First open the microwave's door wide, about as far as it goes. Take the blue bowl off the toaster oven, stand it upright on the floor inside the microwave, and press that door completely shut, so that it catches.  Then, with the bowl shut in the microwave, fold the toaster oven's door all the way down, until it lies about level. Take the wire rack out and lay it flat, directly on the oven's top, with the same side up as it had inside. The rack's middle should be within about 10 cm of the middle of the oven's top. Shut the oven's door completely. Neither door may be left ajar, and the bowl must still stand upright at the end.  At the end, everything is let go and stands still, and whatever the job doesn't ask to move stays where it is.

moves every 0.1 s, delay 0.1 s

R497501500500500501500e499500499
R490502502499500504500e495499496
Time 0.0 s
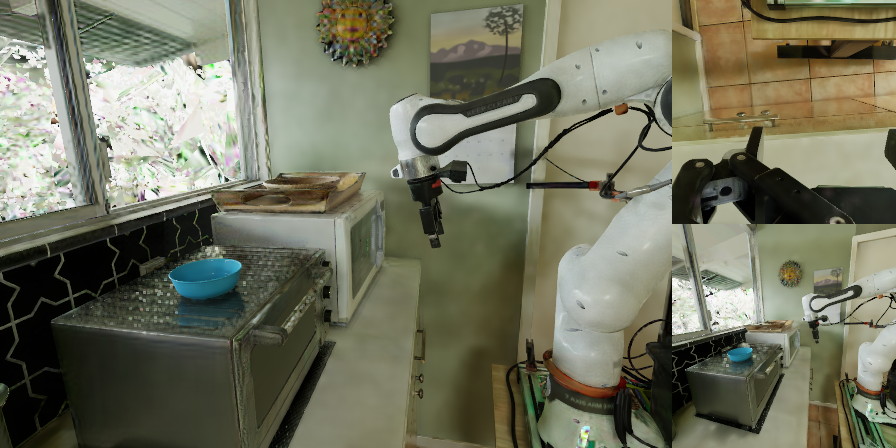C513 R562567469525597500466509407089e641492398

R479504505499501509500e490498493
R466507510499502515500e482497488
R456508517499502520500e475496485
R449508527500504524500e468495483
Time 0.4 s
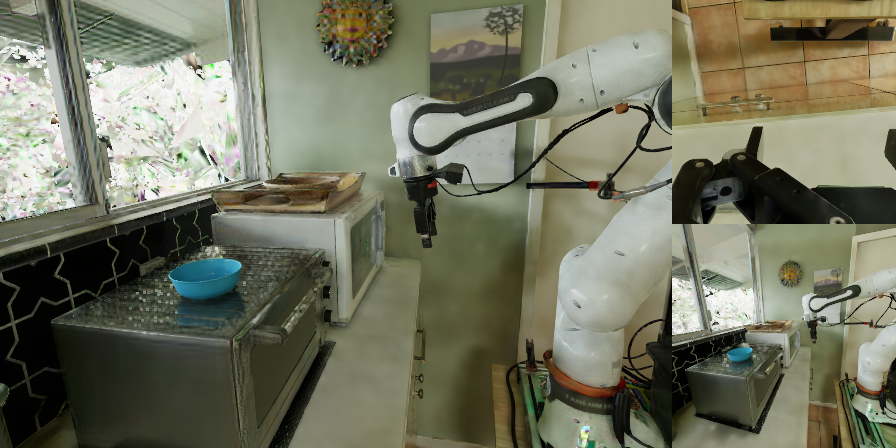C513 R556568470516599500464506407089e638492397

R446506539502506527500e463495485
R448503553505508529500e458495488
R454500567508511529500e456495492
R465496580512514529500e455496497
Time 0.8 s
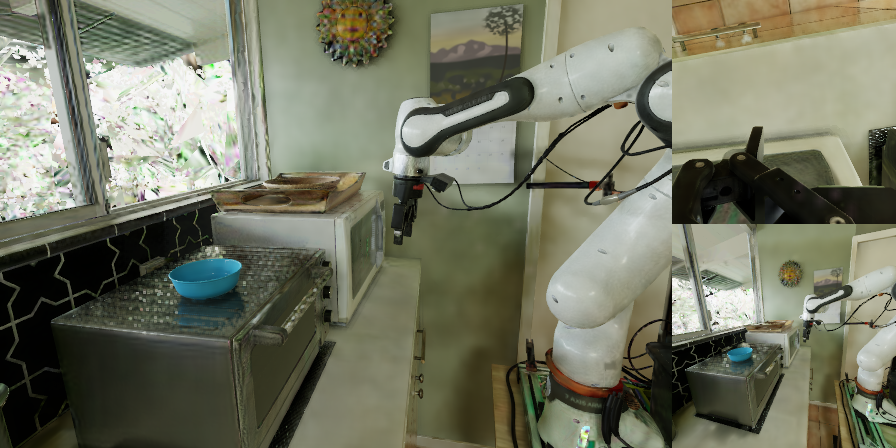C513 R539569482487599502457496410089e629490393

R480494590515517527500e456497502
R498492597517520524500e458497507
R516491599518523521500e462498511
R532491596518524517500e466499514
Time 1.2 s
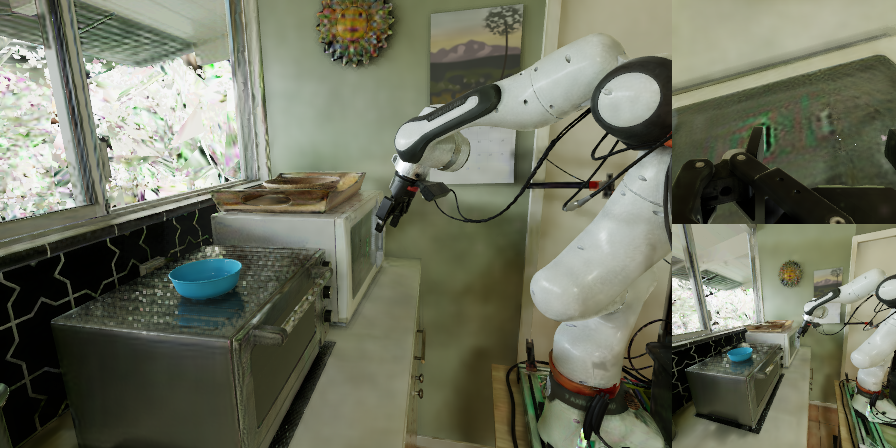C513 R532567505464591518444494417089e618489392

R544493587518524513500e471499515
R551495575517523510500e475500515
R551496561514521507500e480500514
R545497545511517504500e485500511
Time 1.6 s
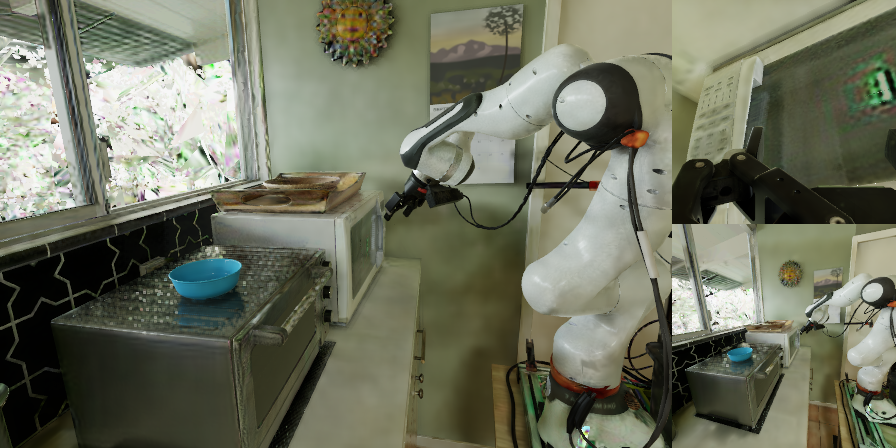C513 R545565535458578547423497436089e608489397

R532498529508512502500e490500507
R518498516505506501500e494500504
R507499507503503500500
R503498503
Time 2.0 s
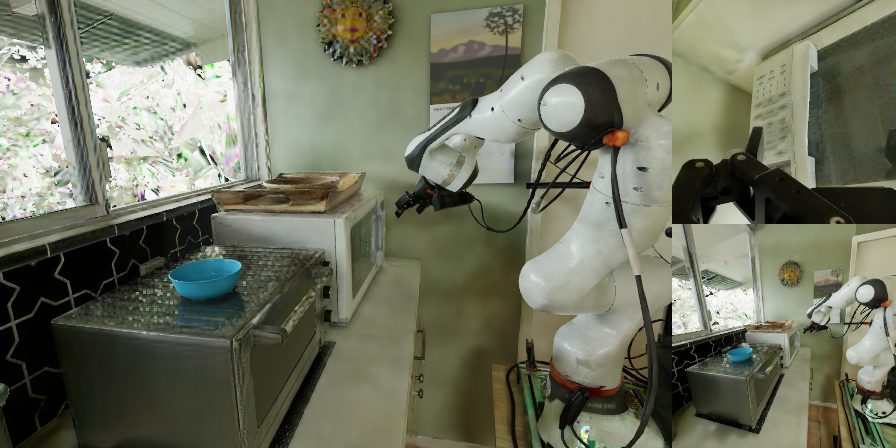C513 R555565544462573557416498446089e605489400

R502498502
R502498502
R502498502
R502499501
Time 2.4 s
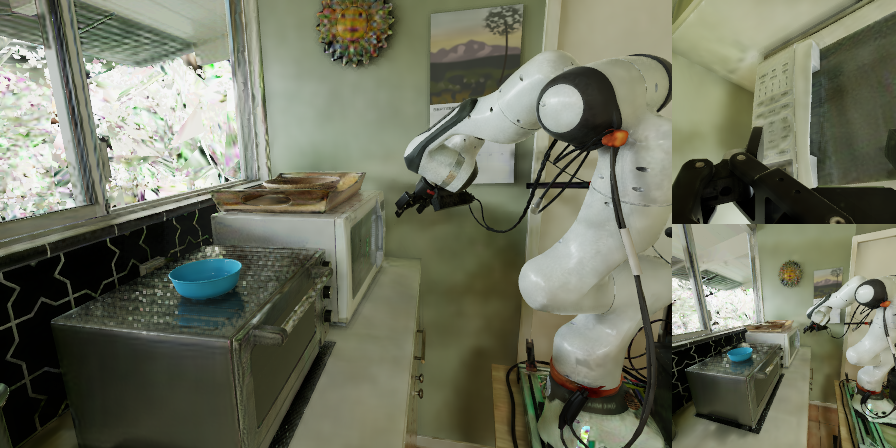C513 R555565544462573557416499446089e605489400

hold
hold
hold
hold
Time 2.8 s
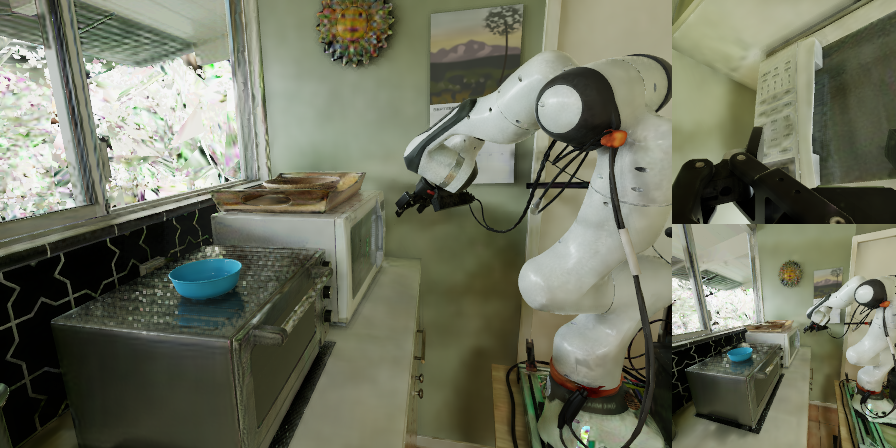C513 R555564545463572558415499447089e604489400

hold
R495508506500500500486
R490516513500500500486
R484526522500500500462
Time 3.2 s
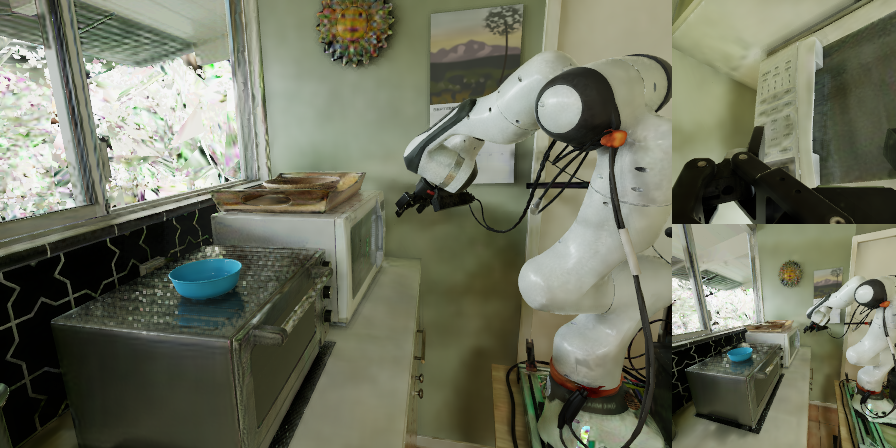C513 R555565545463572559415500447082e604489401

R480534530500500500471
R476536536499500501474
R474532537499499502471
R473527537499499502480
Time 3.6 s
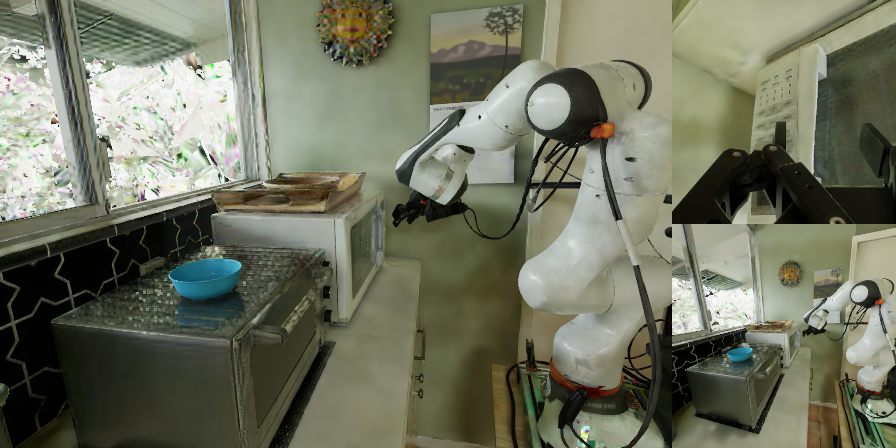C513 R551574550464572559415501447053e604489410

R472517535500499501487
R470508532
R474503529
R479500525
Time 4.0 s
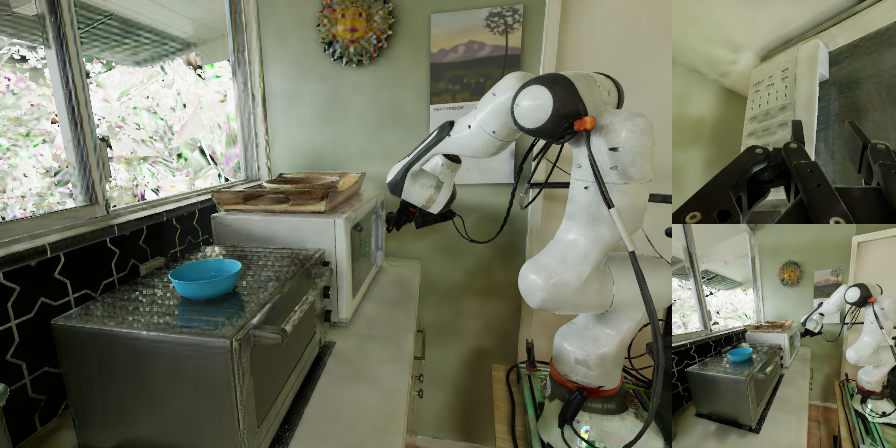C513 R544579557464572559415502447036e604490423

R484500524
R487500523
R489501523
R490502523
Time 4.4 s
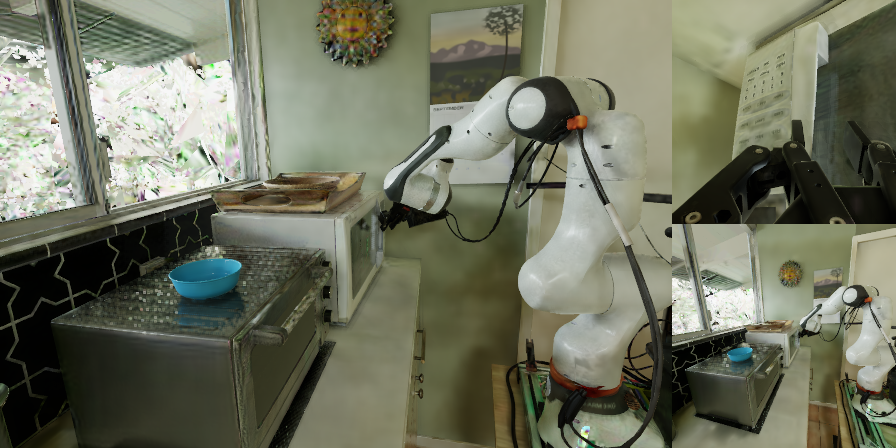C513 R541579561464572559416501447036e604491428

R491502523
R491503523
R492503522
R493504521
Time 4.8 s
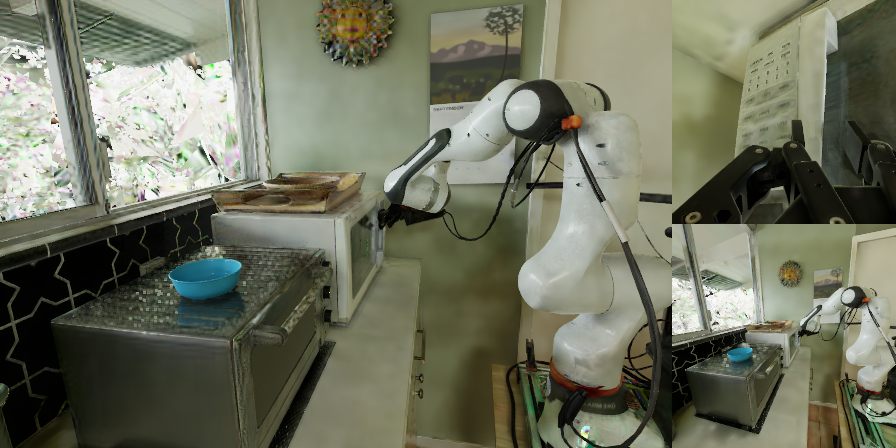C513 R540578566464572560415501447036e605492432

R494504517
R494504515
R495504513
R495504513
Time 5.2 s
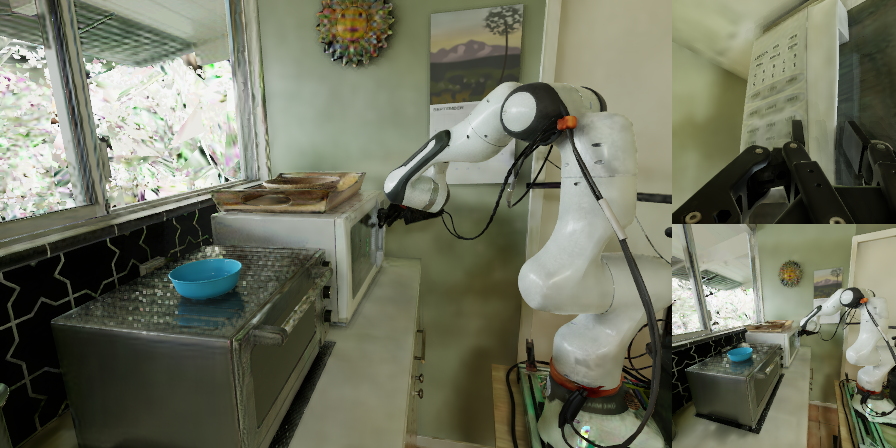C513 R540578569463571560415501447036e605493435

R496505513
R496505513
R497505513
R496505511
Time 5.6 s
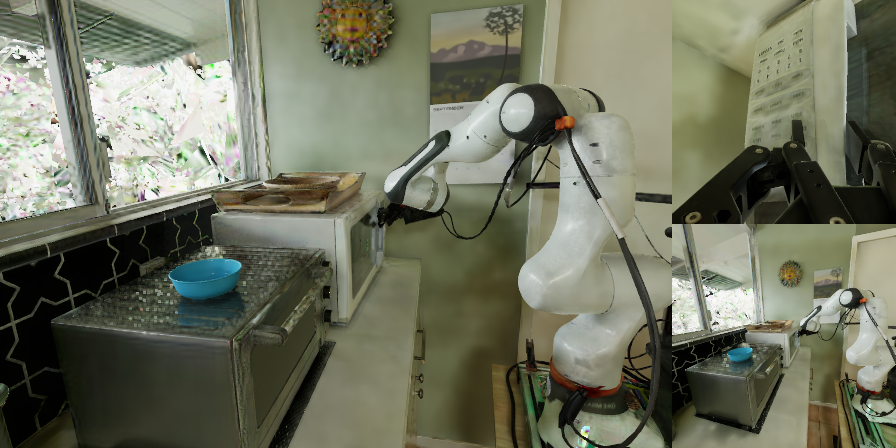C513 R540578571463571560415501447036e605493437

R495505509
R495505507
R496505506
R496505506
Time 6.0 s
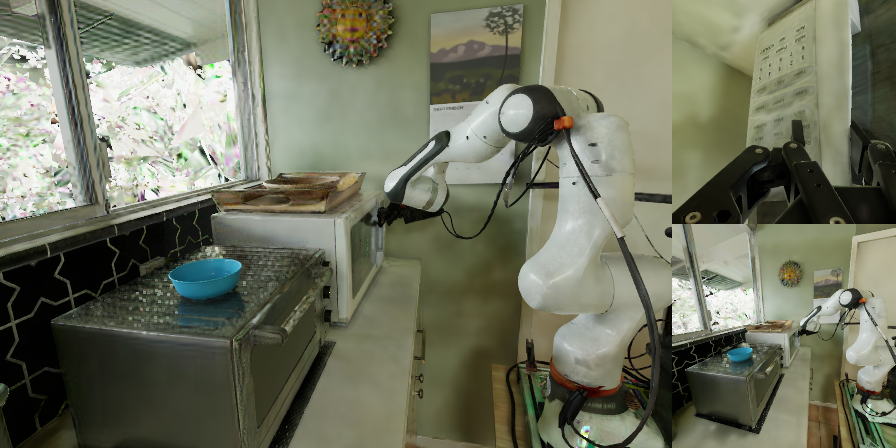C513 R540578572463571560415501447036e606494438

R496505506
R496505506
R496505506
R503504505498501500500
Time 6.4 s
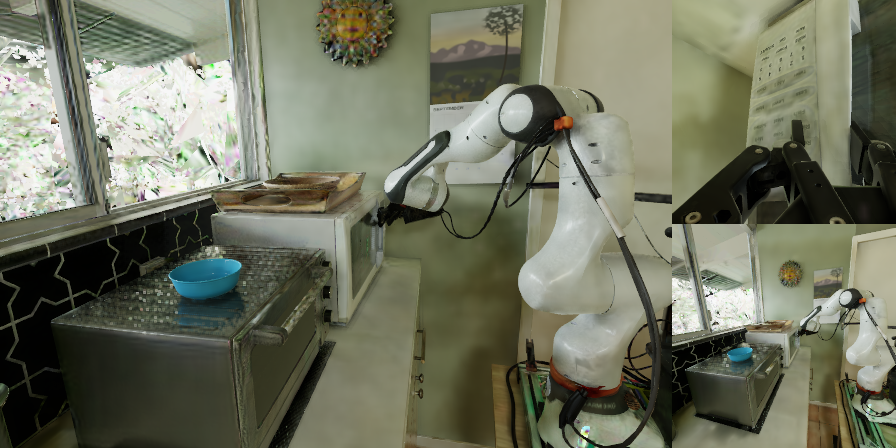C513 R540578572463571560415501447036e606494438

R510502504
R520501500498505500500
R531500496498508500500
R544500489498512500500
R557500482498514499500
R567500476499516498500
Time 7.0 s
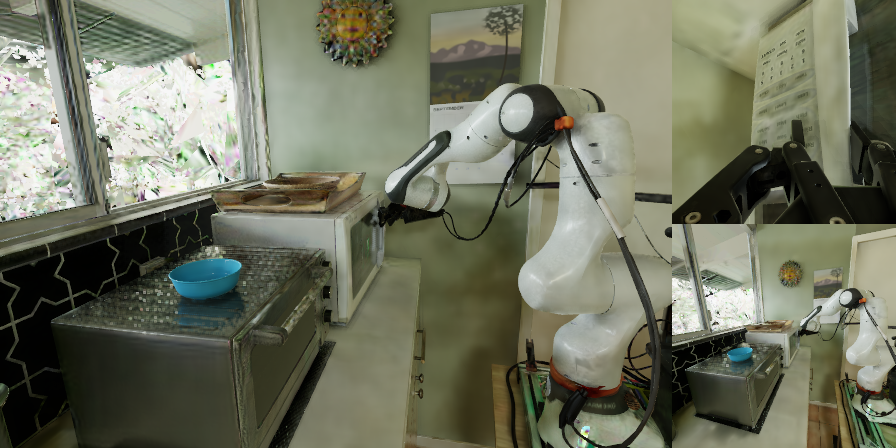C513 R542578571464571560413498451036e606493436

R572500471500518498500
R571499468501519498500
R566499468501518498500
R562499467501517498500
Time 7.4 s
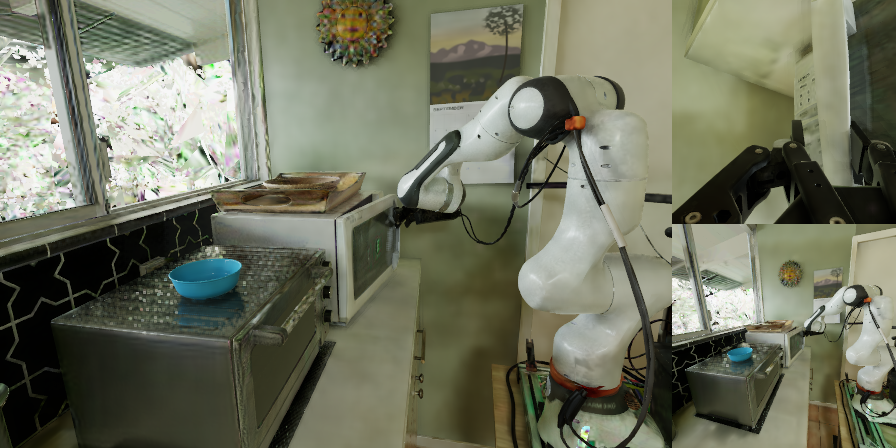C513 R556578564474572564407498464036e606490426

R559499466501517498500
R550499471501514497500
R548499472501513497500
R546499472501513497500
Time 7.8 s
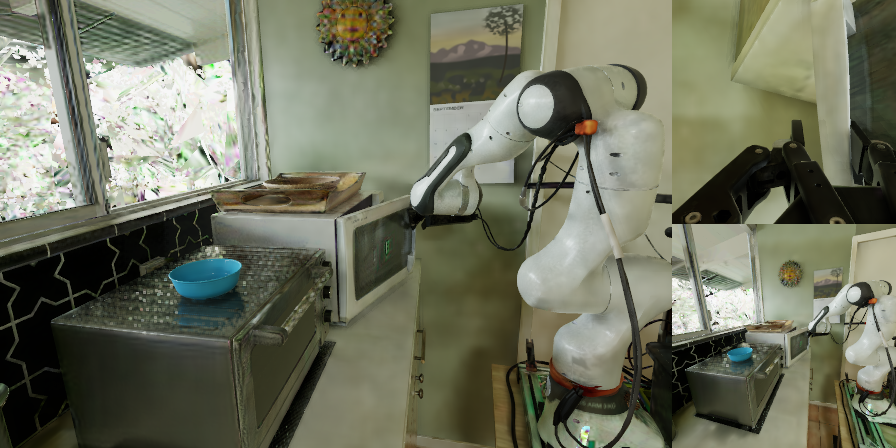C513 R567578557482572567403497476036e605489416

R537499479501510498500
R529499485501507498500
R512500480501504498500
R498500473500502498500
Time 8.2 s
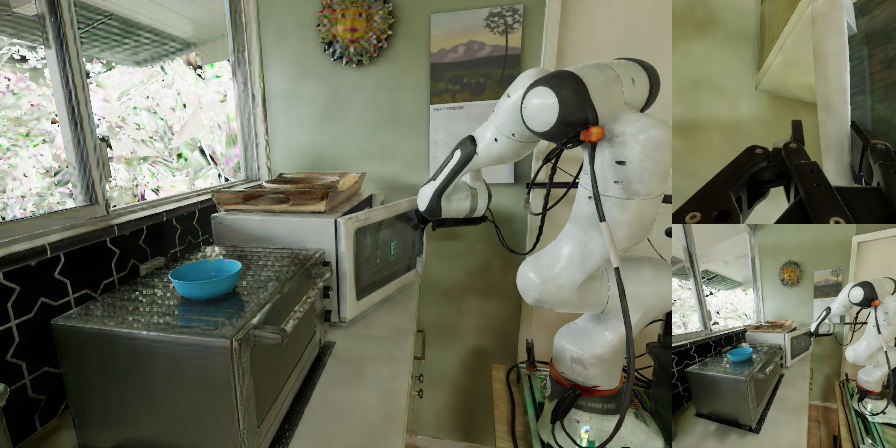C513 R574578551488572568401498485036e603489407

R487500465
R486491466497500498500
R490482469495500498500
R498458473489500498500
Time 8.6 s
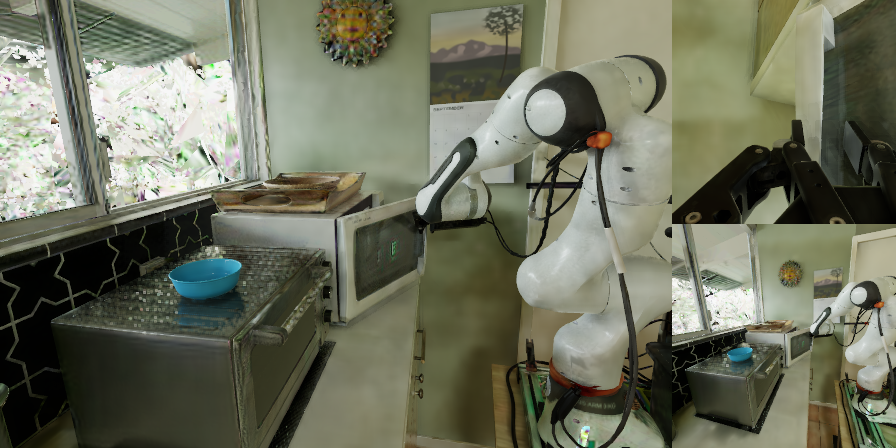C513 R571578546489573568401499484036e601489402

R502438475485500498500
R501421477482500498500
R499413478481498498500
R496428484483497497500
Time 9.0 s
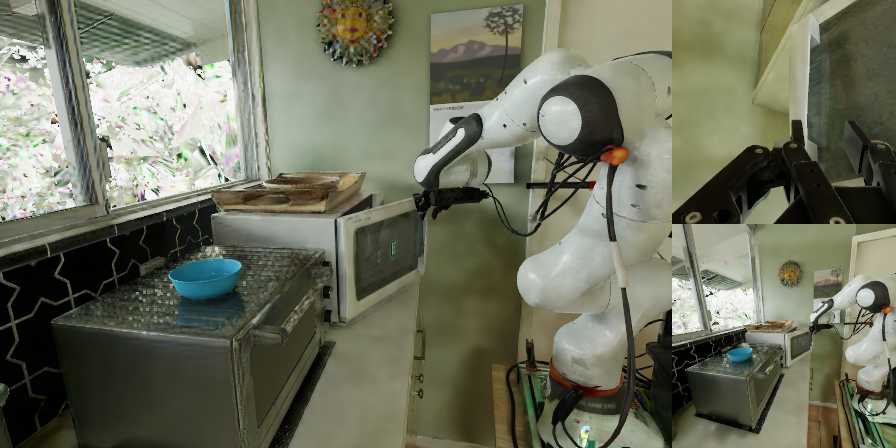C513 R571562538491583556401500484036e601491389

R495445492484497497500
R491466504485497496500
R486480513485496496500
R477491525485496496500
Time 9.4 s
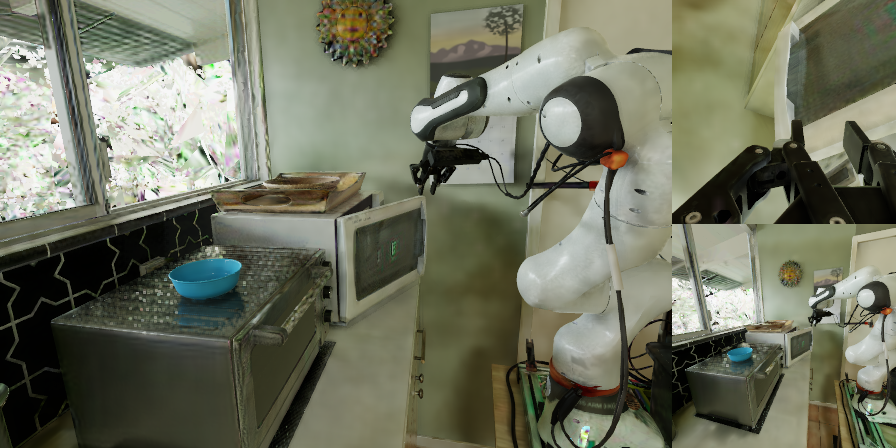C513 R567544533491590543402499481036e601491389

R469497533484496496500
R464500537484496496500
R462500540484496496500
R462499541484496497500
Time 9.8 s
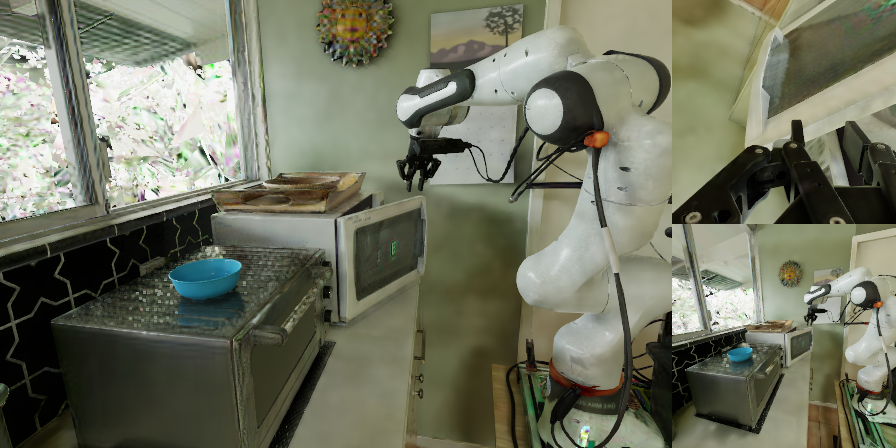C513 R558543538493595530403501475036e602489405

R467502538486497498500
R472506534488498499500
R481515527490499499500
R487523519493500499500
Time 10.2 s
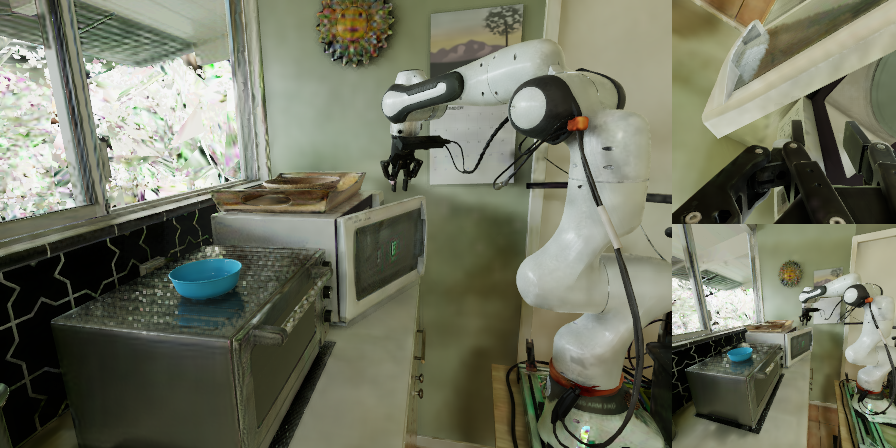C513 R549545547495598518405500470036e605490426

R495529509495501499500
R502531501497502499500
R511525494
R519520487
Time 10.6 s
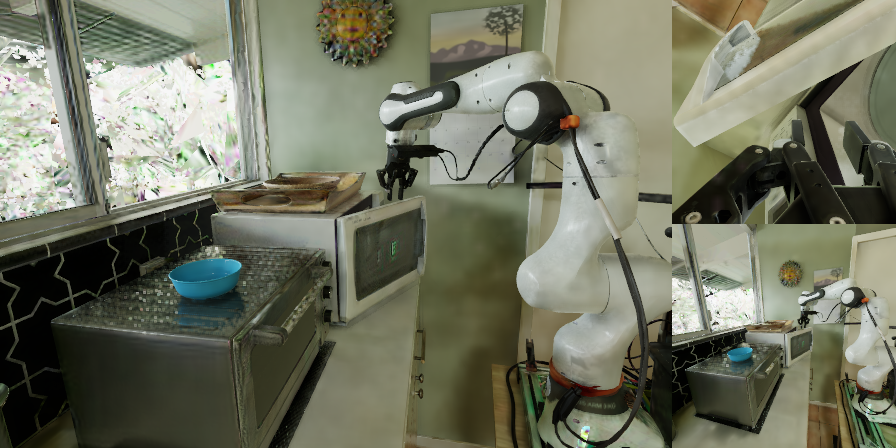C513 R547553549494599512405498469036e606492434

R529513478
R538505469
R544500464
R547499459502501498500
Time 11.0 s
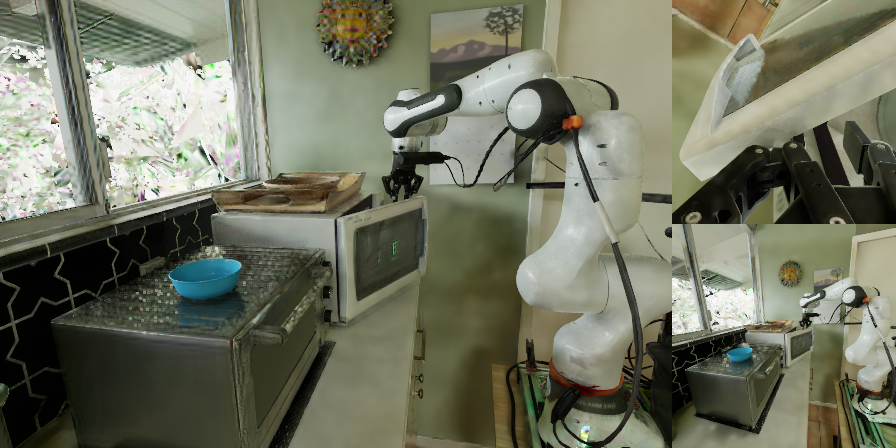C513 R552557546494599511405497470036e606491429

R546500456503501498500
R544502455503501498500
R542502453503501498500
R540503452
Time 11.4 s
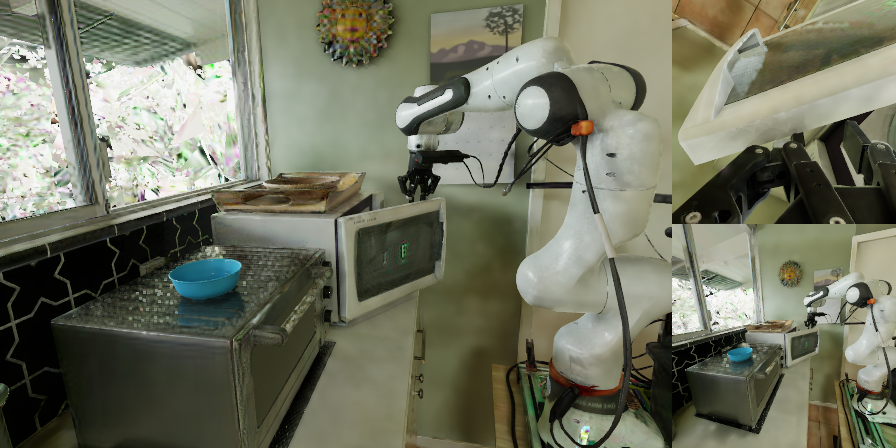C513 R563556535495599511405498470036e604489414

R539503452
R536503450
R533503448
R530502447
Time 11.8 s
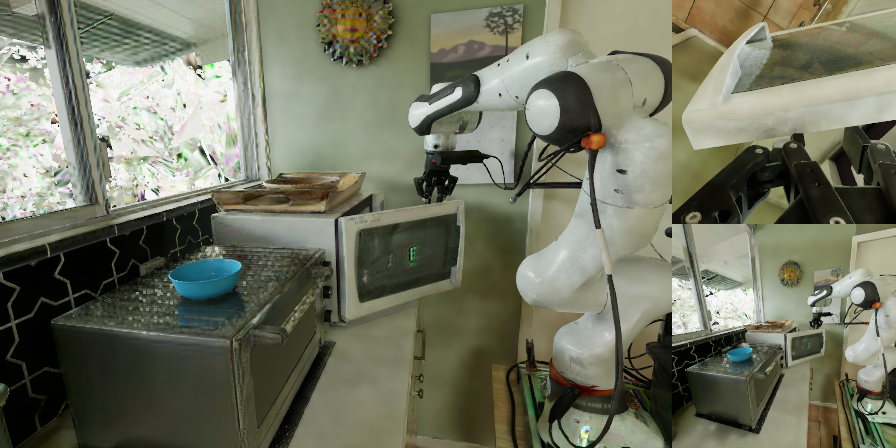C513 R573556524496599512405500470036e602489399

R527502444
R525502443
R523502442
R520502442
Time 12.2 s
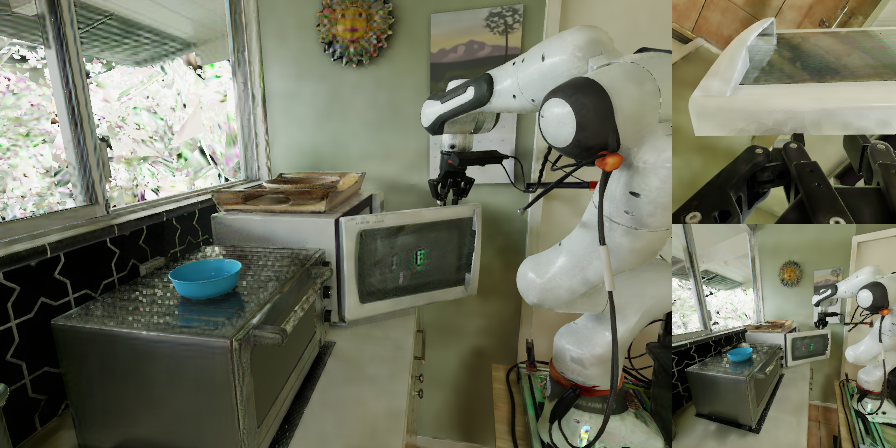C513 R580556511497599513405500470036e601493384

R518503441
R515503446
R511503461
R507503475
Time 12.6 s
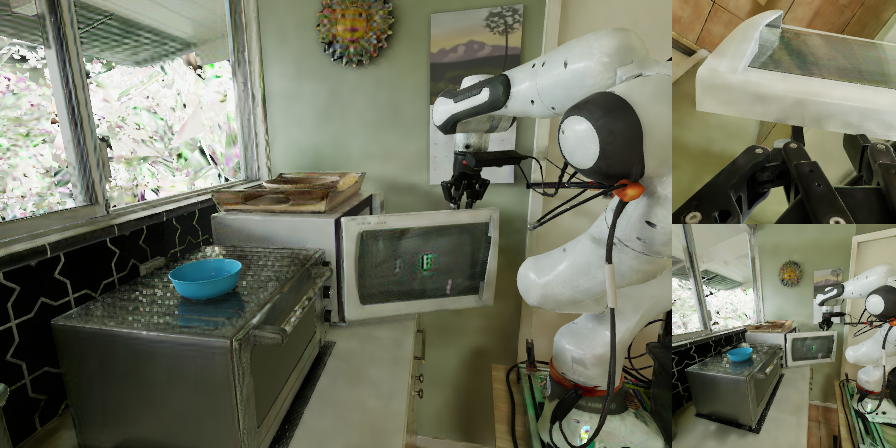C513 R585556498497599513404501471036e601498371

R502493491
R500482502
R497466509500498503500
R495452513501496503500
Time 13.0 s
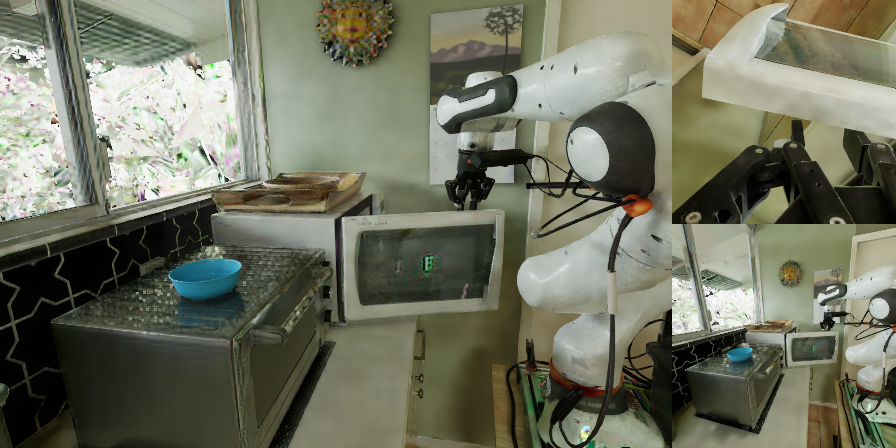C513 R586555495497599515404502471036e601501366

R494444512503491504500
R494441509504488504500
R495446505505487504500
R494452501505487504500
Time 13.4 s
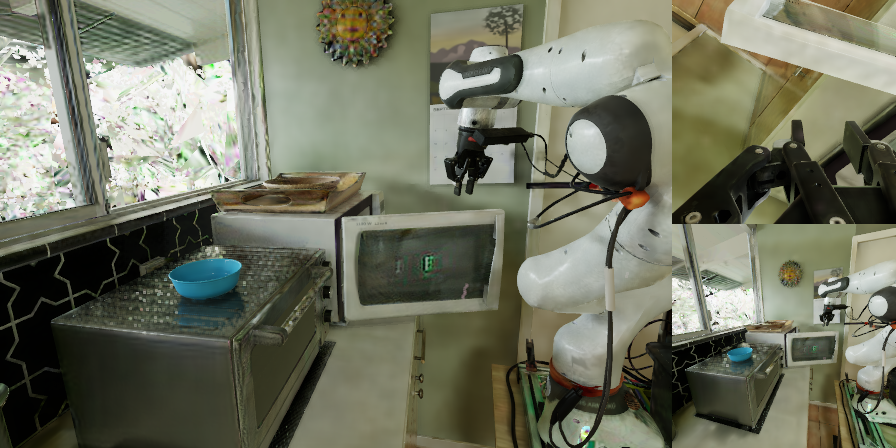C513 R585538498493598521407501463036e602500368

R494469500502491503500
R496483499500494503500
R497493499498497502500
R498498499498498502500
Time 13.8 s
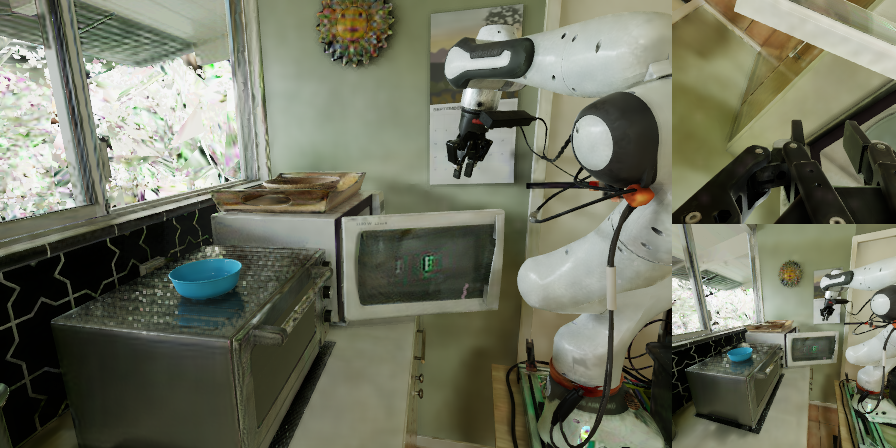C513 R584529498490596525410502456036e604500368

R498498500498498502500
R498498500498499502500
R499498500
R499498500
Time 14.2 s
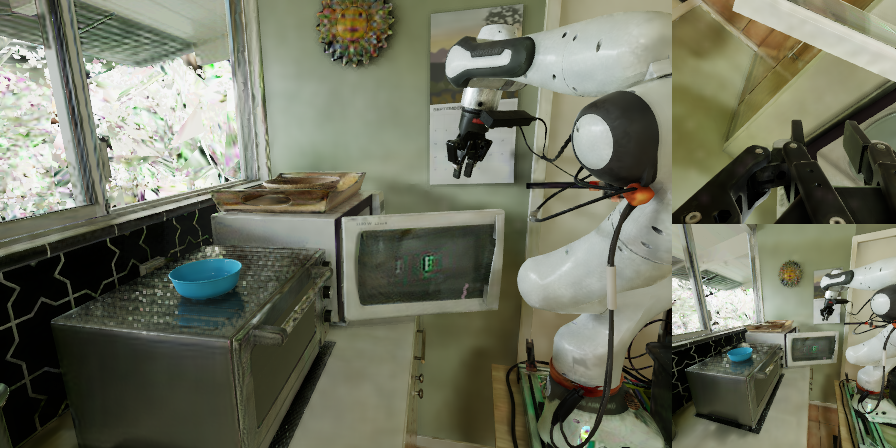C513 R583529498489596524411501455036e604499368

hold
hold
hold
hold
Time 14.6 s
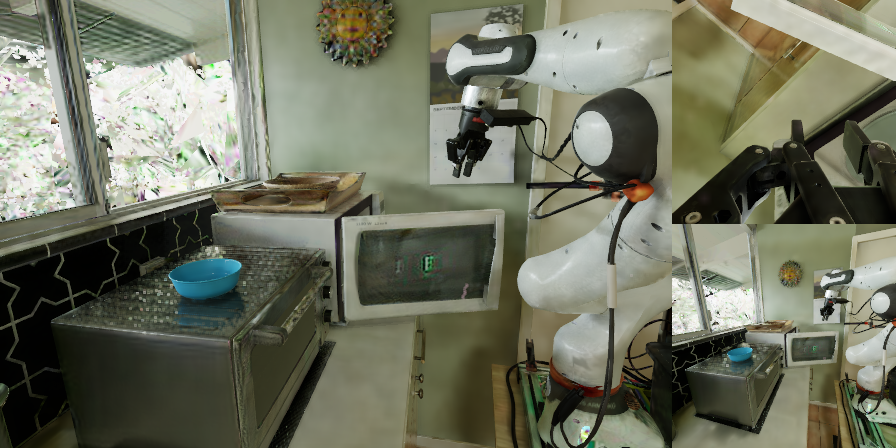C513 R583529498488597523411499454036e605499369

hold
R492500501501498500500e500500500
R468500503503494503500e501500500
R432500503506487506500e503500499
R392500501510480510500e504500499
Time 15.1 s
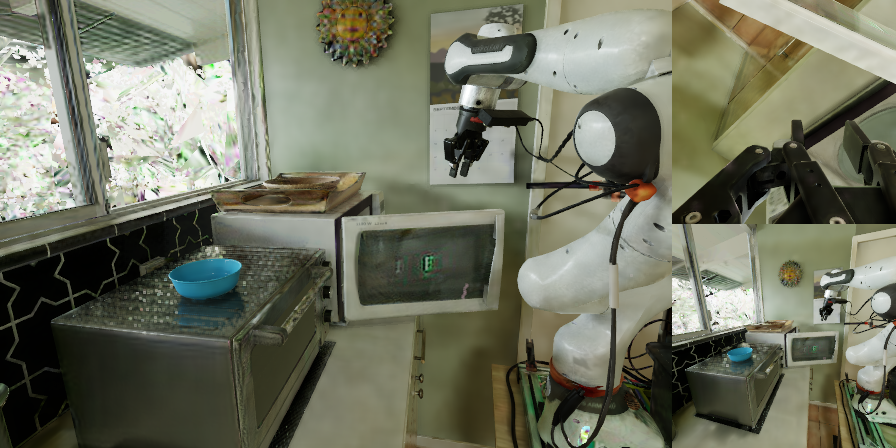C513 R578528498484596523413497451036e605499369

R358501491513475514500e505500498
R394503491510482510500e503501498
R384505476510481513500e505501497
R368505457510478518500e507502495
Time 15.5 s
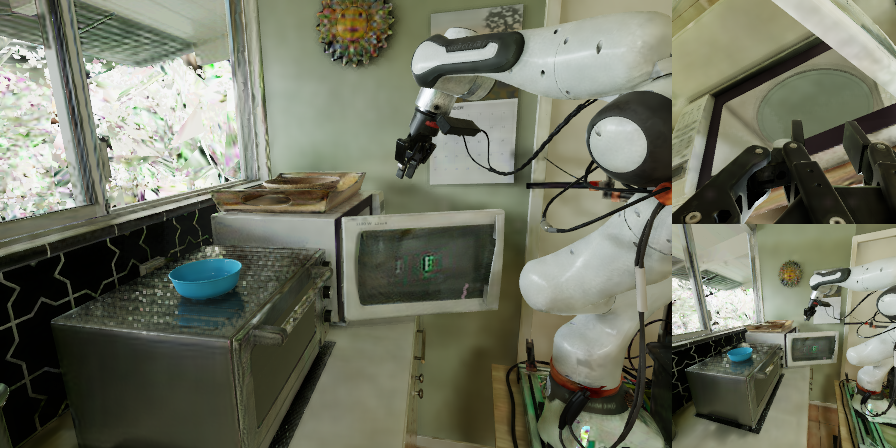C513 R540527493466591525427492432036e607498369

R398506464508483514500e506502496
R389510442508482516500e507503493
R384511421506482520500e509504491
R414511438505487516500e508503493
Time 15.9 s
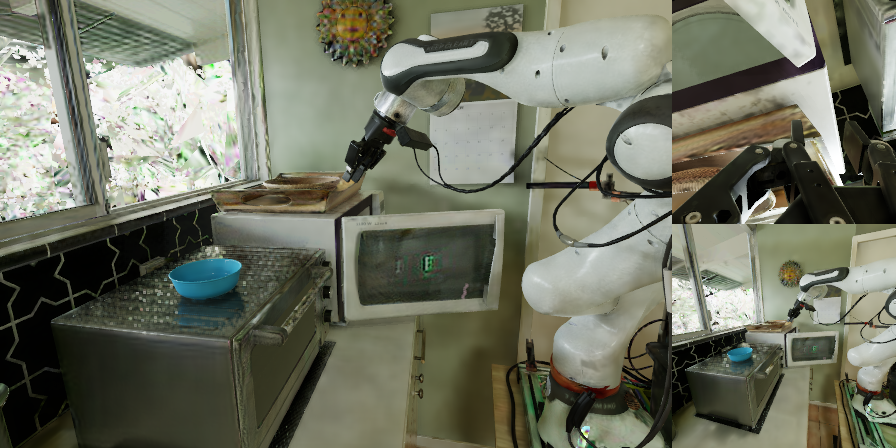C513 R503527476444581521447485417036e609498368

R417516421504488516500e510504492
R423517410502488517500e512504491
R425521394500488519500e513505491
R440526392499491517500e514505491
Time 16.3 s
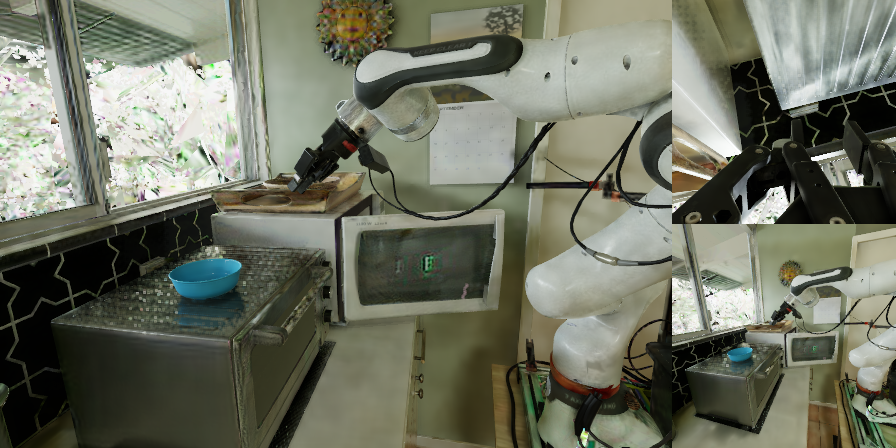C513 R473528446427568509466476409036e612499367

R460527406499494513500e514505491
R478525431500497509500e512504493
R490519461500500506500e508503495
R498514489501502503500e504501498
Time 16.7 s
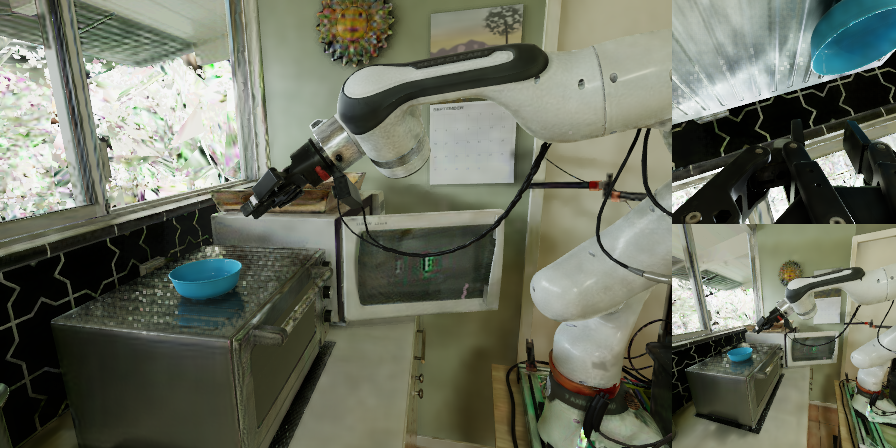C513 R459534413418557498480468407036e617500365

R502511506502503502500
R503509513503503501500
R503509513503503501500
R503509512503503500500
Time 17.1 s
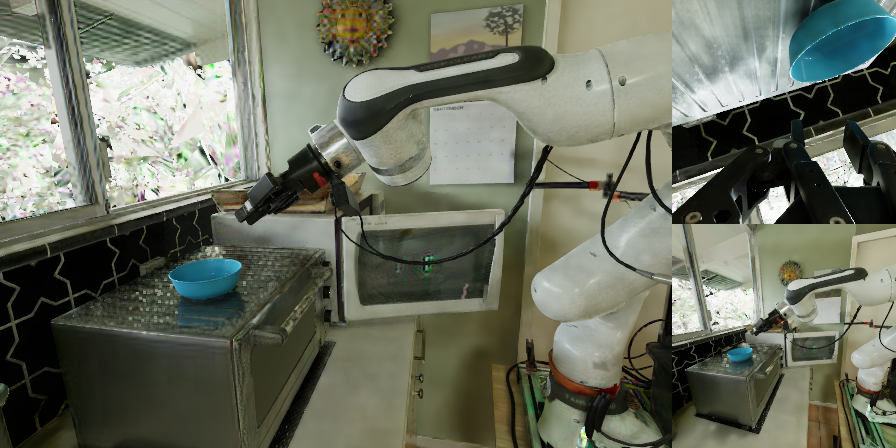C513 R458535410417555497481466408036e617500365

R504508511503503500500
R504507508503503500500
R503505505503502500500
R502503501
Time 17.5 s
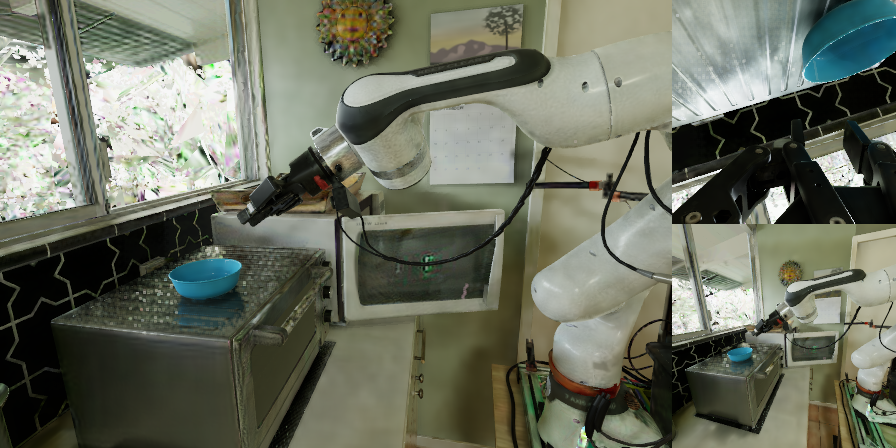C513 R458536412417555499479468408036e617500365

hold
hold
hold
hold
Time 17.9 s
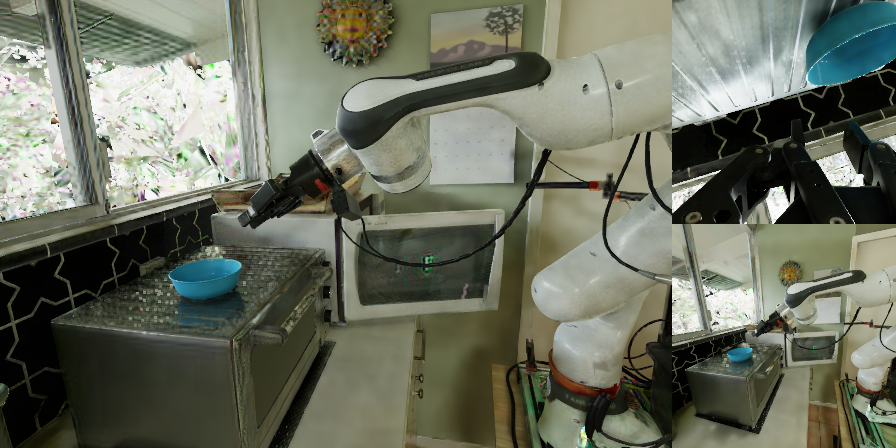C513 R458537412417555500479469407036e617500365

hold
hold
hold
hold
hold
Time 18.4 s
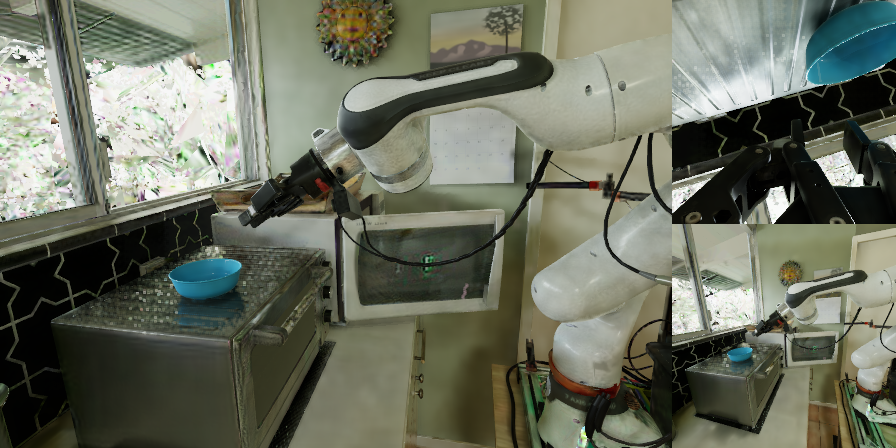C513 R459537412417555501479470407036e617501364

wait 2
R491508501
R482516500
R472526500
R464531499
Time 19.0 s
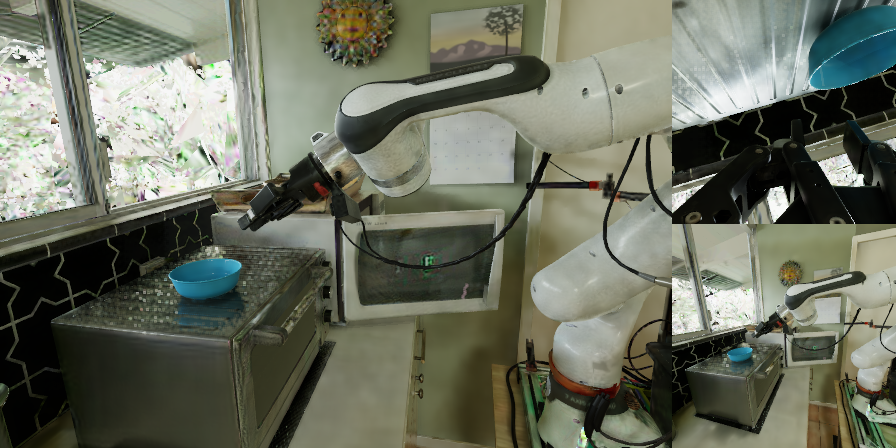C513 R458540412417556502478470407036e615501364

R458531498
R463524496498498502500
R468516495497497502500
R475511493497497503500
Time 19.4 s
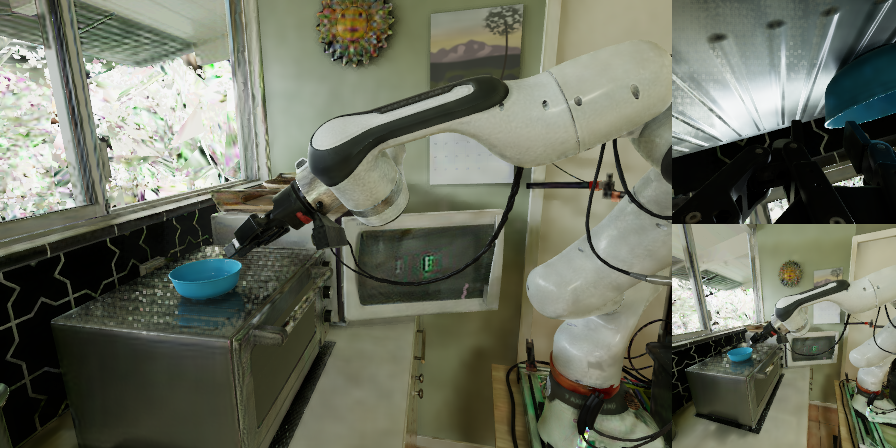C513 R450552412418557504476472407036e607499368

R479509492498497503500
R483507491498498503500
R485504491498498503500
R488498493498498503492
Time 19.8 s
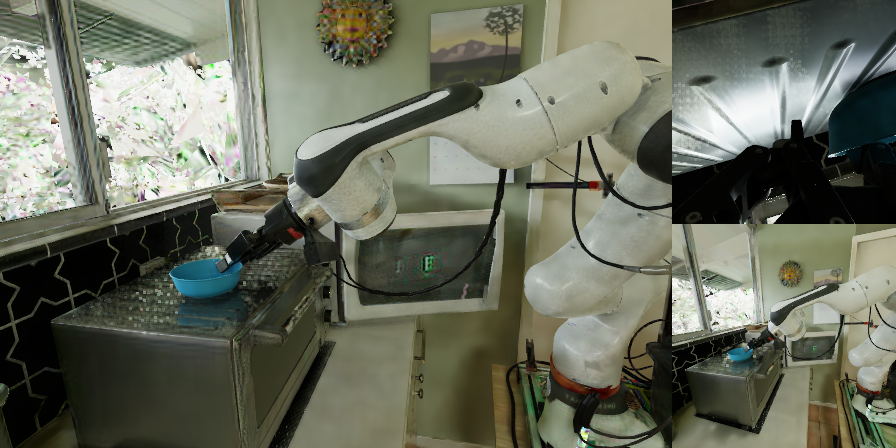C513 R447558411418557503476470407036e602497373

R489494494499498503492
R490491496499498502494
R491489496499498502500
R491489496
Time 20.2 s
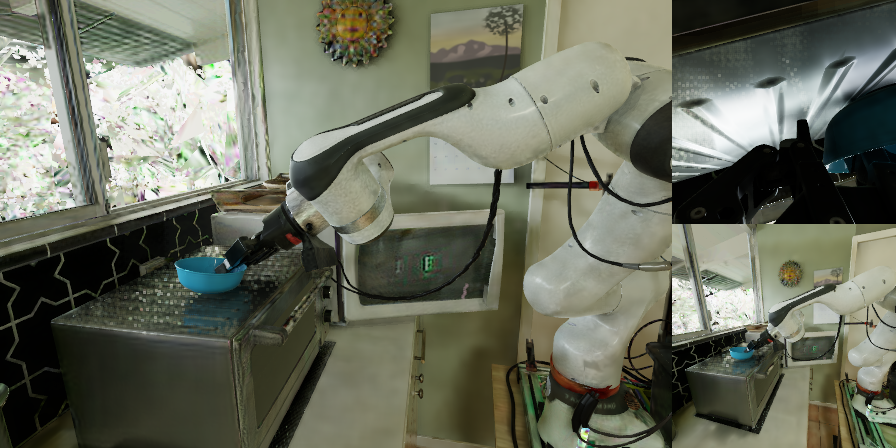C513 R446560411418557503476470408028e600496375

R492490496
R493492497
R495495498
R497498500
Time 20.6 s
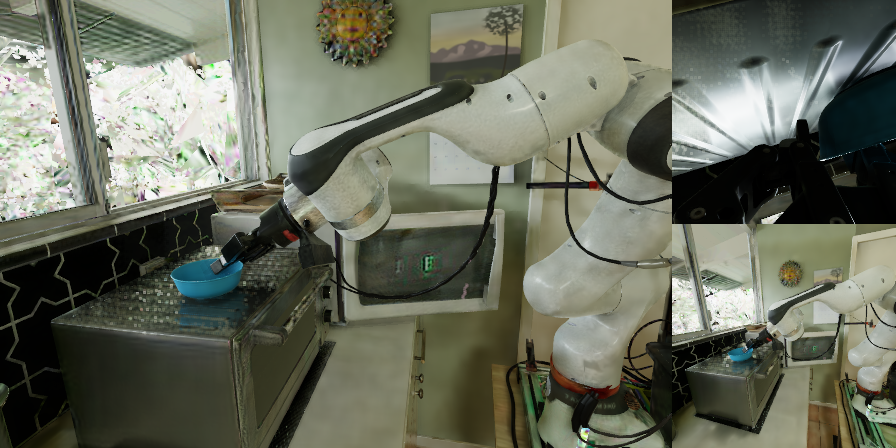C513 R444558410417555501478469408028e600496377

hold
R500500500501500500472
R501501500501500500472
R501501499501500500474
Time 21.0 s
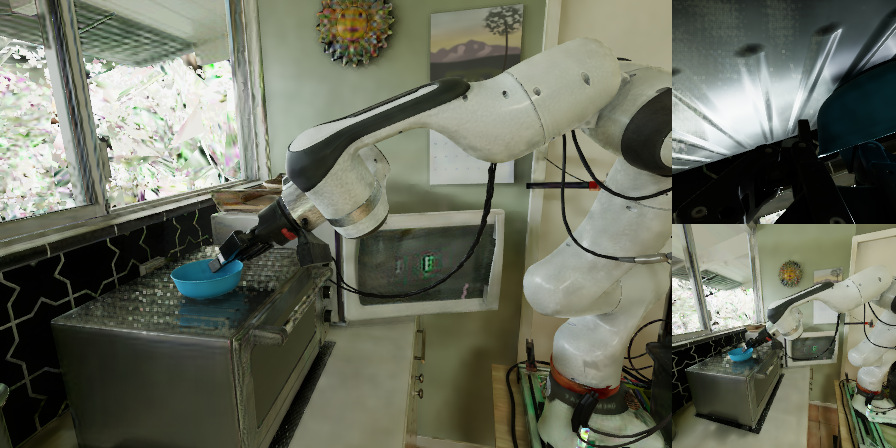C513 R444557410416555500479468408021e599495378

R501501499501500500484
R501500500500500500493
R501501500500500500494
R501501500500500500494
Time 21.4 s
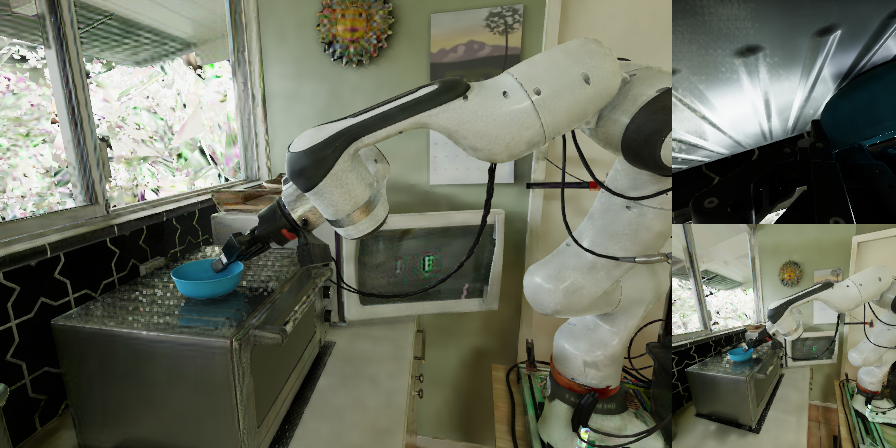C513 R444557410416555501479469407007e599495379

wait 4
R501489500
R501477500
R507456498
R513440495
R524429492
R532424489
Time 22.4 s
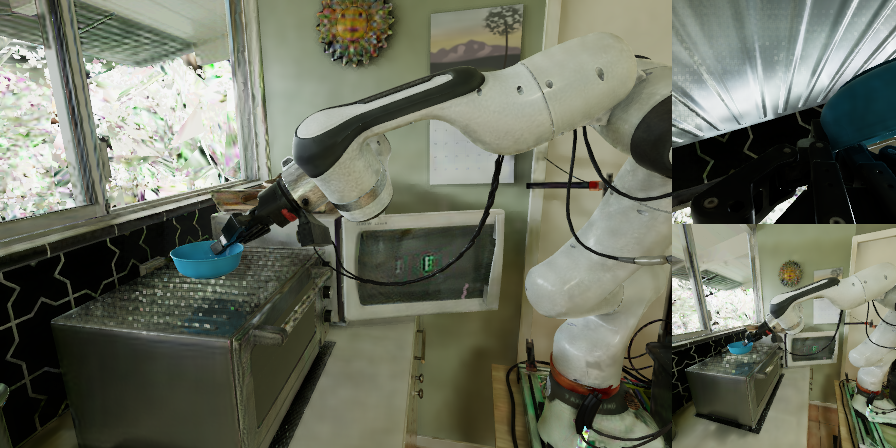C513 R444546410416554499481469407007e604496375

R534435489
R532447490500503498494
R524470494500503498494
R516487499499503497494
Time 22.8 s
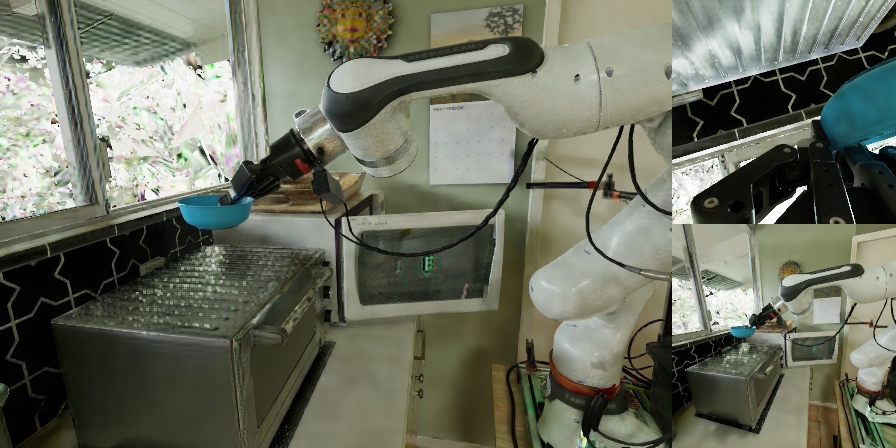C513 R451526407415553499482469407006e613499366

R510499502499503497494
R508504504498502497494
R507504505498502497494
R507504504498502497494
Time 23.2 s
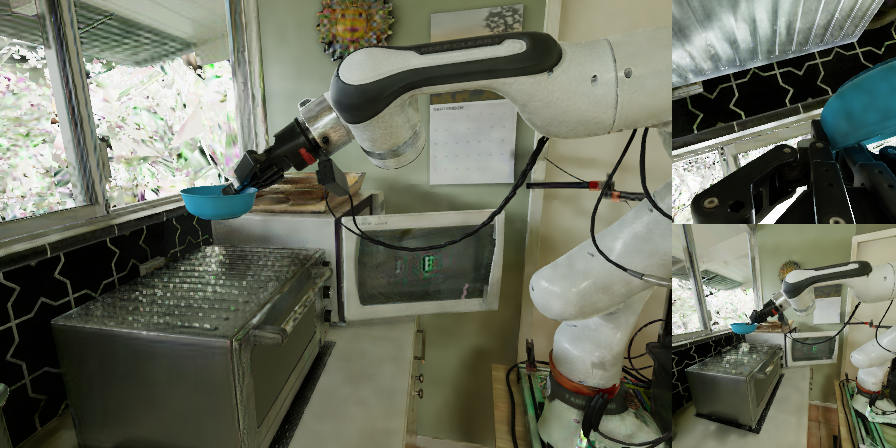C513 R453523406415553500481469407006e615501364

R506502503499502498494
R504501501
R503501500
R502501499
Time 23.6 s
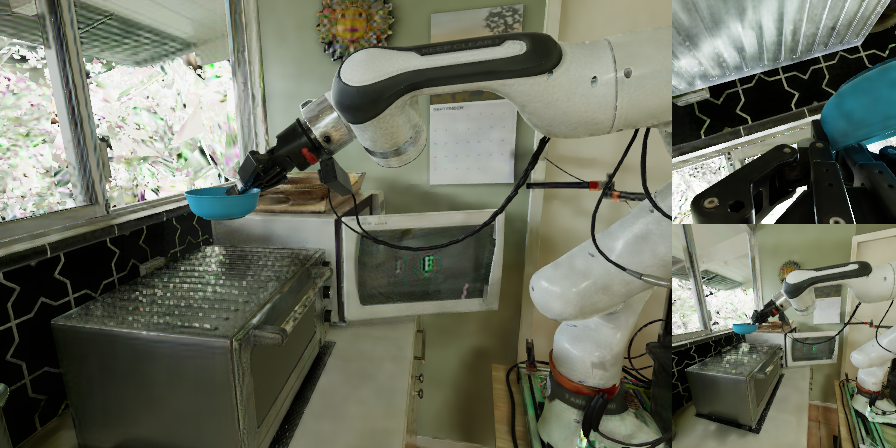C513 R454524407416555501479469407006e615501363

hold
hold
hold
hold
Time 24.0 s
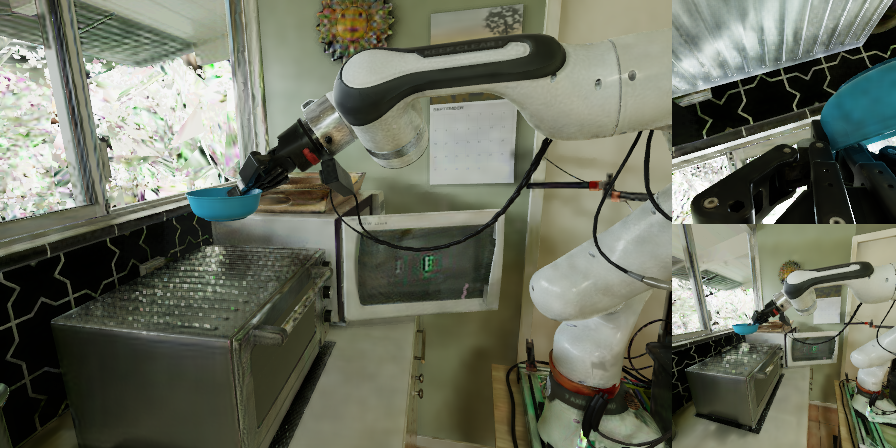C513 R455524407416555501478469407006e616502362

hold
R500497507e499497504
R503491527e496493510
R508482557499501501494e493488520
R516475593499502501494e490481532
R526472627499503501494e486475545
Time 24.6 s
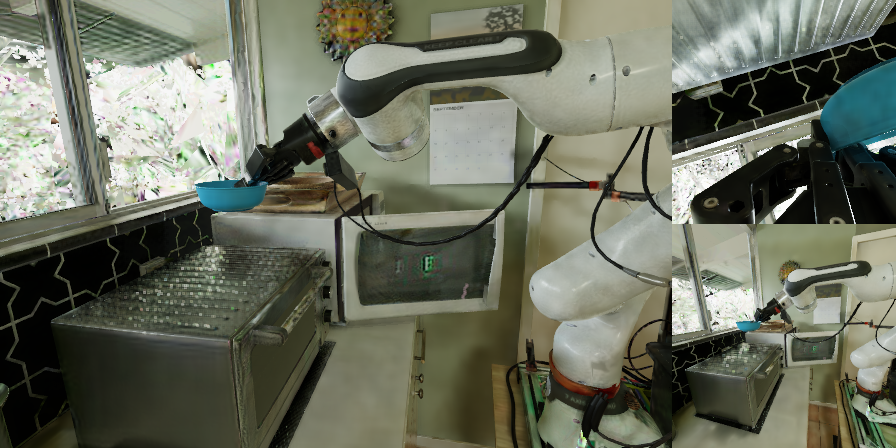C513 R458521416416554503476468408006e616501364

R518482599e487478541
R527486614499500501494e486476550
R541490631500501501494e487476557
R532491602e489482546
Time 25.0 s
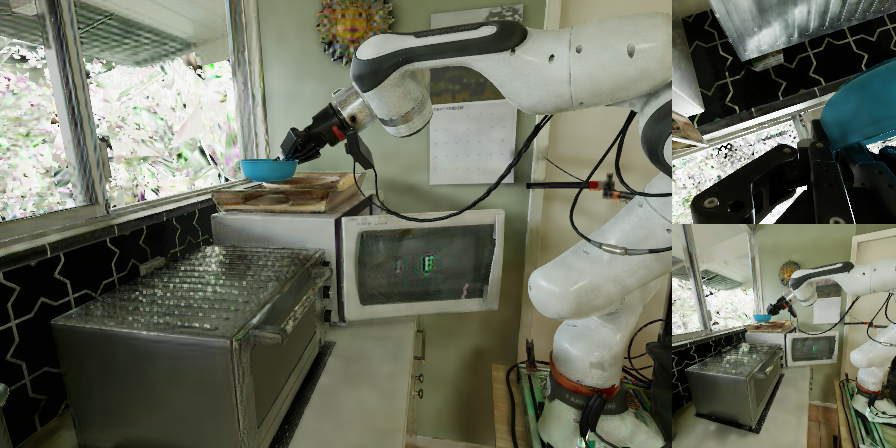C513 R469514452416554508471467410006e614496373

R549496622500502502494e490481555
R568506635501503501494e492482561
R553507604e494487550
R571516615501502500494e495488556
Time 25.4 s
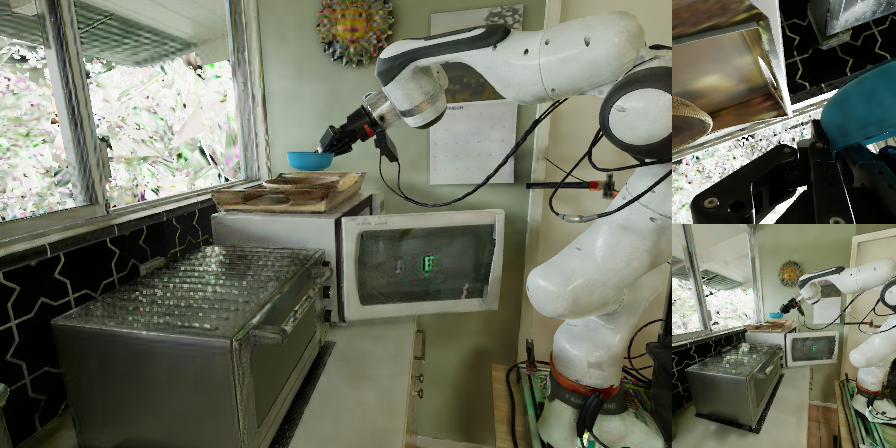C513 R489514489416553513465467412006e613491385

R585525616501503499494e497490559
R564520587e498493547
R577527588502502499494e500494550
R581532582502502499494e502496549
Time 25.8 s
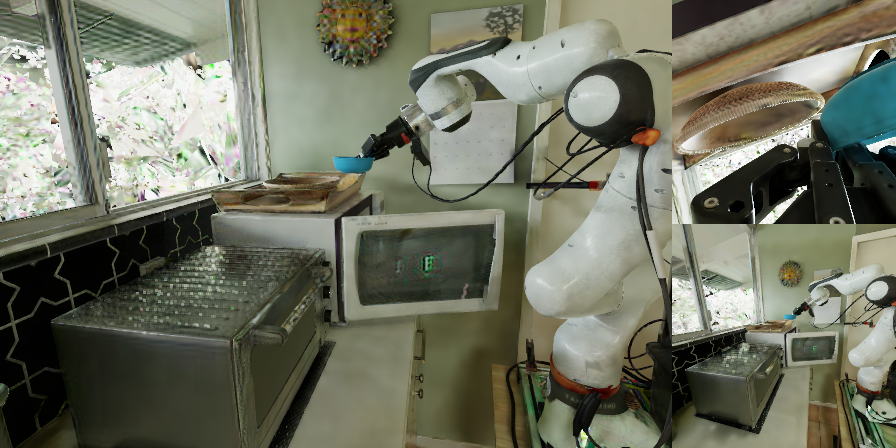C513 R516520520417554518460466415006e613488398

R588535577502503498494e503498548
R580534566502502498494e502499544
R554526547e501500536
R522515529502499498494e498500526
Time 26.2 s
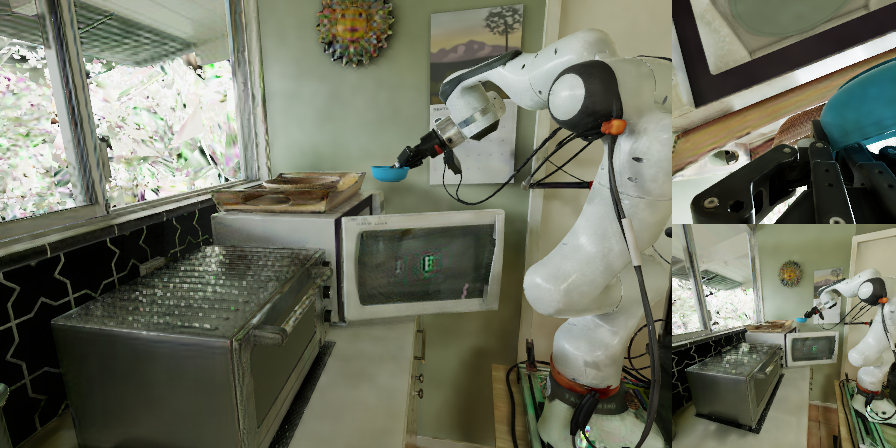C513 R541528539419554522455467417006e615488406

R501507517502498498494
R491503510502497498494
R491502508502497498494
R492503509502497499494
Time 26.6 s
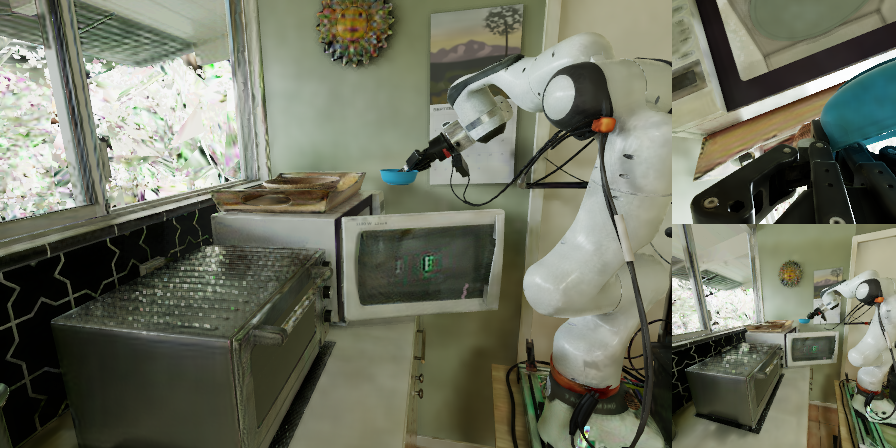C513 R549531544419554523454467418006e615488410

R492504509
R493505509
R495504507
R498502505
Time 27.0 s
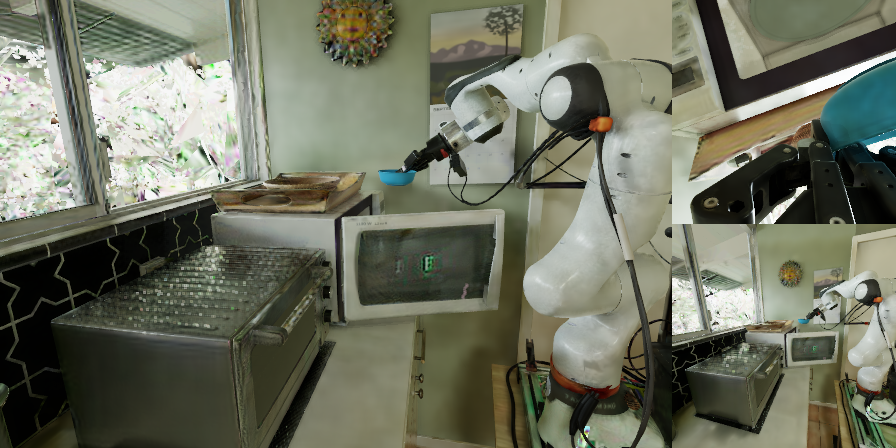C513 R547532545419555522455468416006e614488412

R500500503
R500498500
R501498499
R501498498
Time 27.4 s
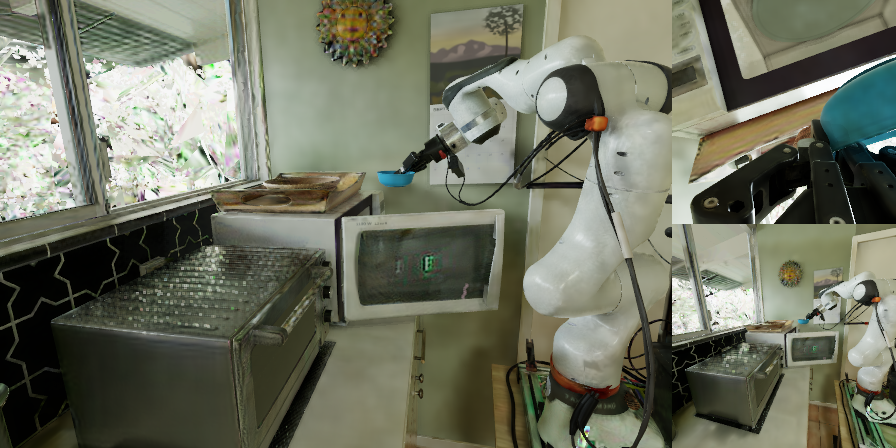C513 R547532547419555522456469416006e614488414

R501499498
R501499498
R501499498
R501499498
R500499498
R500499497
R500499497
R500499497
R500500498
R500500498
R500501498
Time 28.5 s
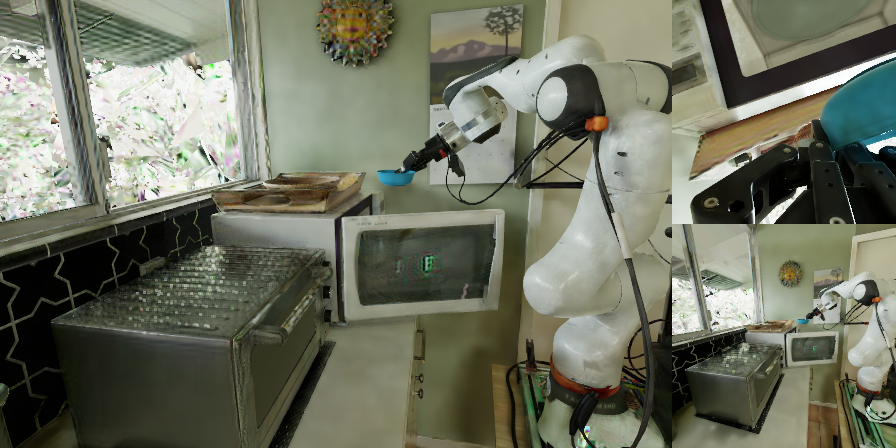C513 R547532546419555522456469416006e614488413

R500501498
hold
hold
hold
hold
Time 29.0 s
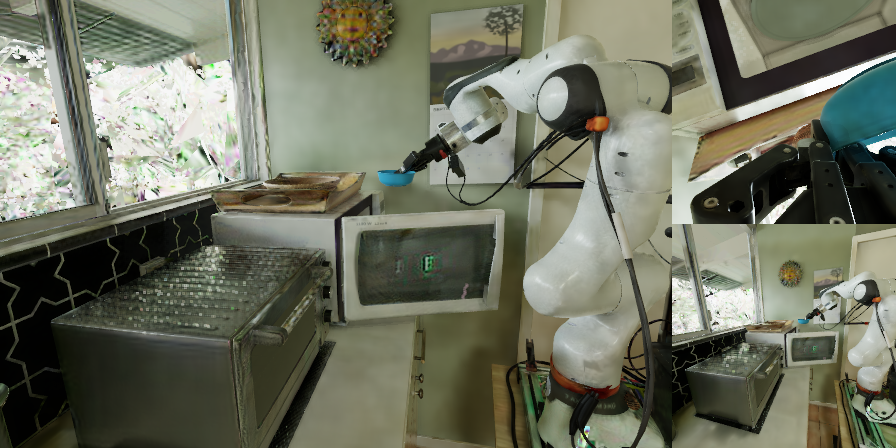C513 R547532546419555522456469416006e614488413

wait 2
R499512500
R497524500
R496537499
R495546501
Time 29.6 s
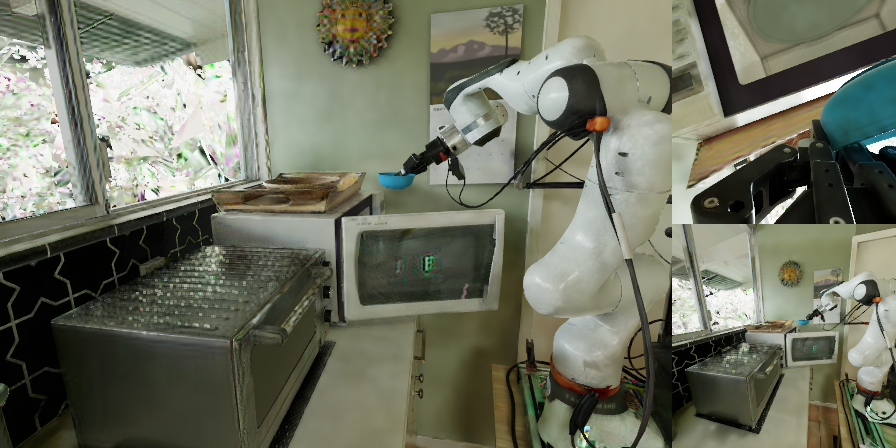C513 R547535545419554521456468416006e614488413

R494550502
R494552504
R493553504
R493552505
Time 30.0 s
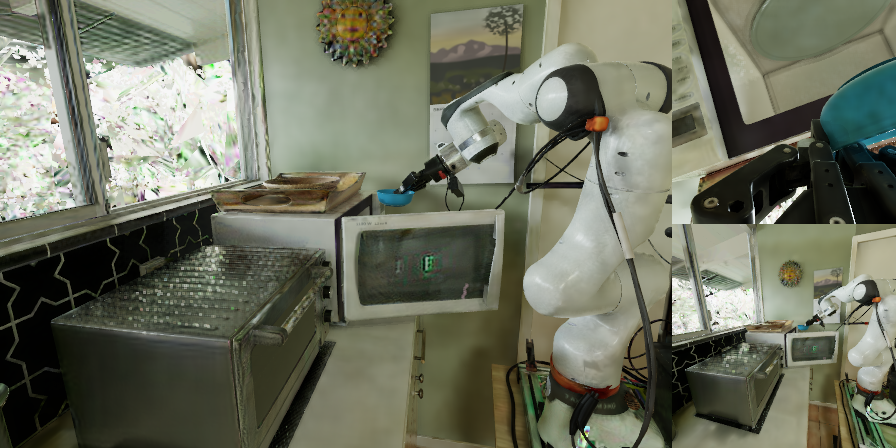C513 R546549543419554521457467416006e613488414

R492552505
R492552505
R492552505
R489552506
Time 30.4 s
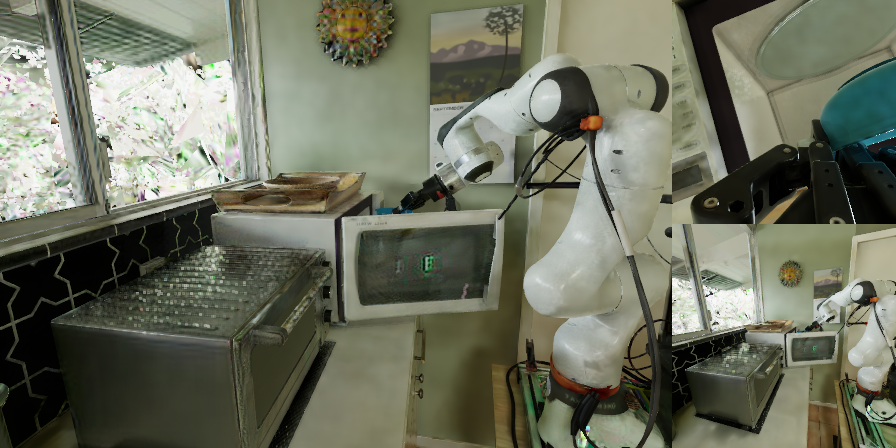C513 R544563542418554521457467416006e612488418

R487552506
R485551506
R480549507
R475547508
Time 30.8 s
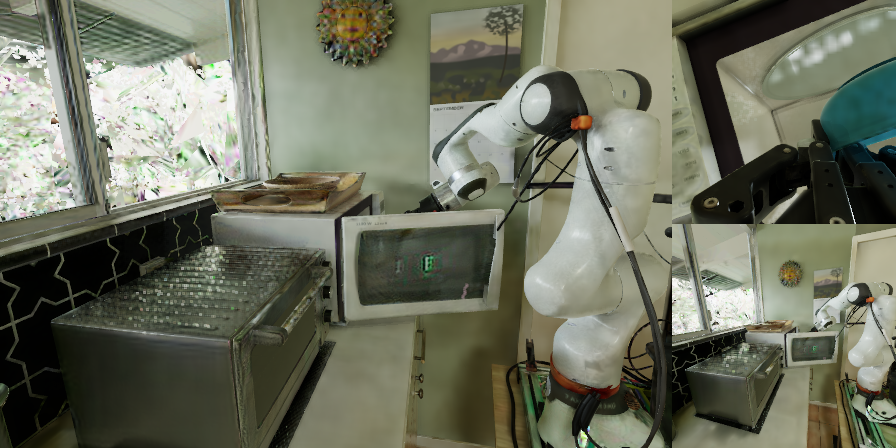C513 R542578542418553521456467416006e610489423

R468543509
R463539510
R457531513501500497494
R452524517
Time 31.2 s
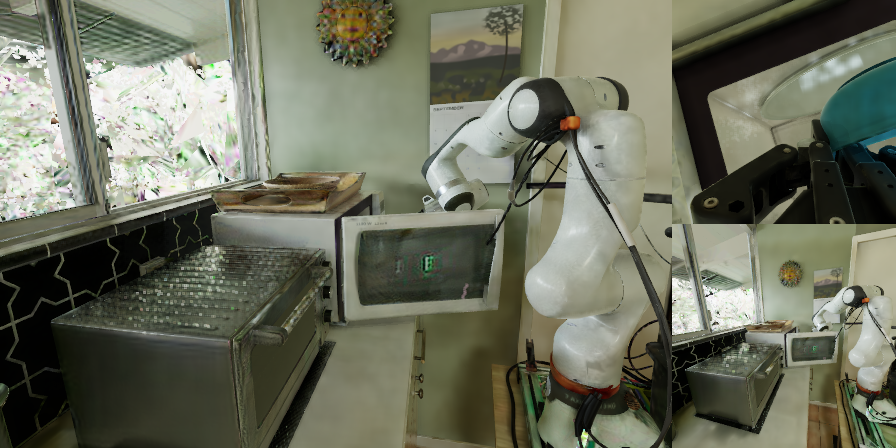C513 R534589541418554521456467417006e607491430

R449520519
R447516521
R447515521
R447513522
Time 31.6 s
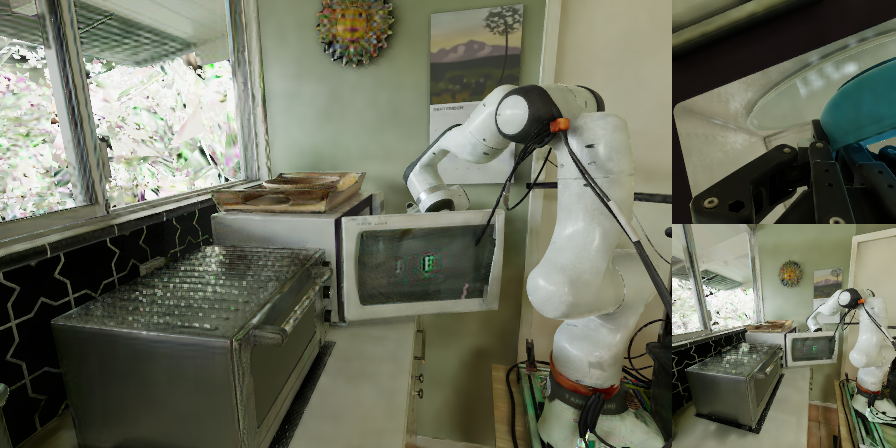C513 R520594542419555521456467416006e603493436

R446512522
R445512521
R445513521
R453518520
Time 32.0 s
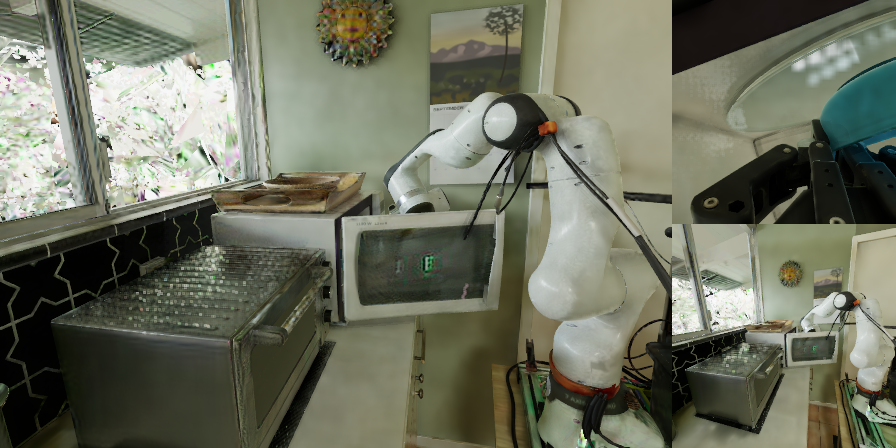C513 R506596544419555521457468416006e598497442

R461523519
R474525517
R484525516
R490519514
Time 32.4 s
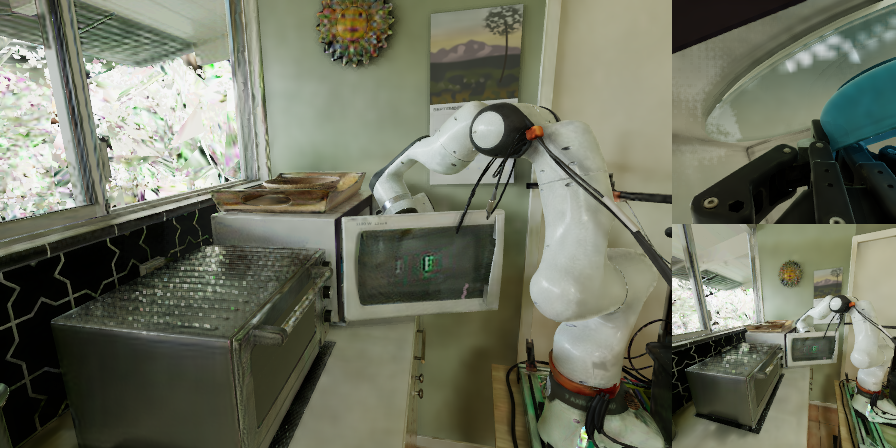C513 R497600545419555520457467416006e593501447

R492512513
R492507511503501499524
R492504511503501499524
R493505510503501499523
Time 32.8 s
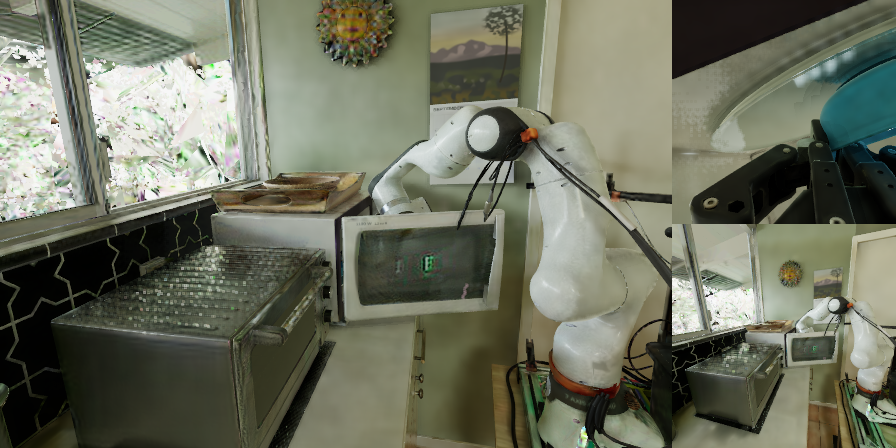C513 R496603546419555520456466417011e592502449

R493506509502501498514
R493506507502501499505
R494506505
R497504503
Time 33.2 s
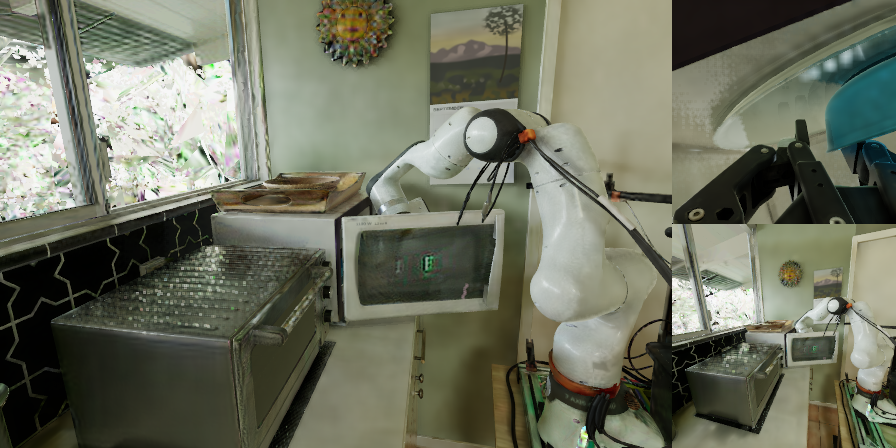C513 R495603548419555522455468416030e591503450

R500502502
hold
R502498500
R502497499
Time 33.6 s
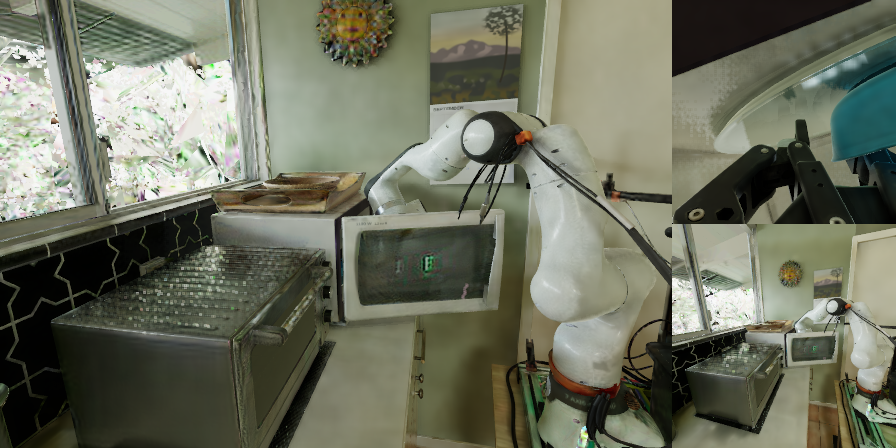C513 R494605548419555523455469416030e591504451

R502498499
R510489500
R517480500
R528471499
R536466494
R544470485498498499500
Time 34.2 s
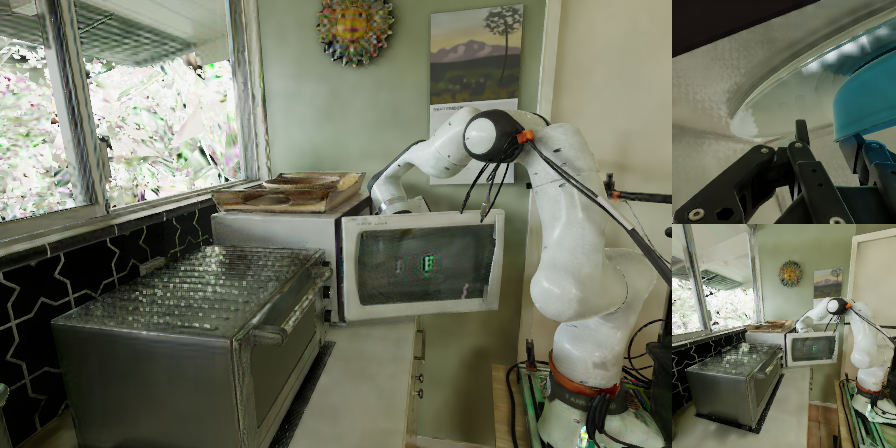C513 R498600552420554526453471417030e592503449

R550476477496497499500
R552482472496497499500
R553485469496497499500
R553486468496497499500
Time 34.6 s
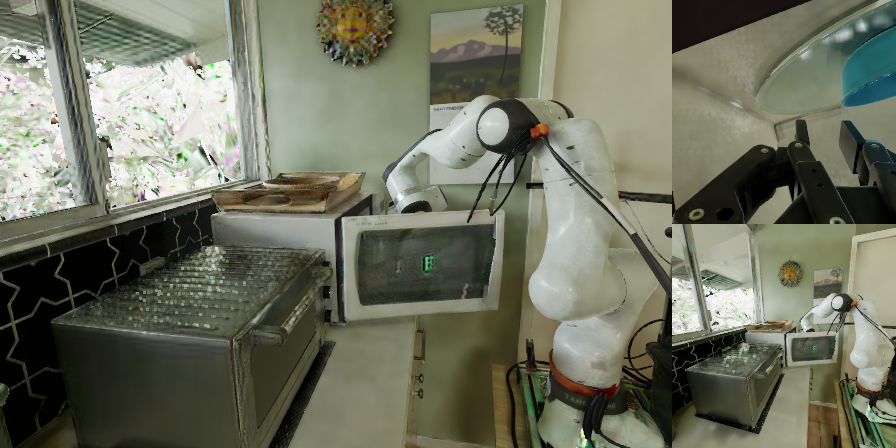C513 R510593553420554527453471417030e598498444

R552486467496497499500
R556478465496497497500
R560470464496498495500
R556458462497500492494
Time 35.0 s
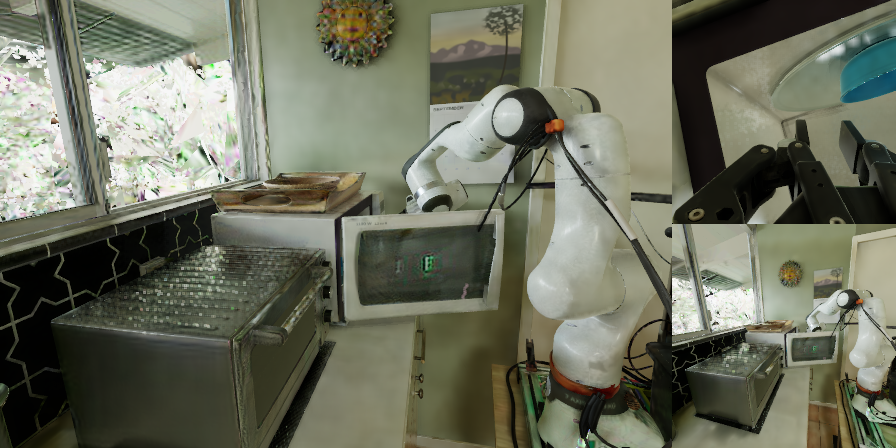C513 R525588550421555527453472416030e604493436

R551449461497502490494
R540439460498504486488
R533432460498506483493
R527429463499508480487
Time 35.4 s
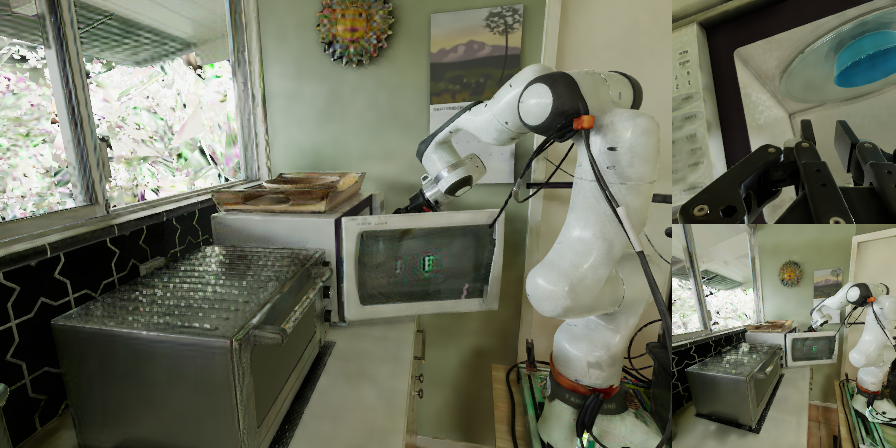C513 R539572546427562529448477418020e610489421

R524428465499510478493
R522437469500510478488
R520445474499510480495
R519457479498508483492
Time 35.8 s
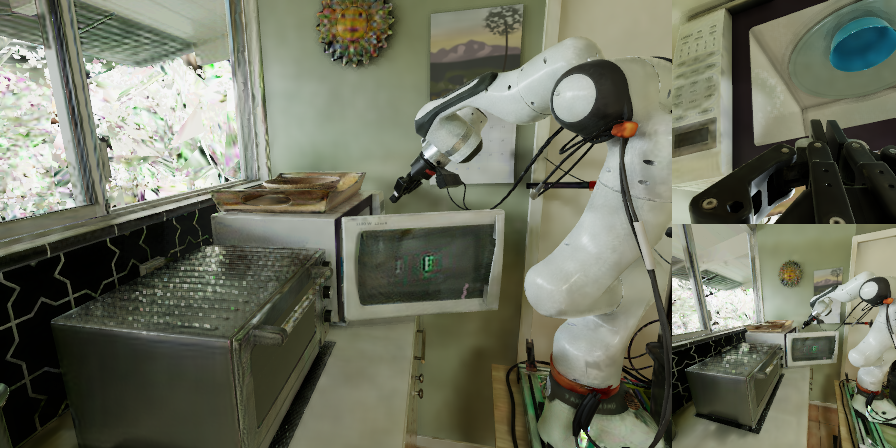C513 R543548539443574536439491422006e613488403

R519466484497508484500
R517483490496506488500
R513496493496504492500
R511506495496503494500
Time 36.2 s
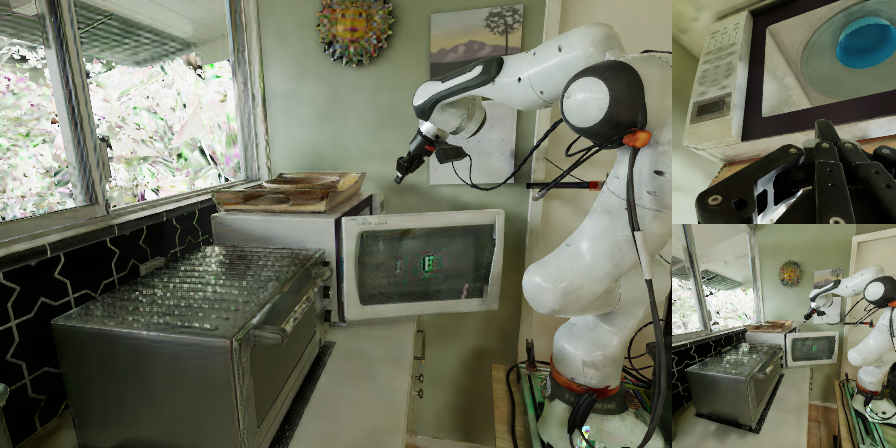C513 R546535535453578540434499425000e612489395

R511510495496503495500
R510510495496502495500
R509510495496502495500
R507507495497502496500
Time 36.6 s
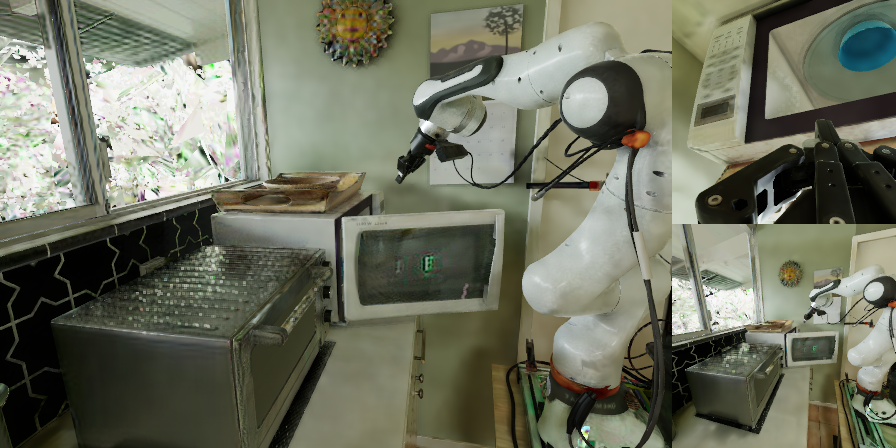C513 R547536535455580540433500426000e612489395

R505504497498501498500
R502501498
R501499498
R501498499
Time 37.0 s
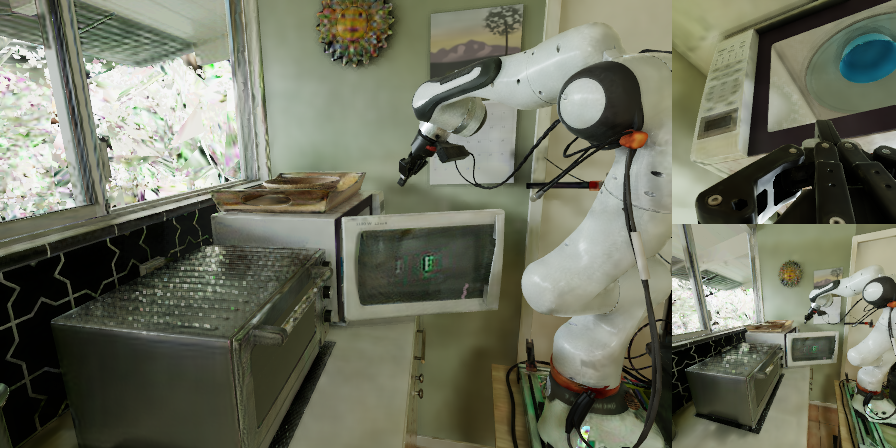C513 R548538534458582539432500426000e611489395

R500498499
R500498499
hold
hold
hold
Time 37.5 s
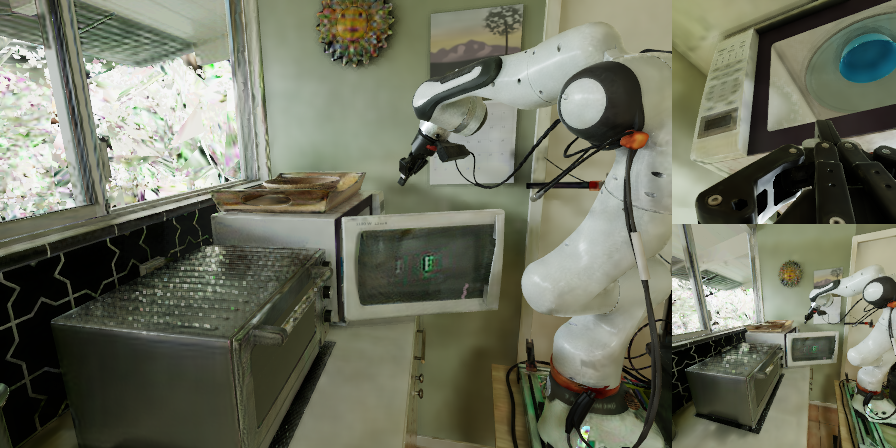C513 R548537534458582539432500426000e611489394

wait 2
R505501489499502499500
R509501478498504499500
R515501465497507498500
R519503456497508497500
R522504450497509496500
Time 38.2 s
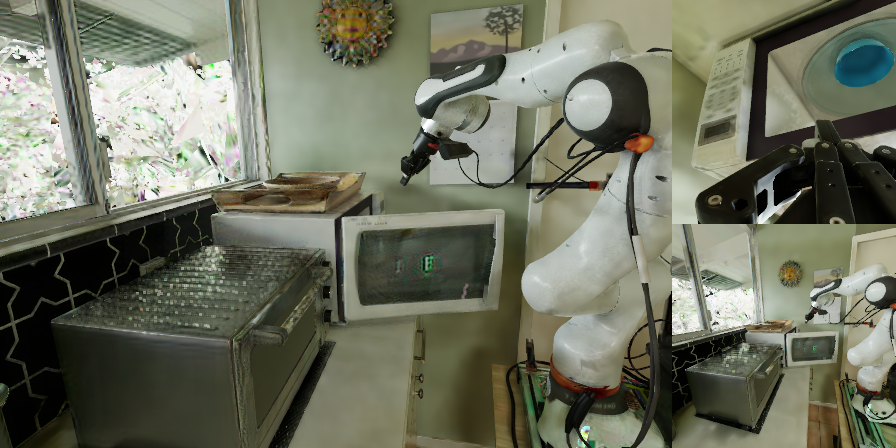C513 R550536529459583537430498429000e611490390

R523506448498510496500
R524506447498510497500
R524507448498510497500
R525507449498510497500
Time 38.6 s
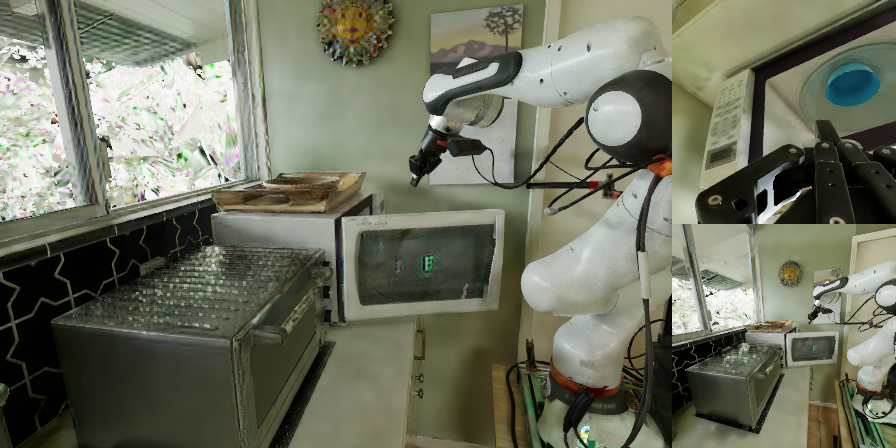C513 R555536515465586537424497435000e612494377

R525507450498510496500
R524507451498510496500
R523507452498509497500
R523507453499509497500
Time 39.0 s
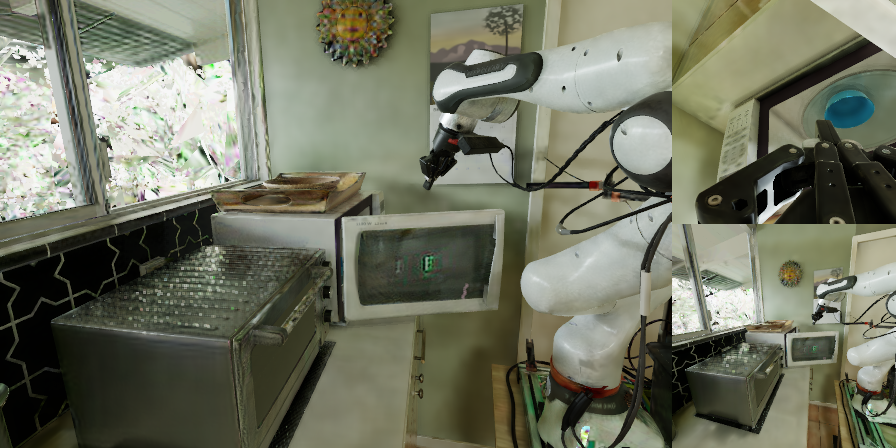C513 R562536501471589536419497442000e612501364

R523507453499509497500
R523506453499510497500
R523506453499510497500
R523506454499509497500
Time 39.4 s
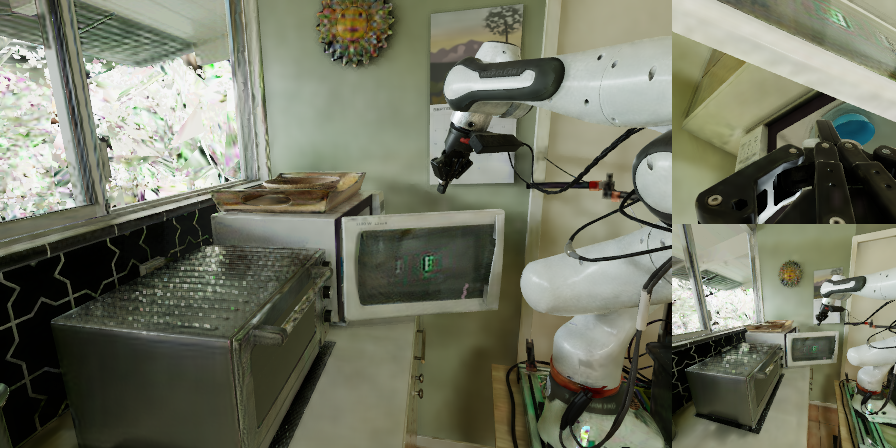C513 R568537486478591534414498450000e612510352

R521510459499508498500
R519514464500507498500
R515523475500506499500
R512530482500505499500
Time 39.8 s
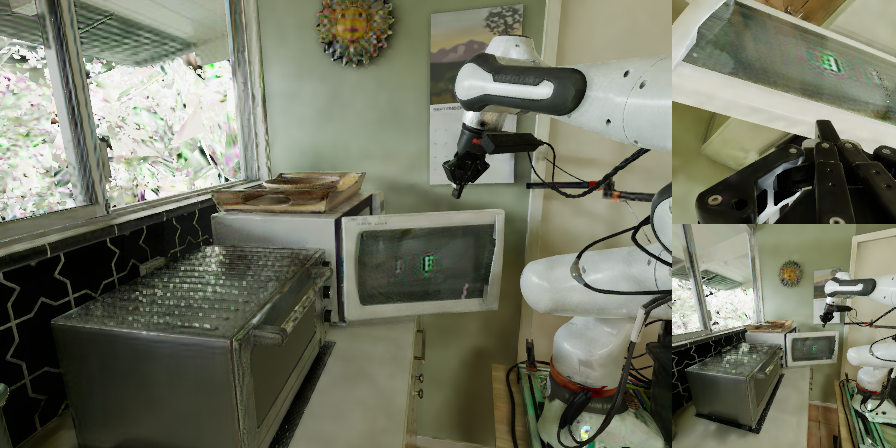C513 R573539474483593533410499457000e612520344

R508540493
R505546499
R501543509
R498537517504498502500
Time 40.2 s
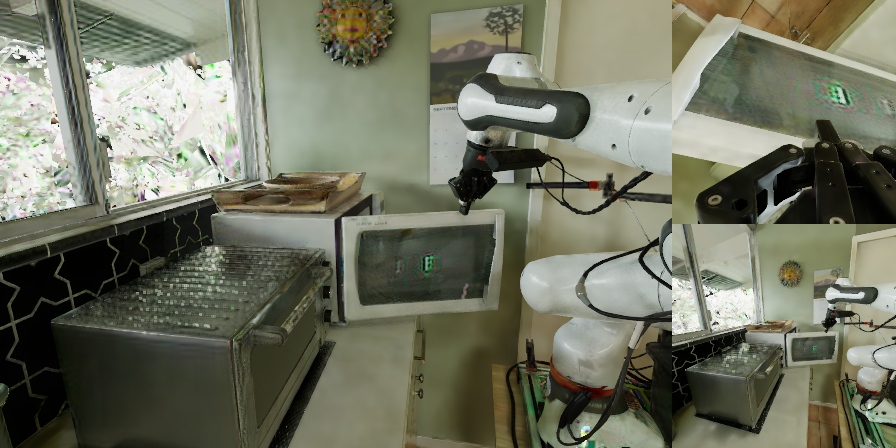C513 R576550470487594531408501461000e612526340

R493525530504496503500
R491516540503494504500
R488509548502492504500
R487505555501490504500
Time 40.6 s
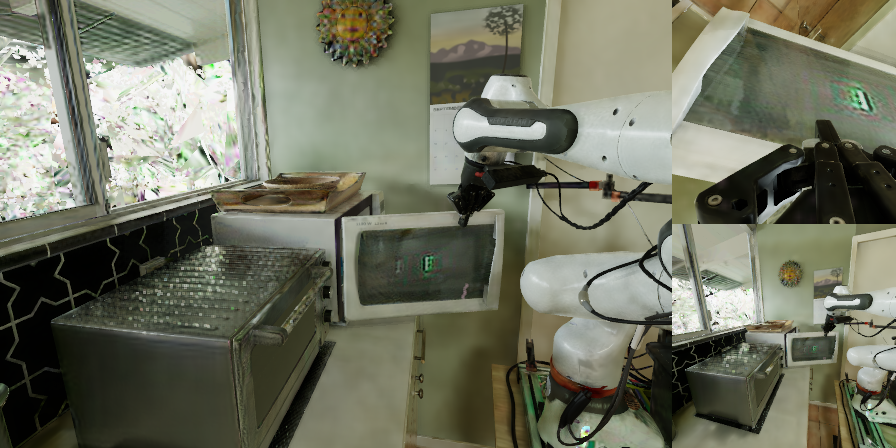C513 R577557477488593534408503461000e611524341

R486503558500490504500
R485499561499489504500
R483498562499488504500
R483497562499488504500
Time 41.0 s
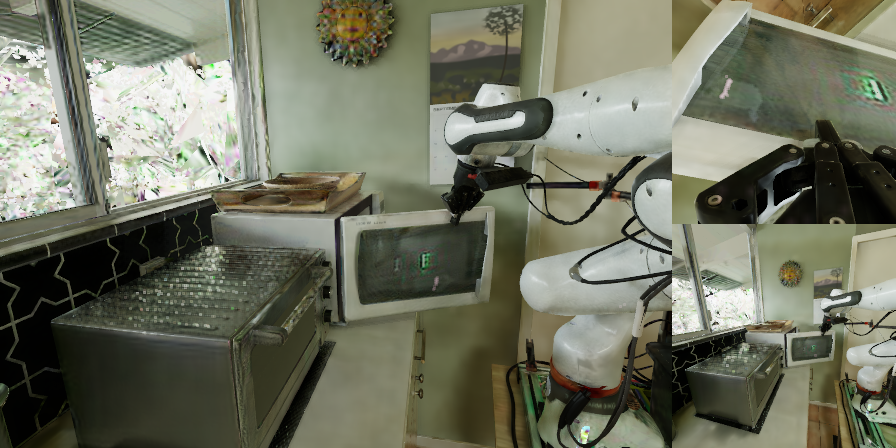C513 R576559490486593534411503454000e609512351

R482497562499488504500
R481497562499488504500
R481497562500488504500
R479498562500489504500
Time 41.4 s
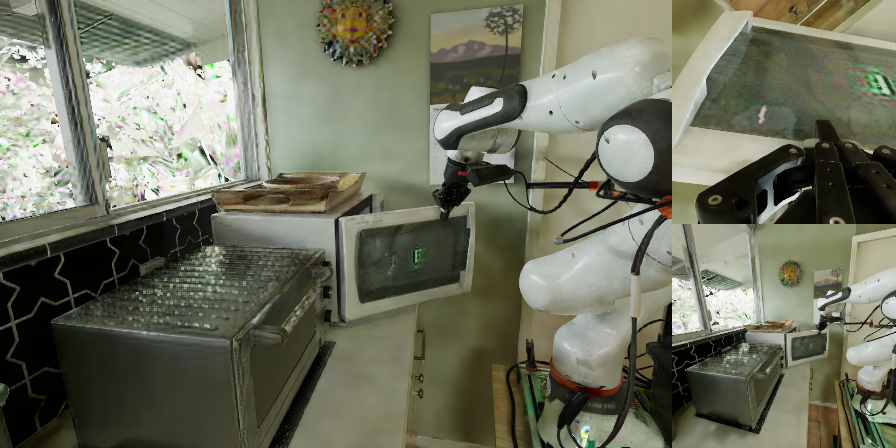C513 R573558504483593531416502446000e608500366

R477498561500489504500
R476498560500489503500
R474498560501489503500
R472499560501489502500
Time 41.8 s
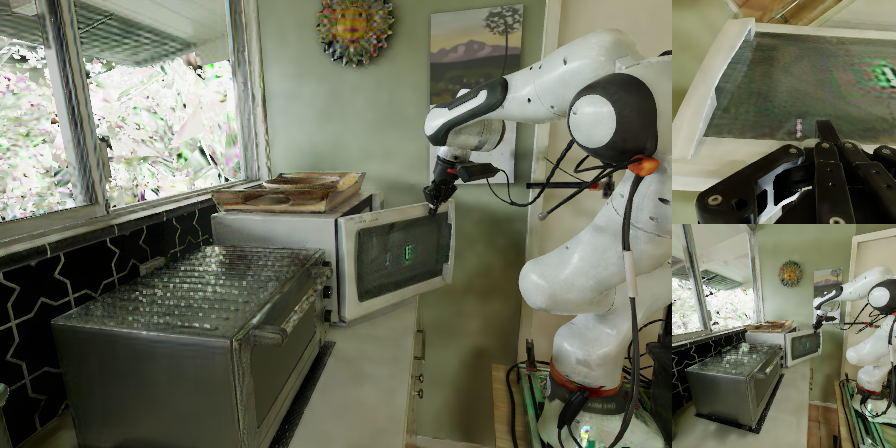C513 R568558518478593528421500439000e607493382

R471500559501489501500
R469500557501490501500
R466500557501490501500
R465500556502490501500
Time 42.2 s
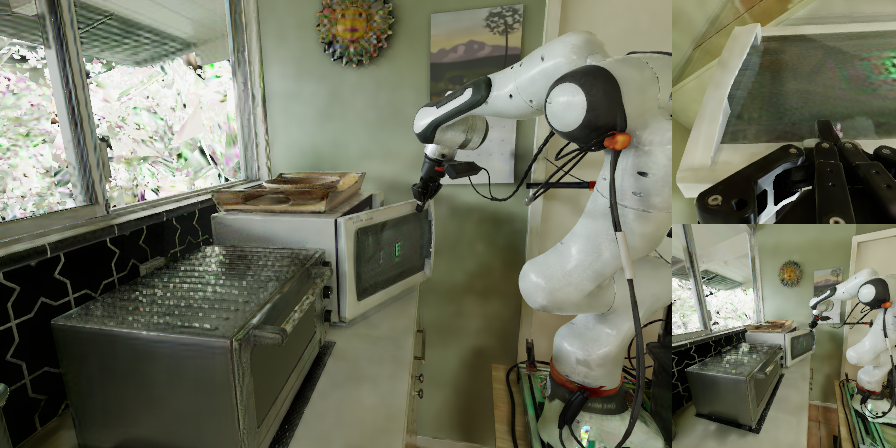C513 R561558531475593526426499432000e607489398

R461500553502490501500
R459501550502489501500
R456501548502490502500
R453501545501490502500
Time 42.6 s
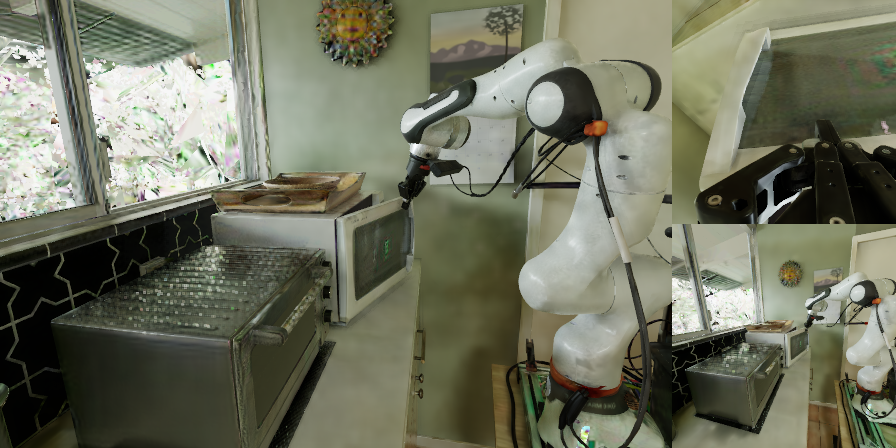C513 R552558542474593524432500427000e607488413

R451502542501490502500
R460502532501492502500
R462502528500494502500
R464502525500494501500
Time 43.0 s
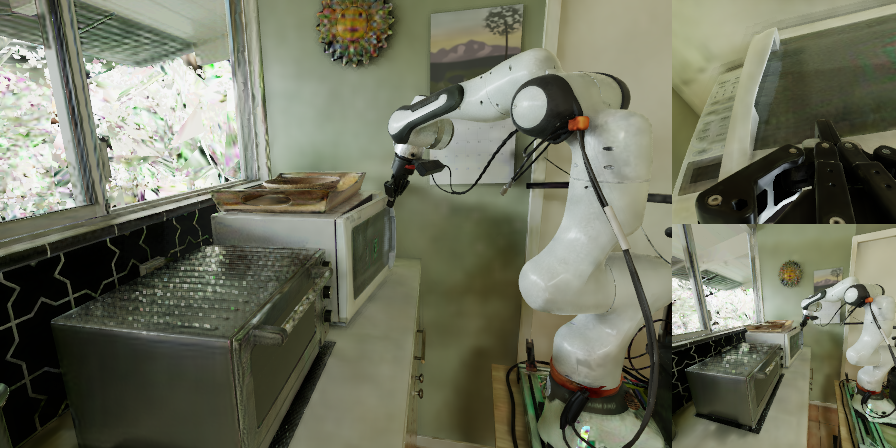C513 R542558551472593523438500421000e606490425

R466500521500496502500
R464498518501497503500
R464498517501498504500
R466498515501498504500
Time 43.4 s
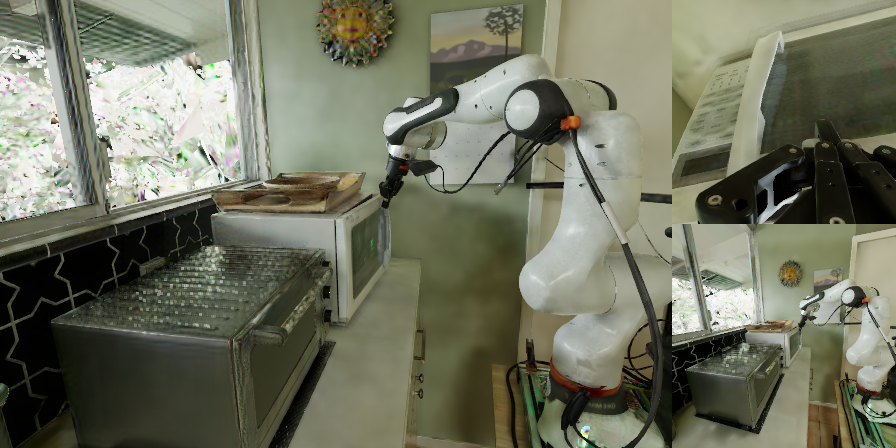C513 R539559554473594521440501420000e606491431

R484493509501499503500
R502491503
R518485496
R528480489501498501500
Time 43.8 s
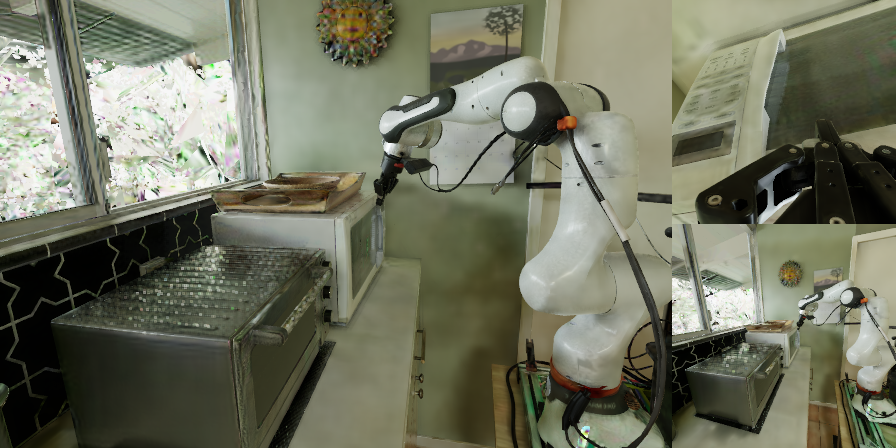C513 R535556556471593521440500420000e605492433

R529473480501496501514
R527469473501495501505
R523463462501493500512
R521457455502491499500
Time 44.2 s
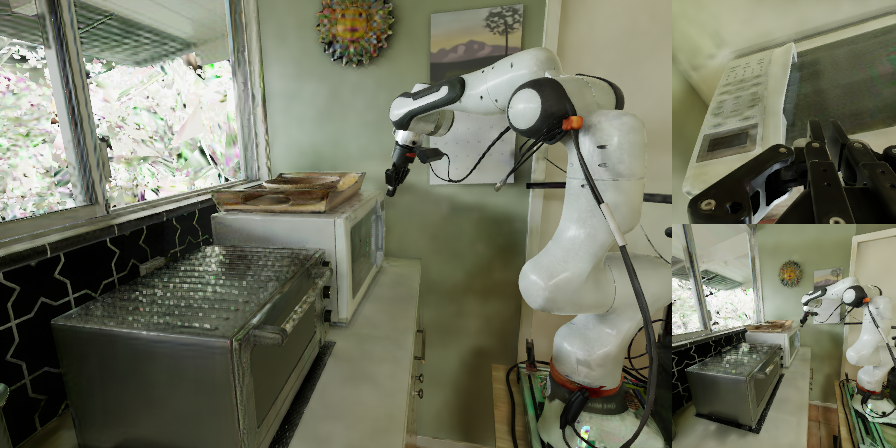C513 R543549555472593522441501419011e607491429

R520452450502489499517
R520450449503489499508
R520450450503489499516
R520450451503489500509
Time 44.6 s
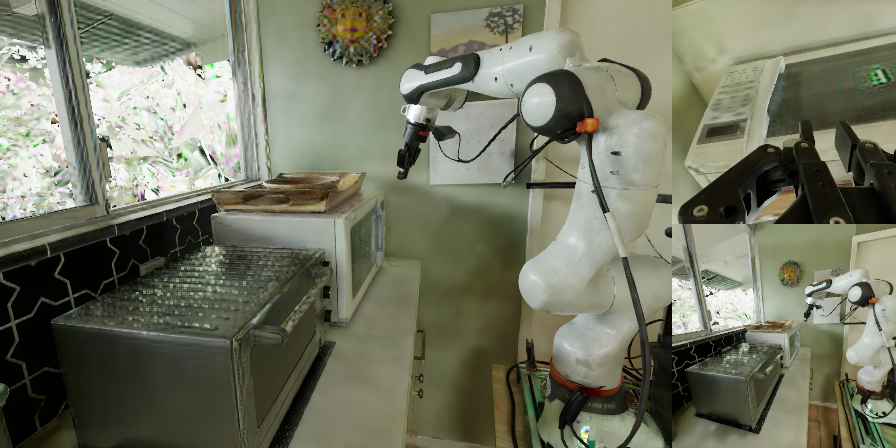C513 R552532541474594521448505415024e607488415

R519452454503488500516
R517452457502488500508
R509467472502491502507
R500482486501493503500
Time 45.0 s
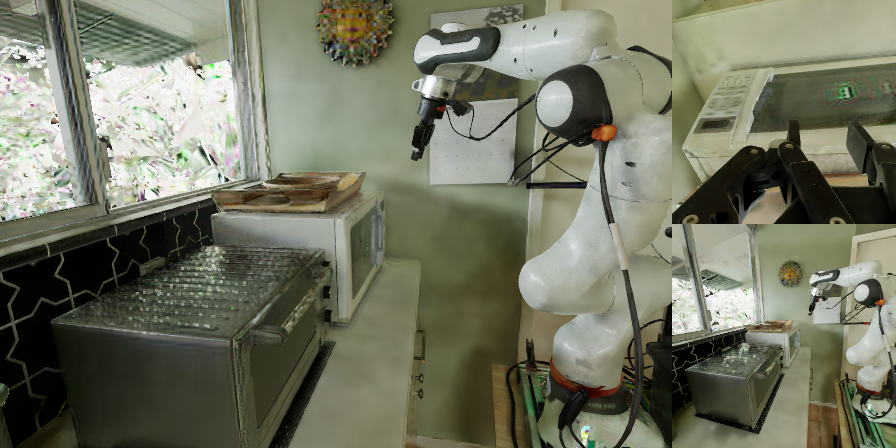C513 R560516527477595521455509411041e608488404

R495496497500494504500
R492502502499495504500
R492503504499496504500
R492502504500496504500
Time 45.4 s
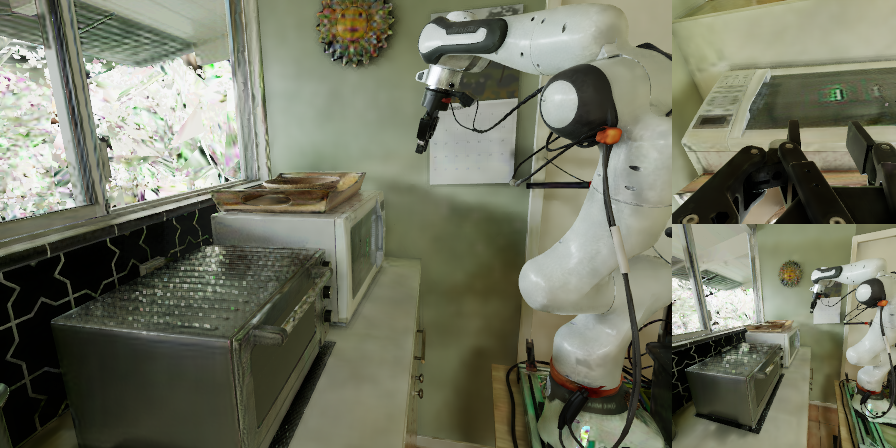C513 R561513524477595522457510410040e608488401

R494502504500497503500
R495501504500498502500
R497500504
R497499503
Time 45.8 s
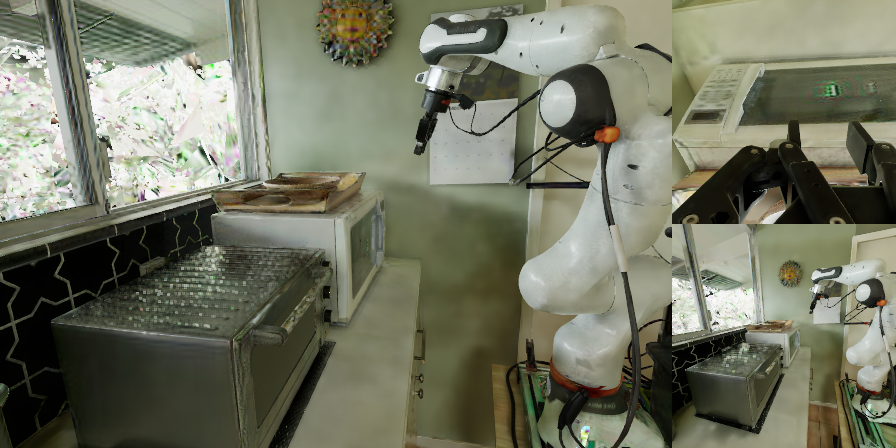C513 R560514524474594520460508409040e608488402

R498498502
R498497502
R499498501
R499498501
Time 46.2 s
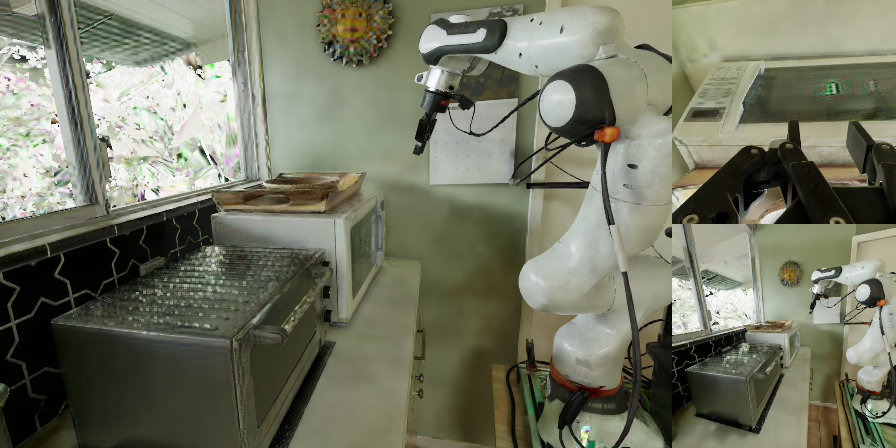C513 R559514525473594520460508409040e609488402

hold
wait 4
R499501499e500500500
R494503496500499499500e501500499
R487506492499497498500e502500499
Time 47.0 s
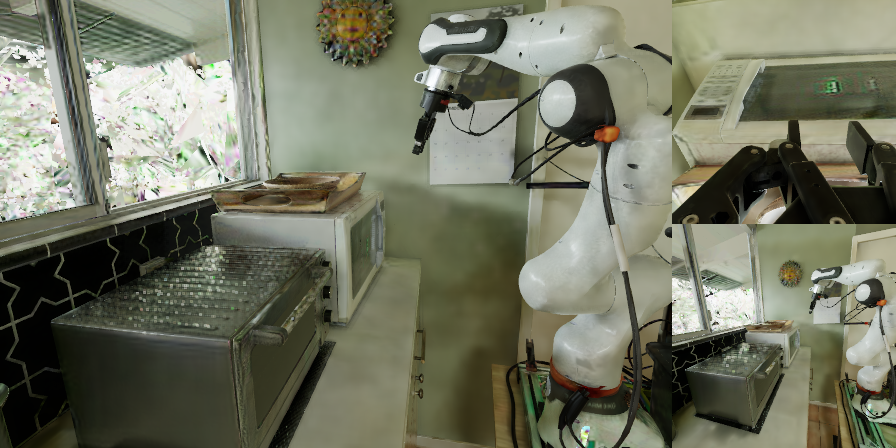C513 R559514525473594520460508409040e609488402

R479511487499495496500e503500500
R472516482498494494500e504500500
R467520476498492491500e505500500
R462524470499491489500e505500500
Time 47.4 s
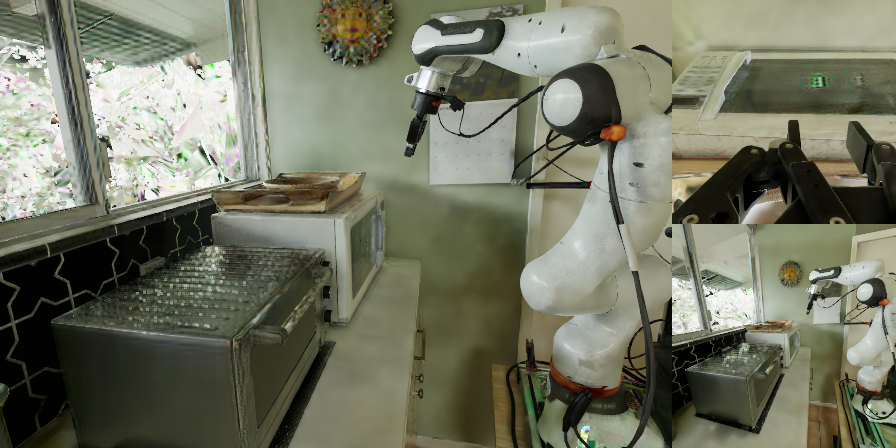C513 R551516521473595517467508406040e609488403

R459527464499489488500e506500499
R456530457500487487500e506500499
R454531451501486486500e507500499
R453532446502485485500e507500500
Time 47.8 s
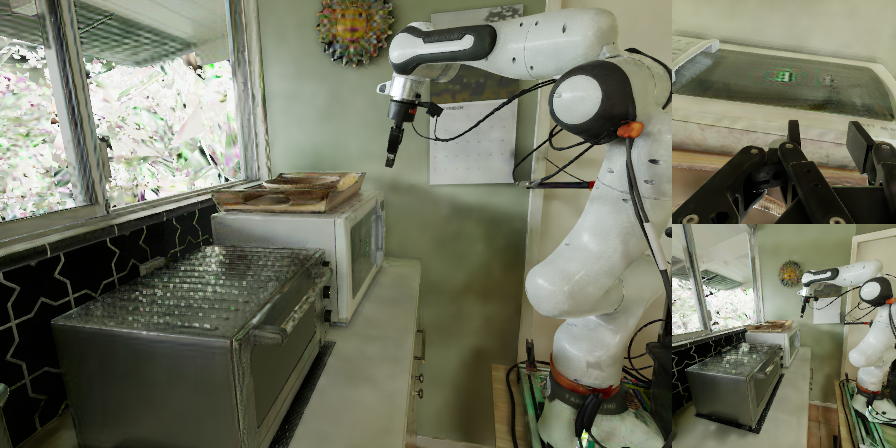C513 R537521512479597513479509403040e610488404

R452532441504483484500e506500500
R453532436506482484500e506500501
R455532431507481484500e505500501
R457530427509480485500e505500502
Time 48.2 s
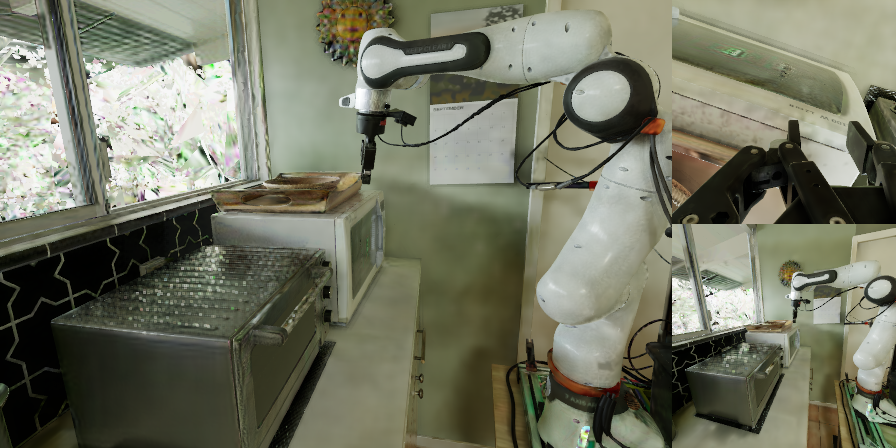C513 R517531490492599513502513401040e611488406

R460529423511479486500e504500502
R463527420513478487500e503500501
R467525417514477488500e502500501
R470523416516477490500e502500501
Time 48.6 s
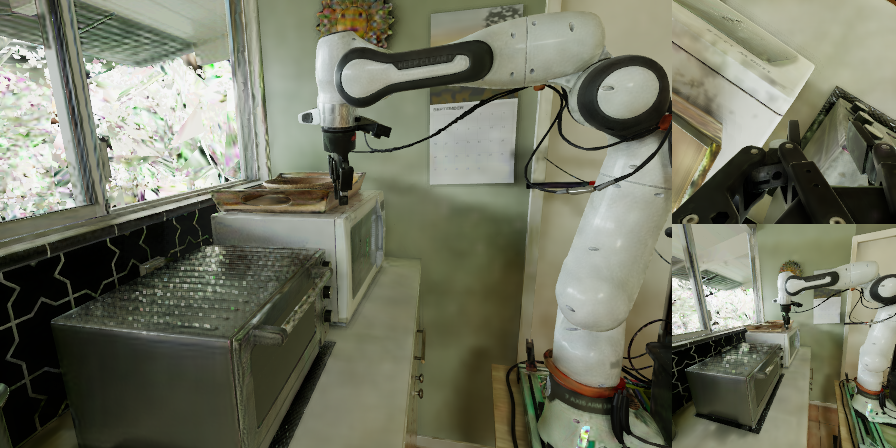C513 R501539464501598522527521406040e611488407

R475521415517476492500e501500500
R479518414518476494500e501500500
R484516414518476496500e501500499
R488513415518476498500e501500498
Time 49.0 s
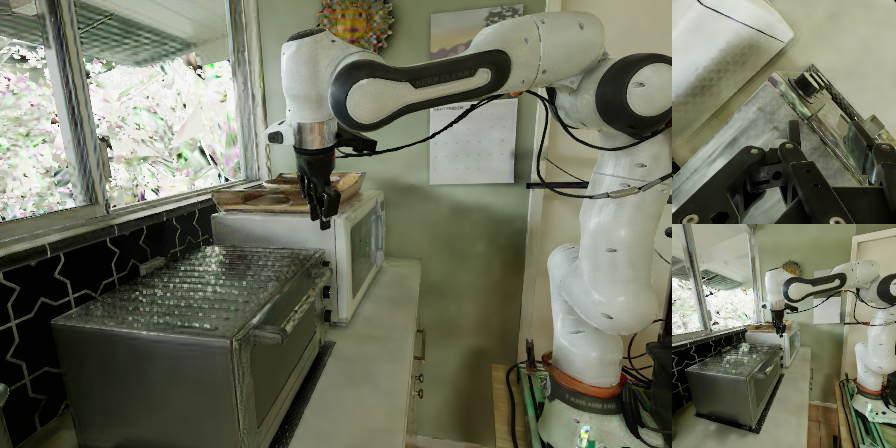C513 R490545434500593537553531421040e609488407

R492511417517477499500e501500498
R496510420516477501500e501500497
R500508424516478502500e501500497
R504506429515479504500e502500497
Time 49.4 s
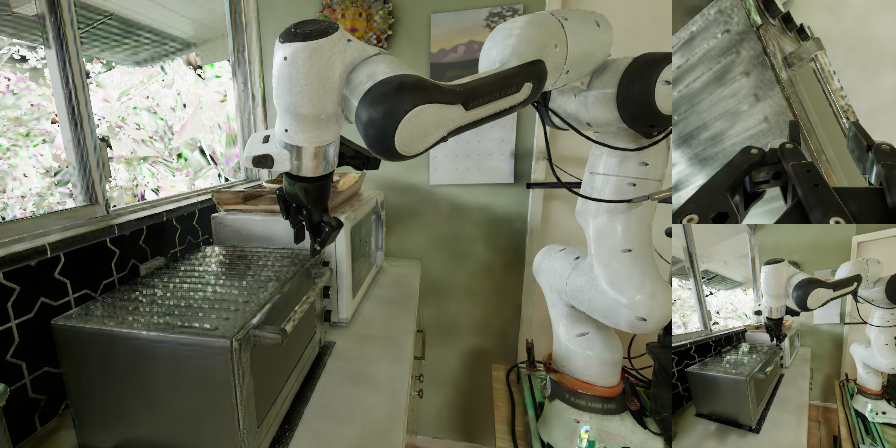C513 R487548404489586550571542443040e608488406

R507504435514481505500e503500497
R509503441512483505500e504500498
R509502449511484505500e504500498
R509501458509486505500e504500499
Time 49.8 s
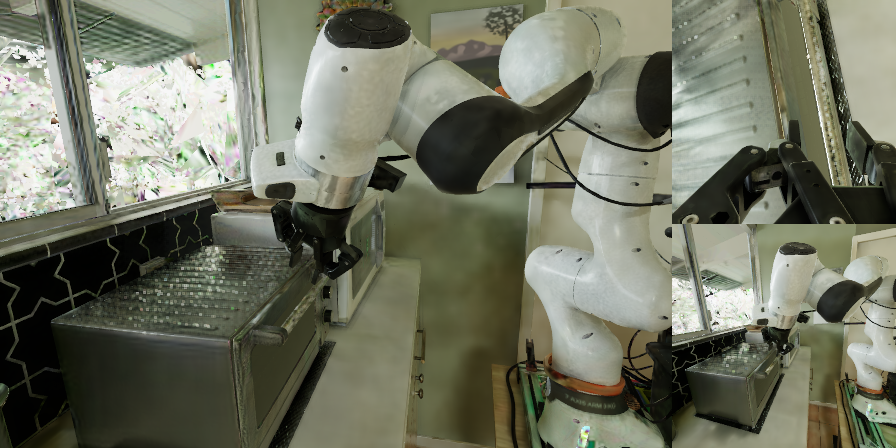C513 R488550379475579556579550464040e607488404

R509501468508489505500e504500500
R507500479506492504500e504499501
R505500490505495503500e504499502
R503499500504497503500e504499503
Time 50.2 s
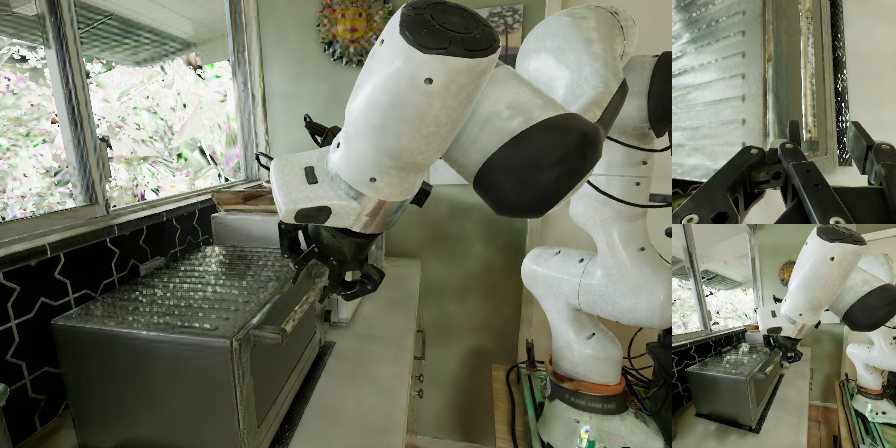C513 R491550366465575556580555477040e607488402

R501499507503499502500
R501499509503500502500
R501500509
R502500509
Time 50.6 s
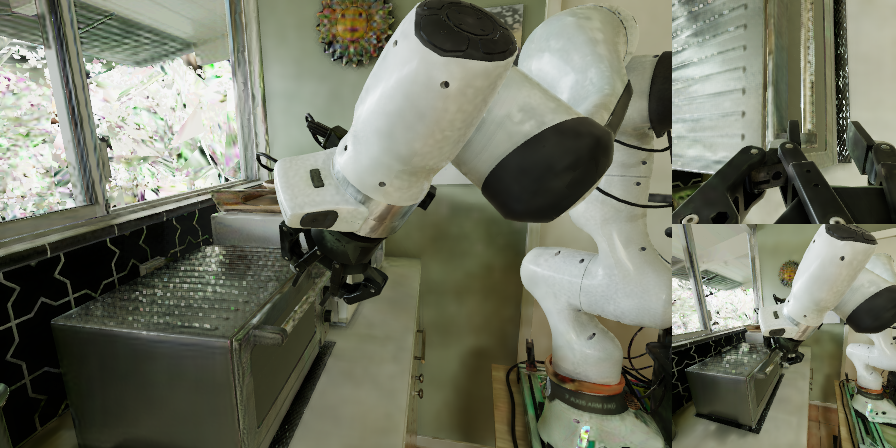C513 R491550365464574557580555478040e607488402

R502500508
R502500507
R503499505
R503498504
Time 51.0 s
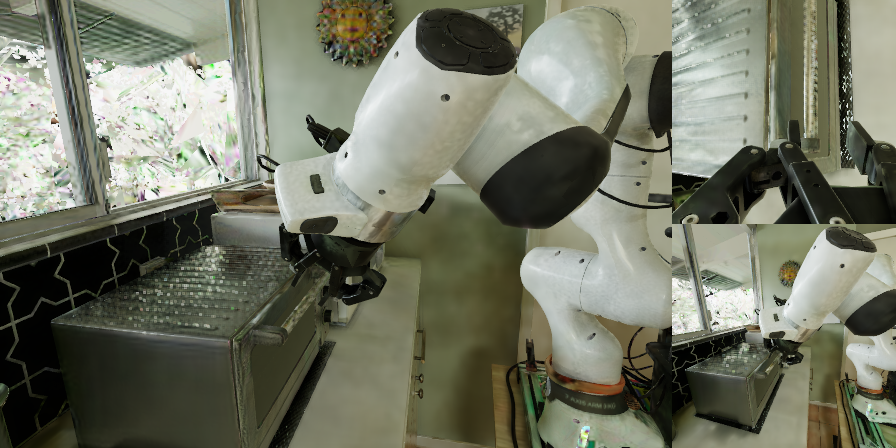C513 R490551366463573558580557480040e607488402

R503497503
R503497502
R502498501
hold
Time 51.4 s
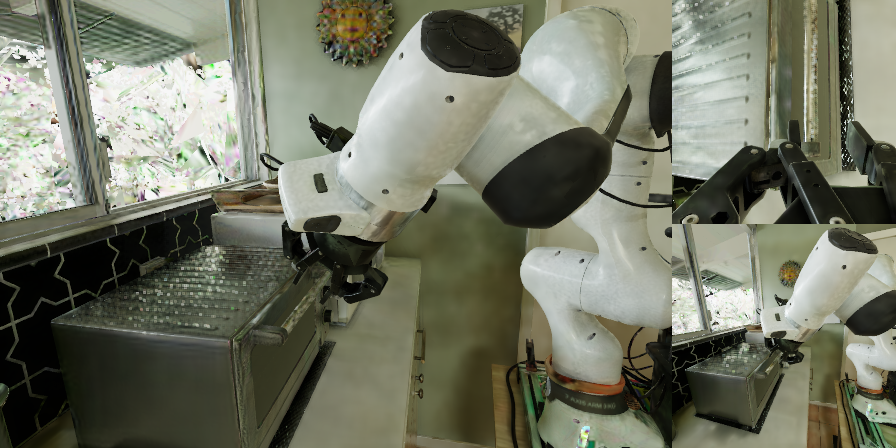C513 R491550367463572558579557480040e608488403

hold
hold
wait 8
R495510506
R490519512
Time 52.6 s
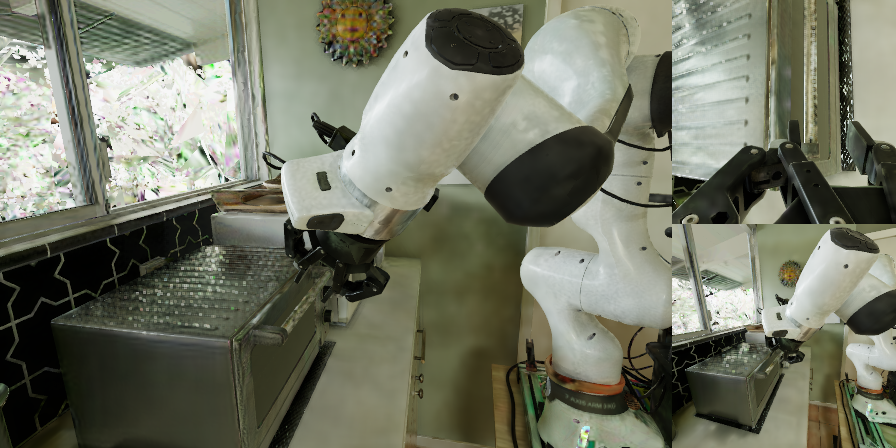C513 R491550367463572558579557480040e608488403

R486529520
R483535526
R482538528
R484533525
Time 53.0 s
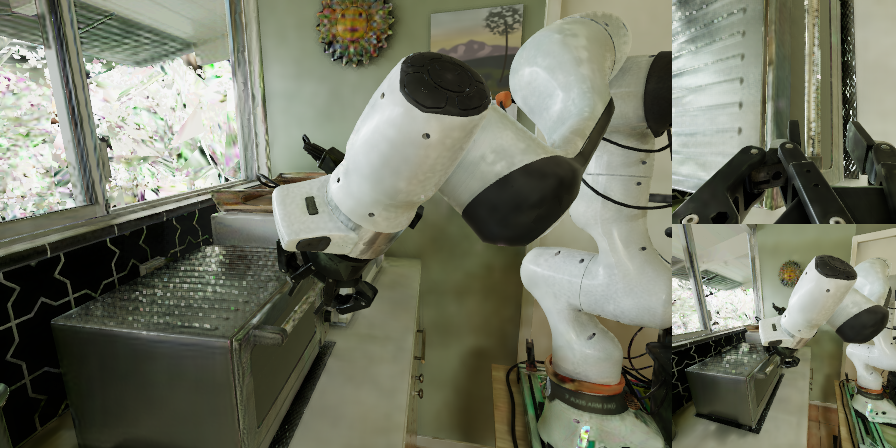C513 R488558372463573558580557480040e607488404

R487527521
R489522518
R490519516
R492512511
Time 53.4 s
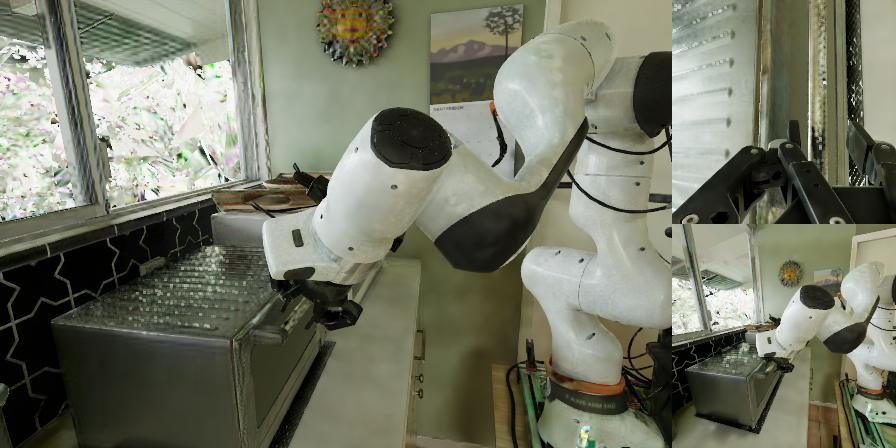C513 R484566379463573558580556480040e605488404

R495507507
R496503503500501501460
R497501502500501501460
R497501502500501501462
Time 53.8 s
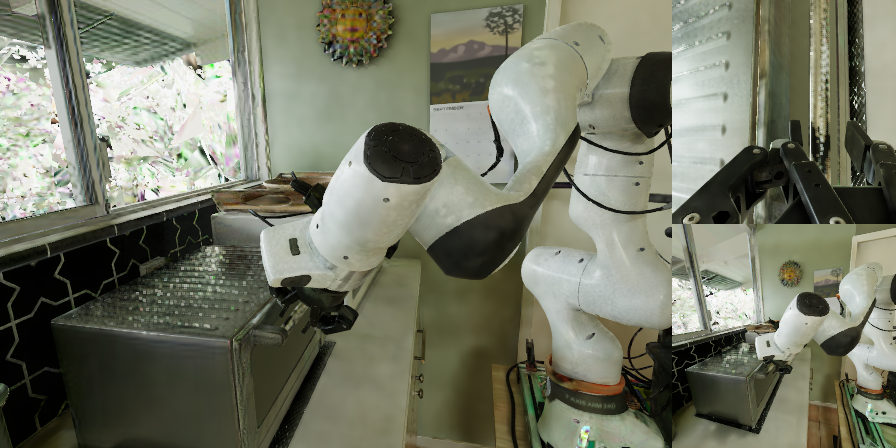C513 R483569380463573558580556480033e605488404

R498501502500501501472
R498501502500501501481
R499501501500501500484
R499501501500501500484
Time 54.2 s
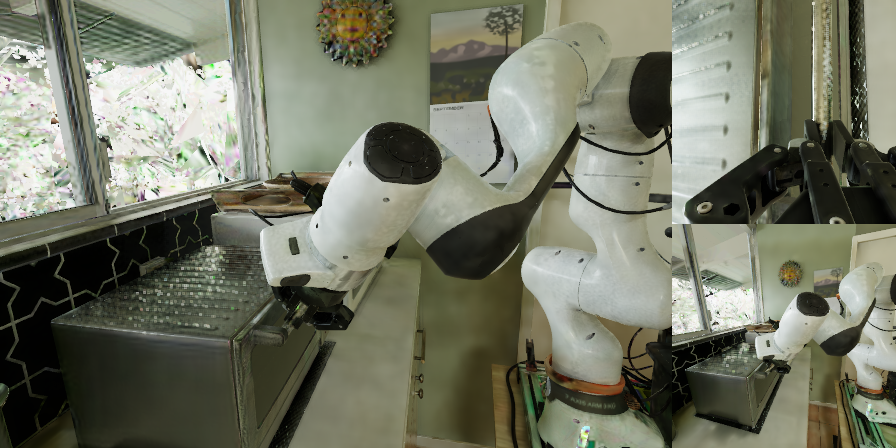C513 R482568380463573558580557480016e605488404

R499501501500501500484
R499501501
R499501501
R499501501
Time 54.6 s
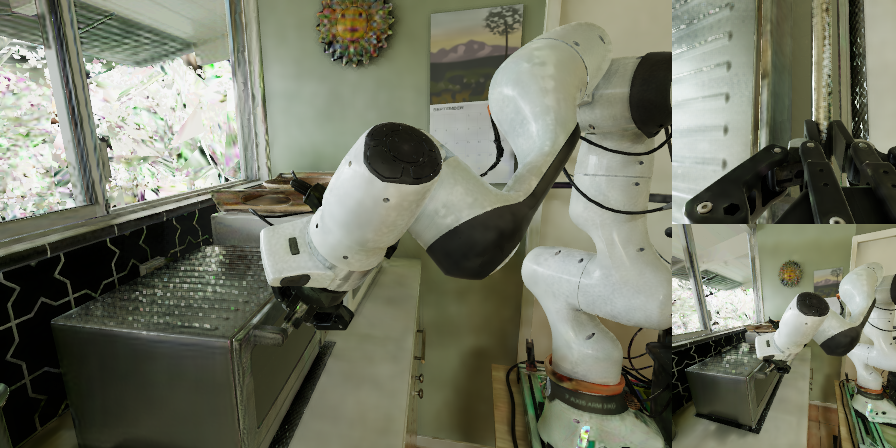C513 R482568380463573558580557480016e605488404

R499501501
R510505498501500503490
R520509495502500506490
R533516492503500509490
R544523489503499511490
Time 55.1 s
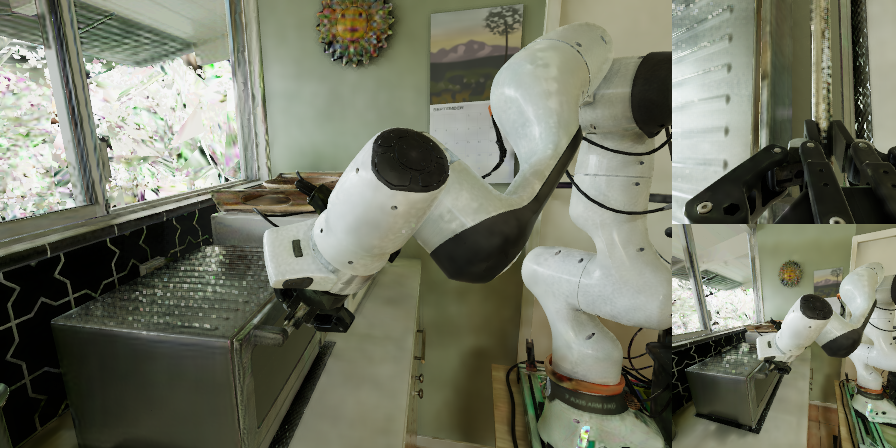C513 R483568380461571559578559480017e605488404

R552528487503499511490
R555536486502498511490
R556543486502498509490
R554547486502498509490
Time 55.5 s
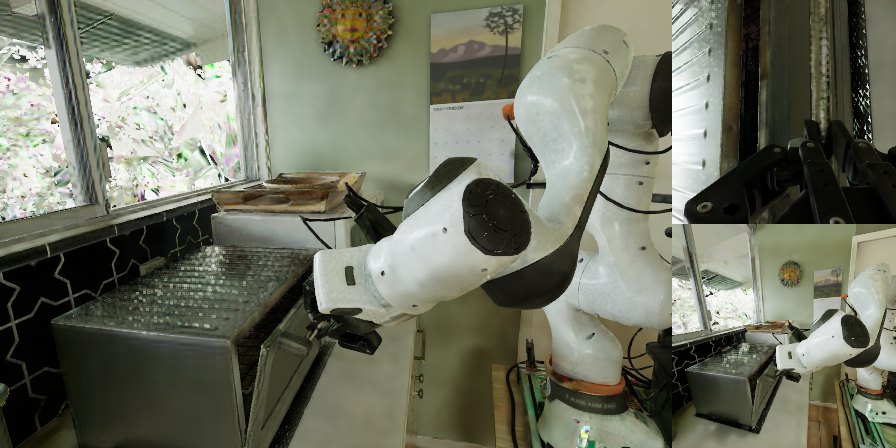C513 R491572378452562563568571482017e611488406

R549551488502498508490
R543553490502498509490
R537553492502498509490
R530551493503498509490
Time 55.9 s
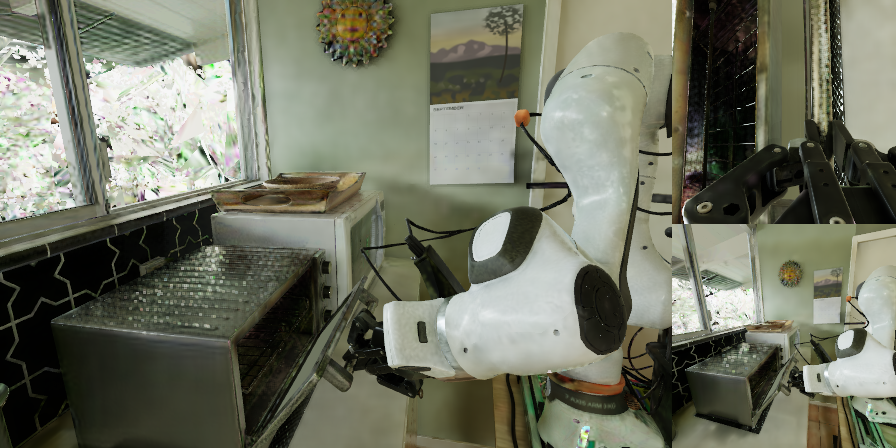C513 R505584375443552564557581484017e614488405

R524549495504498508490
R516535497503499505490
R509520499503499502490
R504507500502500500514
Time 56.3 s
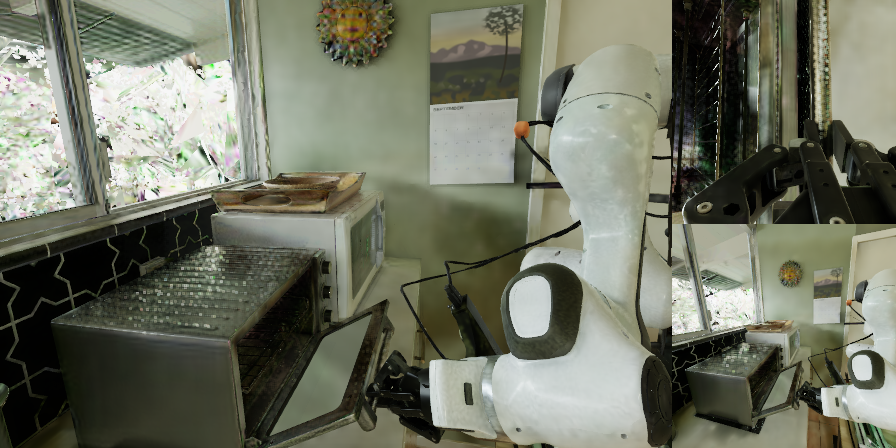C513 R512598373438546564549586486017e611488401

R502499501502500500512
R501496501502500500512
R501495501502500500505
R500494501
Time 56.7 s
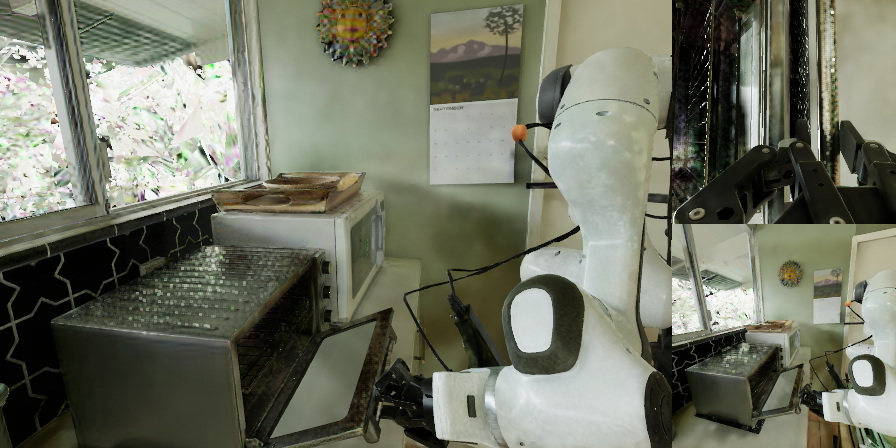C513 R512600373438546564549586486029e609488399

R500493501
R500494500
R500495500
R499495499
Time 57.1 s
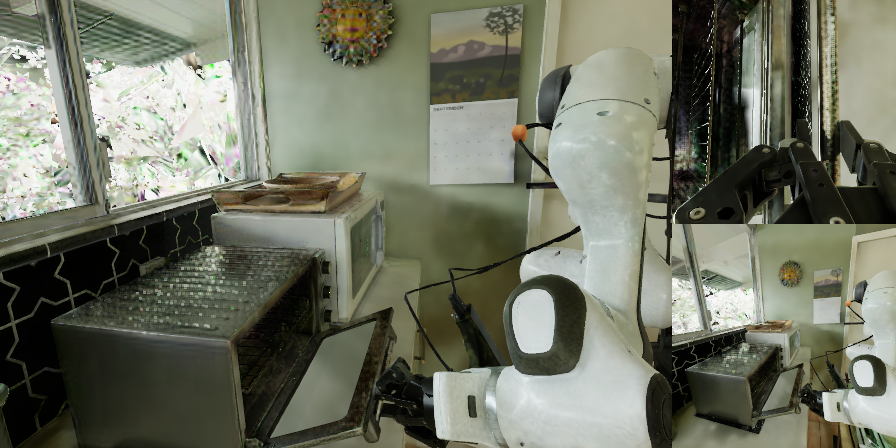C513 R513600373438545565549586486028e609488399

R499496499
R499496499
R507492491
R514487484
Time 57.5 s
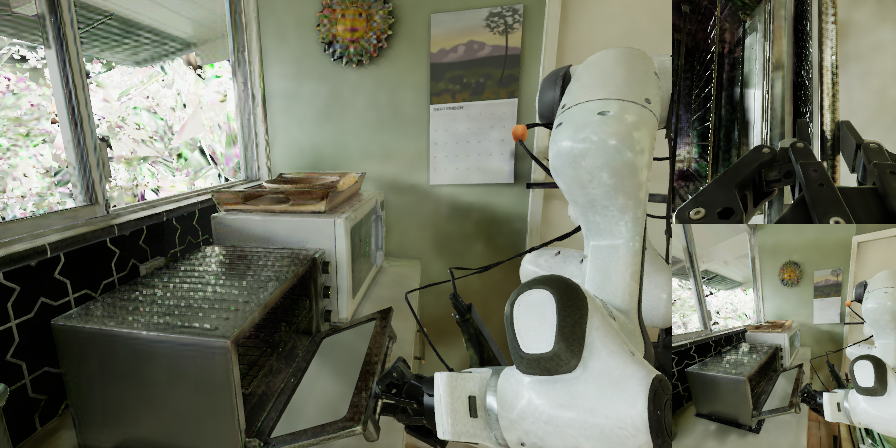C513 R513599373438545565549586487028e609488399

R520483478
R524481476
R517478485
R508476495
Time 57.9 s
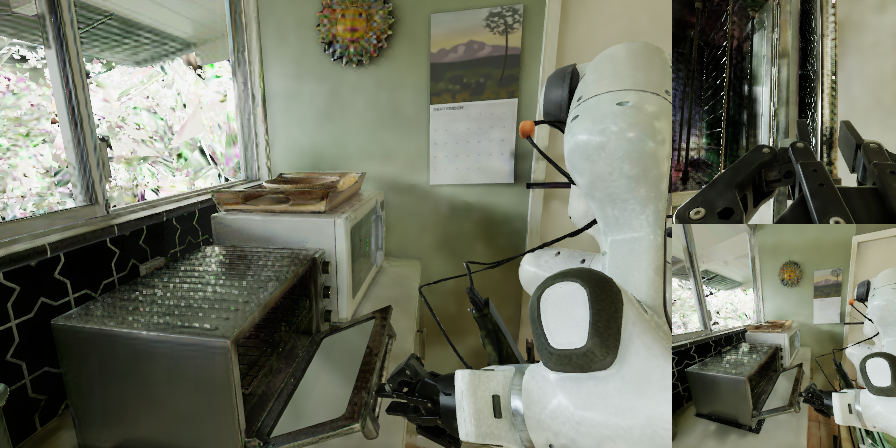C513 R516594367437543564548587489028e611488400

R493463508499501496500
R483451517498502495500
R479458519498502496500
R479471518497502497500
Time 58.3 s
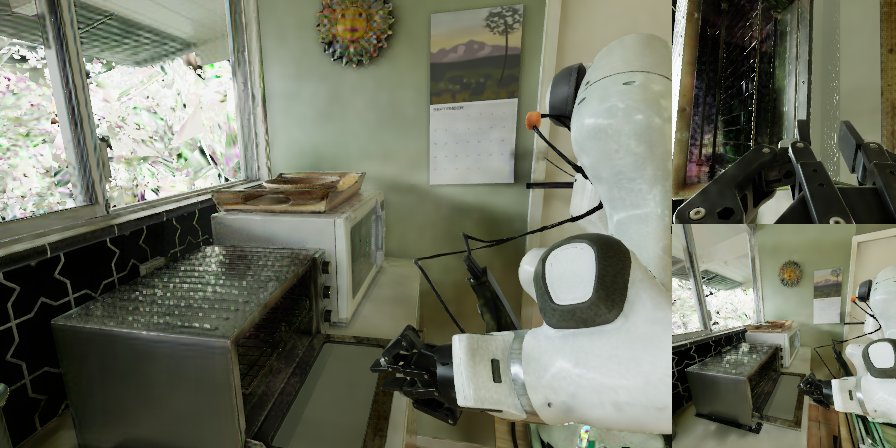C513 R513581368437543564549587490028e616488405

R481501513498501499500
R480526508
R485541503499500501500
R491550500499500502500
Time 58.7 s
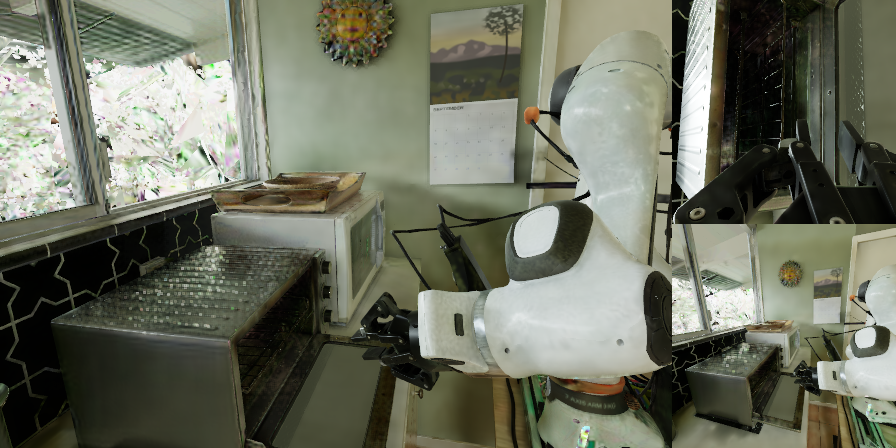C513 R507576373438544565549586488028e618488407

R501558496499500503500
R507561494499499504500
R511561493499499504500
R511555493499499504500
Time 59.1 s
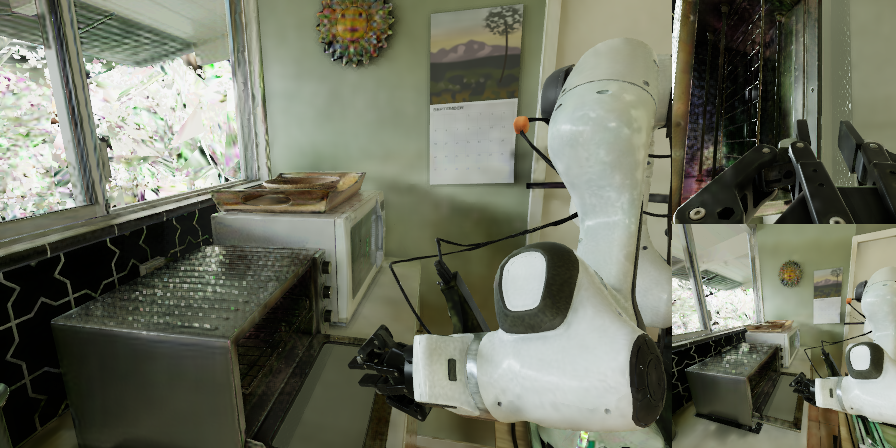C513 R506588373437541566546588489028e611488402

R509549494499499503500
R506539495499499503500
R504532497
R503523498
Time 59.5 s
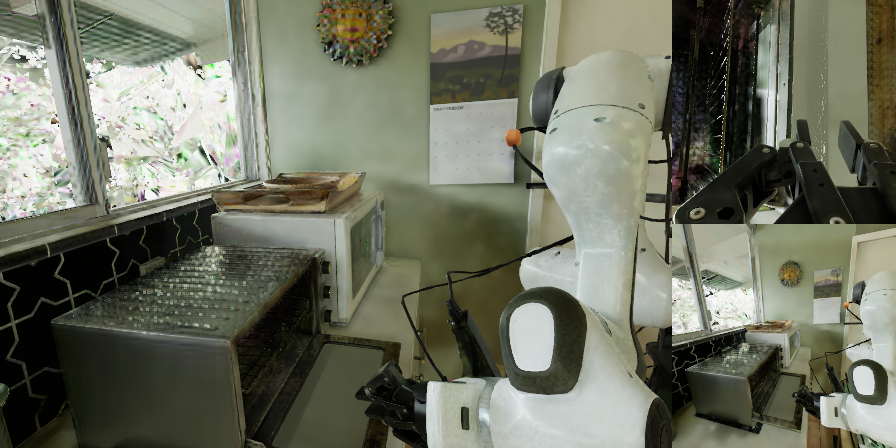C513 R508599372436539566544589490028e605489396

R503517498
R501500498499500503500
R498487499499500504500
R493474501500500506500
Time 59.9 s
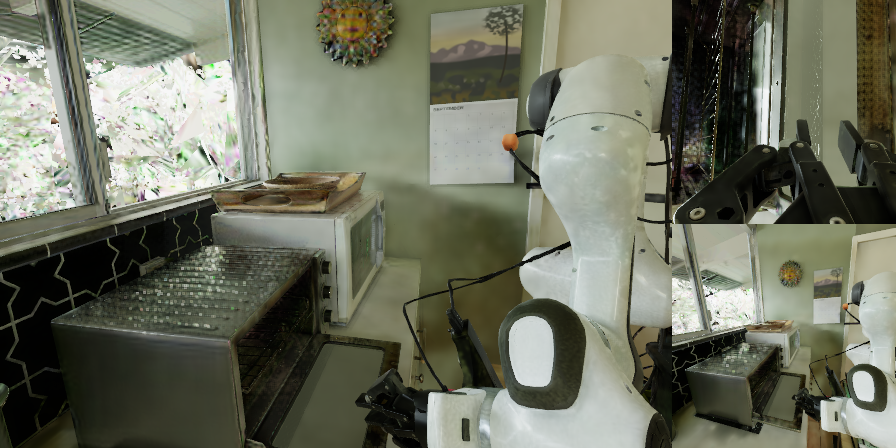C513 R508601372435538566543590490028e603490395

R490464503500499507500
R483464509500498508500
R477467516501498508500
R470476524501498509500
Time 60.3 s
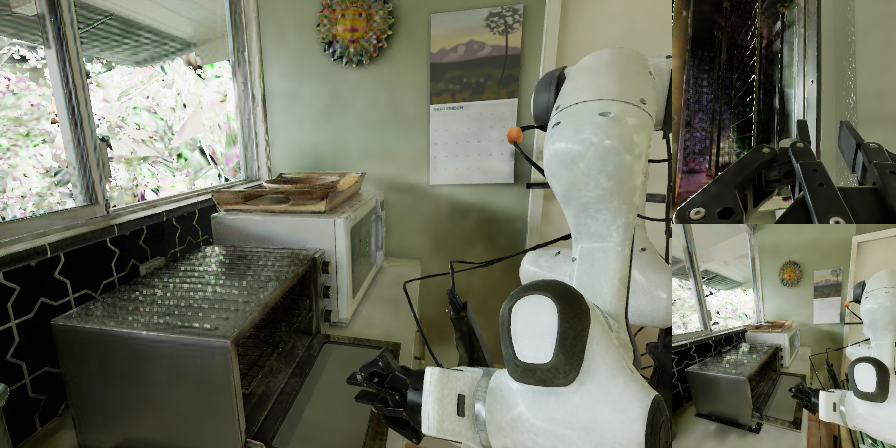C513 R504591373432532566536593491028e606489397

R468485527501498508500
R471494526500498507500
R476500520499497506500
R481504514498497504500
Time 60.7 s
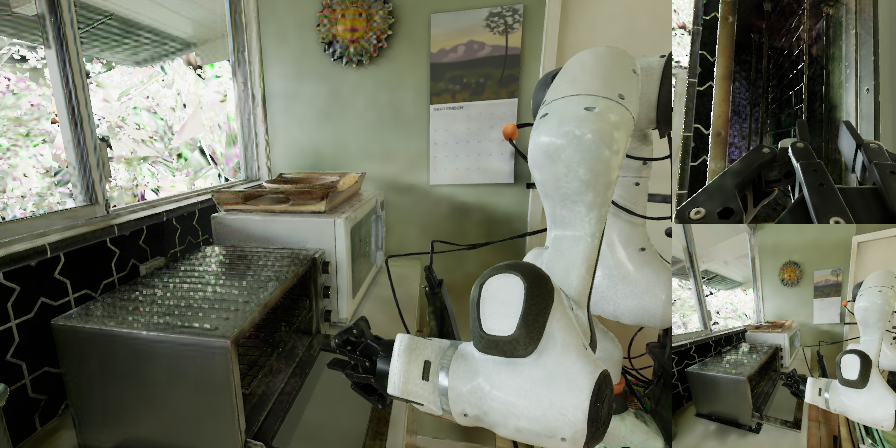C513 R494582380429523566527596495028e606489400

R485507510497497503500
R488509508497497502500
R490511506497497502500
R491512505497498501500
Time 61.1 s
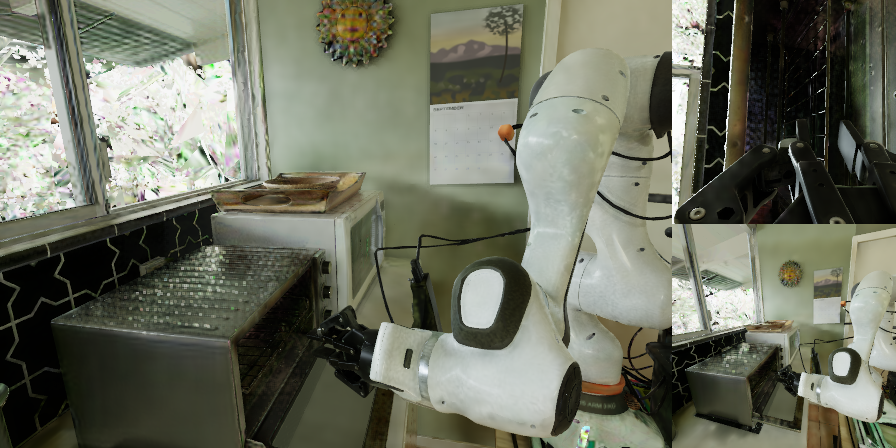C513 R489580384427519565523597497028e606489401

R492513505497498501500
R492513504497498501500
R492514504497497501500
R493515503497498500500
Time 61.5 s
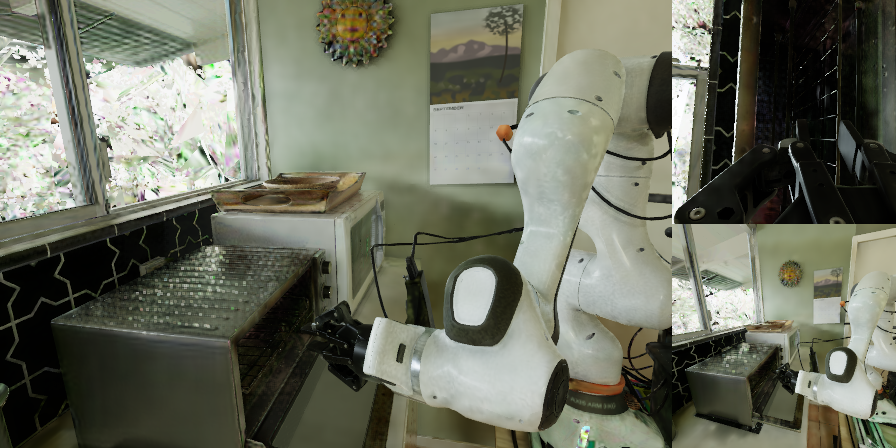C513 R487579386426517565521598497028e606489401

R495516502496498499500
R497517500496498499500
R498517499496498499500
R499517498497498499500
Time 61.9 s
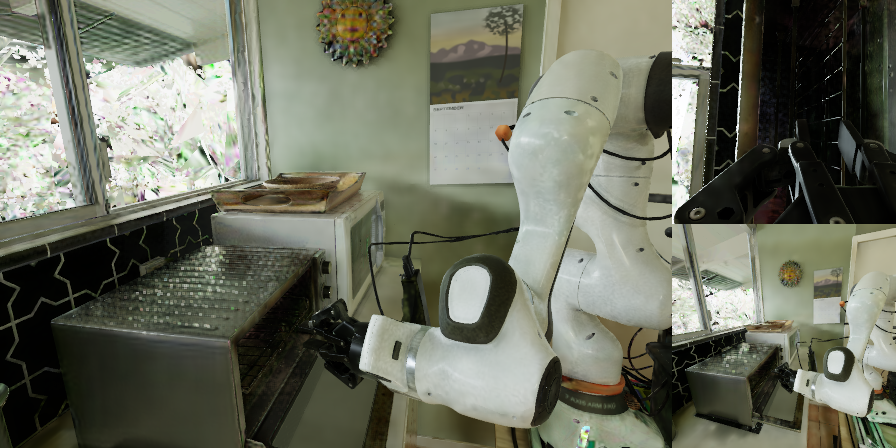C513 R485578387426517565520598497028e605489401

R499517499497498499500
R499517499497498499500
R499515500497499499500
R500510500
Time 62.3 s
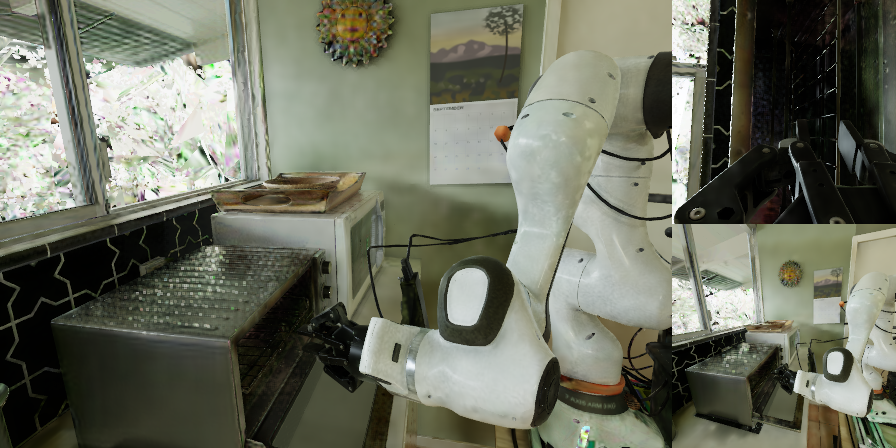C513 R485580387425518563520598496028e605489401

R501505499
R501501498
R501499498
R501498499
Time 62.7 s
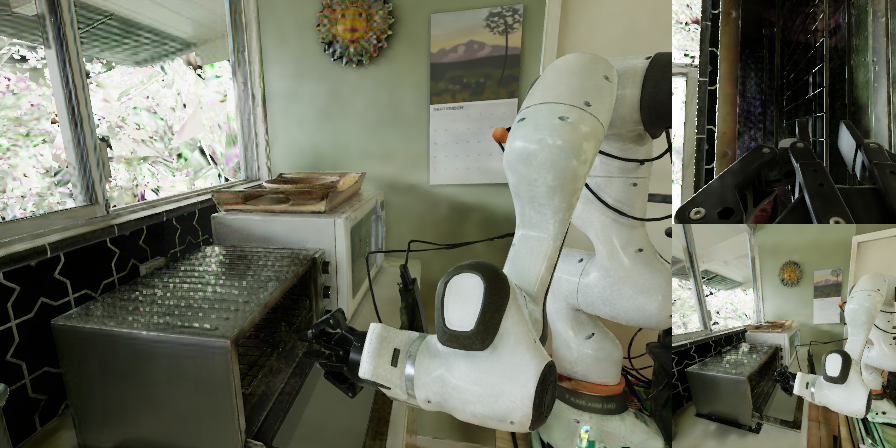C513 R485583387425519563521598494028e604489401

hold
hold
hold
hold
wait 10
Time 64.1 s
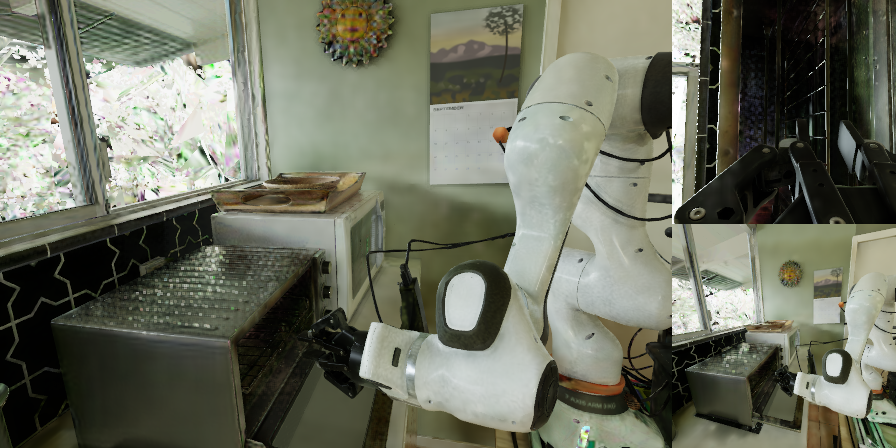C513 R485582386425519563520598494028e604489401

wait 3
R495508507502500504500
R488515514503500509500
R481521519504500513500
R475527520504500514500
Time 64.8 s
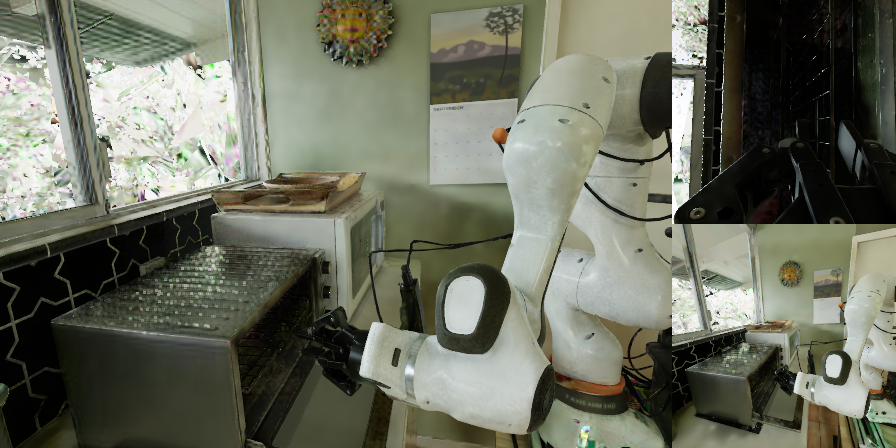C513 R484582389424515563516599496028e602489400

R471525515503500510500
R468520510502500507500
R465512505501500505500
R463507503500500504500
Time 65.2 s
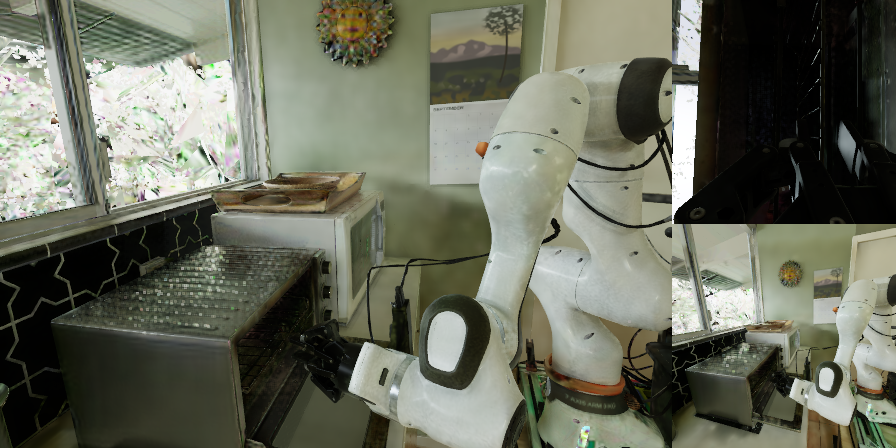C513 R479588394423506563507600499028e594492396

R463506503500500503500
R464507503
R472508501
R479510499
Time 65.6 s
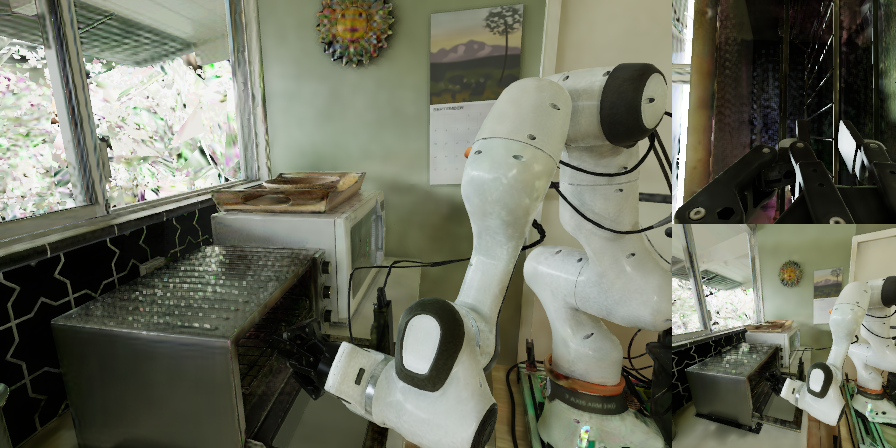C513 R472587396423504564504600499028e589493395

R484510497
R487509496
R488509497499499500490
R489508497499499500490
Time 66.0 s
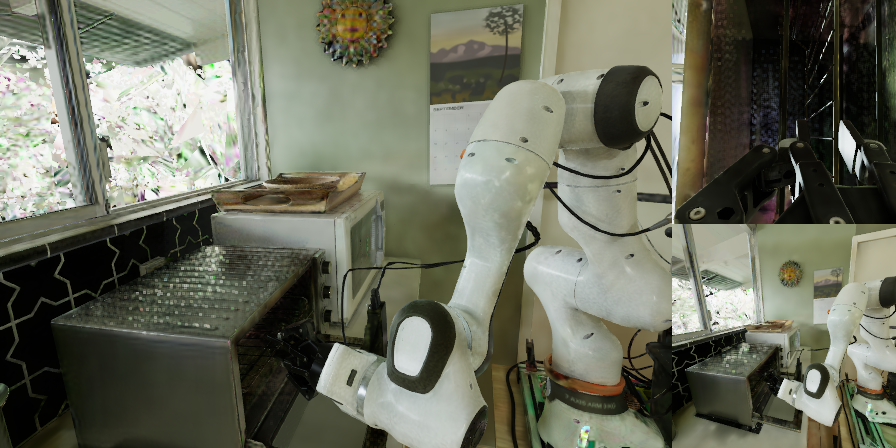C513 R470588397423503564504600500027e587494395

R490508497499499500492
R493505498
R496503498
R499501498
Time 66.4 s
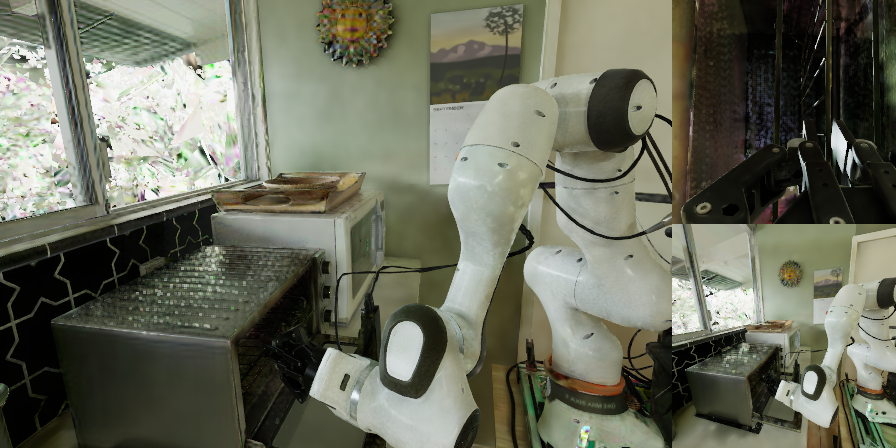C513 R467590396423504564504600499018e585495394

hold
R502499499
R502499500
R502499500
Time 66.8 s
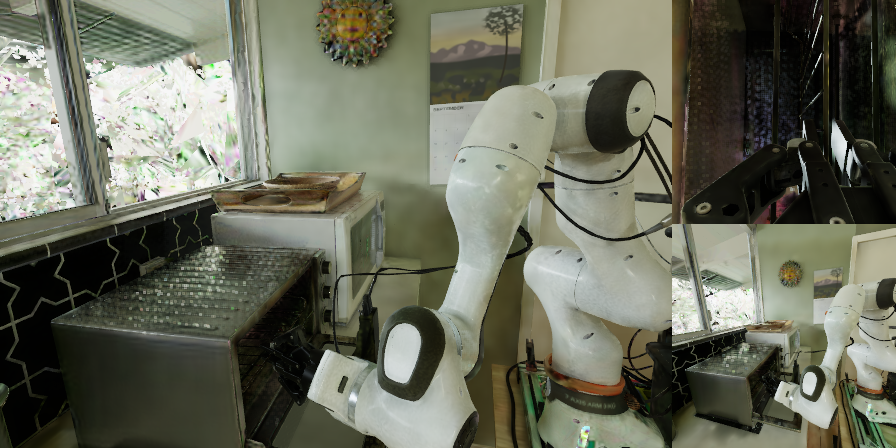C513 R467590396423504563504600499018e584496393

R502499501500500500482
R502499501500500500482
R502499501500500500484
R502499501500500500494
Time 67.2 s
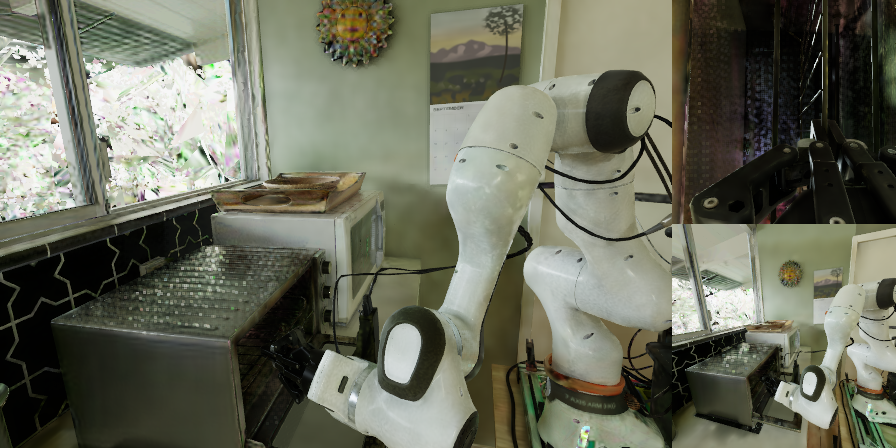C513 R467590396423504563504600499006e584495393

R502499501500500500494
R502499501500500500494
R502499501
R502499501
R502499501
R502499501
R508499499
R514499498
R517498497501500501494
R518498497
R517498497
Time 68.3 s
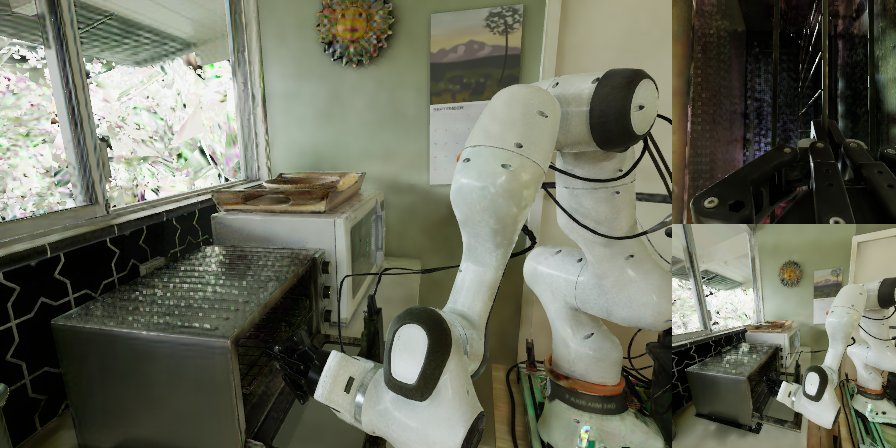C513 R469590395422504563504600499006e586495394

R516498497
R523498495
R530498493
R536498491
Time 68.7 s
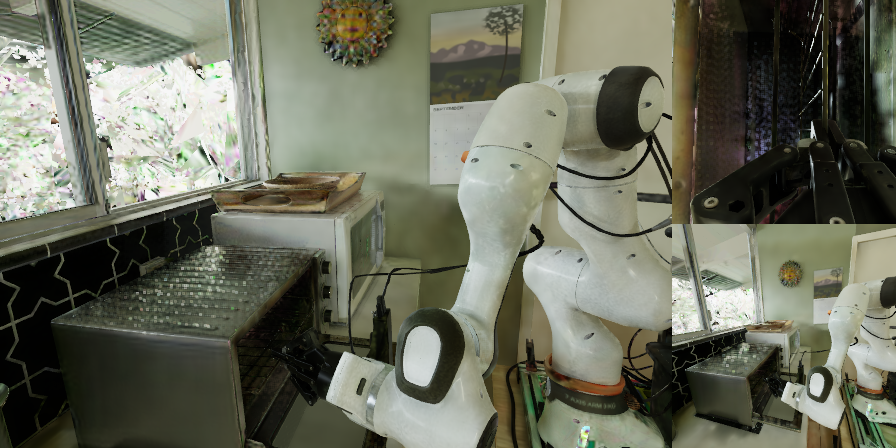C513 R472590394422503562504600499006e588494394

R539498491
R540498491
R540498492
R540498492
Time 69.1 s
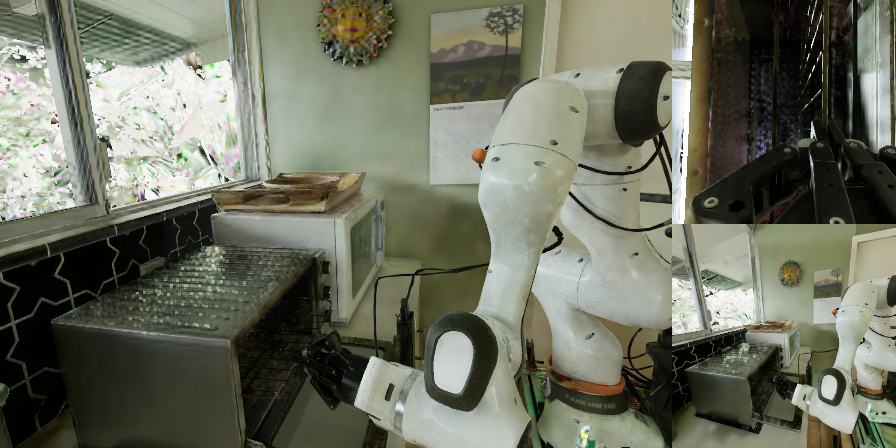C513 R481590392422503562503600499006e592493394

R539497492
R539497492
R539497493
R539497493
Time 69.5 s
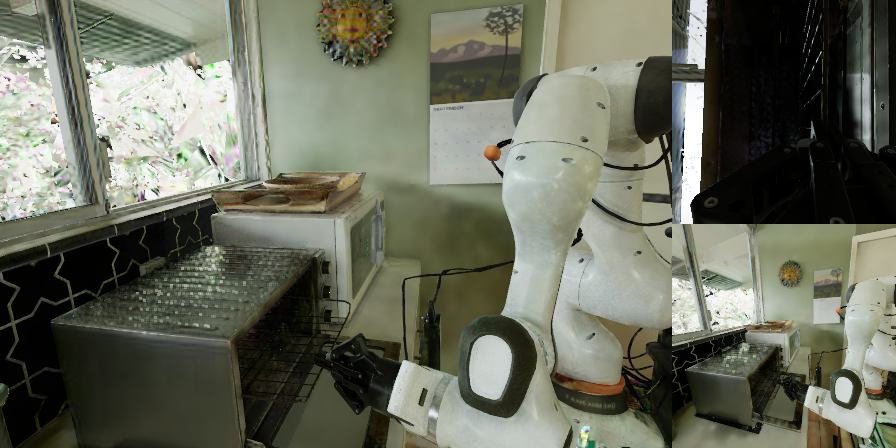C513 R491590389422503562504600499006e597491394

R539497493500502501494
R539497493
R539497494
R539497494
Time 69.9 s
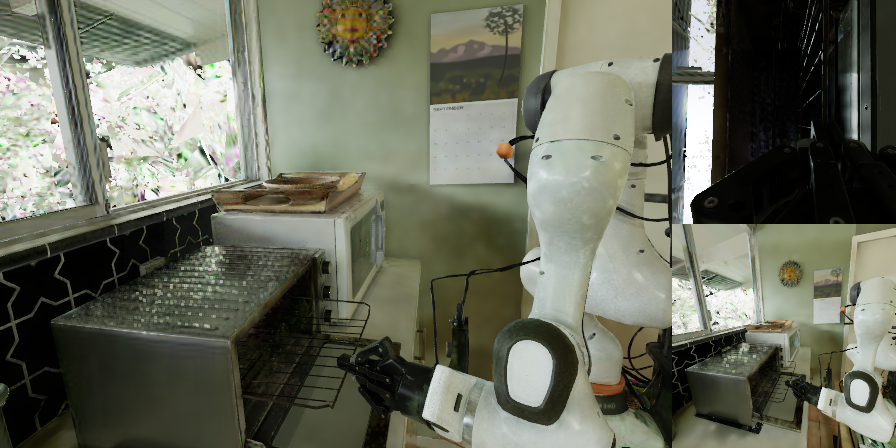C513 R501590386422503562503600499006e601490395

R539496494
R539496494
R539495494
R538495495
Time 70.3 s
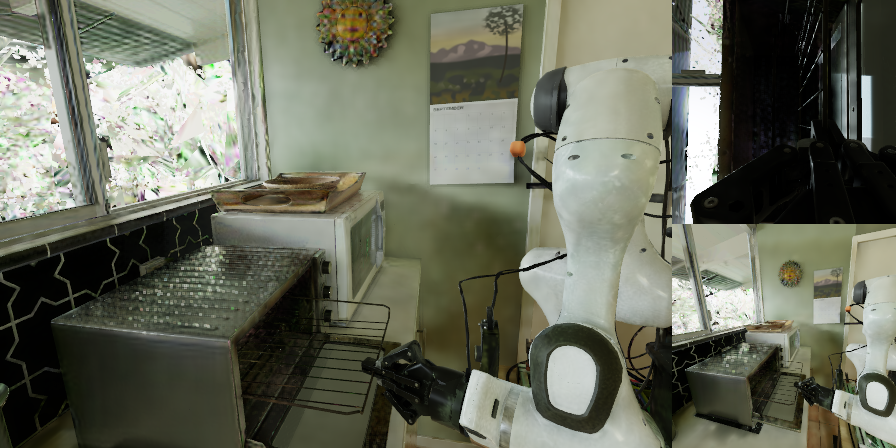C513 R511591383422503562503600499006e605489395

R538495495
R542495494
R546494492
R549494491
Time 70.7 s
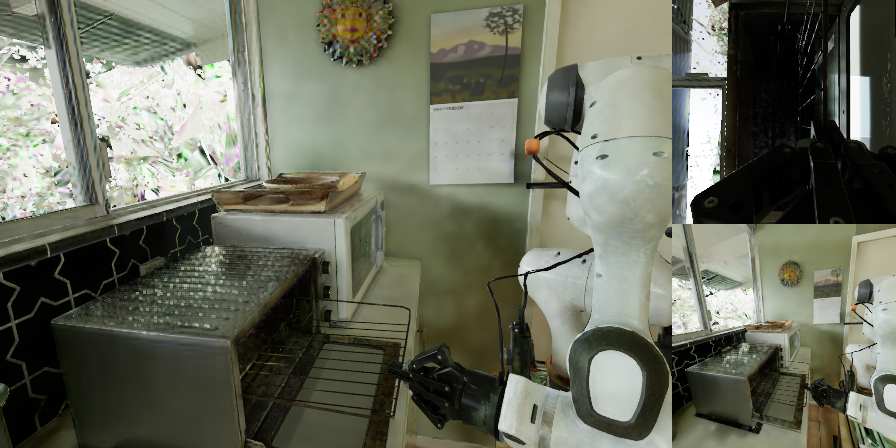C513 R520591381422503562503600498006e608489396

R550493491
R548488491502502502494
R546485491502502503494
R529462486502502503494
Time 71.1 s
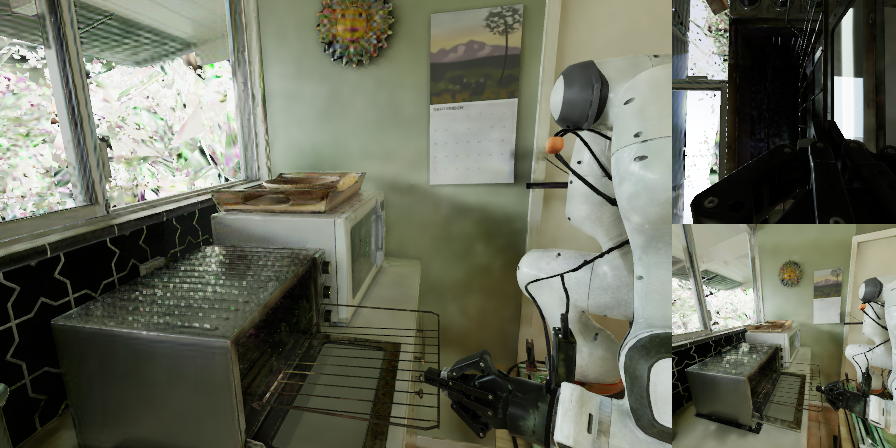C513 R535592377422505562504600498006e613489396

R514441482502502503494
R500422480501503502494
R495411480501504500494
R498430487501504500494
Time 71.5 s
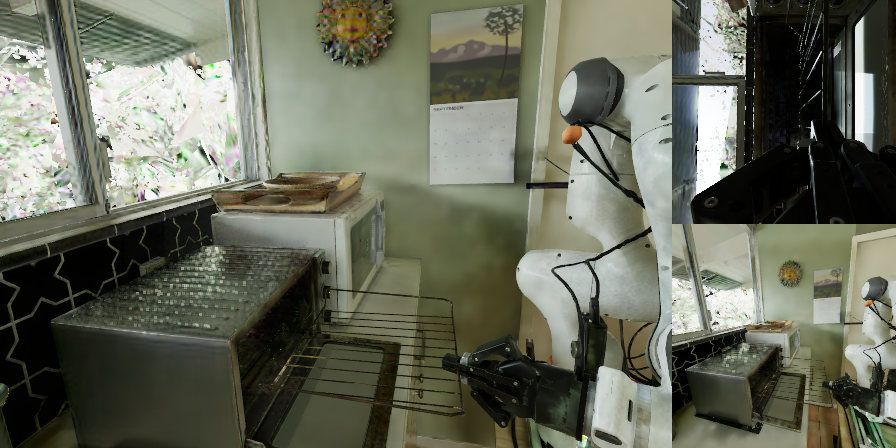C513 R539583373421502561502600499006e618488400

R498437490501503499494
R497443492502503499494
R496446491502503499494
R495447489503503499494
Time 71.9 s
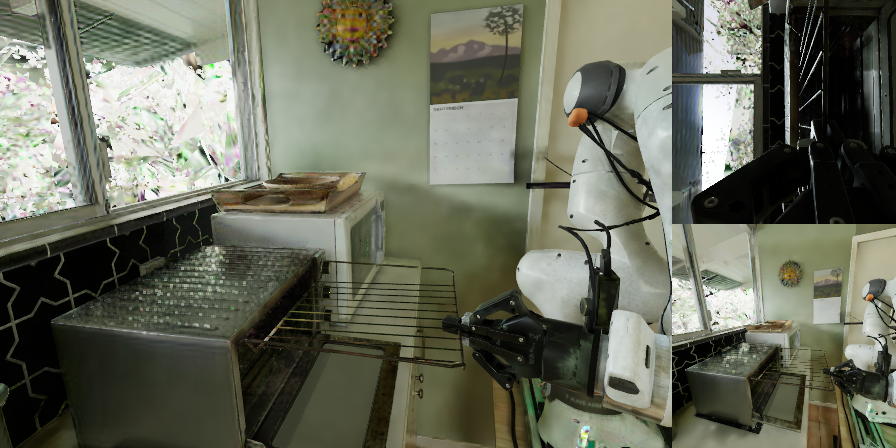C513 R537563368421503562502600497006e627488412

R496459491503502500494
R498472494503502500494
R499482497503502500494
R500486498504502500494
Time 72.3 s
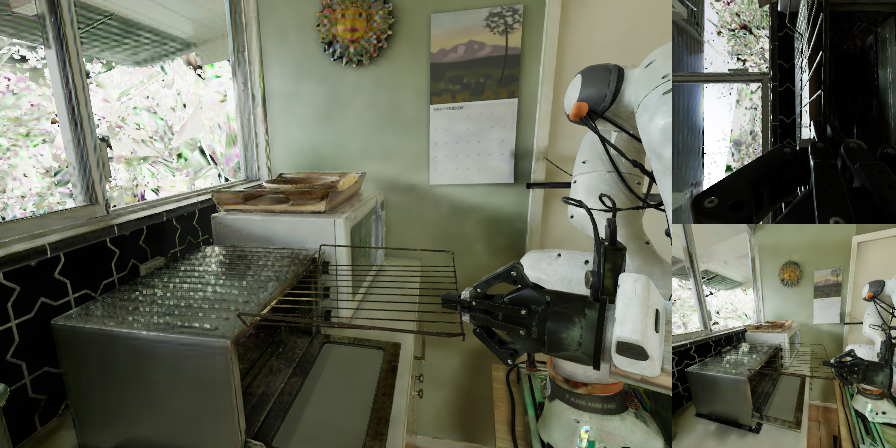C513 R536555366422504562502600496006e630489416

R500487498504502500494
R500487498504502500494
R500489497503502500494
R499493497
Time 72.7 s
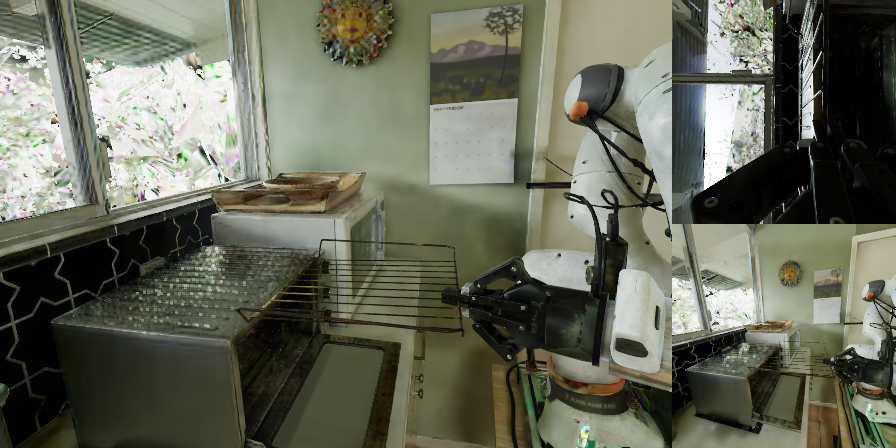C513 R536553366422503563502600498006e630489416

R499497498
hold
R499502499
R499502499
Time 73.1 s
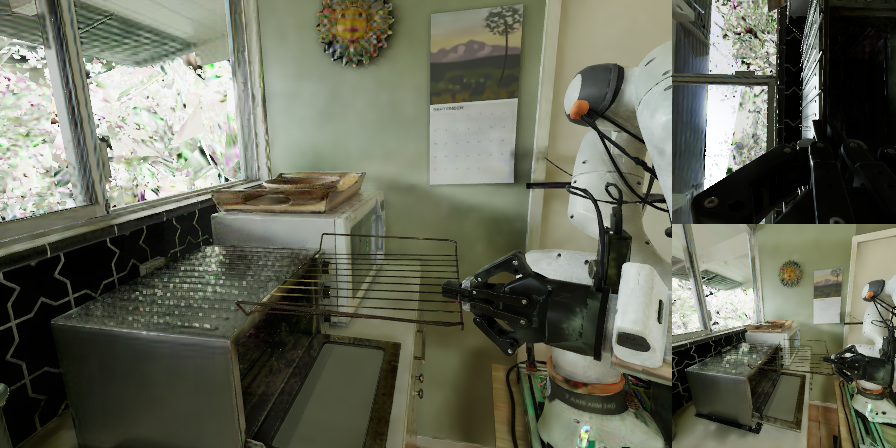C513 R536551366423502563502600500006e630489416

R499502499
hold
hold
hold
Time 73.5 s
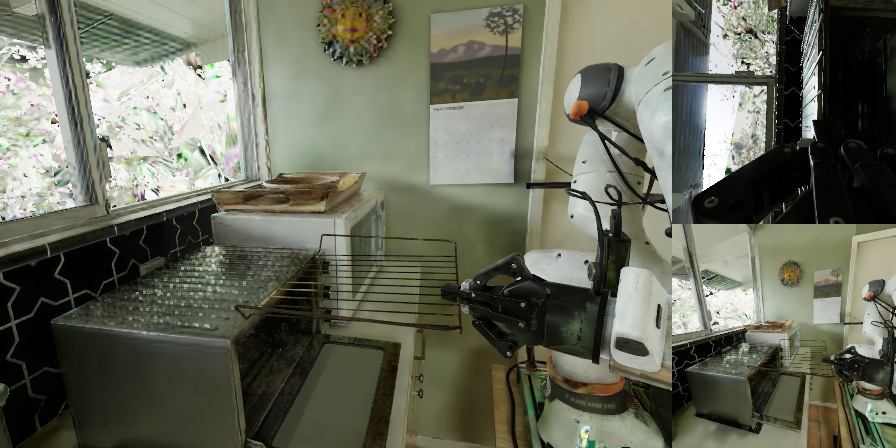C513 R535552366423502564503600500006e629489415

hold
hold
R491499506
R480497513
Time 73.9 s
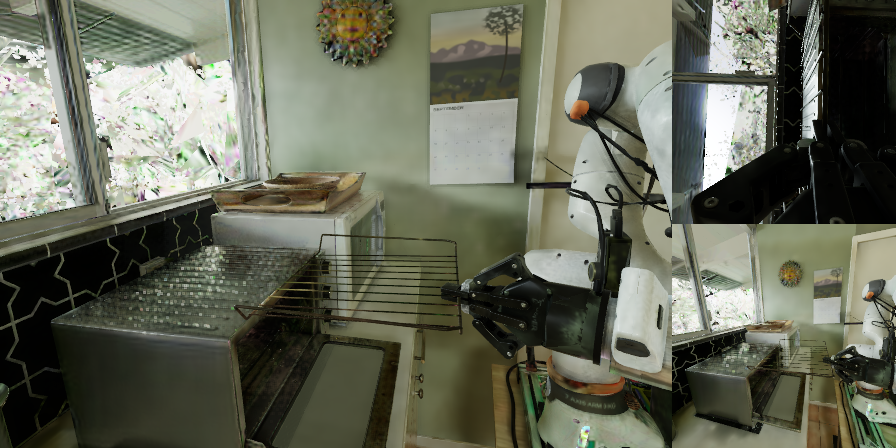C513 R535551366423502564502600500006e629489415

R468496520
R460498524498499498494
R458499527498498497494
R459499529498498496494
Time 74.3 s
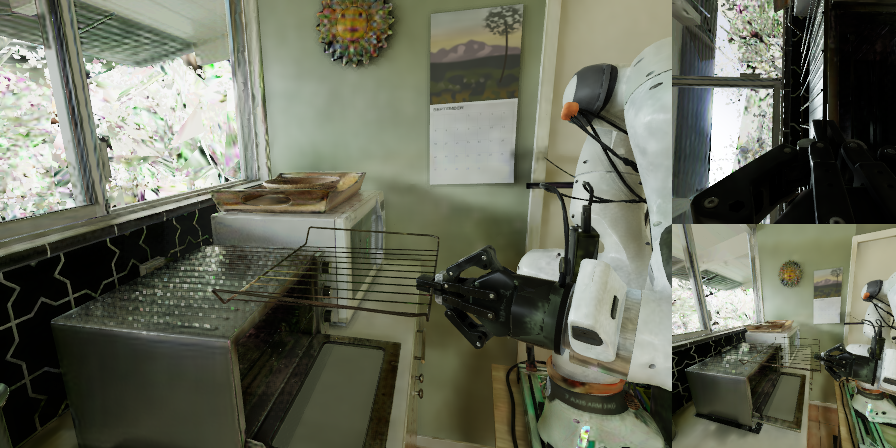C513 R528549369424500565500600501006e629489414

R460499529499497496494
R462500528499497496494
R462501528499497496494
R462503527499497495494
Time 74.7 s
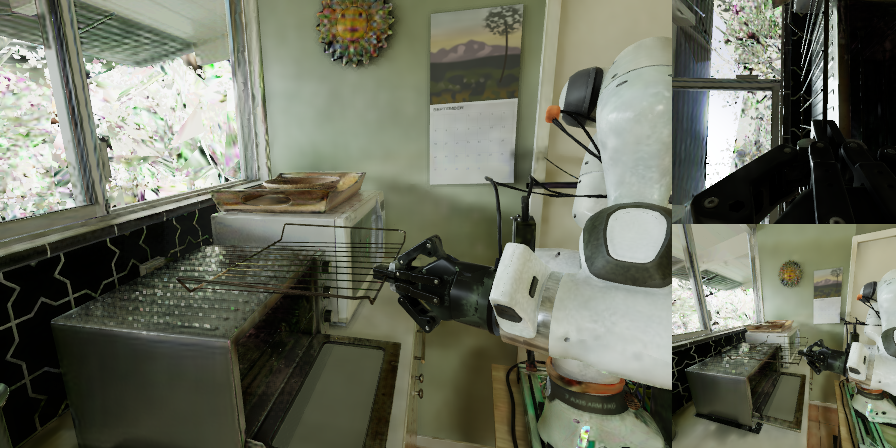C513 R512548377424501565501600499006e628489415

R462503526499497495494
R461503525499497495494
R460503523498497495494
R458503522498497495494
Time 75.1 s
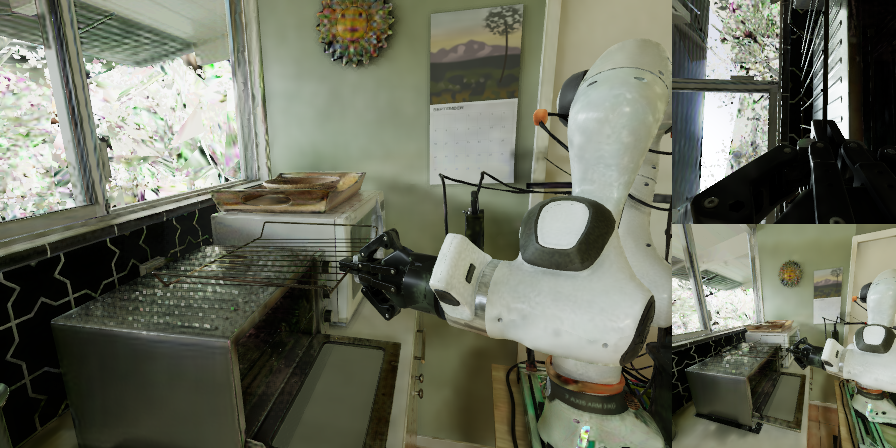C513 R500548386424502565503600499006e626488416

R457504520498497495494
R455506519499498495494
R455507518499498495494
R453508517499498495494
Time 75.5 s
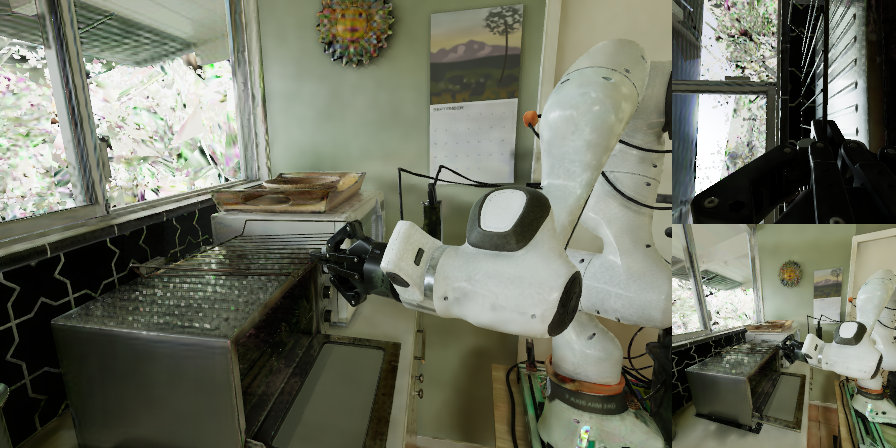C513 R489547394424504565504600498006e624488415

R452508517499498495494
R452508517499498495494
R455510516499497494494
R457513514498497494494
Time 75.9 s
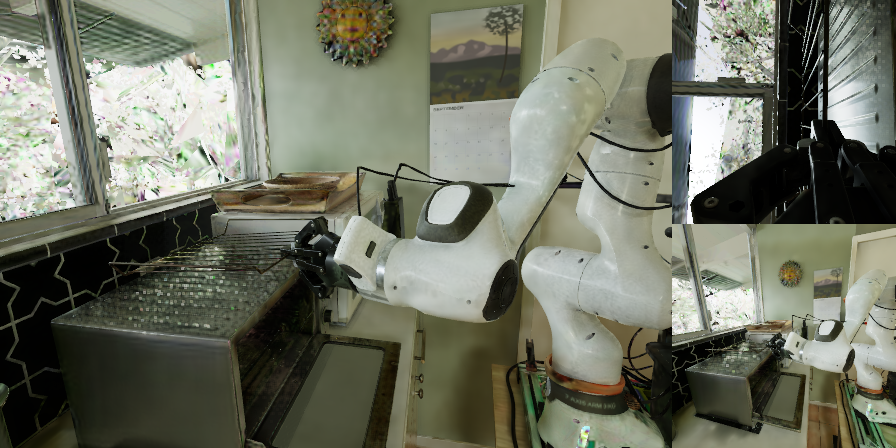C513 R476547401424506565506600498006e617488413

R469518507498497494494
R479521501498497494494
R488521496498497494494
R493519493498497495494
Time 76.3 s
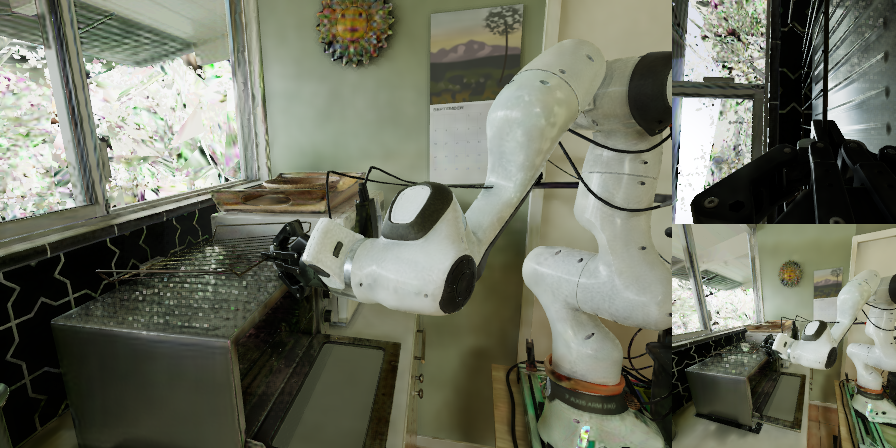C513 R468550406425509565510600498006e611488410

R495514494498497496494
R496510495498497497494
R495508496495497489514
R494507497493498481511
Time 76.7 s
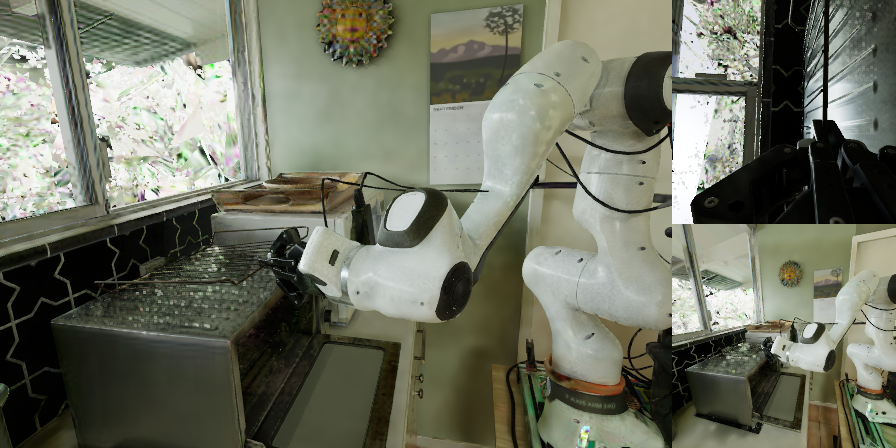C513 R467553405425510565512599498006e610488409

R494508498491498475519
R495507497490498472511
R496508496489498471512
R497510495489497471506
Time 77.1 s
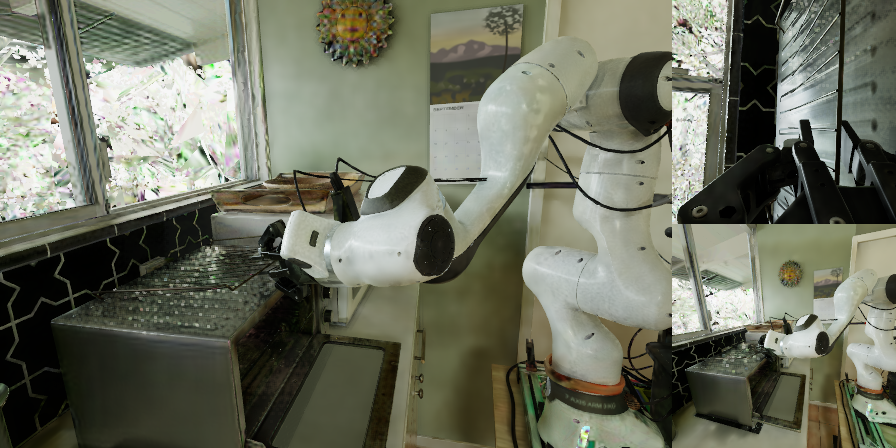C513 R464554406429526565530595494025e609488410

R505511492489497471509
R512512489489497472500
R524508483491497480500
R531503480493496488500
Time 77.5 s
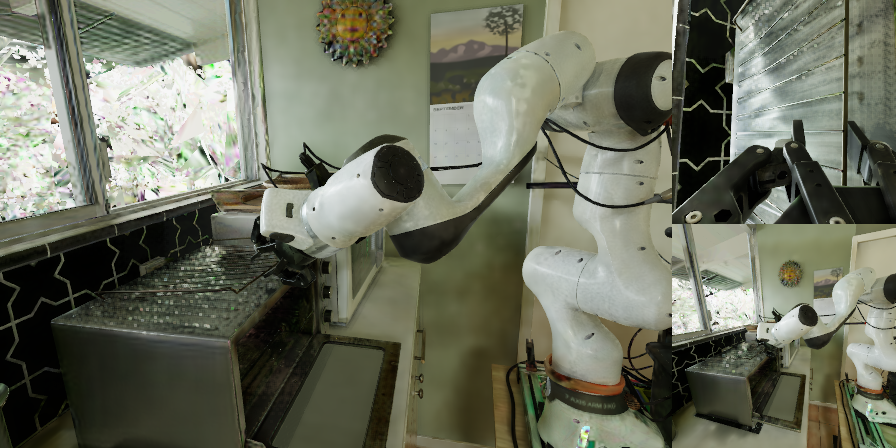C513 R466555407442552562557581486035e610488411

R537500481495497494500
R540500483496498496500
R536503487496498496500
R534505489496498497500
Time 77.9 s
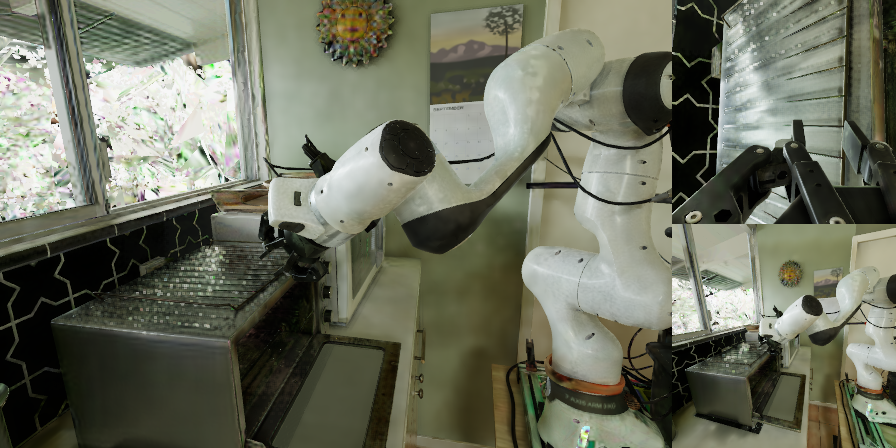C513 R471553403444556561561578485035e613488413

R531507490496498497500
R529507491496498497500
R528507490496498498500
R526507490496498498500
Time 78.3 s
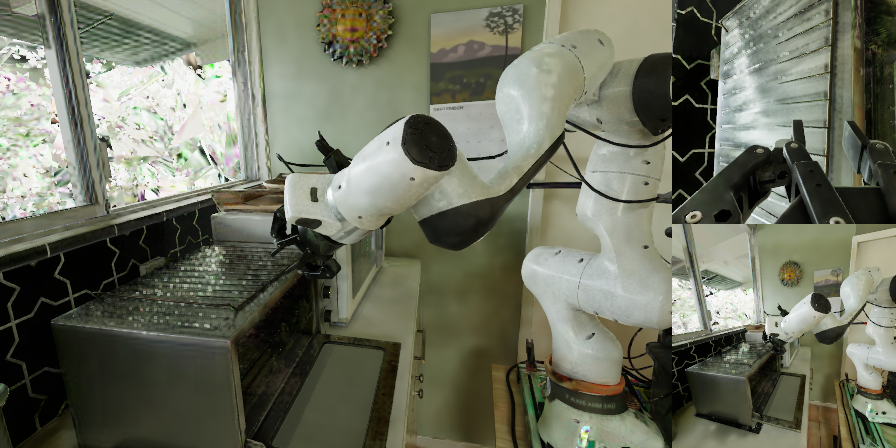C513 R476552402443556561561578486035e617488415

R525507491496499498500
R525507491496499498500
R523508491496499498500
R521509491496499498500
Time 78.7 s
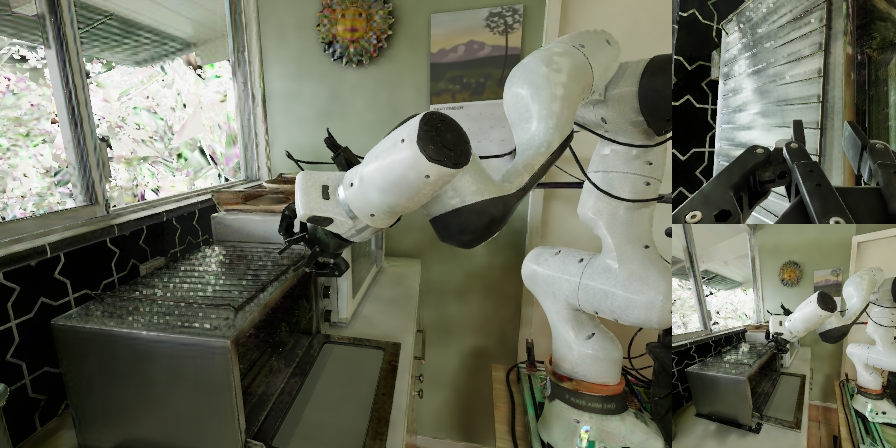C513 R479551402443555561561578486035e620488416

R518510492496499498500
R516510493495499498500
R515510493495499498500
R514510493495499498500
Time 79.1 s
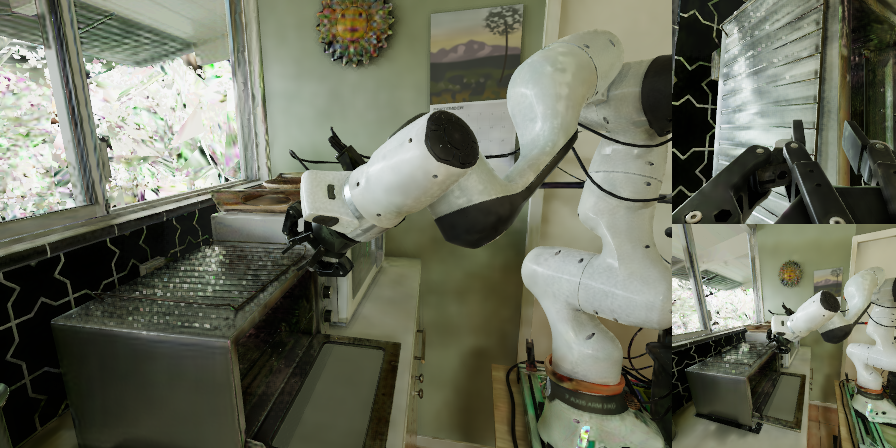C513 R481551401443555561561578487035e621488417

R514511493495499498500
R512509494496499498500
R508506496497499499500
R503503499
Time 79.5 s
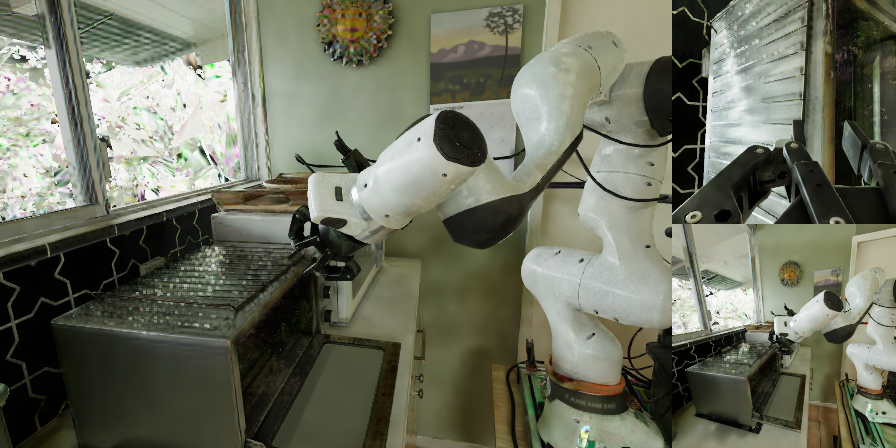C513 R484553400443558559562577485035e623488418

hold
R498501500
R497501499
R497501498
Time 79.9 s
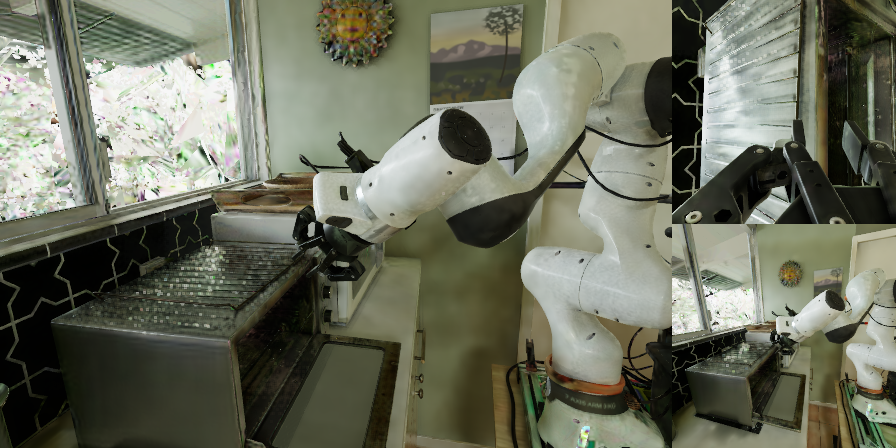C513 R485553400444558558563576484035e624489419

R497500498
R497500499
R498500499
R498500500
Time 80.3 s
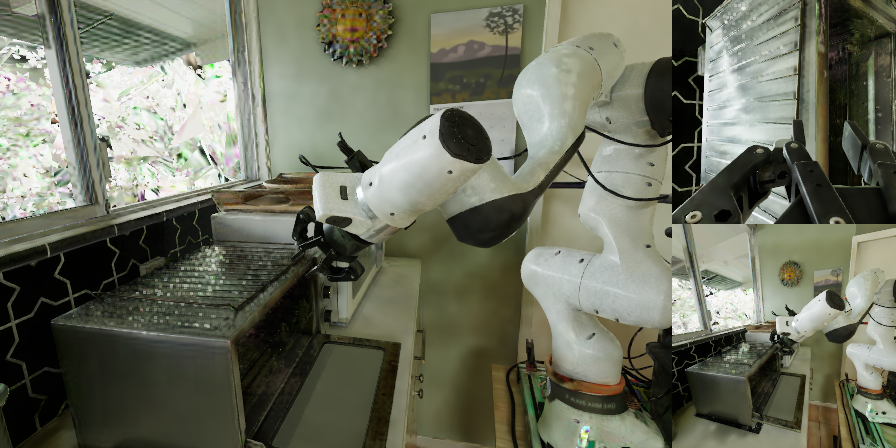C513 R485553400443559558563576484035e624489419

R498500500
R498500500
R498500500
R498500500
R498500500
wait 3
R498499500
R498499500
R498499500
R504506492
R510513484500500501500
R518521475500500502492
R525528468500500503492
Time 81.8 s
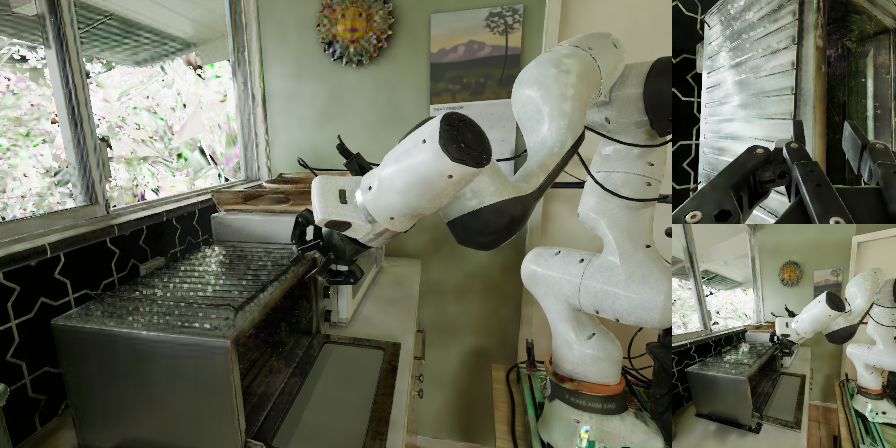C513 R484555397443559557563576484034e623488418

R529531467501500503494
R531531469501501503495
R532530472502501503495
R531528474502501503495
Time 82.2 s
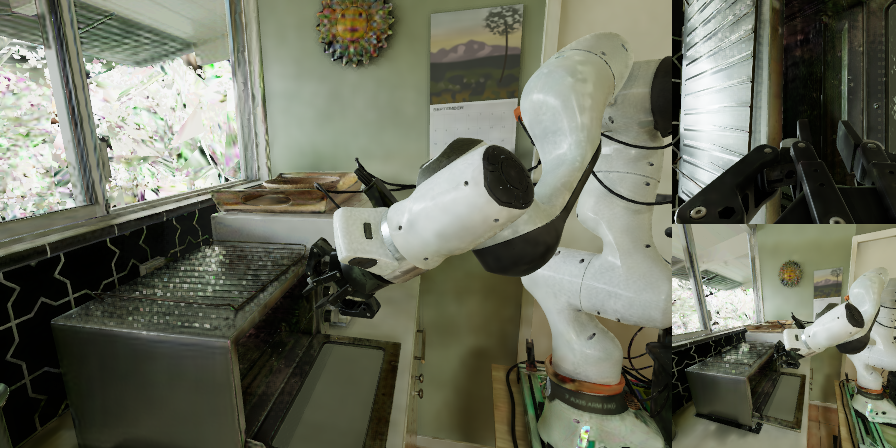C513 R490564386441558556561577485024e622488416

R531528474502501503495
R531528474502501504495
R531528474502502504500
R531528474502502504496
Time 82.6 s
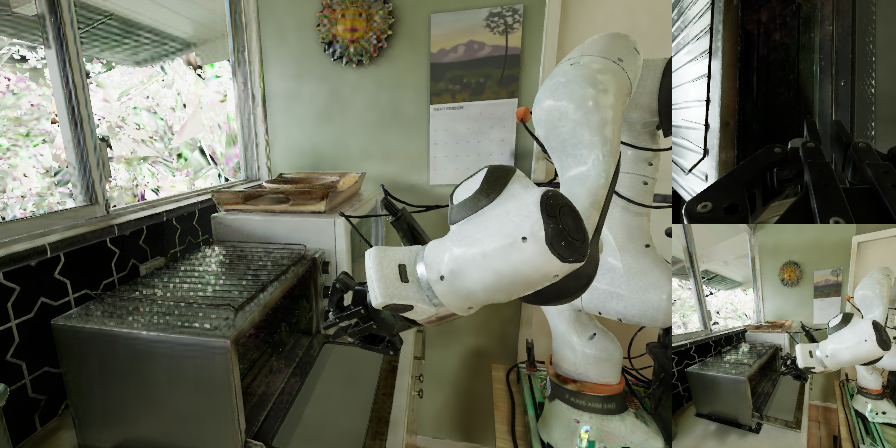C513 R497573376439557555560579485016e620488413

R531528474501502503500
R530527474501502503500
R530527475502502503494
R530527475502502504495
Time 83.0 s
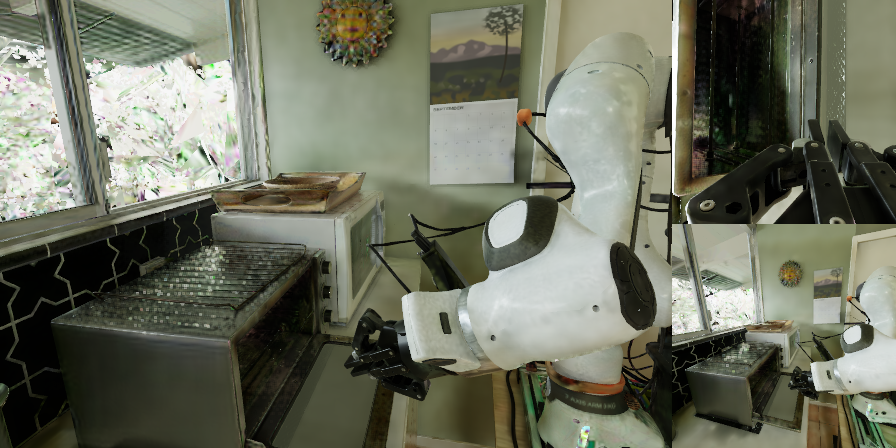C513 R505581366437556554558580485012e617488409

R530527475502502504500
R529528476502501504496
R527529476502501504495
R525529477502502504495
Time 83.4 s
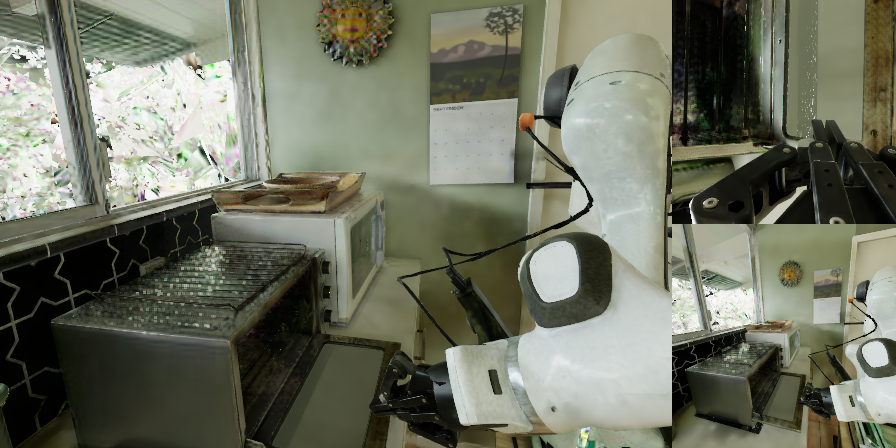C513 R512590357435554554556581486005e612488403

R521532479502502504500
R517534480502502503500
R510538484502502503500
R504541488502502503498
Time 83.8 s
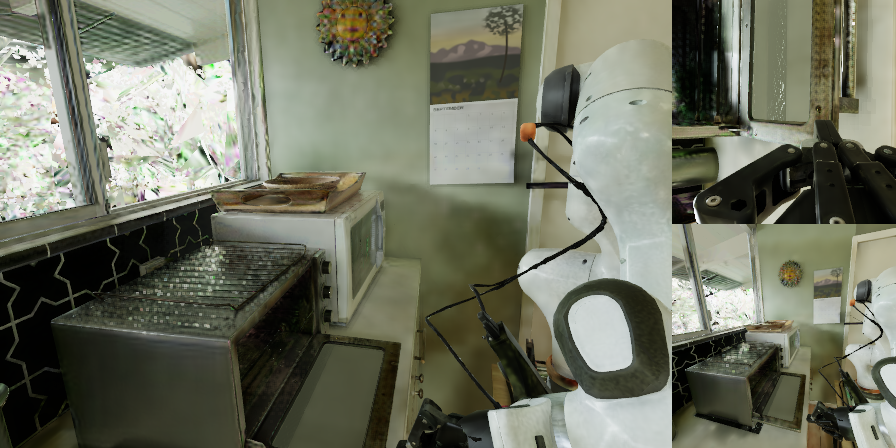C513 R519602350435554553556582486002e607489395

R499542491502502504498
R490535495502501504498
R484528497502500504498
R474516504502499504498
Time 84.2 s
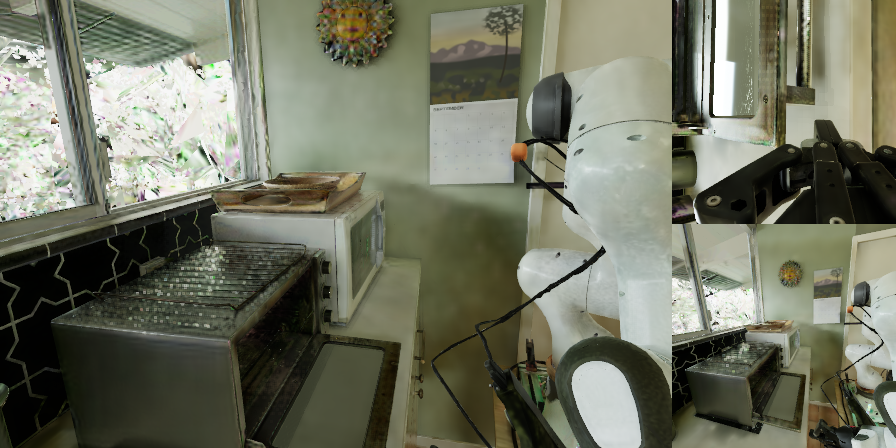C513 R520615347436554555556582485002e598493386

R466507510501499504498
R467493511500499503498
R472483509
R479458505
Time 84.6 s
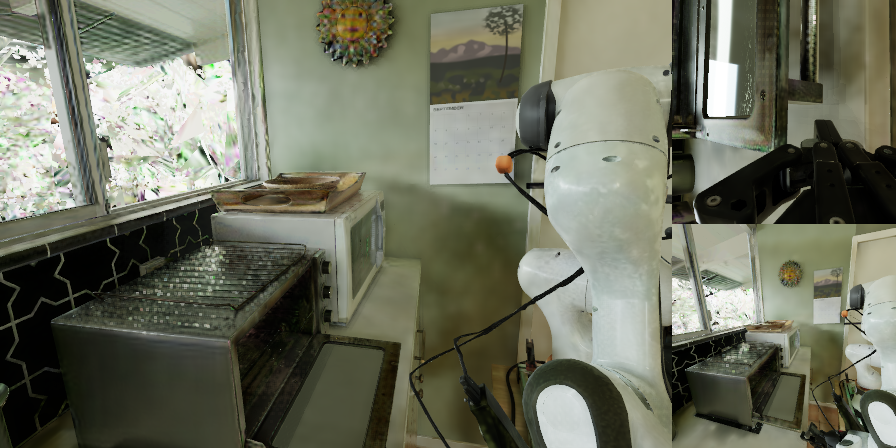C513 R512619350436552557554583485002e594495383

R485436503501497502498
R483417505501497502498
R488429508
R486426513
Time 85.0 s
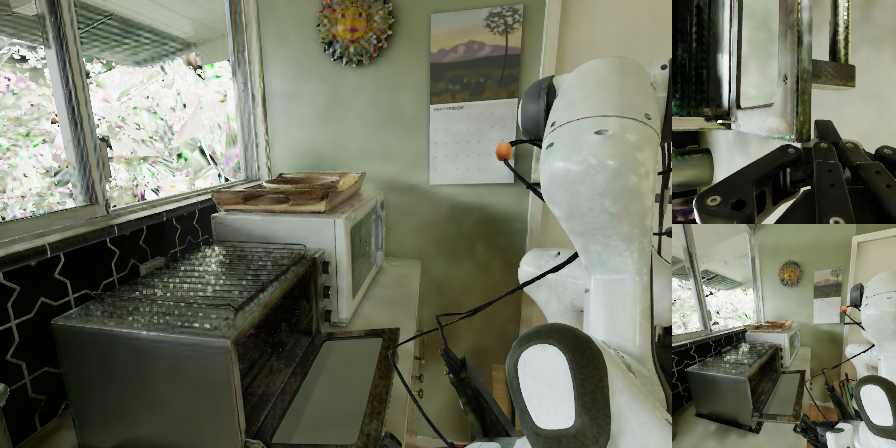C513 R505606348435552555554583485002e597493388

R480429519
R471426522
R461429524
R455434525
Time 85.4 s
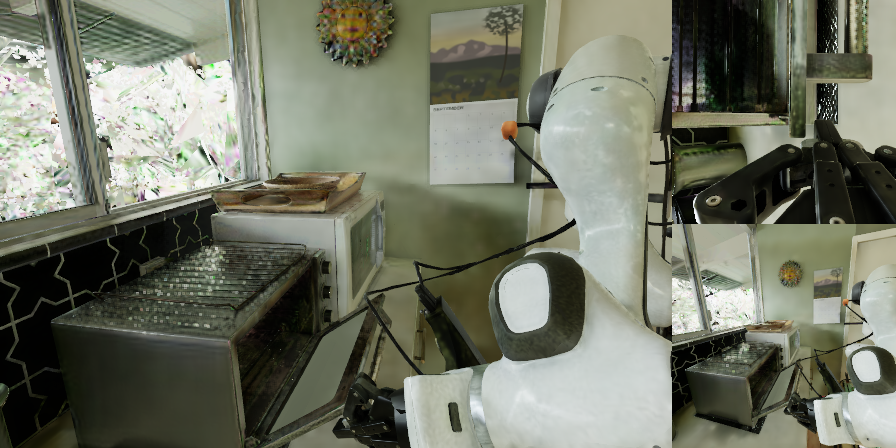C513 R497588350434552554553583486002e603490395

R455449523
R457462519
R459471515
R461480512
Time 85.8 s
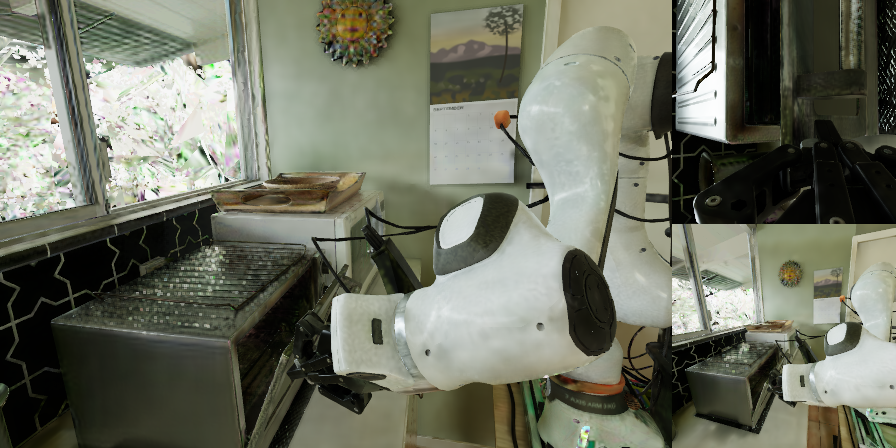C513 R483573357435552555553583485002e603489398

R461486509
R467492506
R473495503503498501498
R483496501503498501498
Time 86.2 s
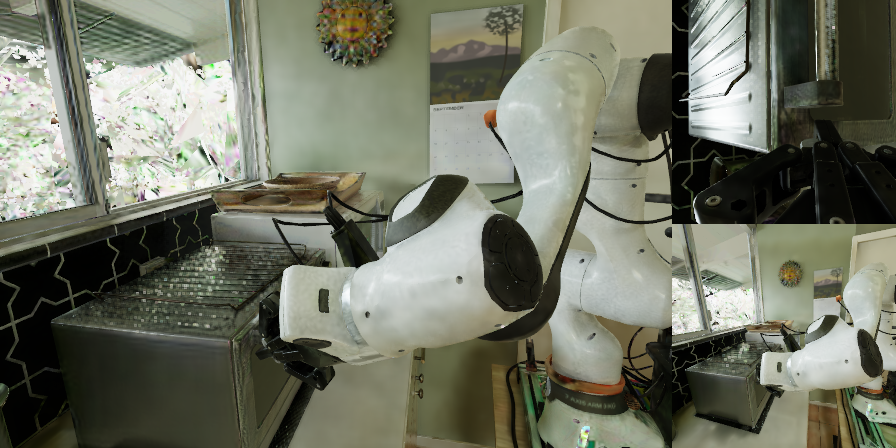C513 R473569360435553555554583484002e600490397

R490496499503498501498
R504490494502498501498
R515484489502498501498
R527476486502499500514
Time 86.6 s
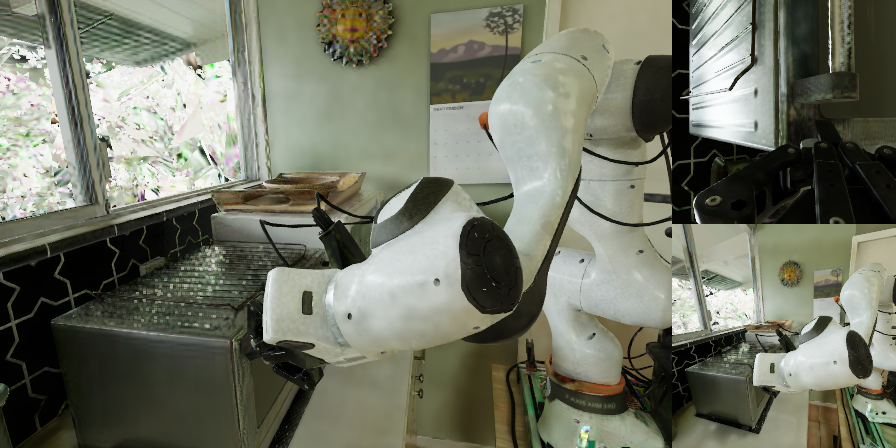C513 R471569360435553555554583484002e598490396

R538469486502499498508
R550457493501501490540
R556447500500502484540
R556442506499503480540
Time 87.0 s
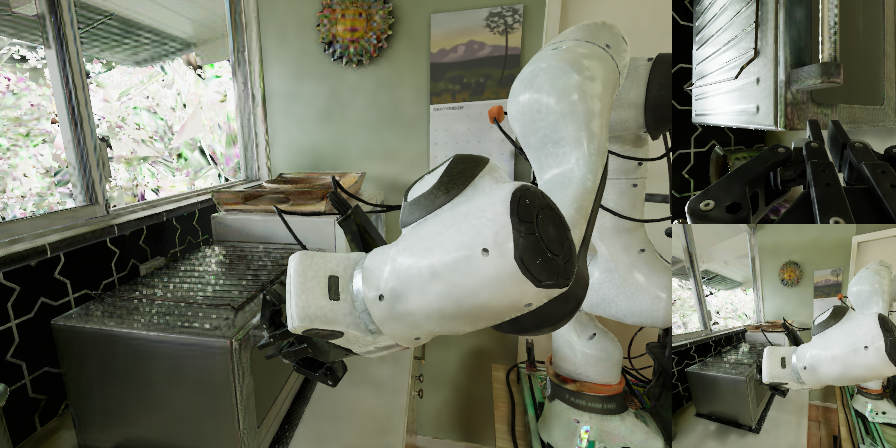C513 R479563355438556555558580484017e602490398

R553443508499503479540
R538461508500502485540
R525479505501501491540
R515494504502501495540
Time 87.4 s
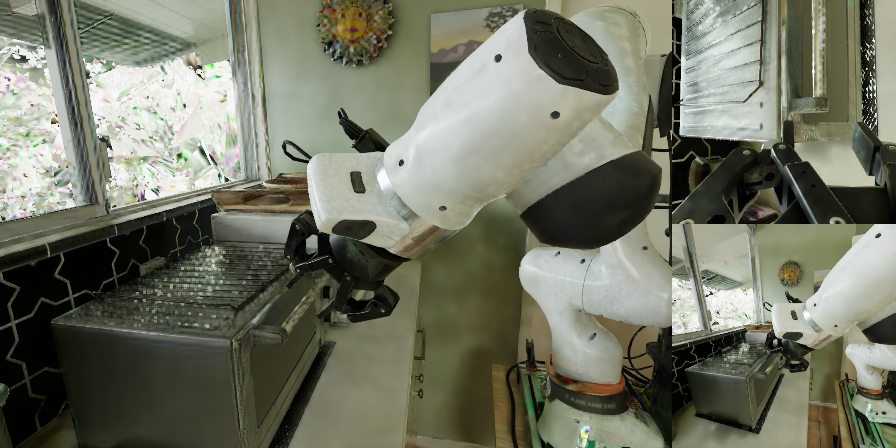C513 R491548356449567555570569481053e609488403

R511500503502501497532
R510500503502501498523
R509500503502501498514
R508499502502500499505
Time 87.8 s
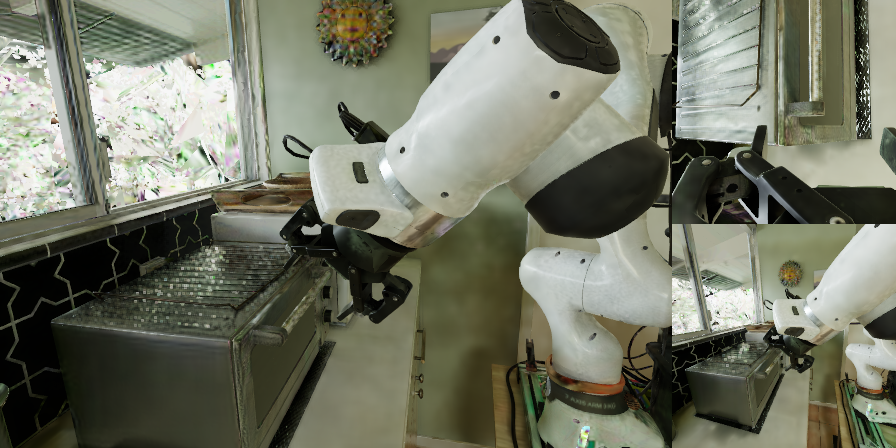C513 R492547356451568555572567481086e610488403

R506499501
R504499501
R502499502
R501499502
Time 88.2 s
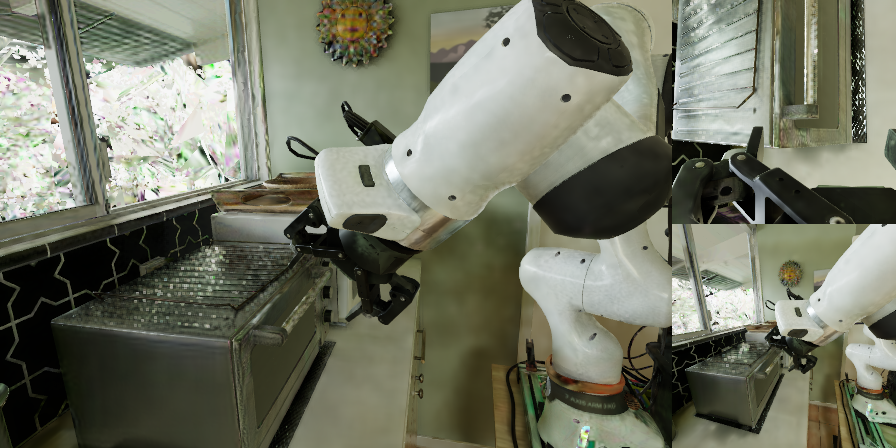C513 R494547356452567556572567482089e610488403

R501499502
R501499502
R501499502
R501499502
R501500502
hold
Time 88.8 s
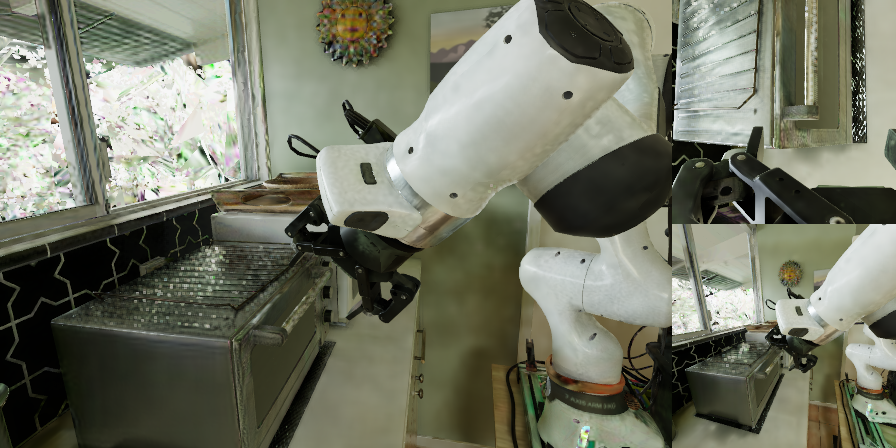C513 R494547356452567556572567482089e610488403

hold
hold
hold
hold
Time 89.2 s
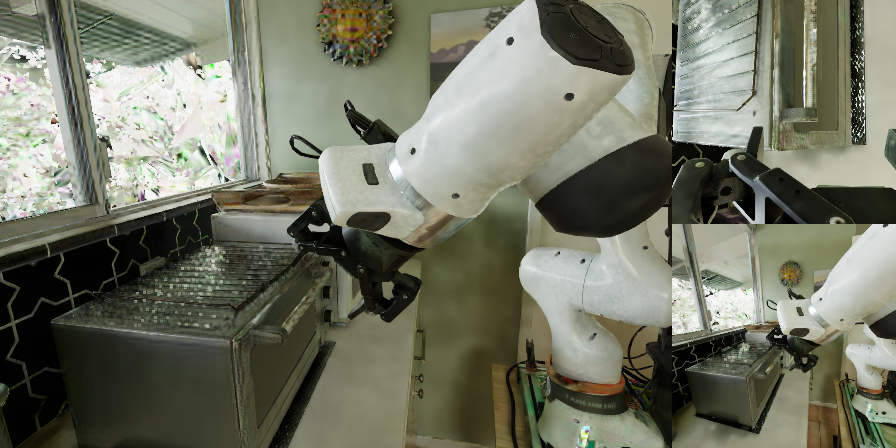C513 R494547357452567556572567482089e610488404

hold
hold
hold
hold
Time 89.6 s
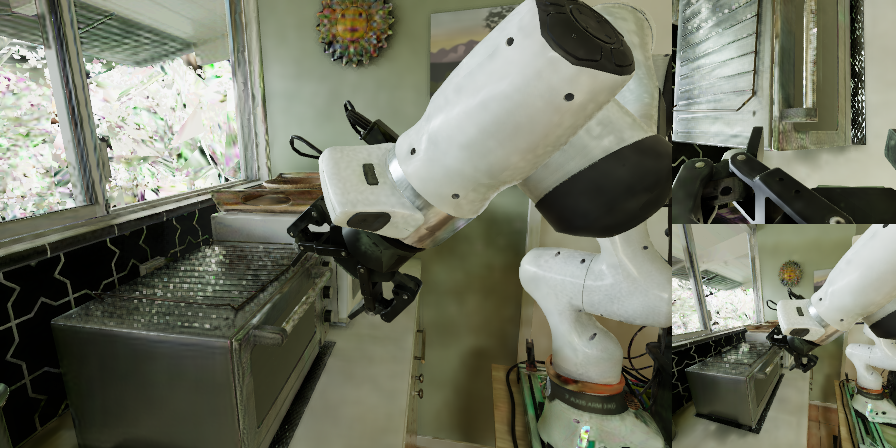C513 R494547357452567556572567482089e611488404

hold
hold
hold
hold
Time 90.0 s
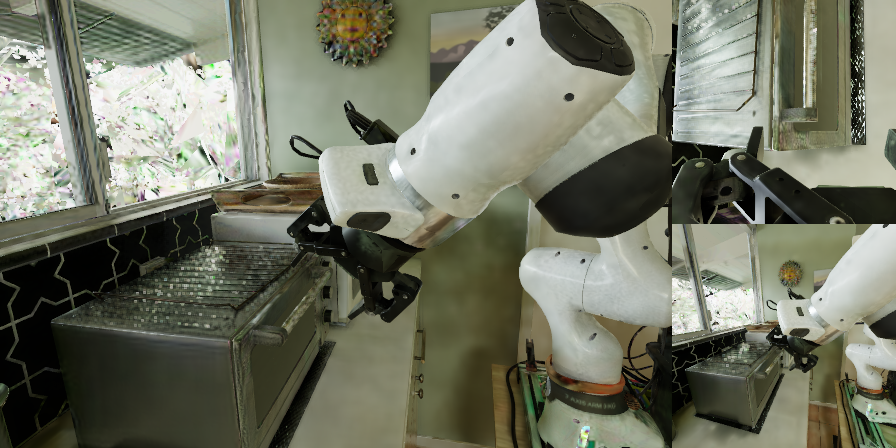C513 R494547357452567556572567482089e611488404

hold
hold
hold
hold
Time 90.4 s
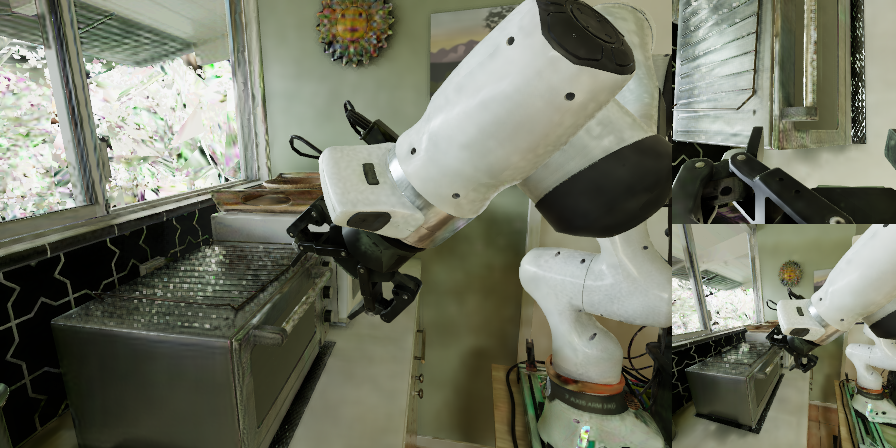C513 R494547357452567556572567482089e611488404

done
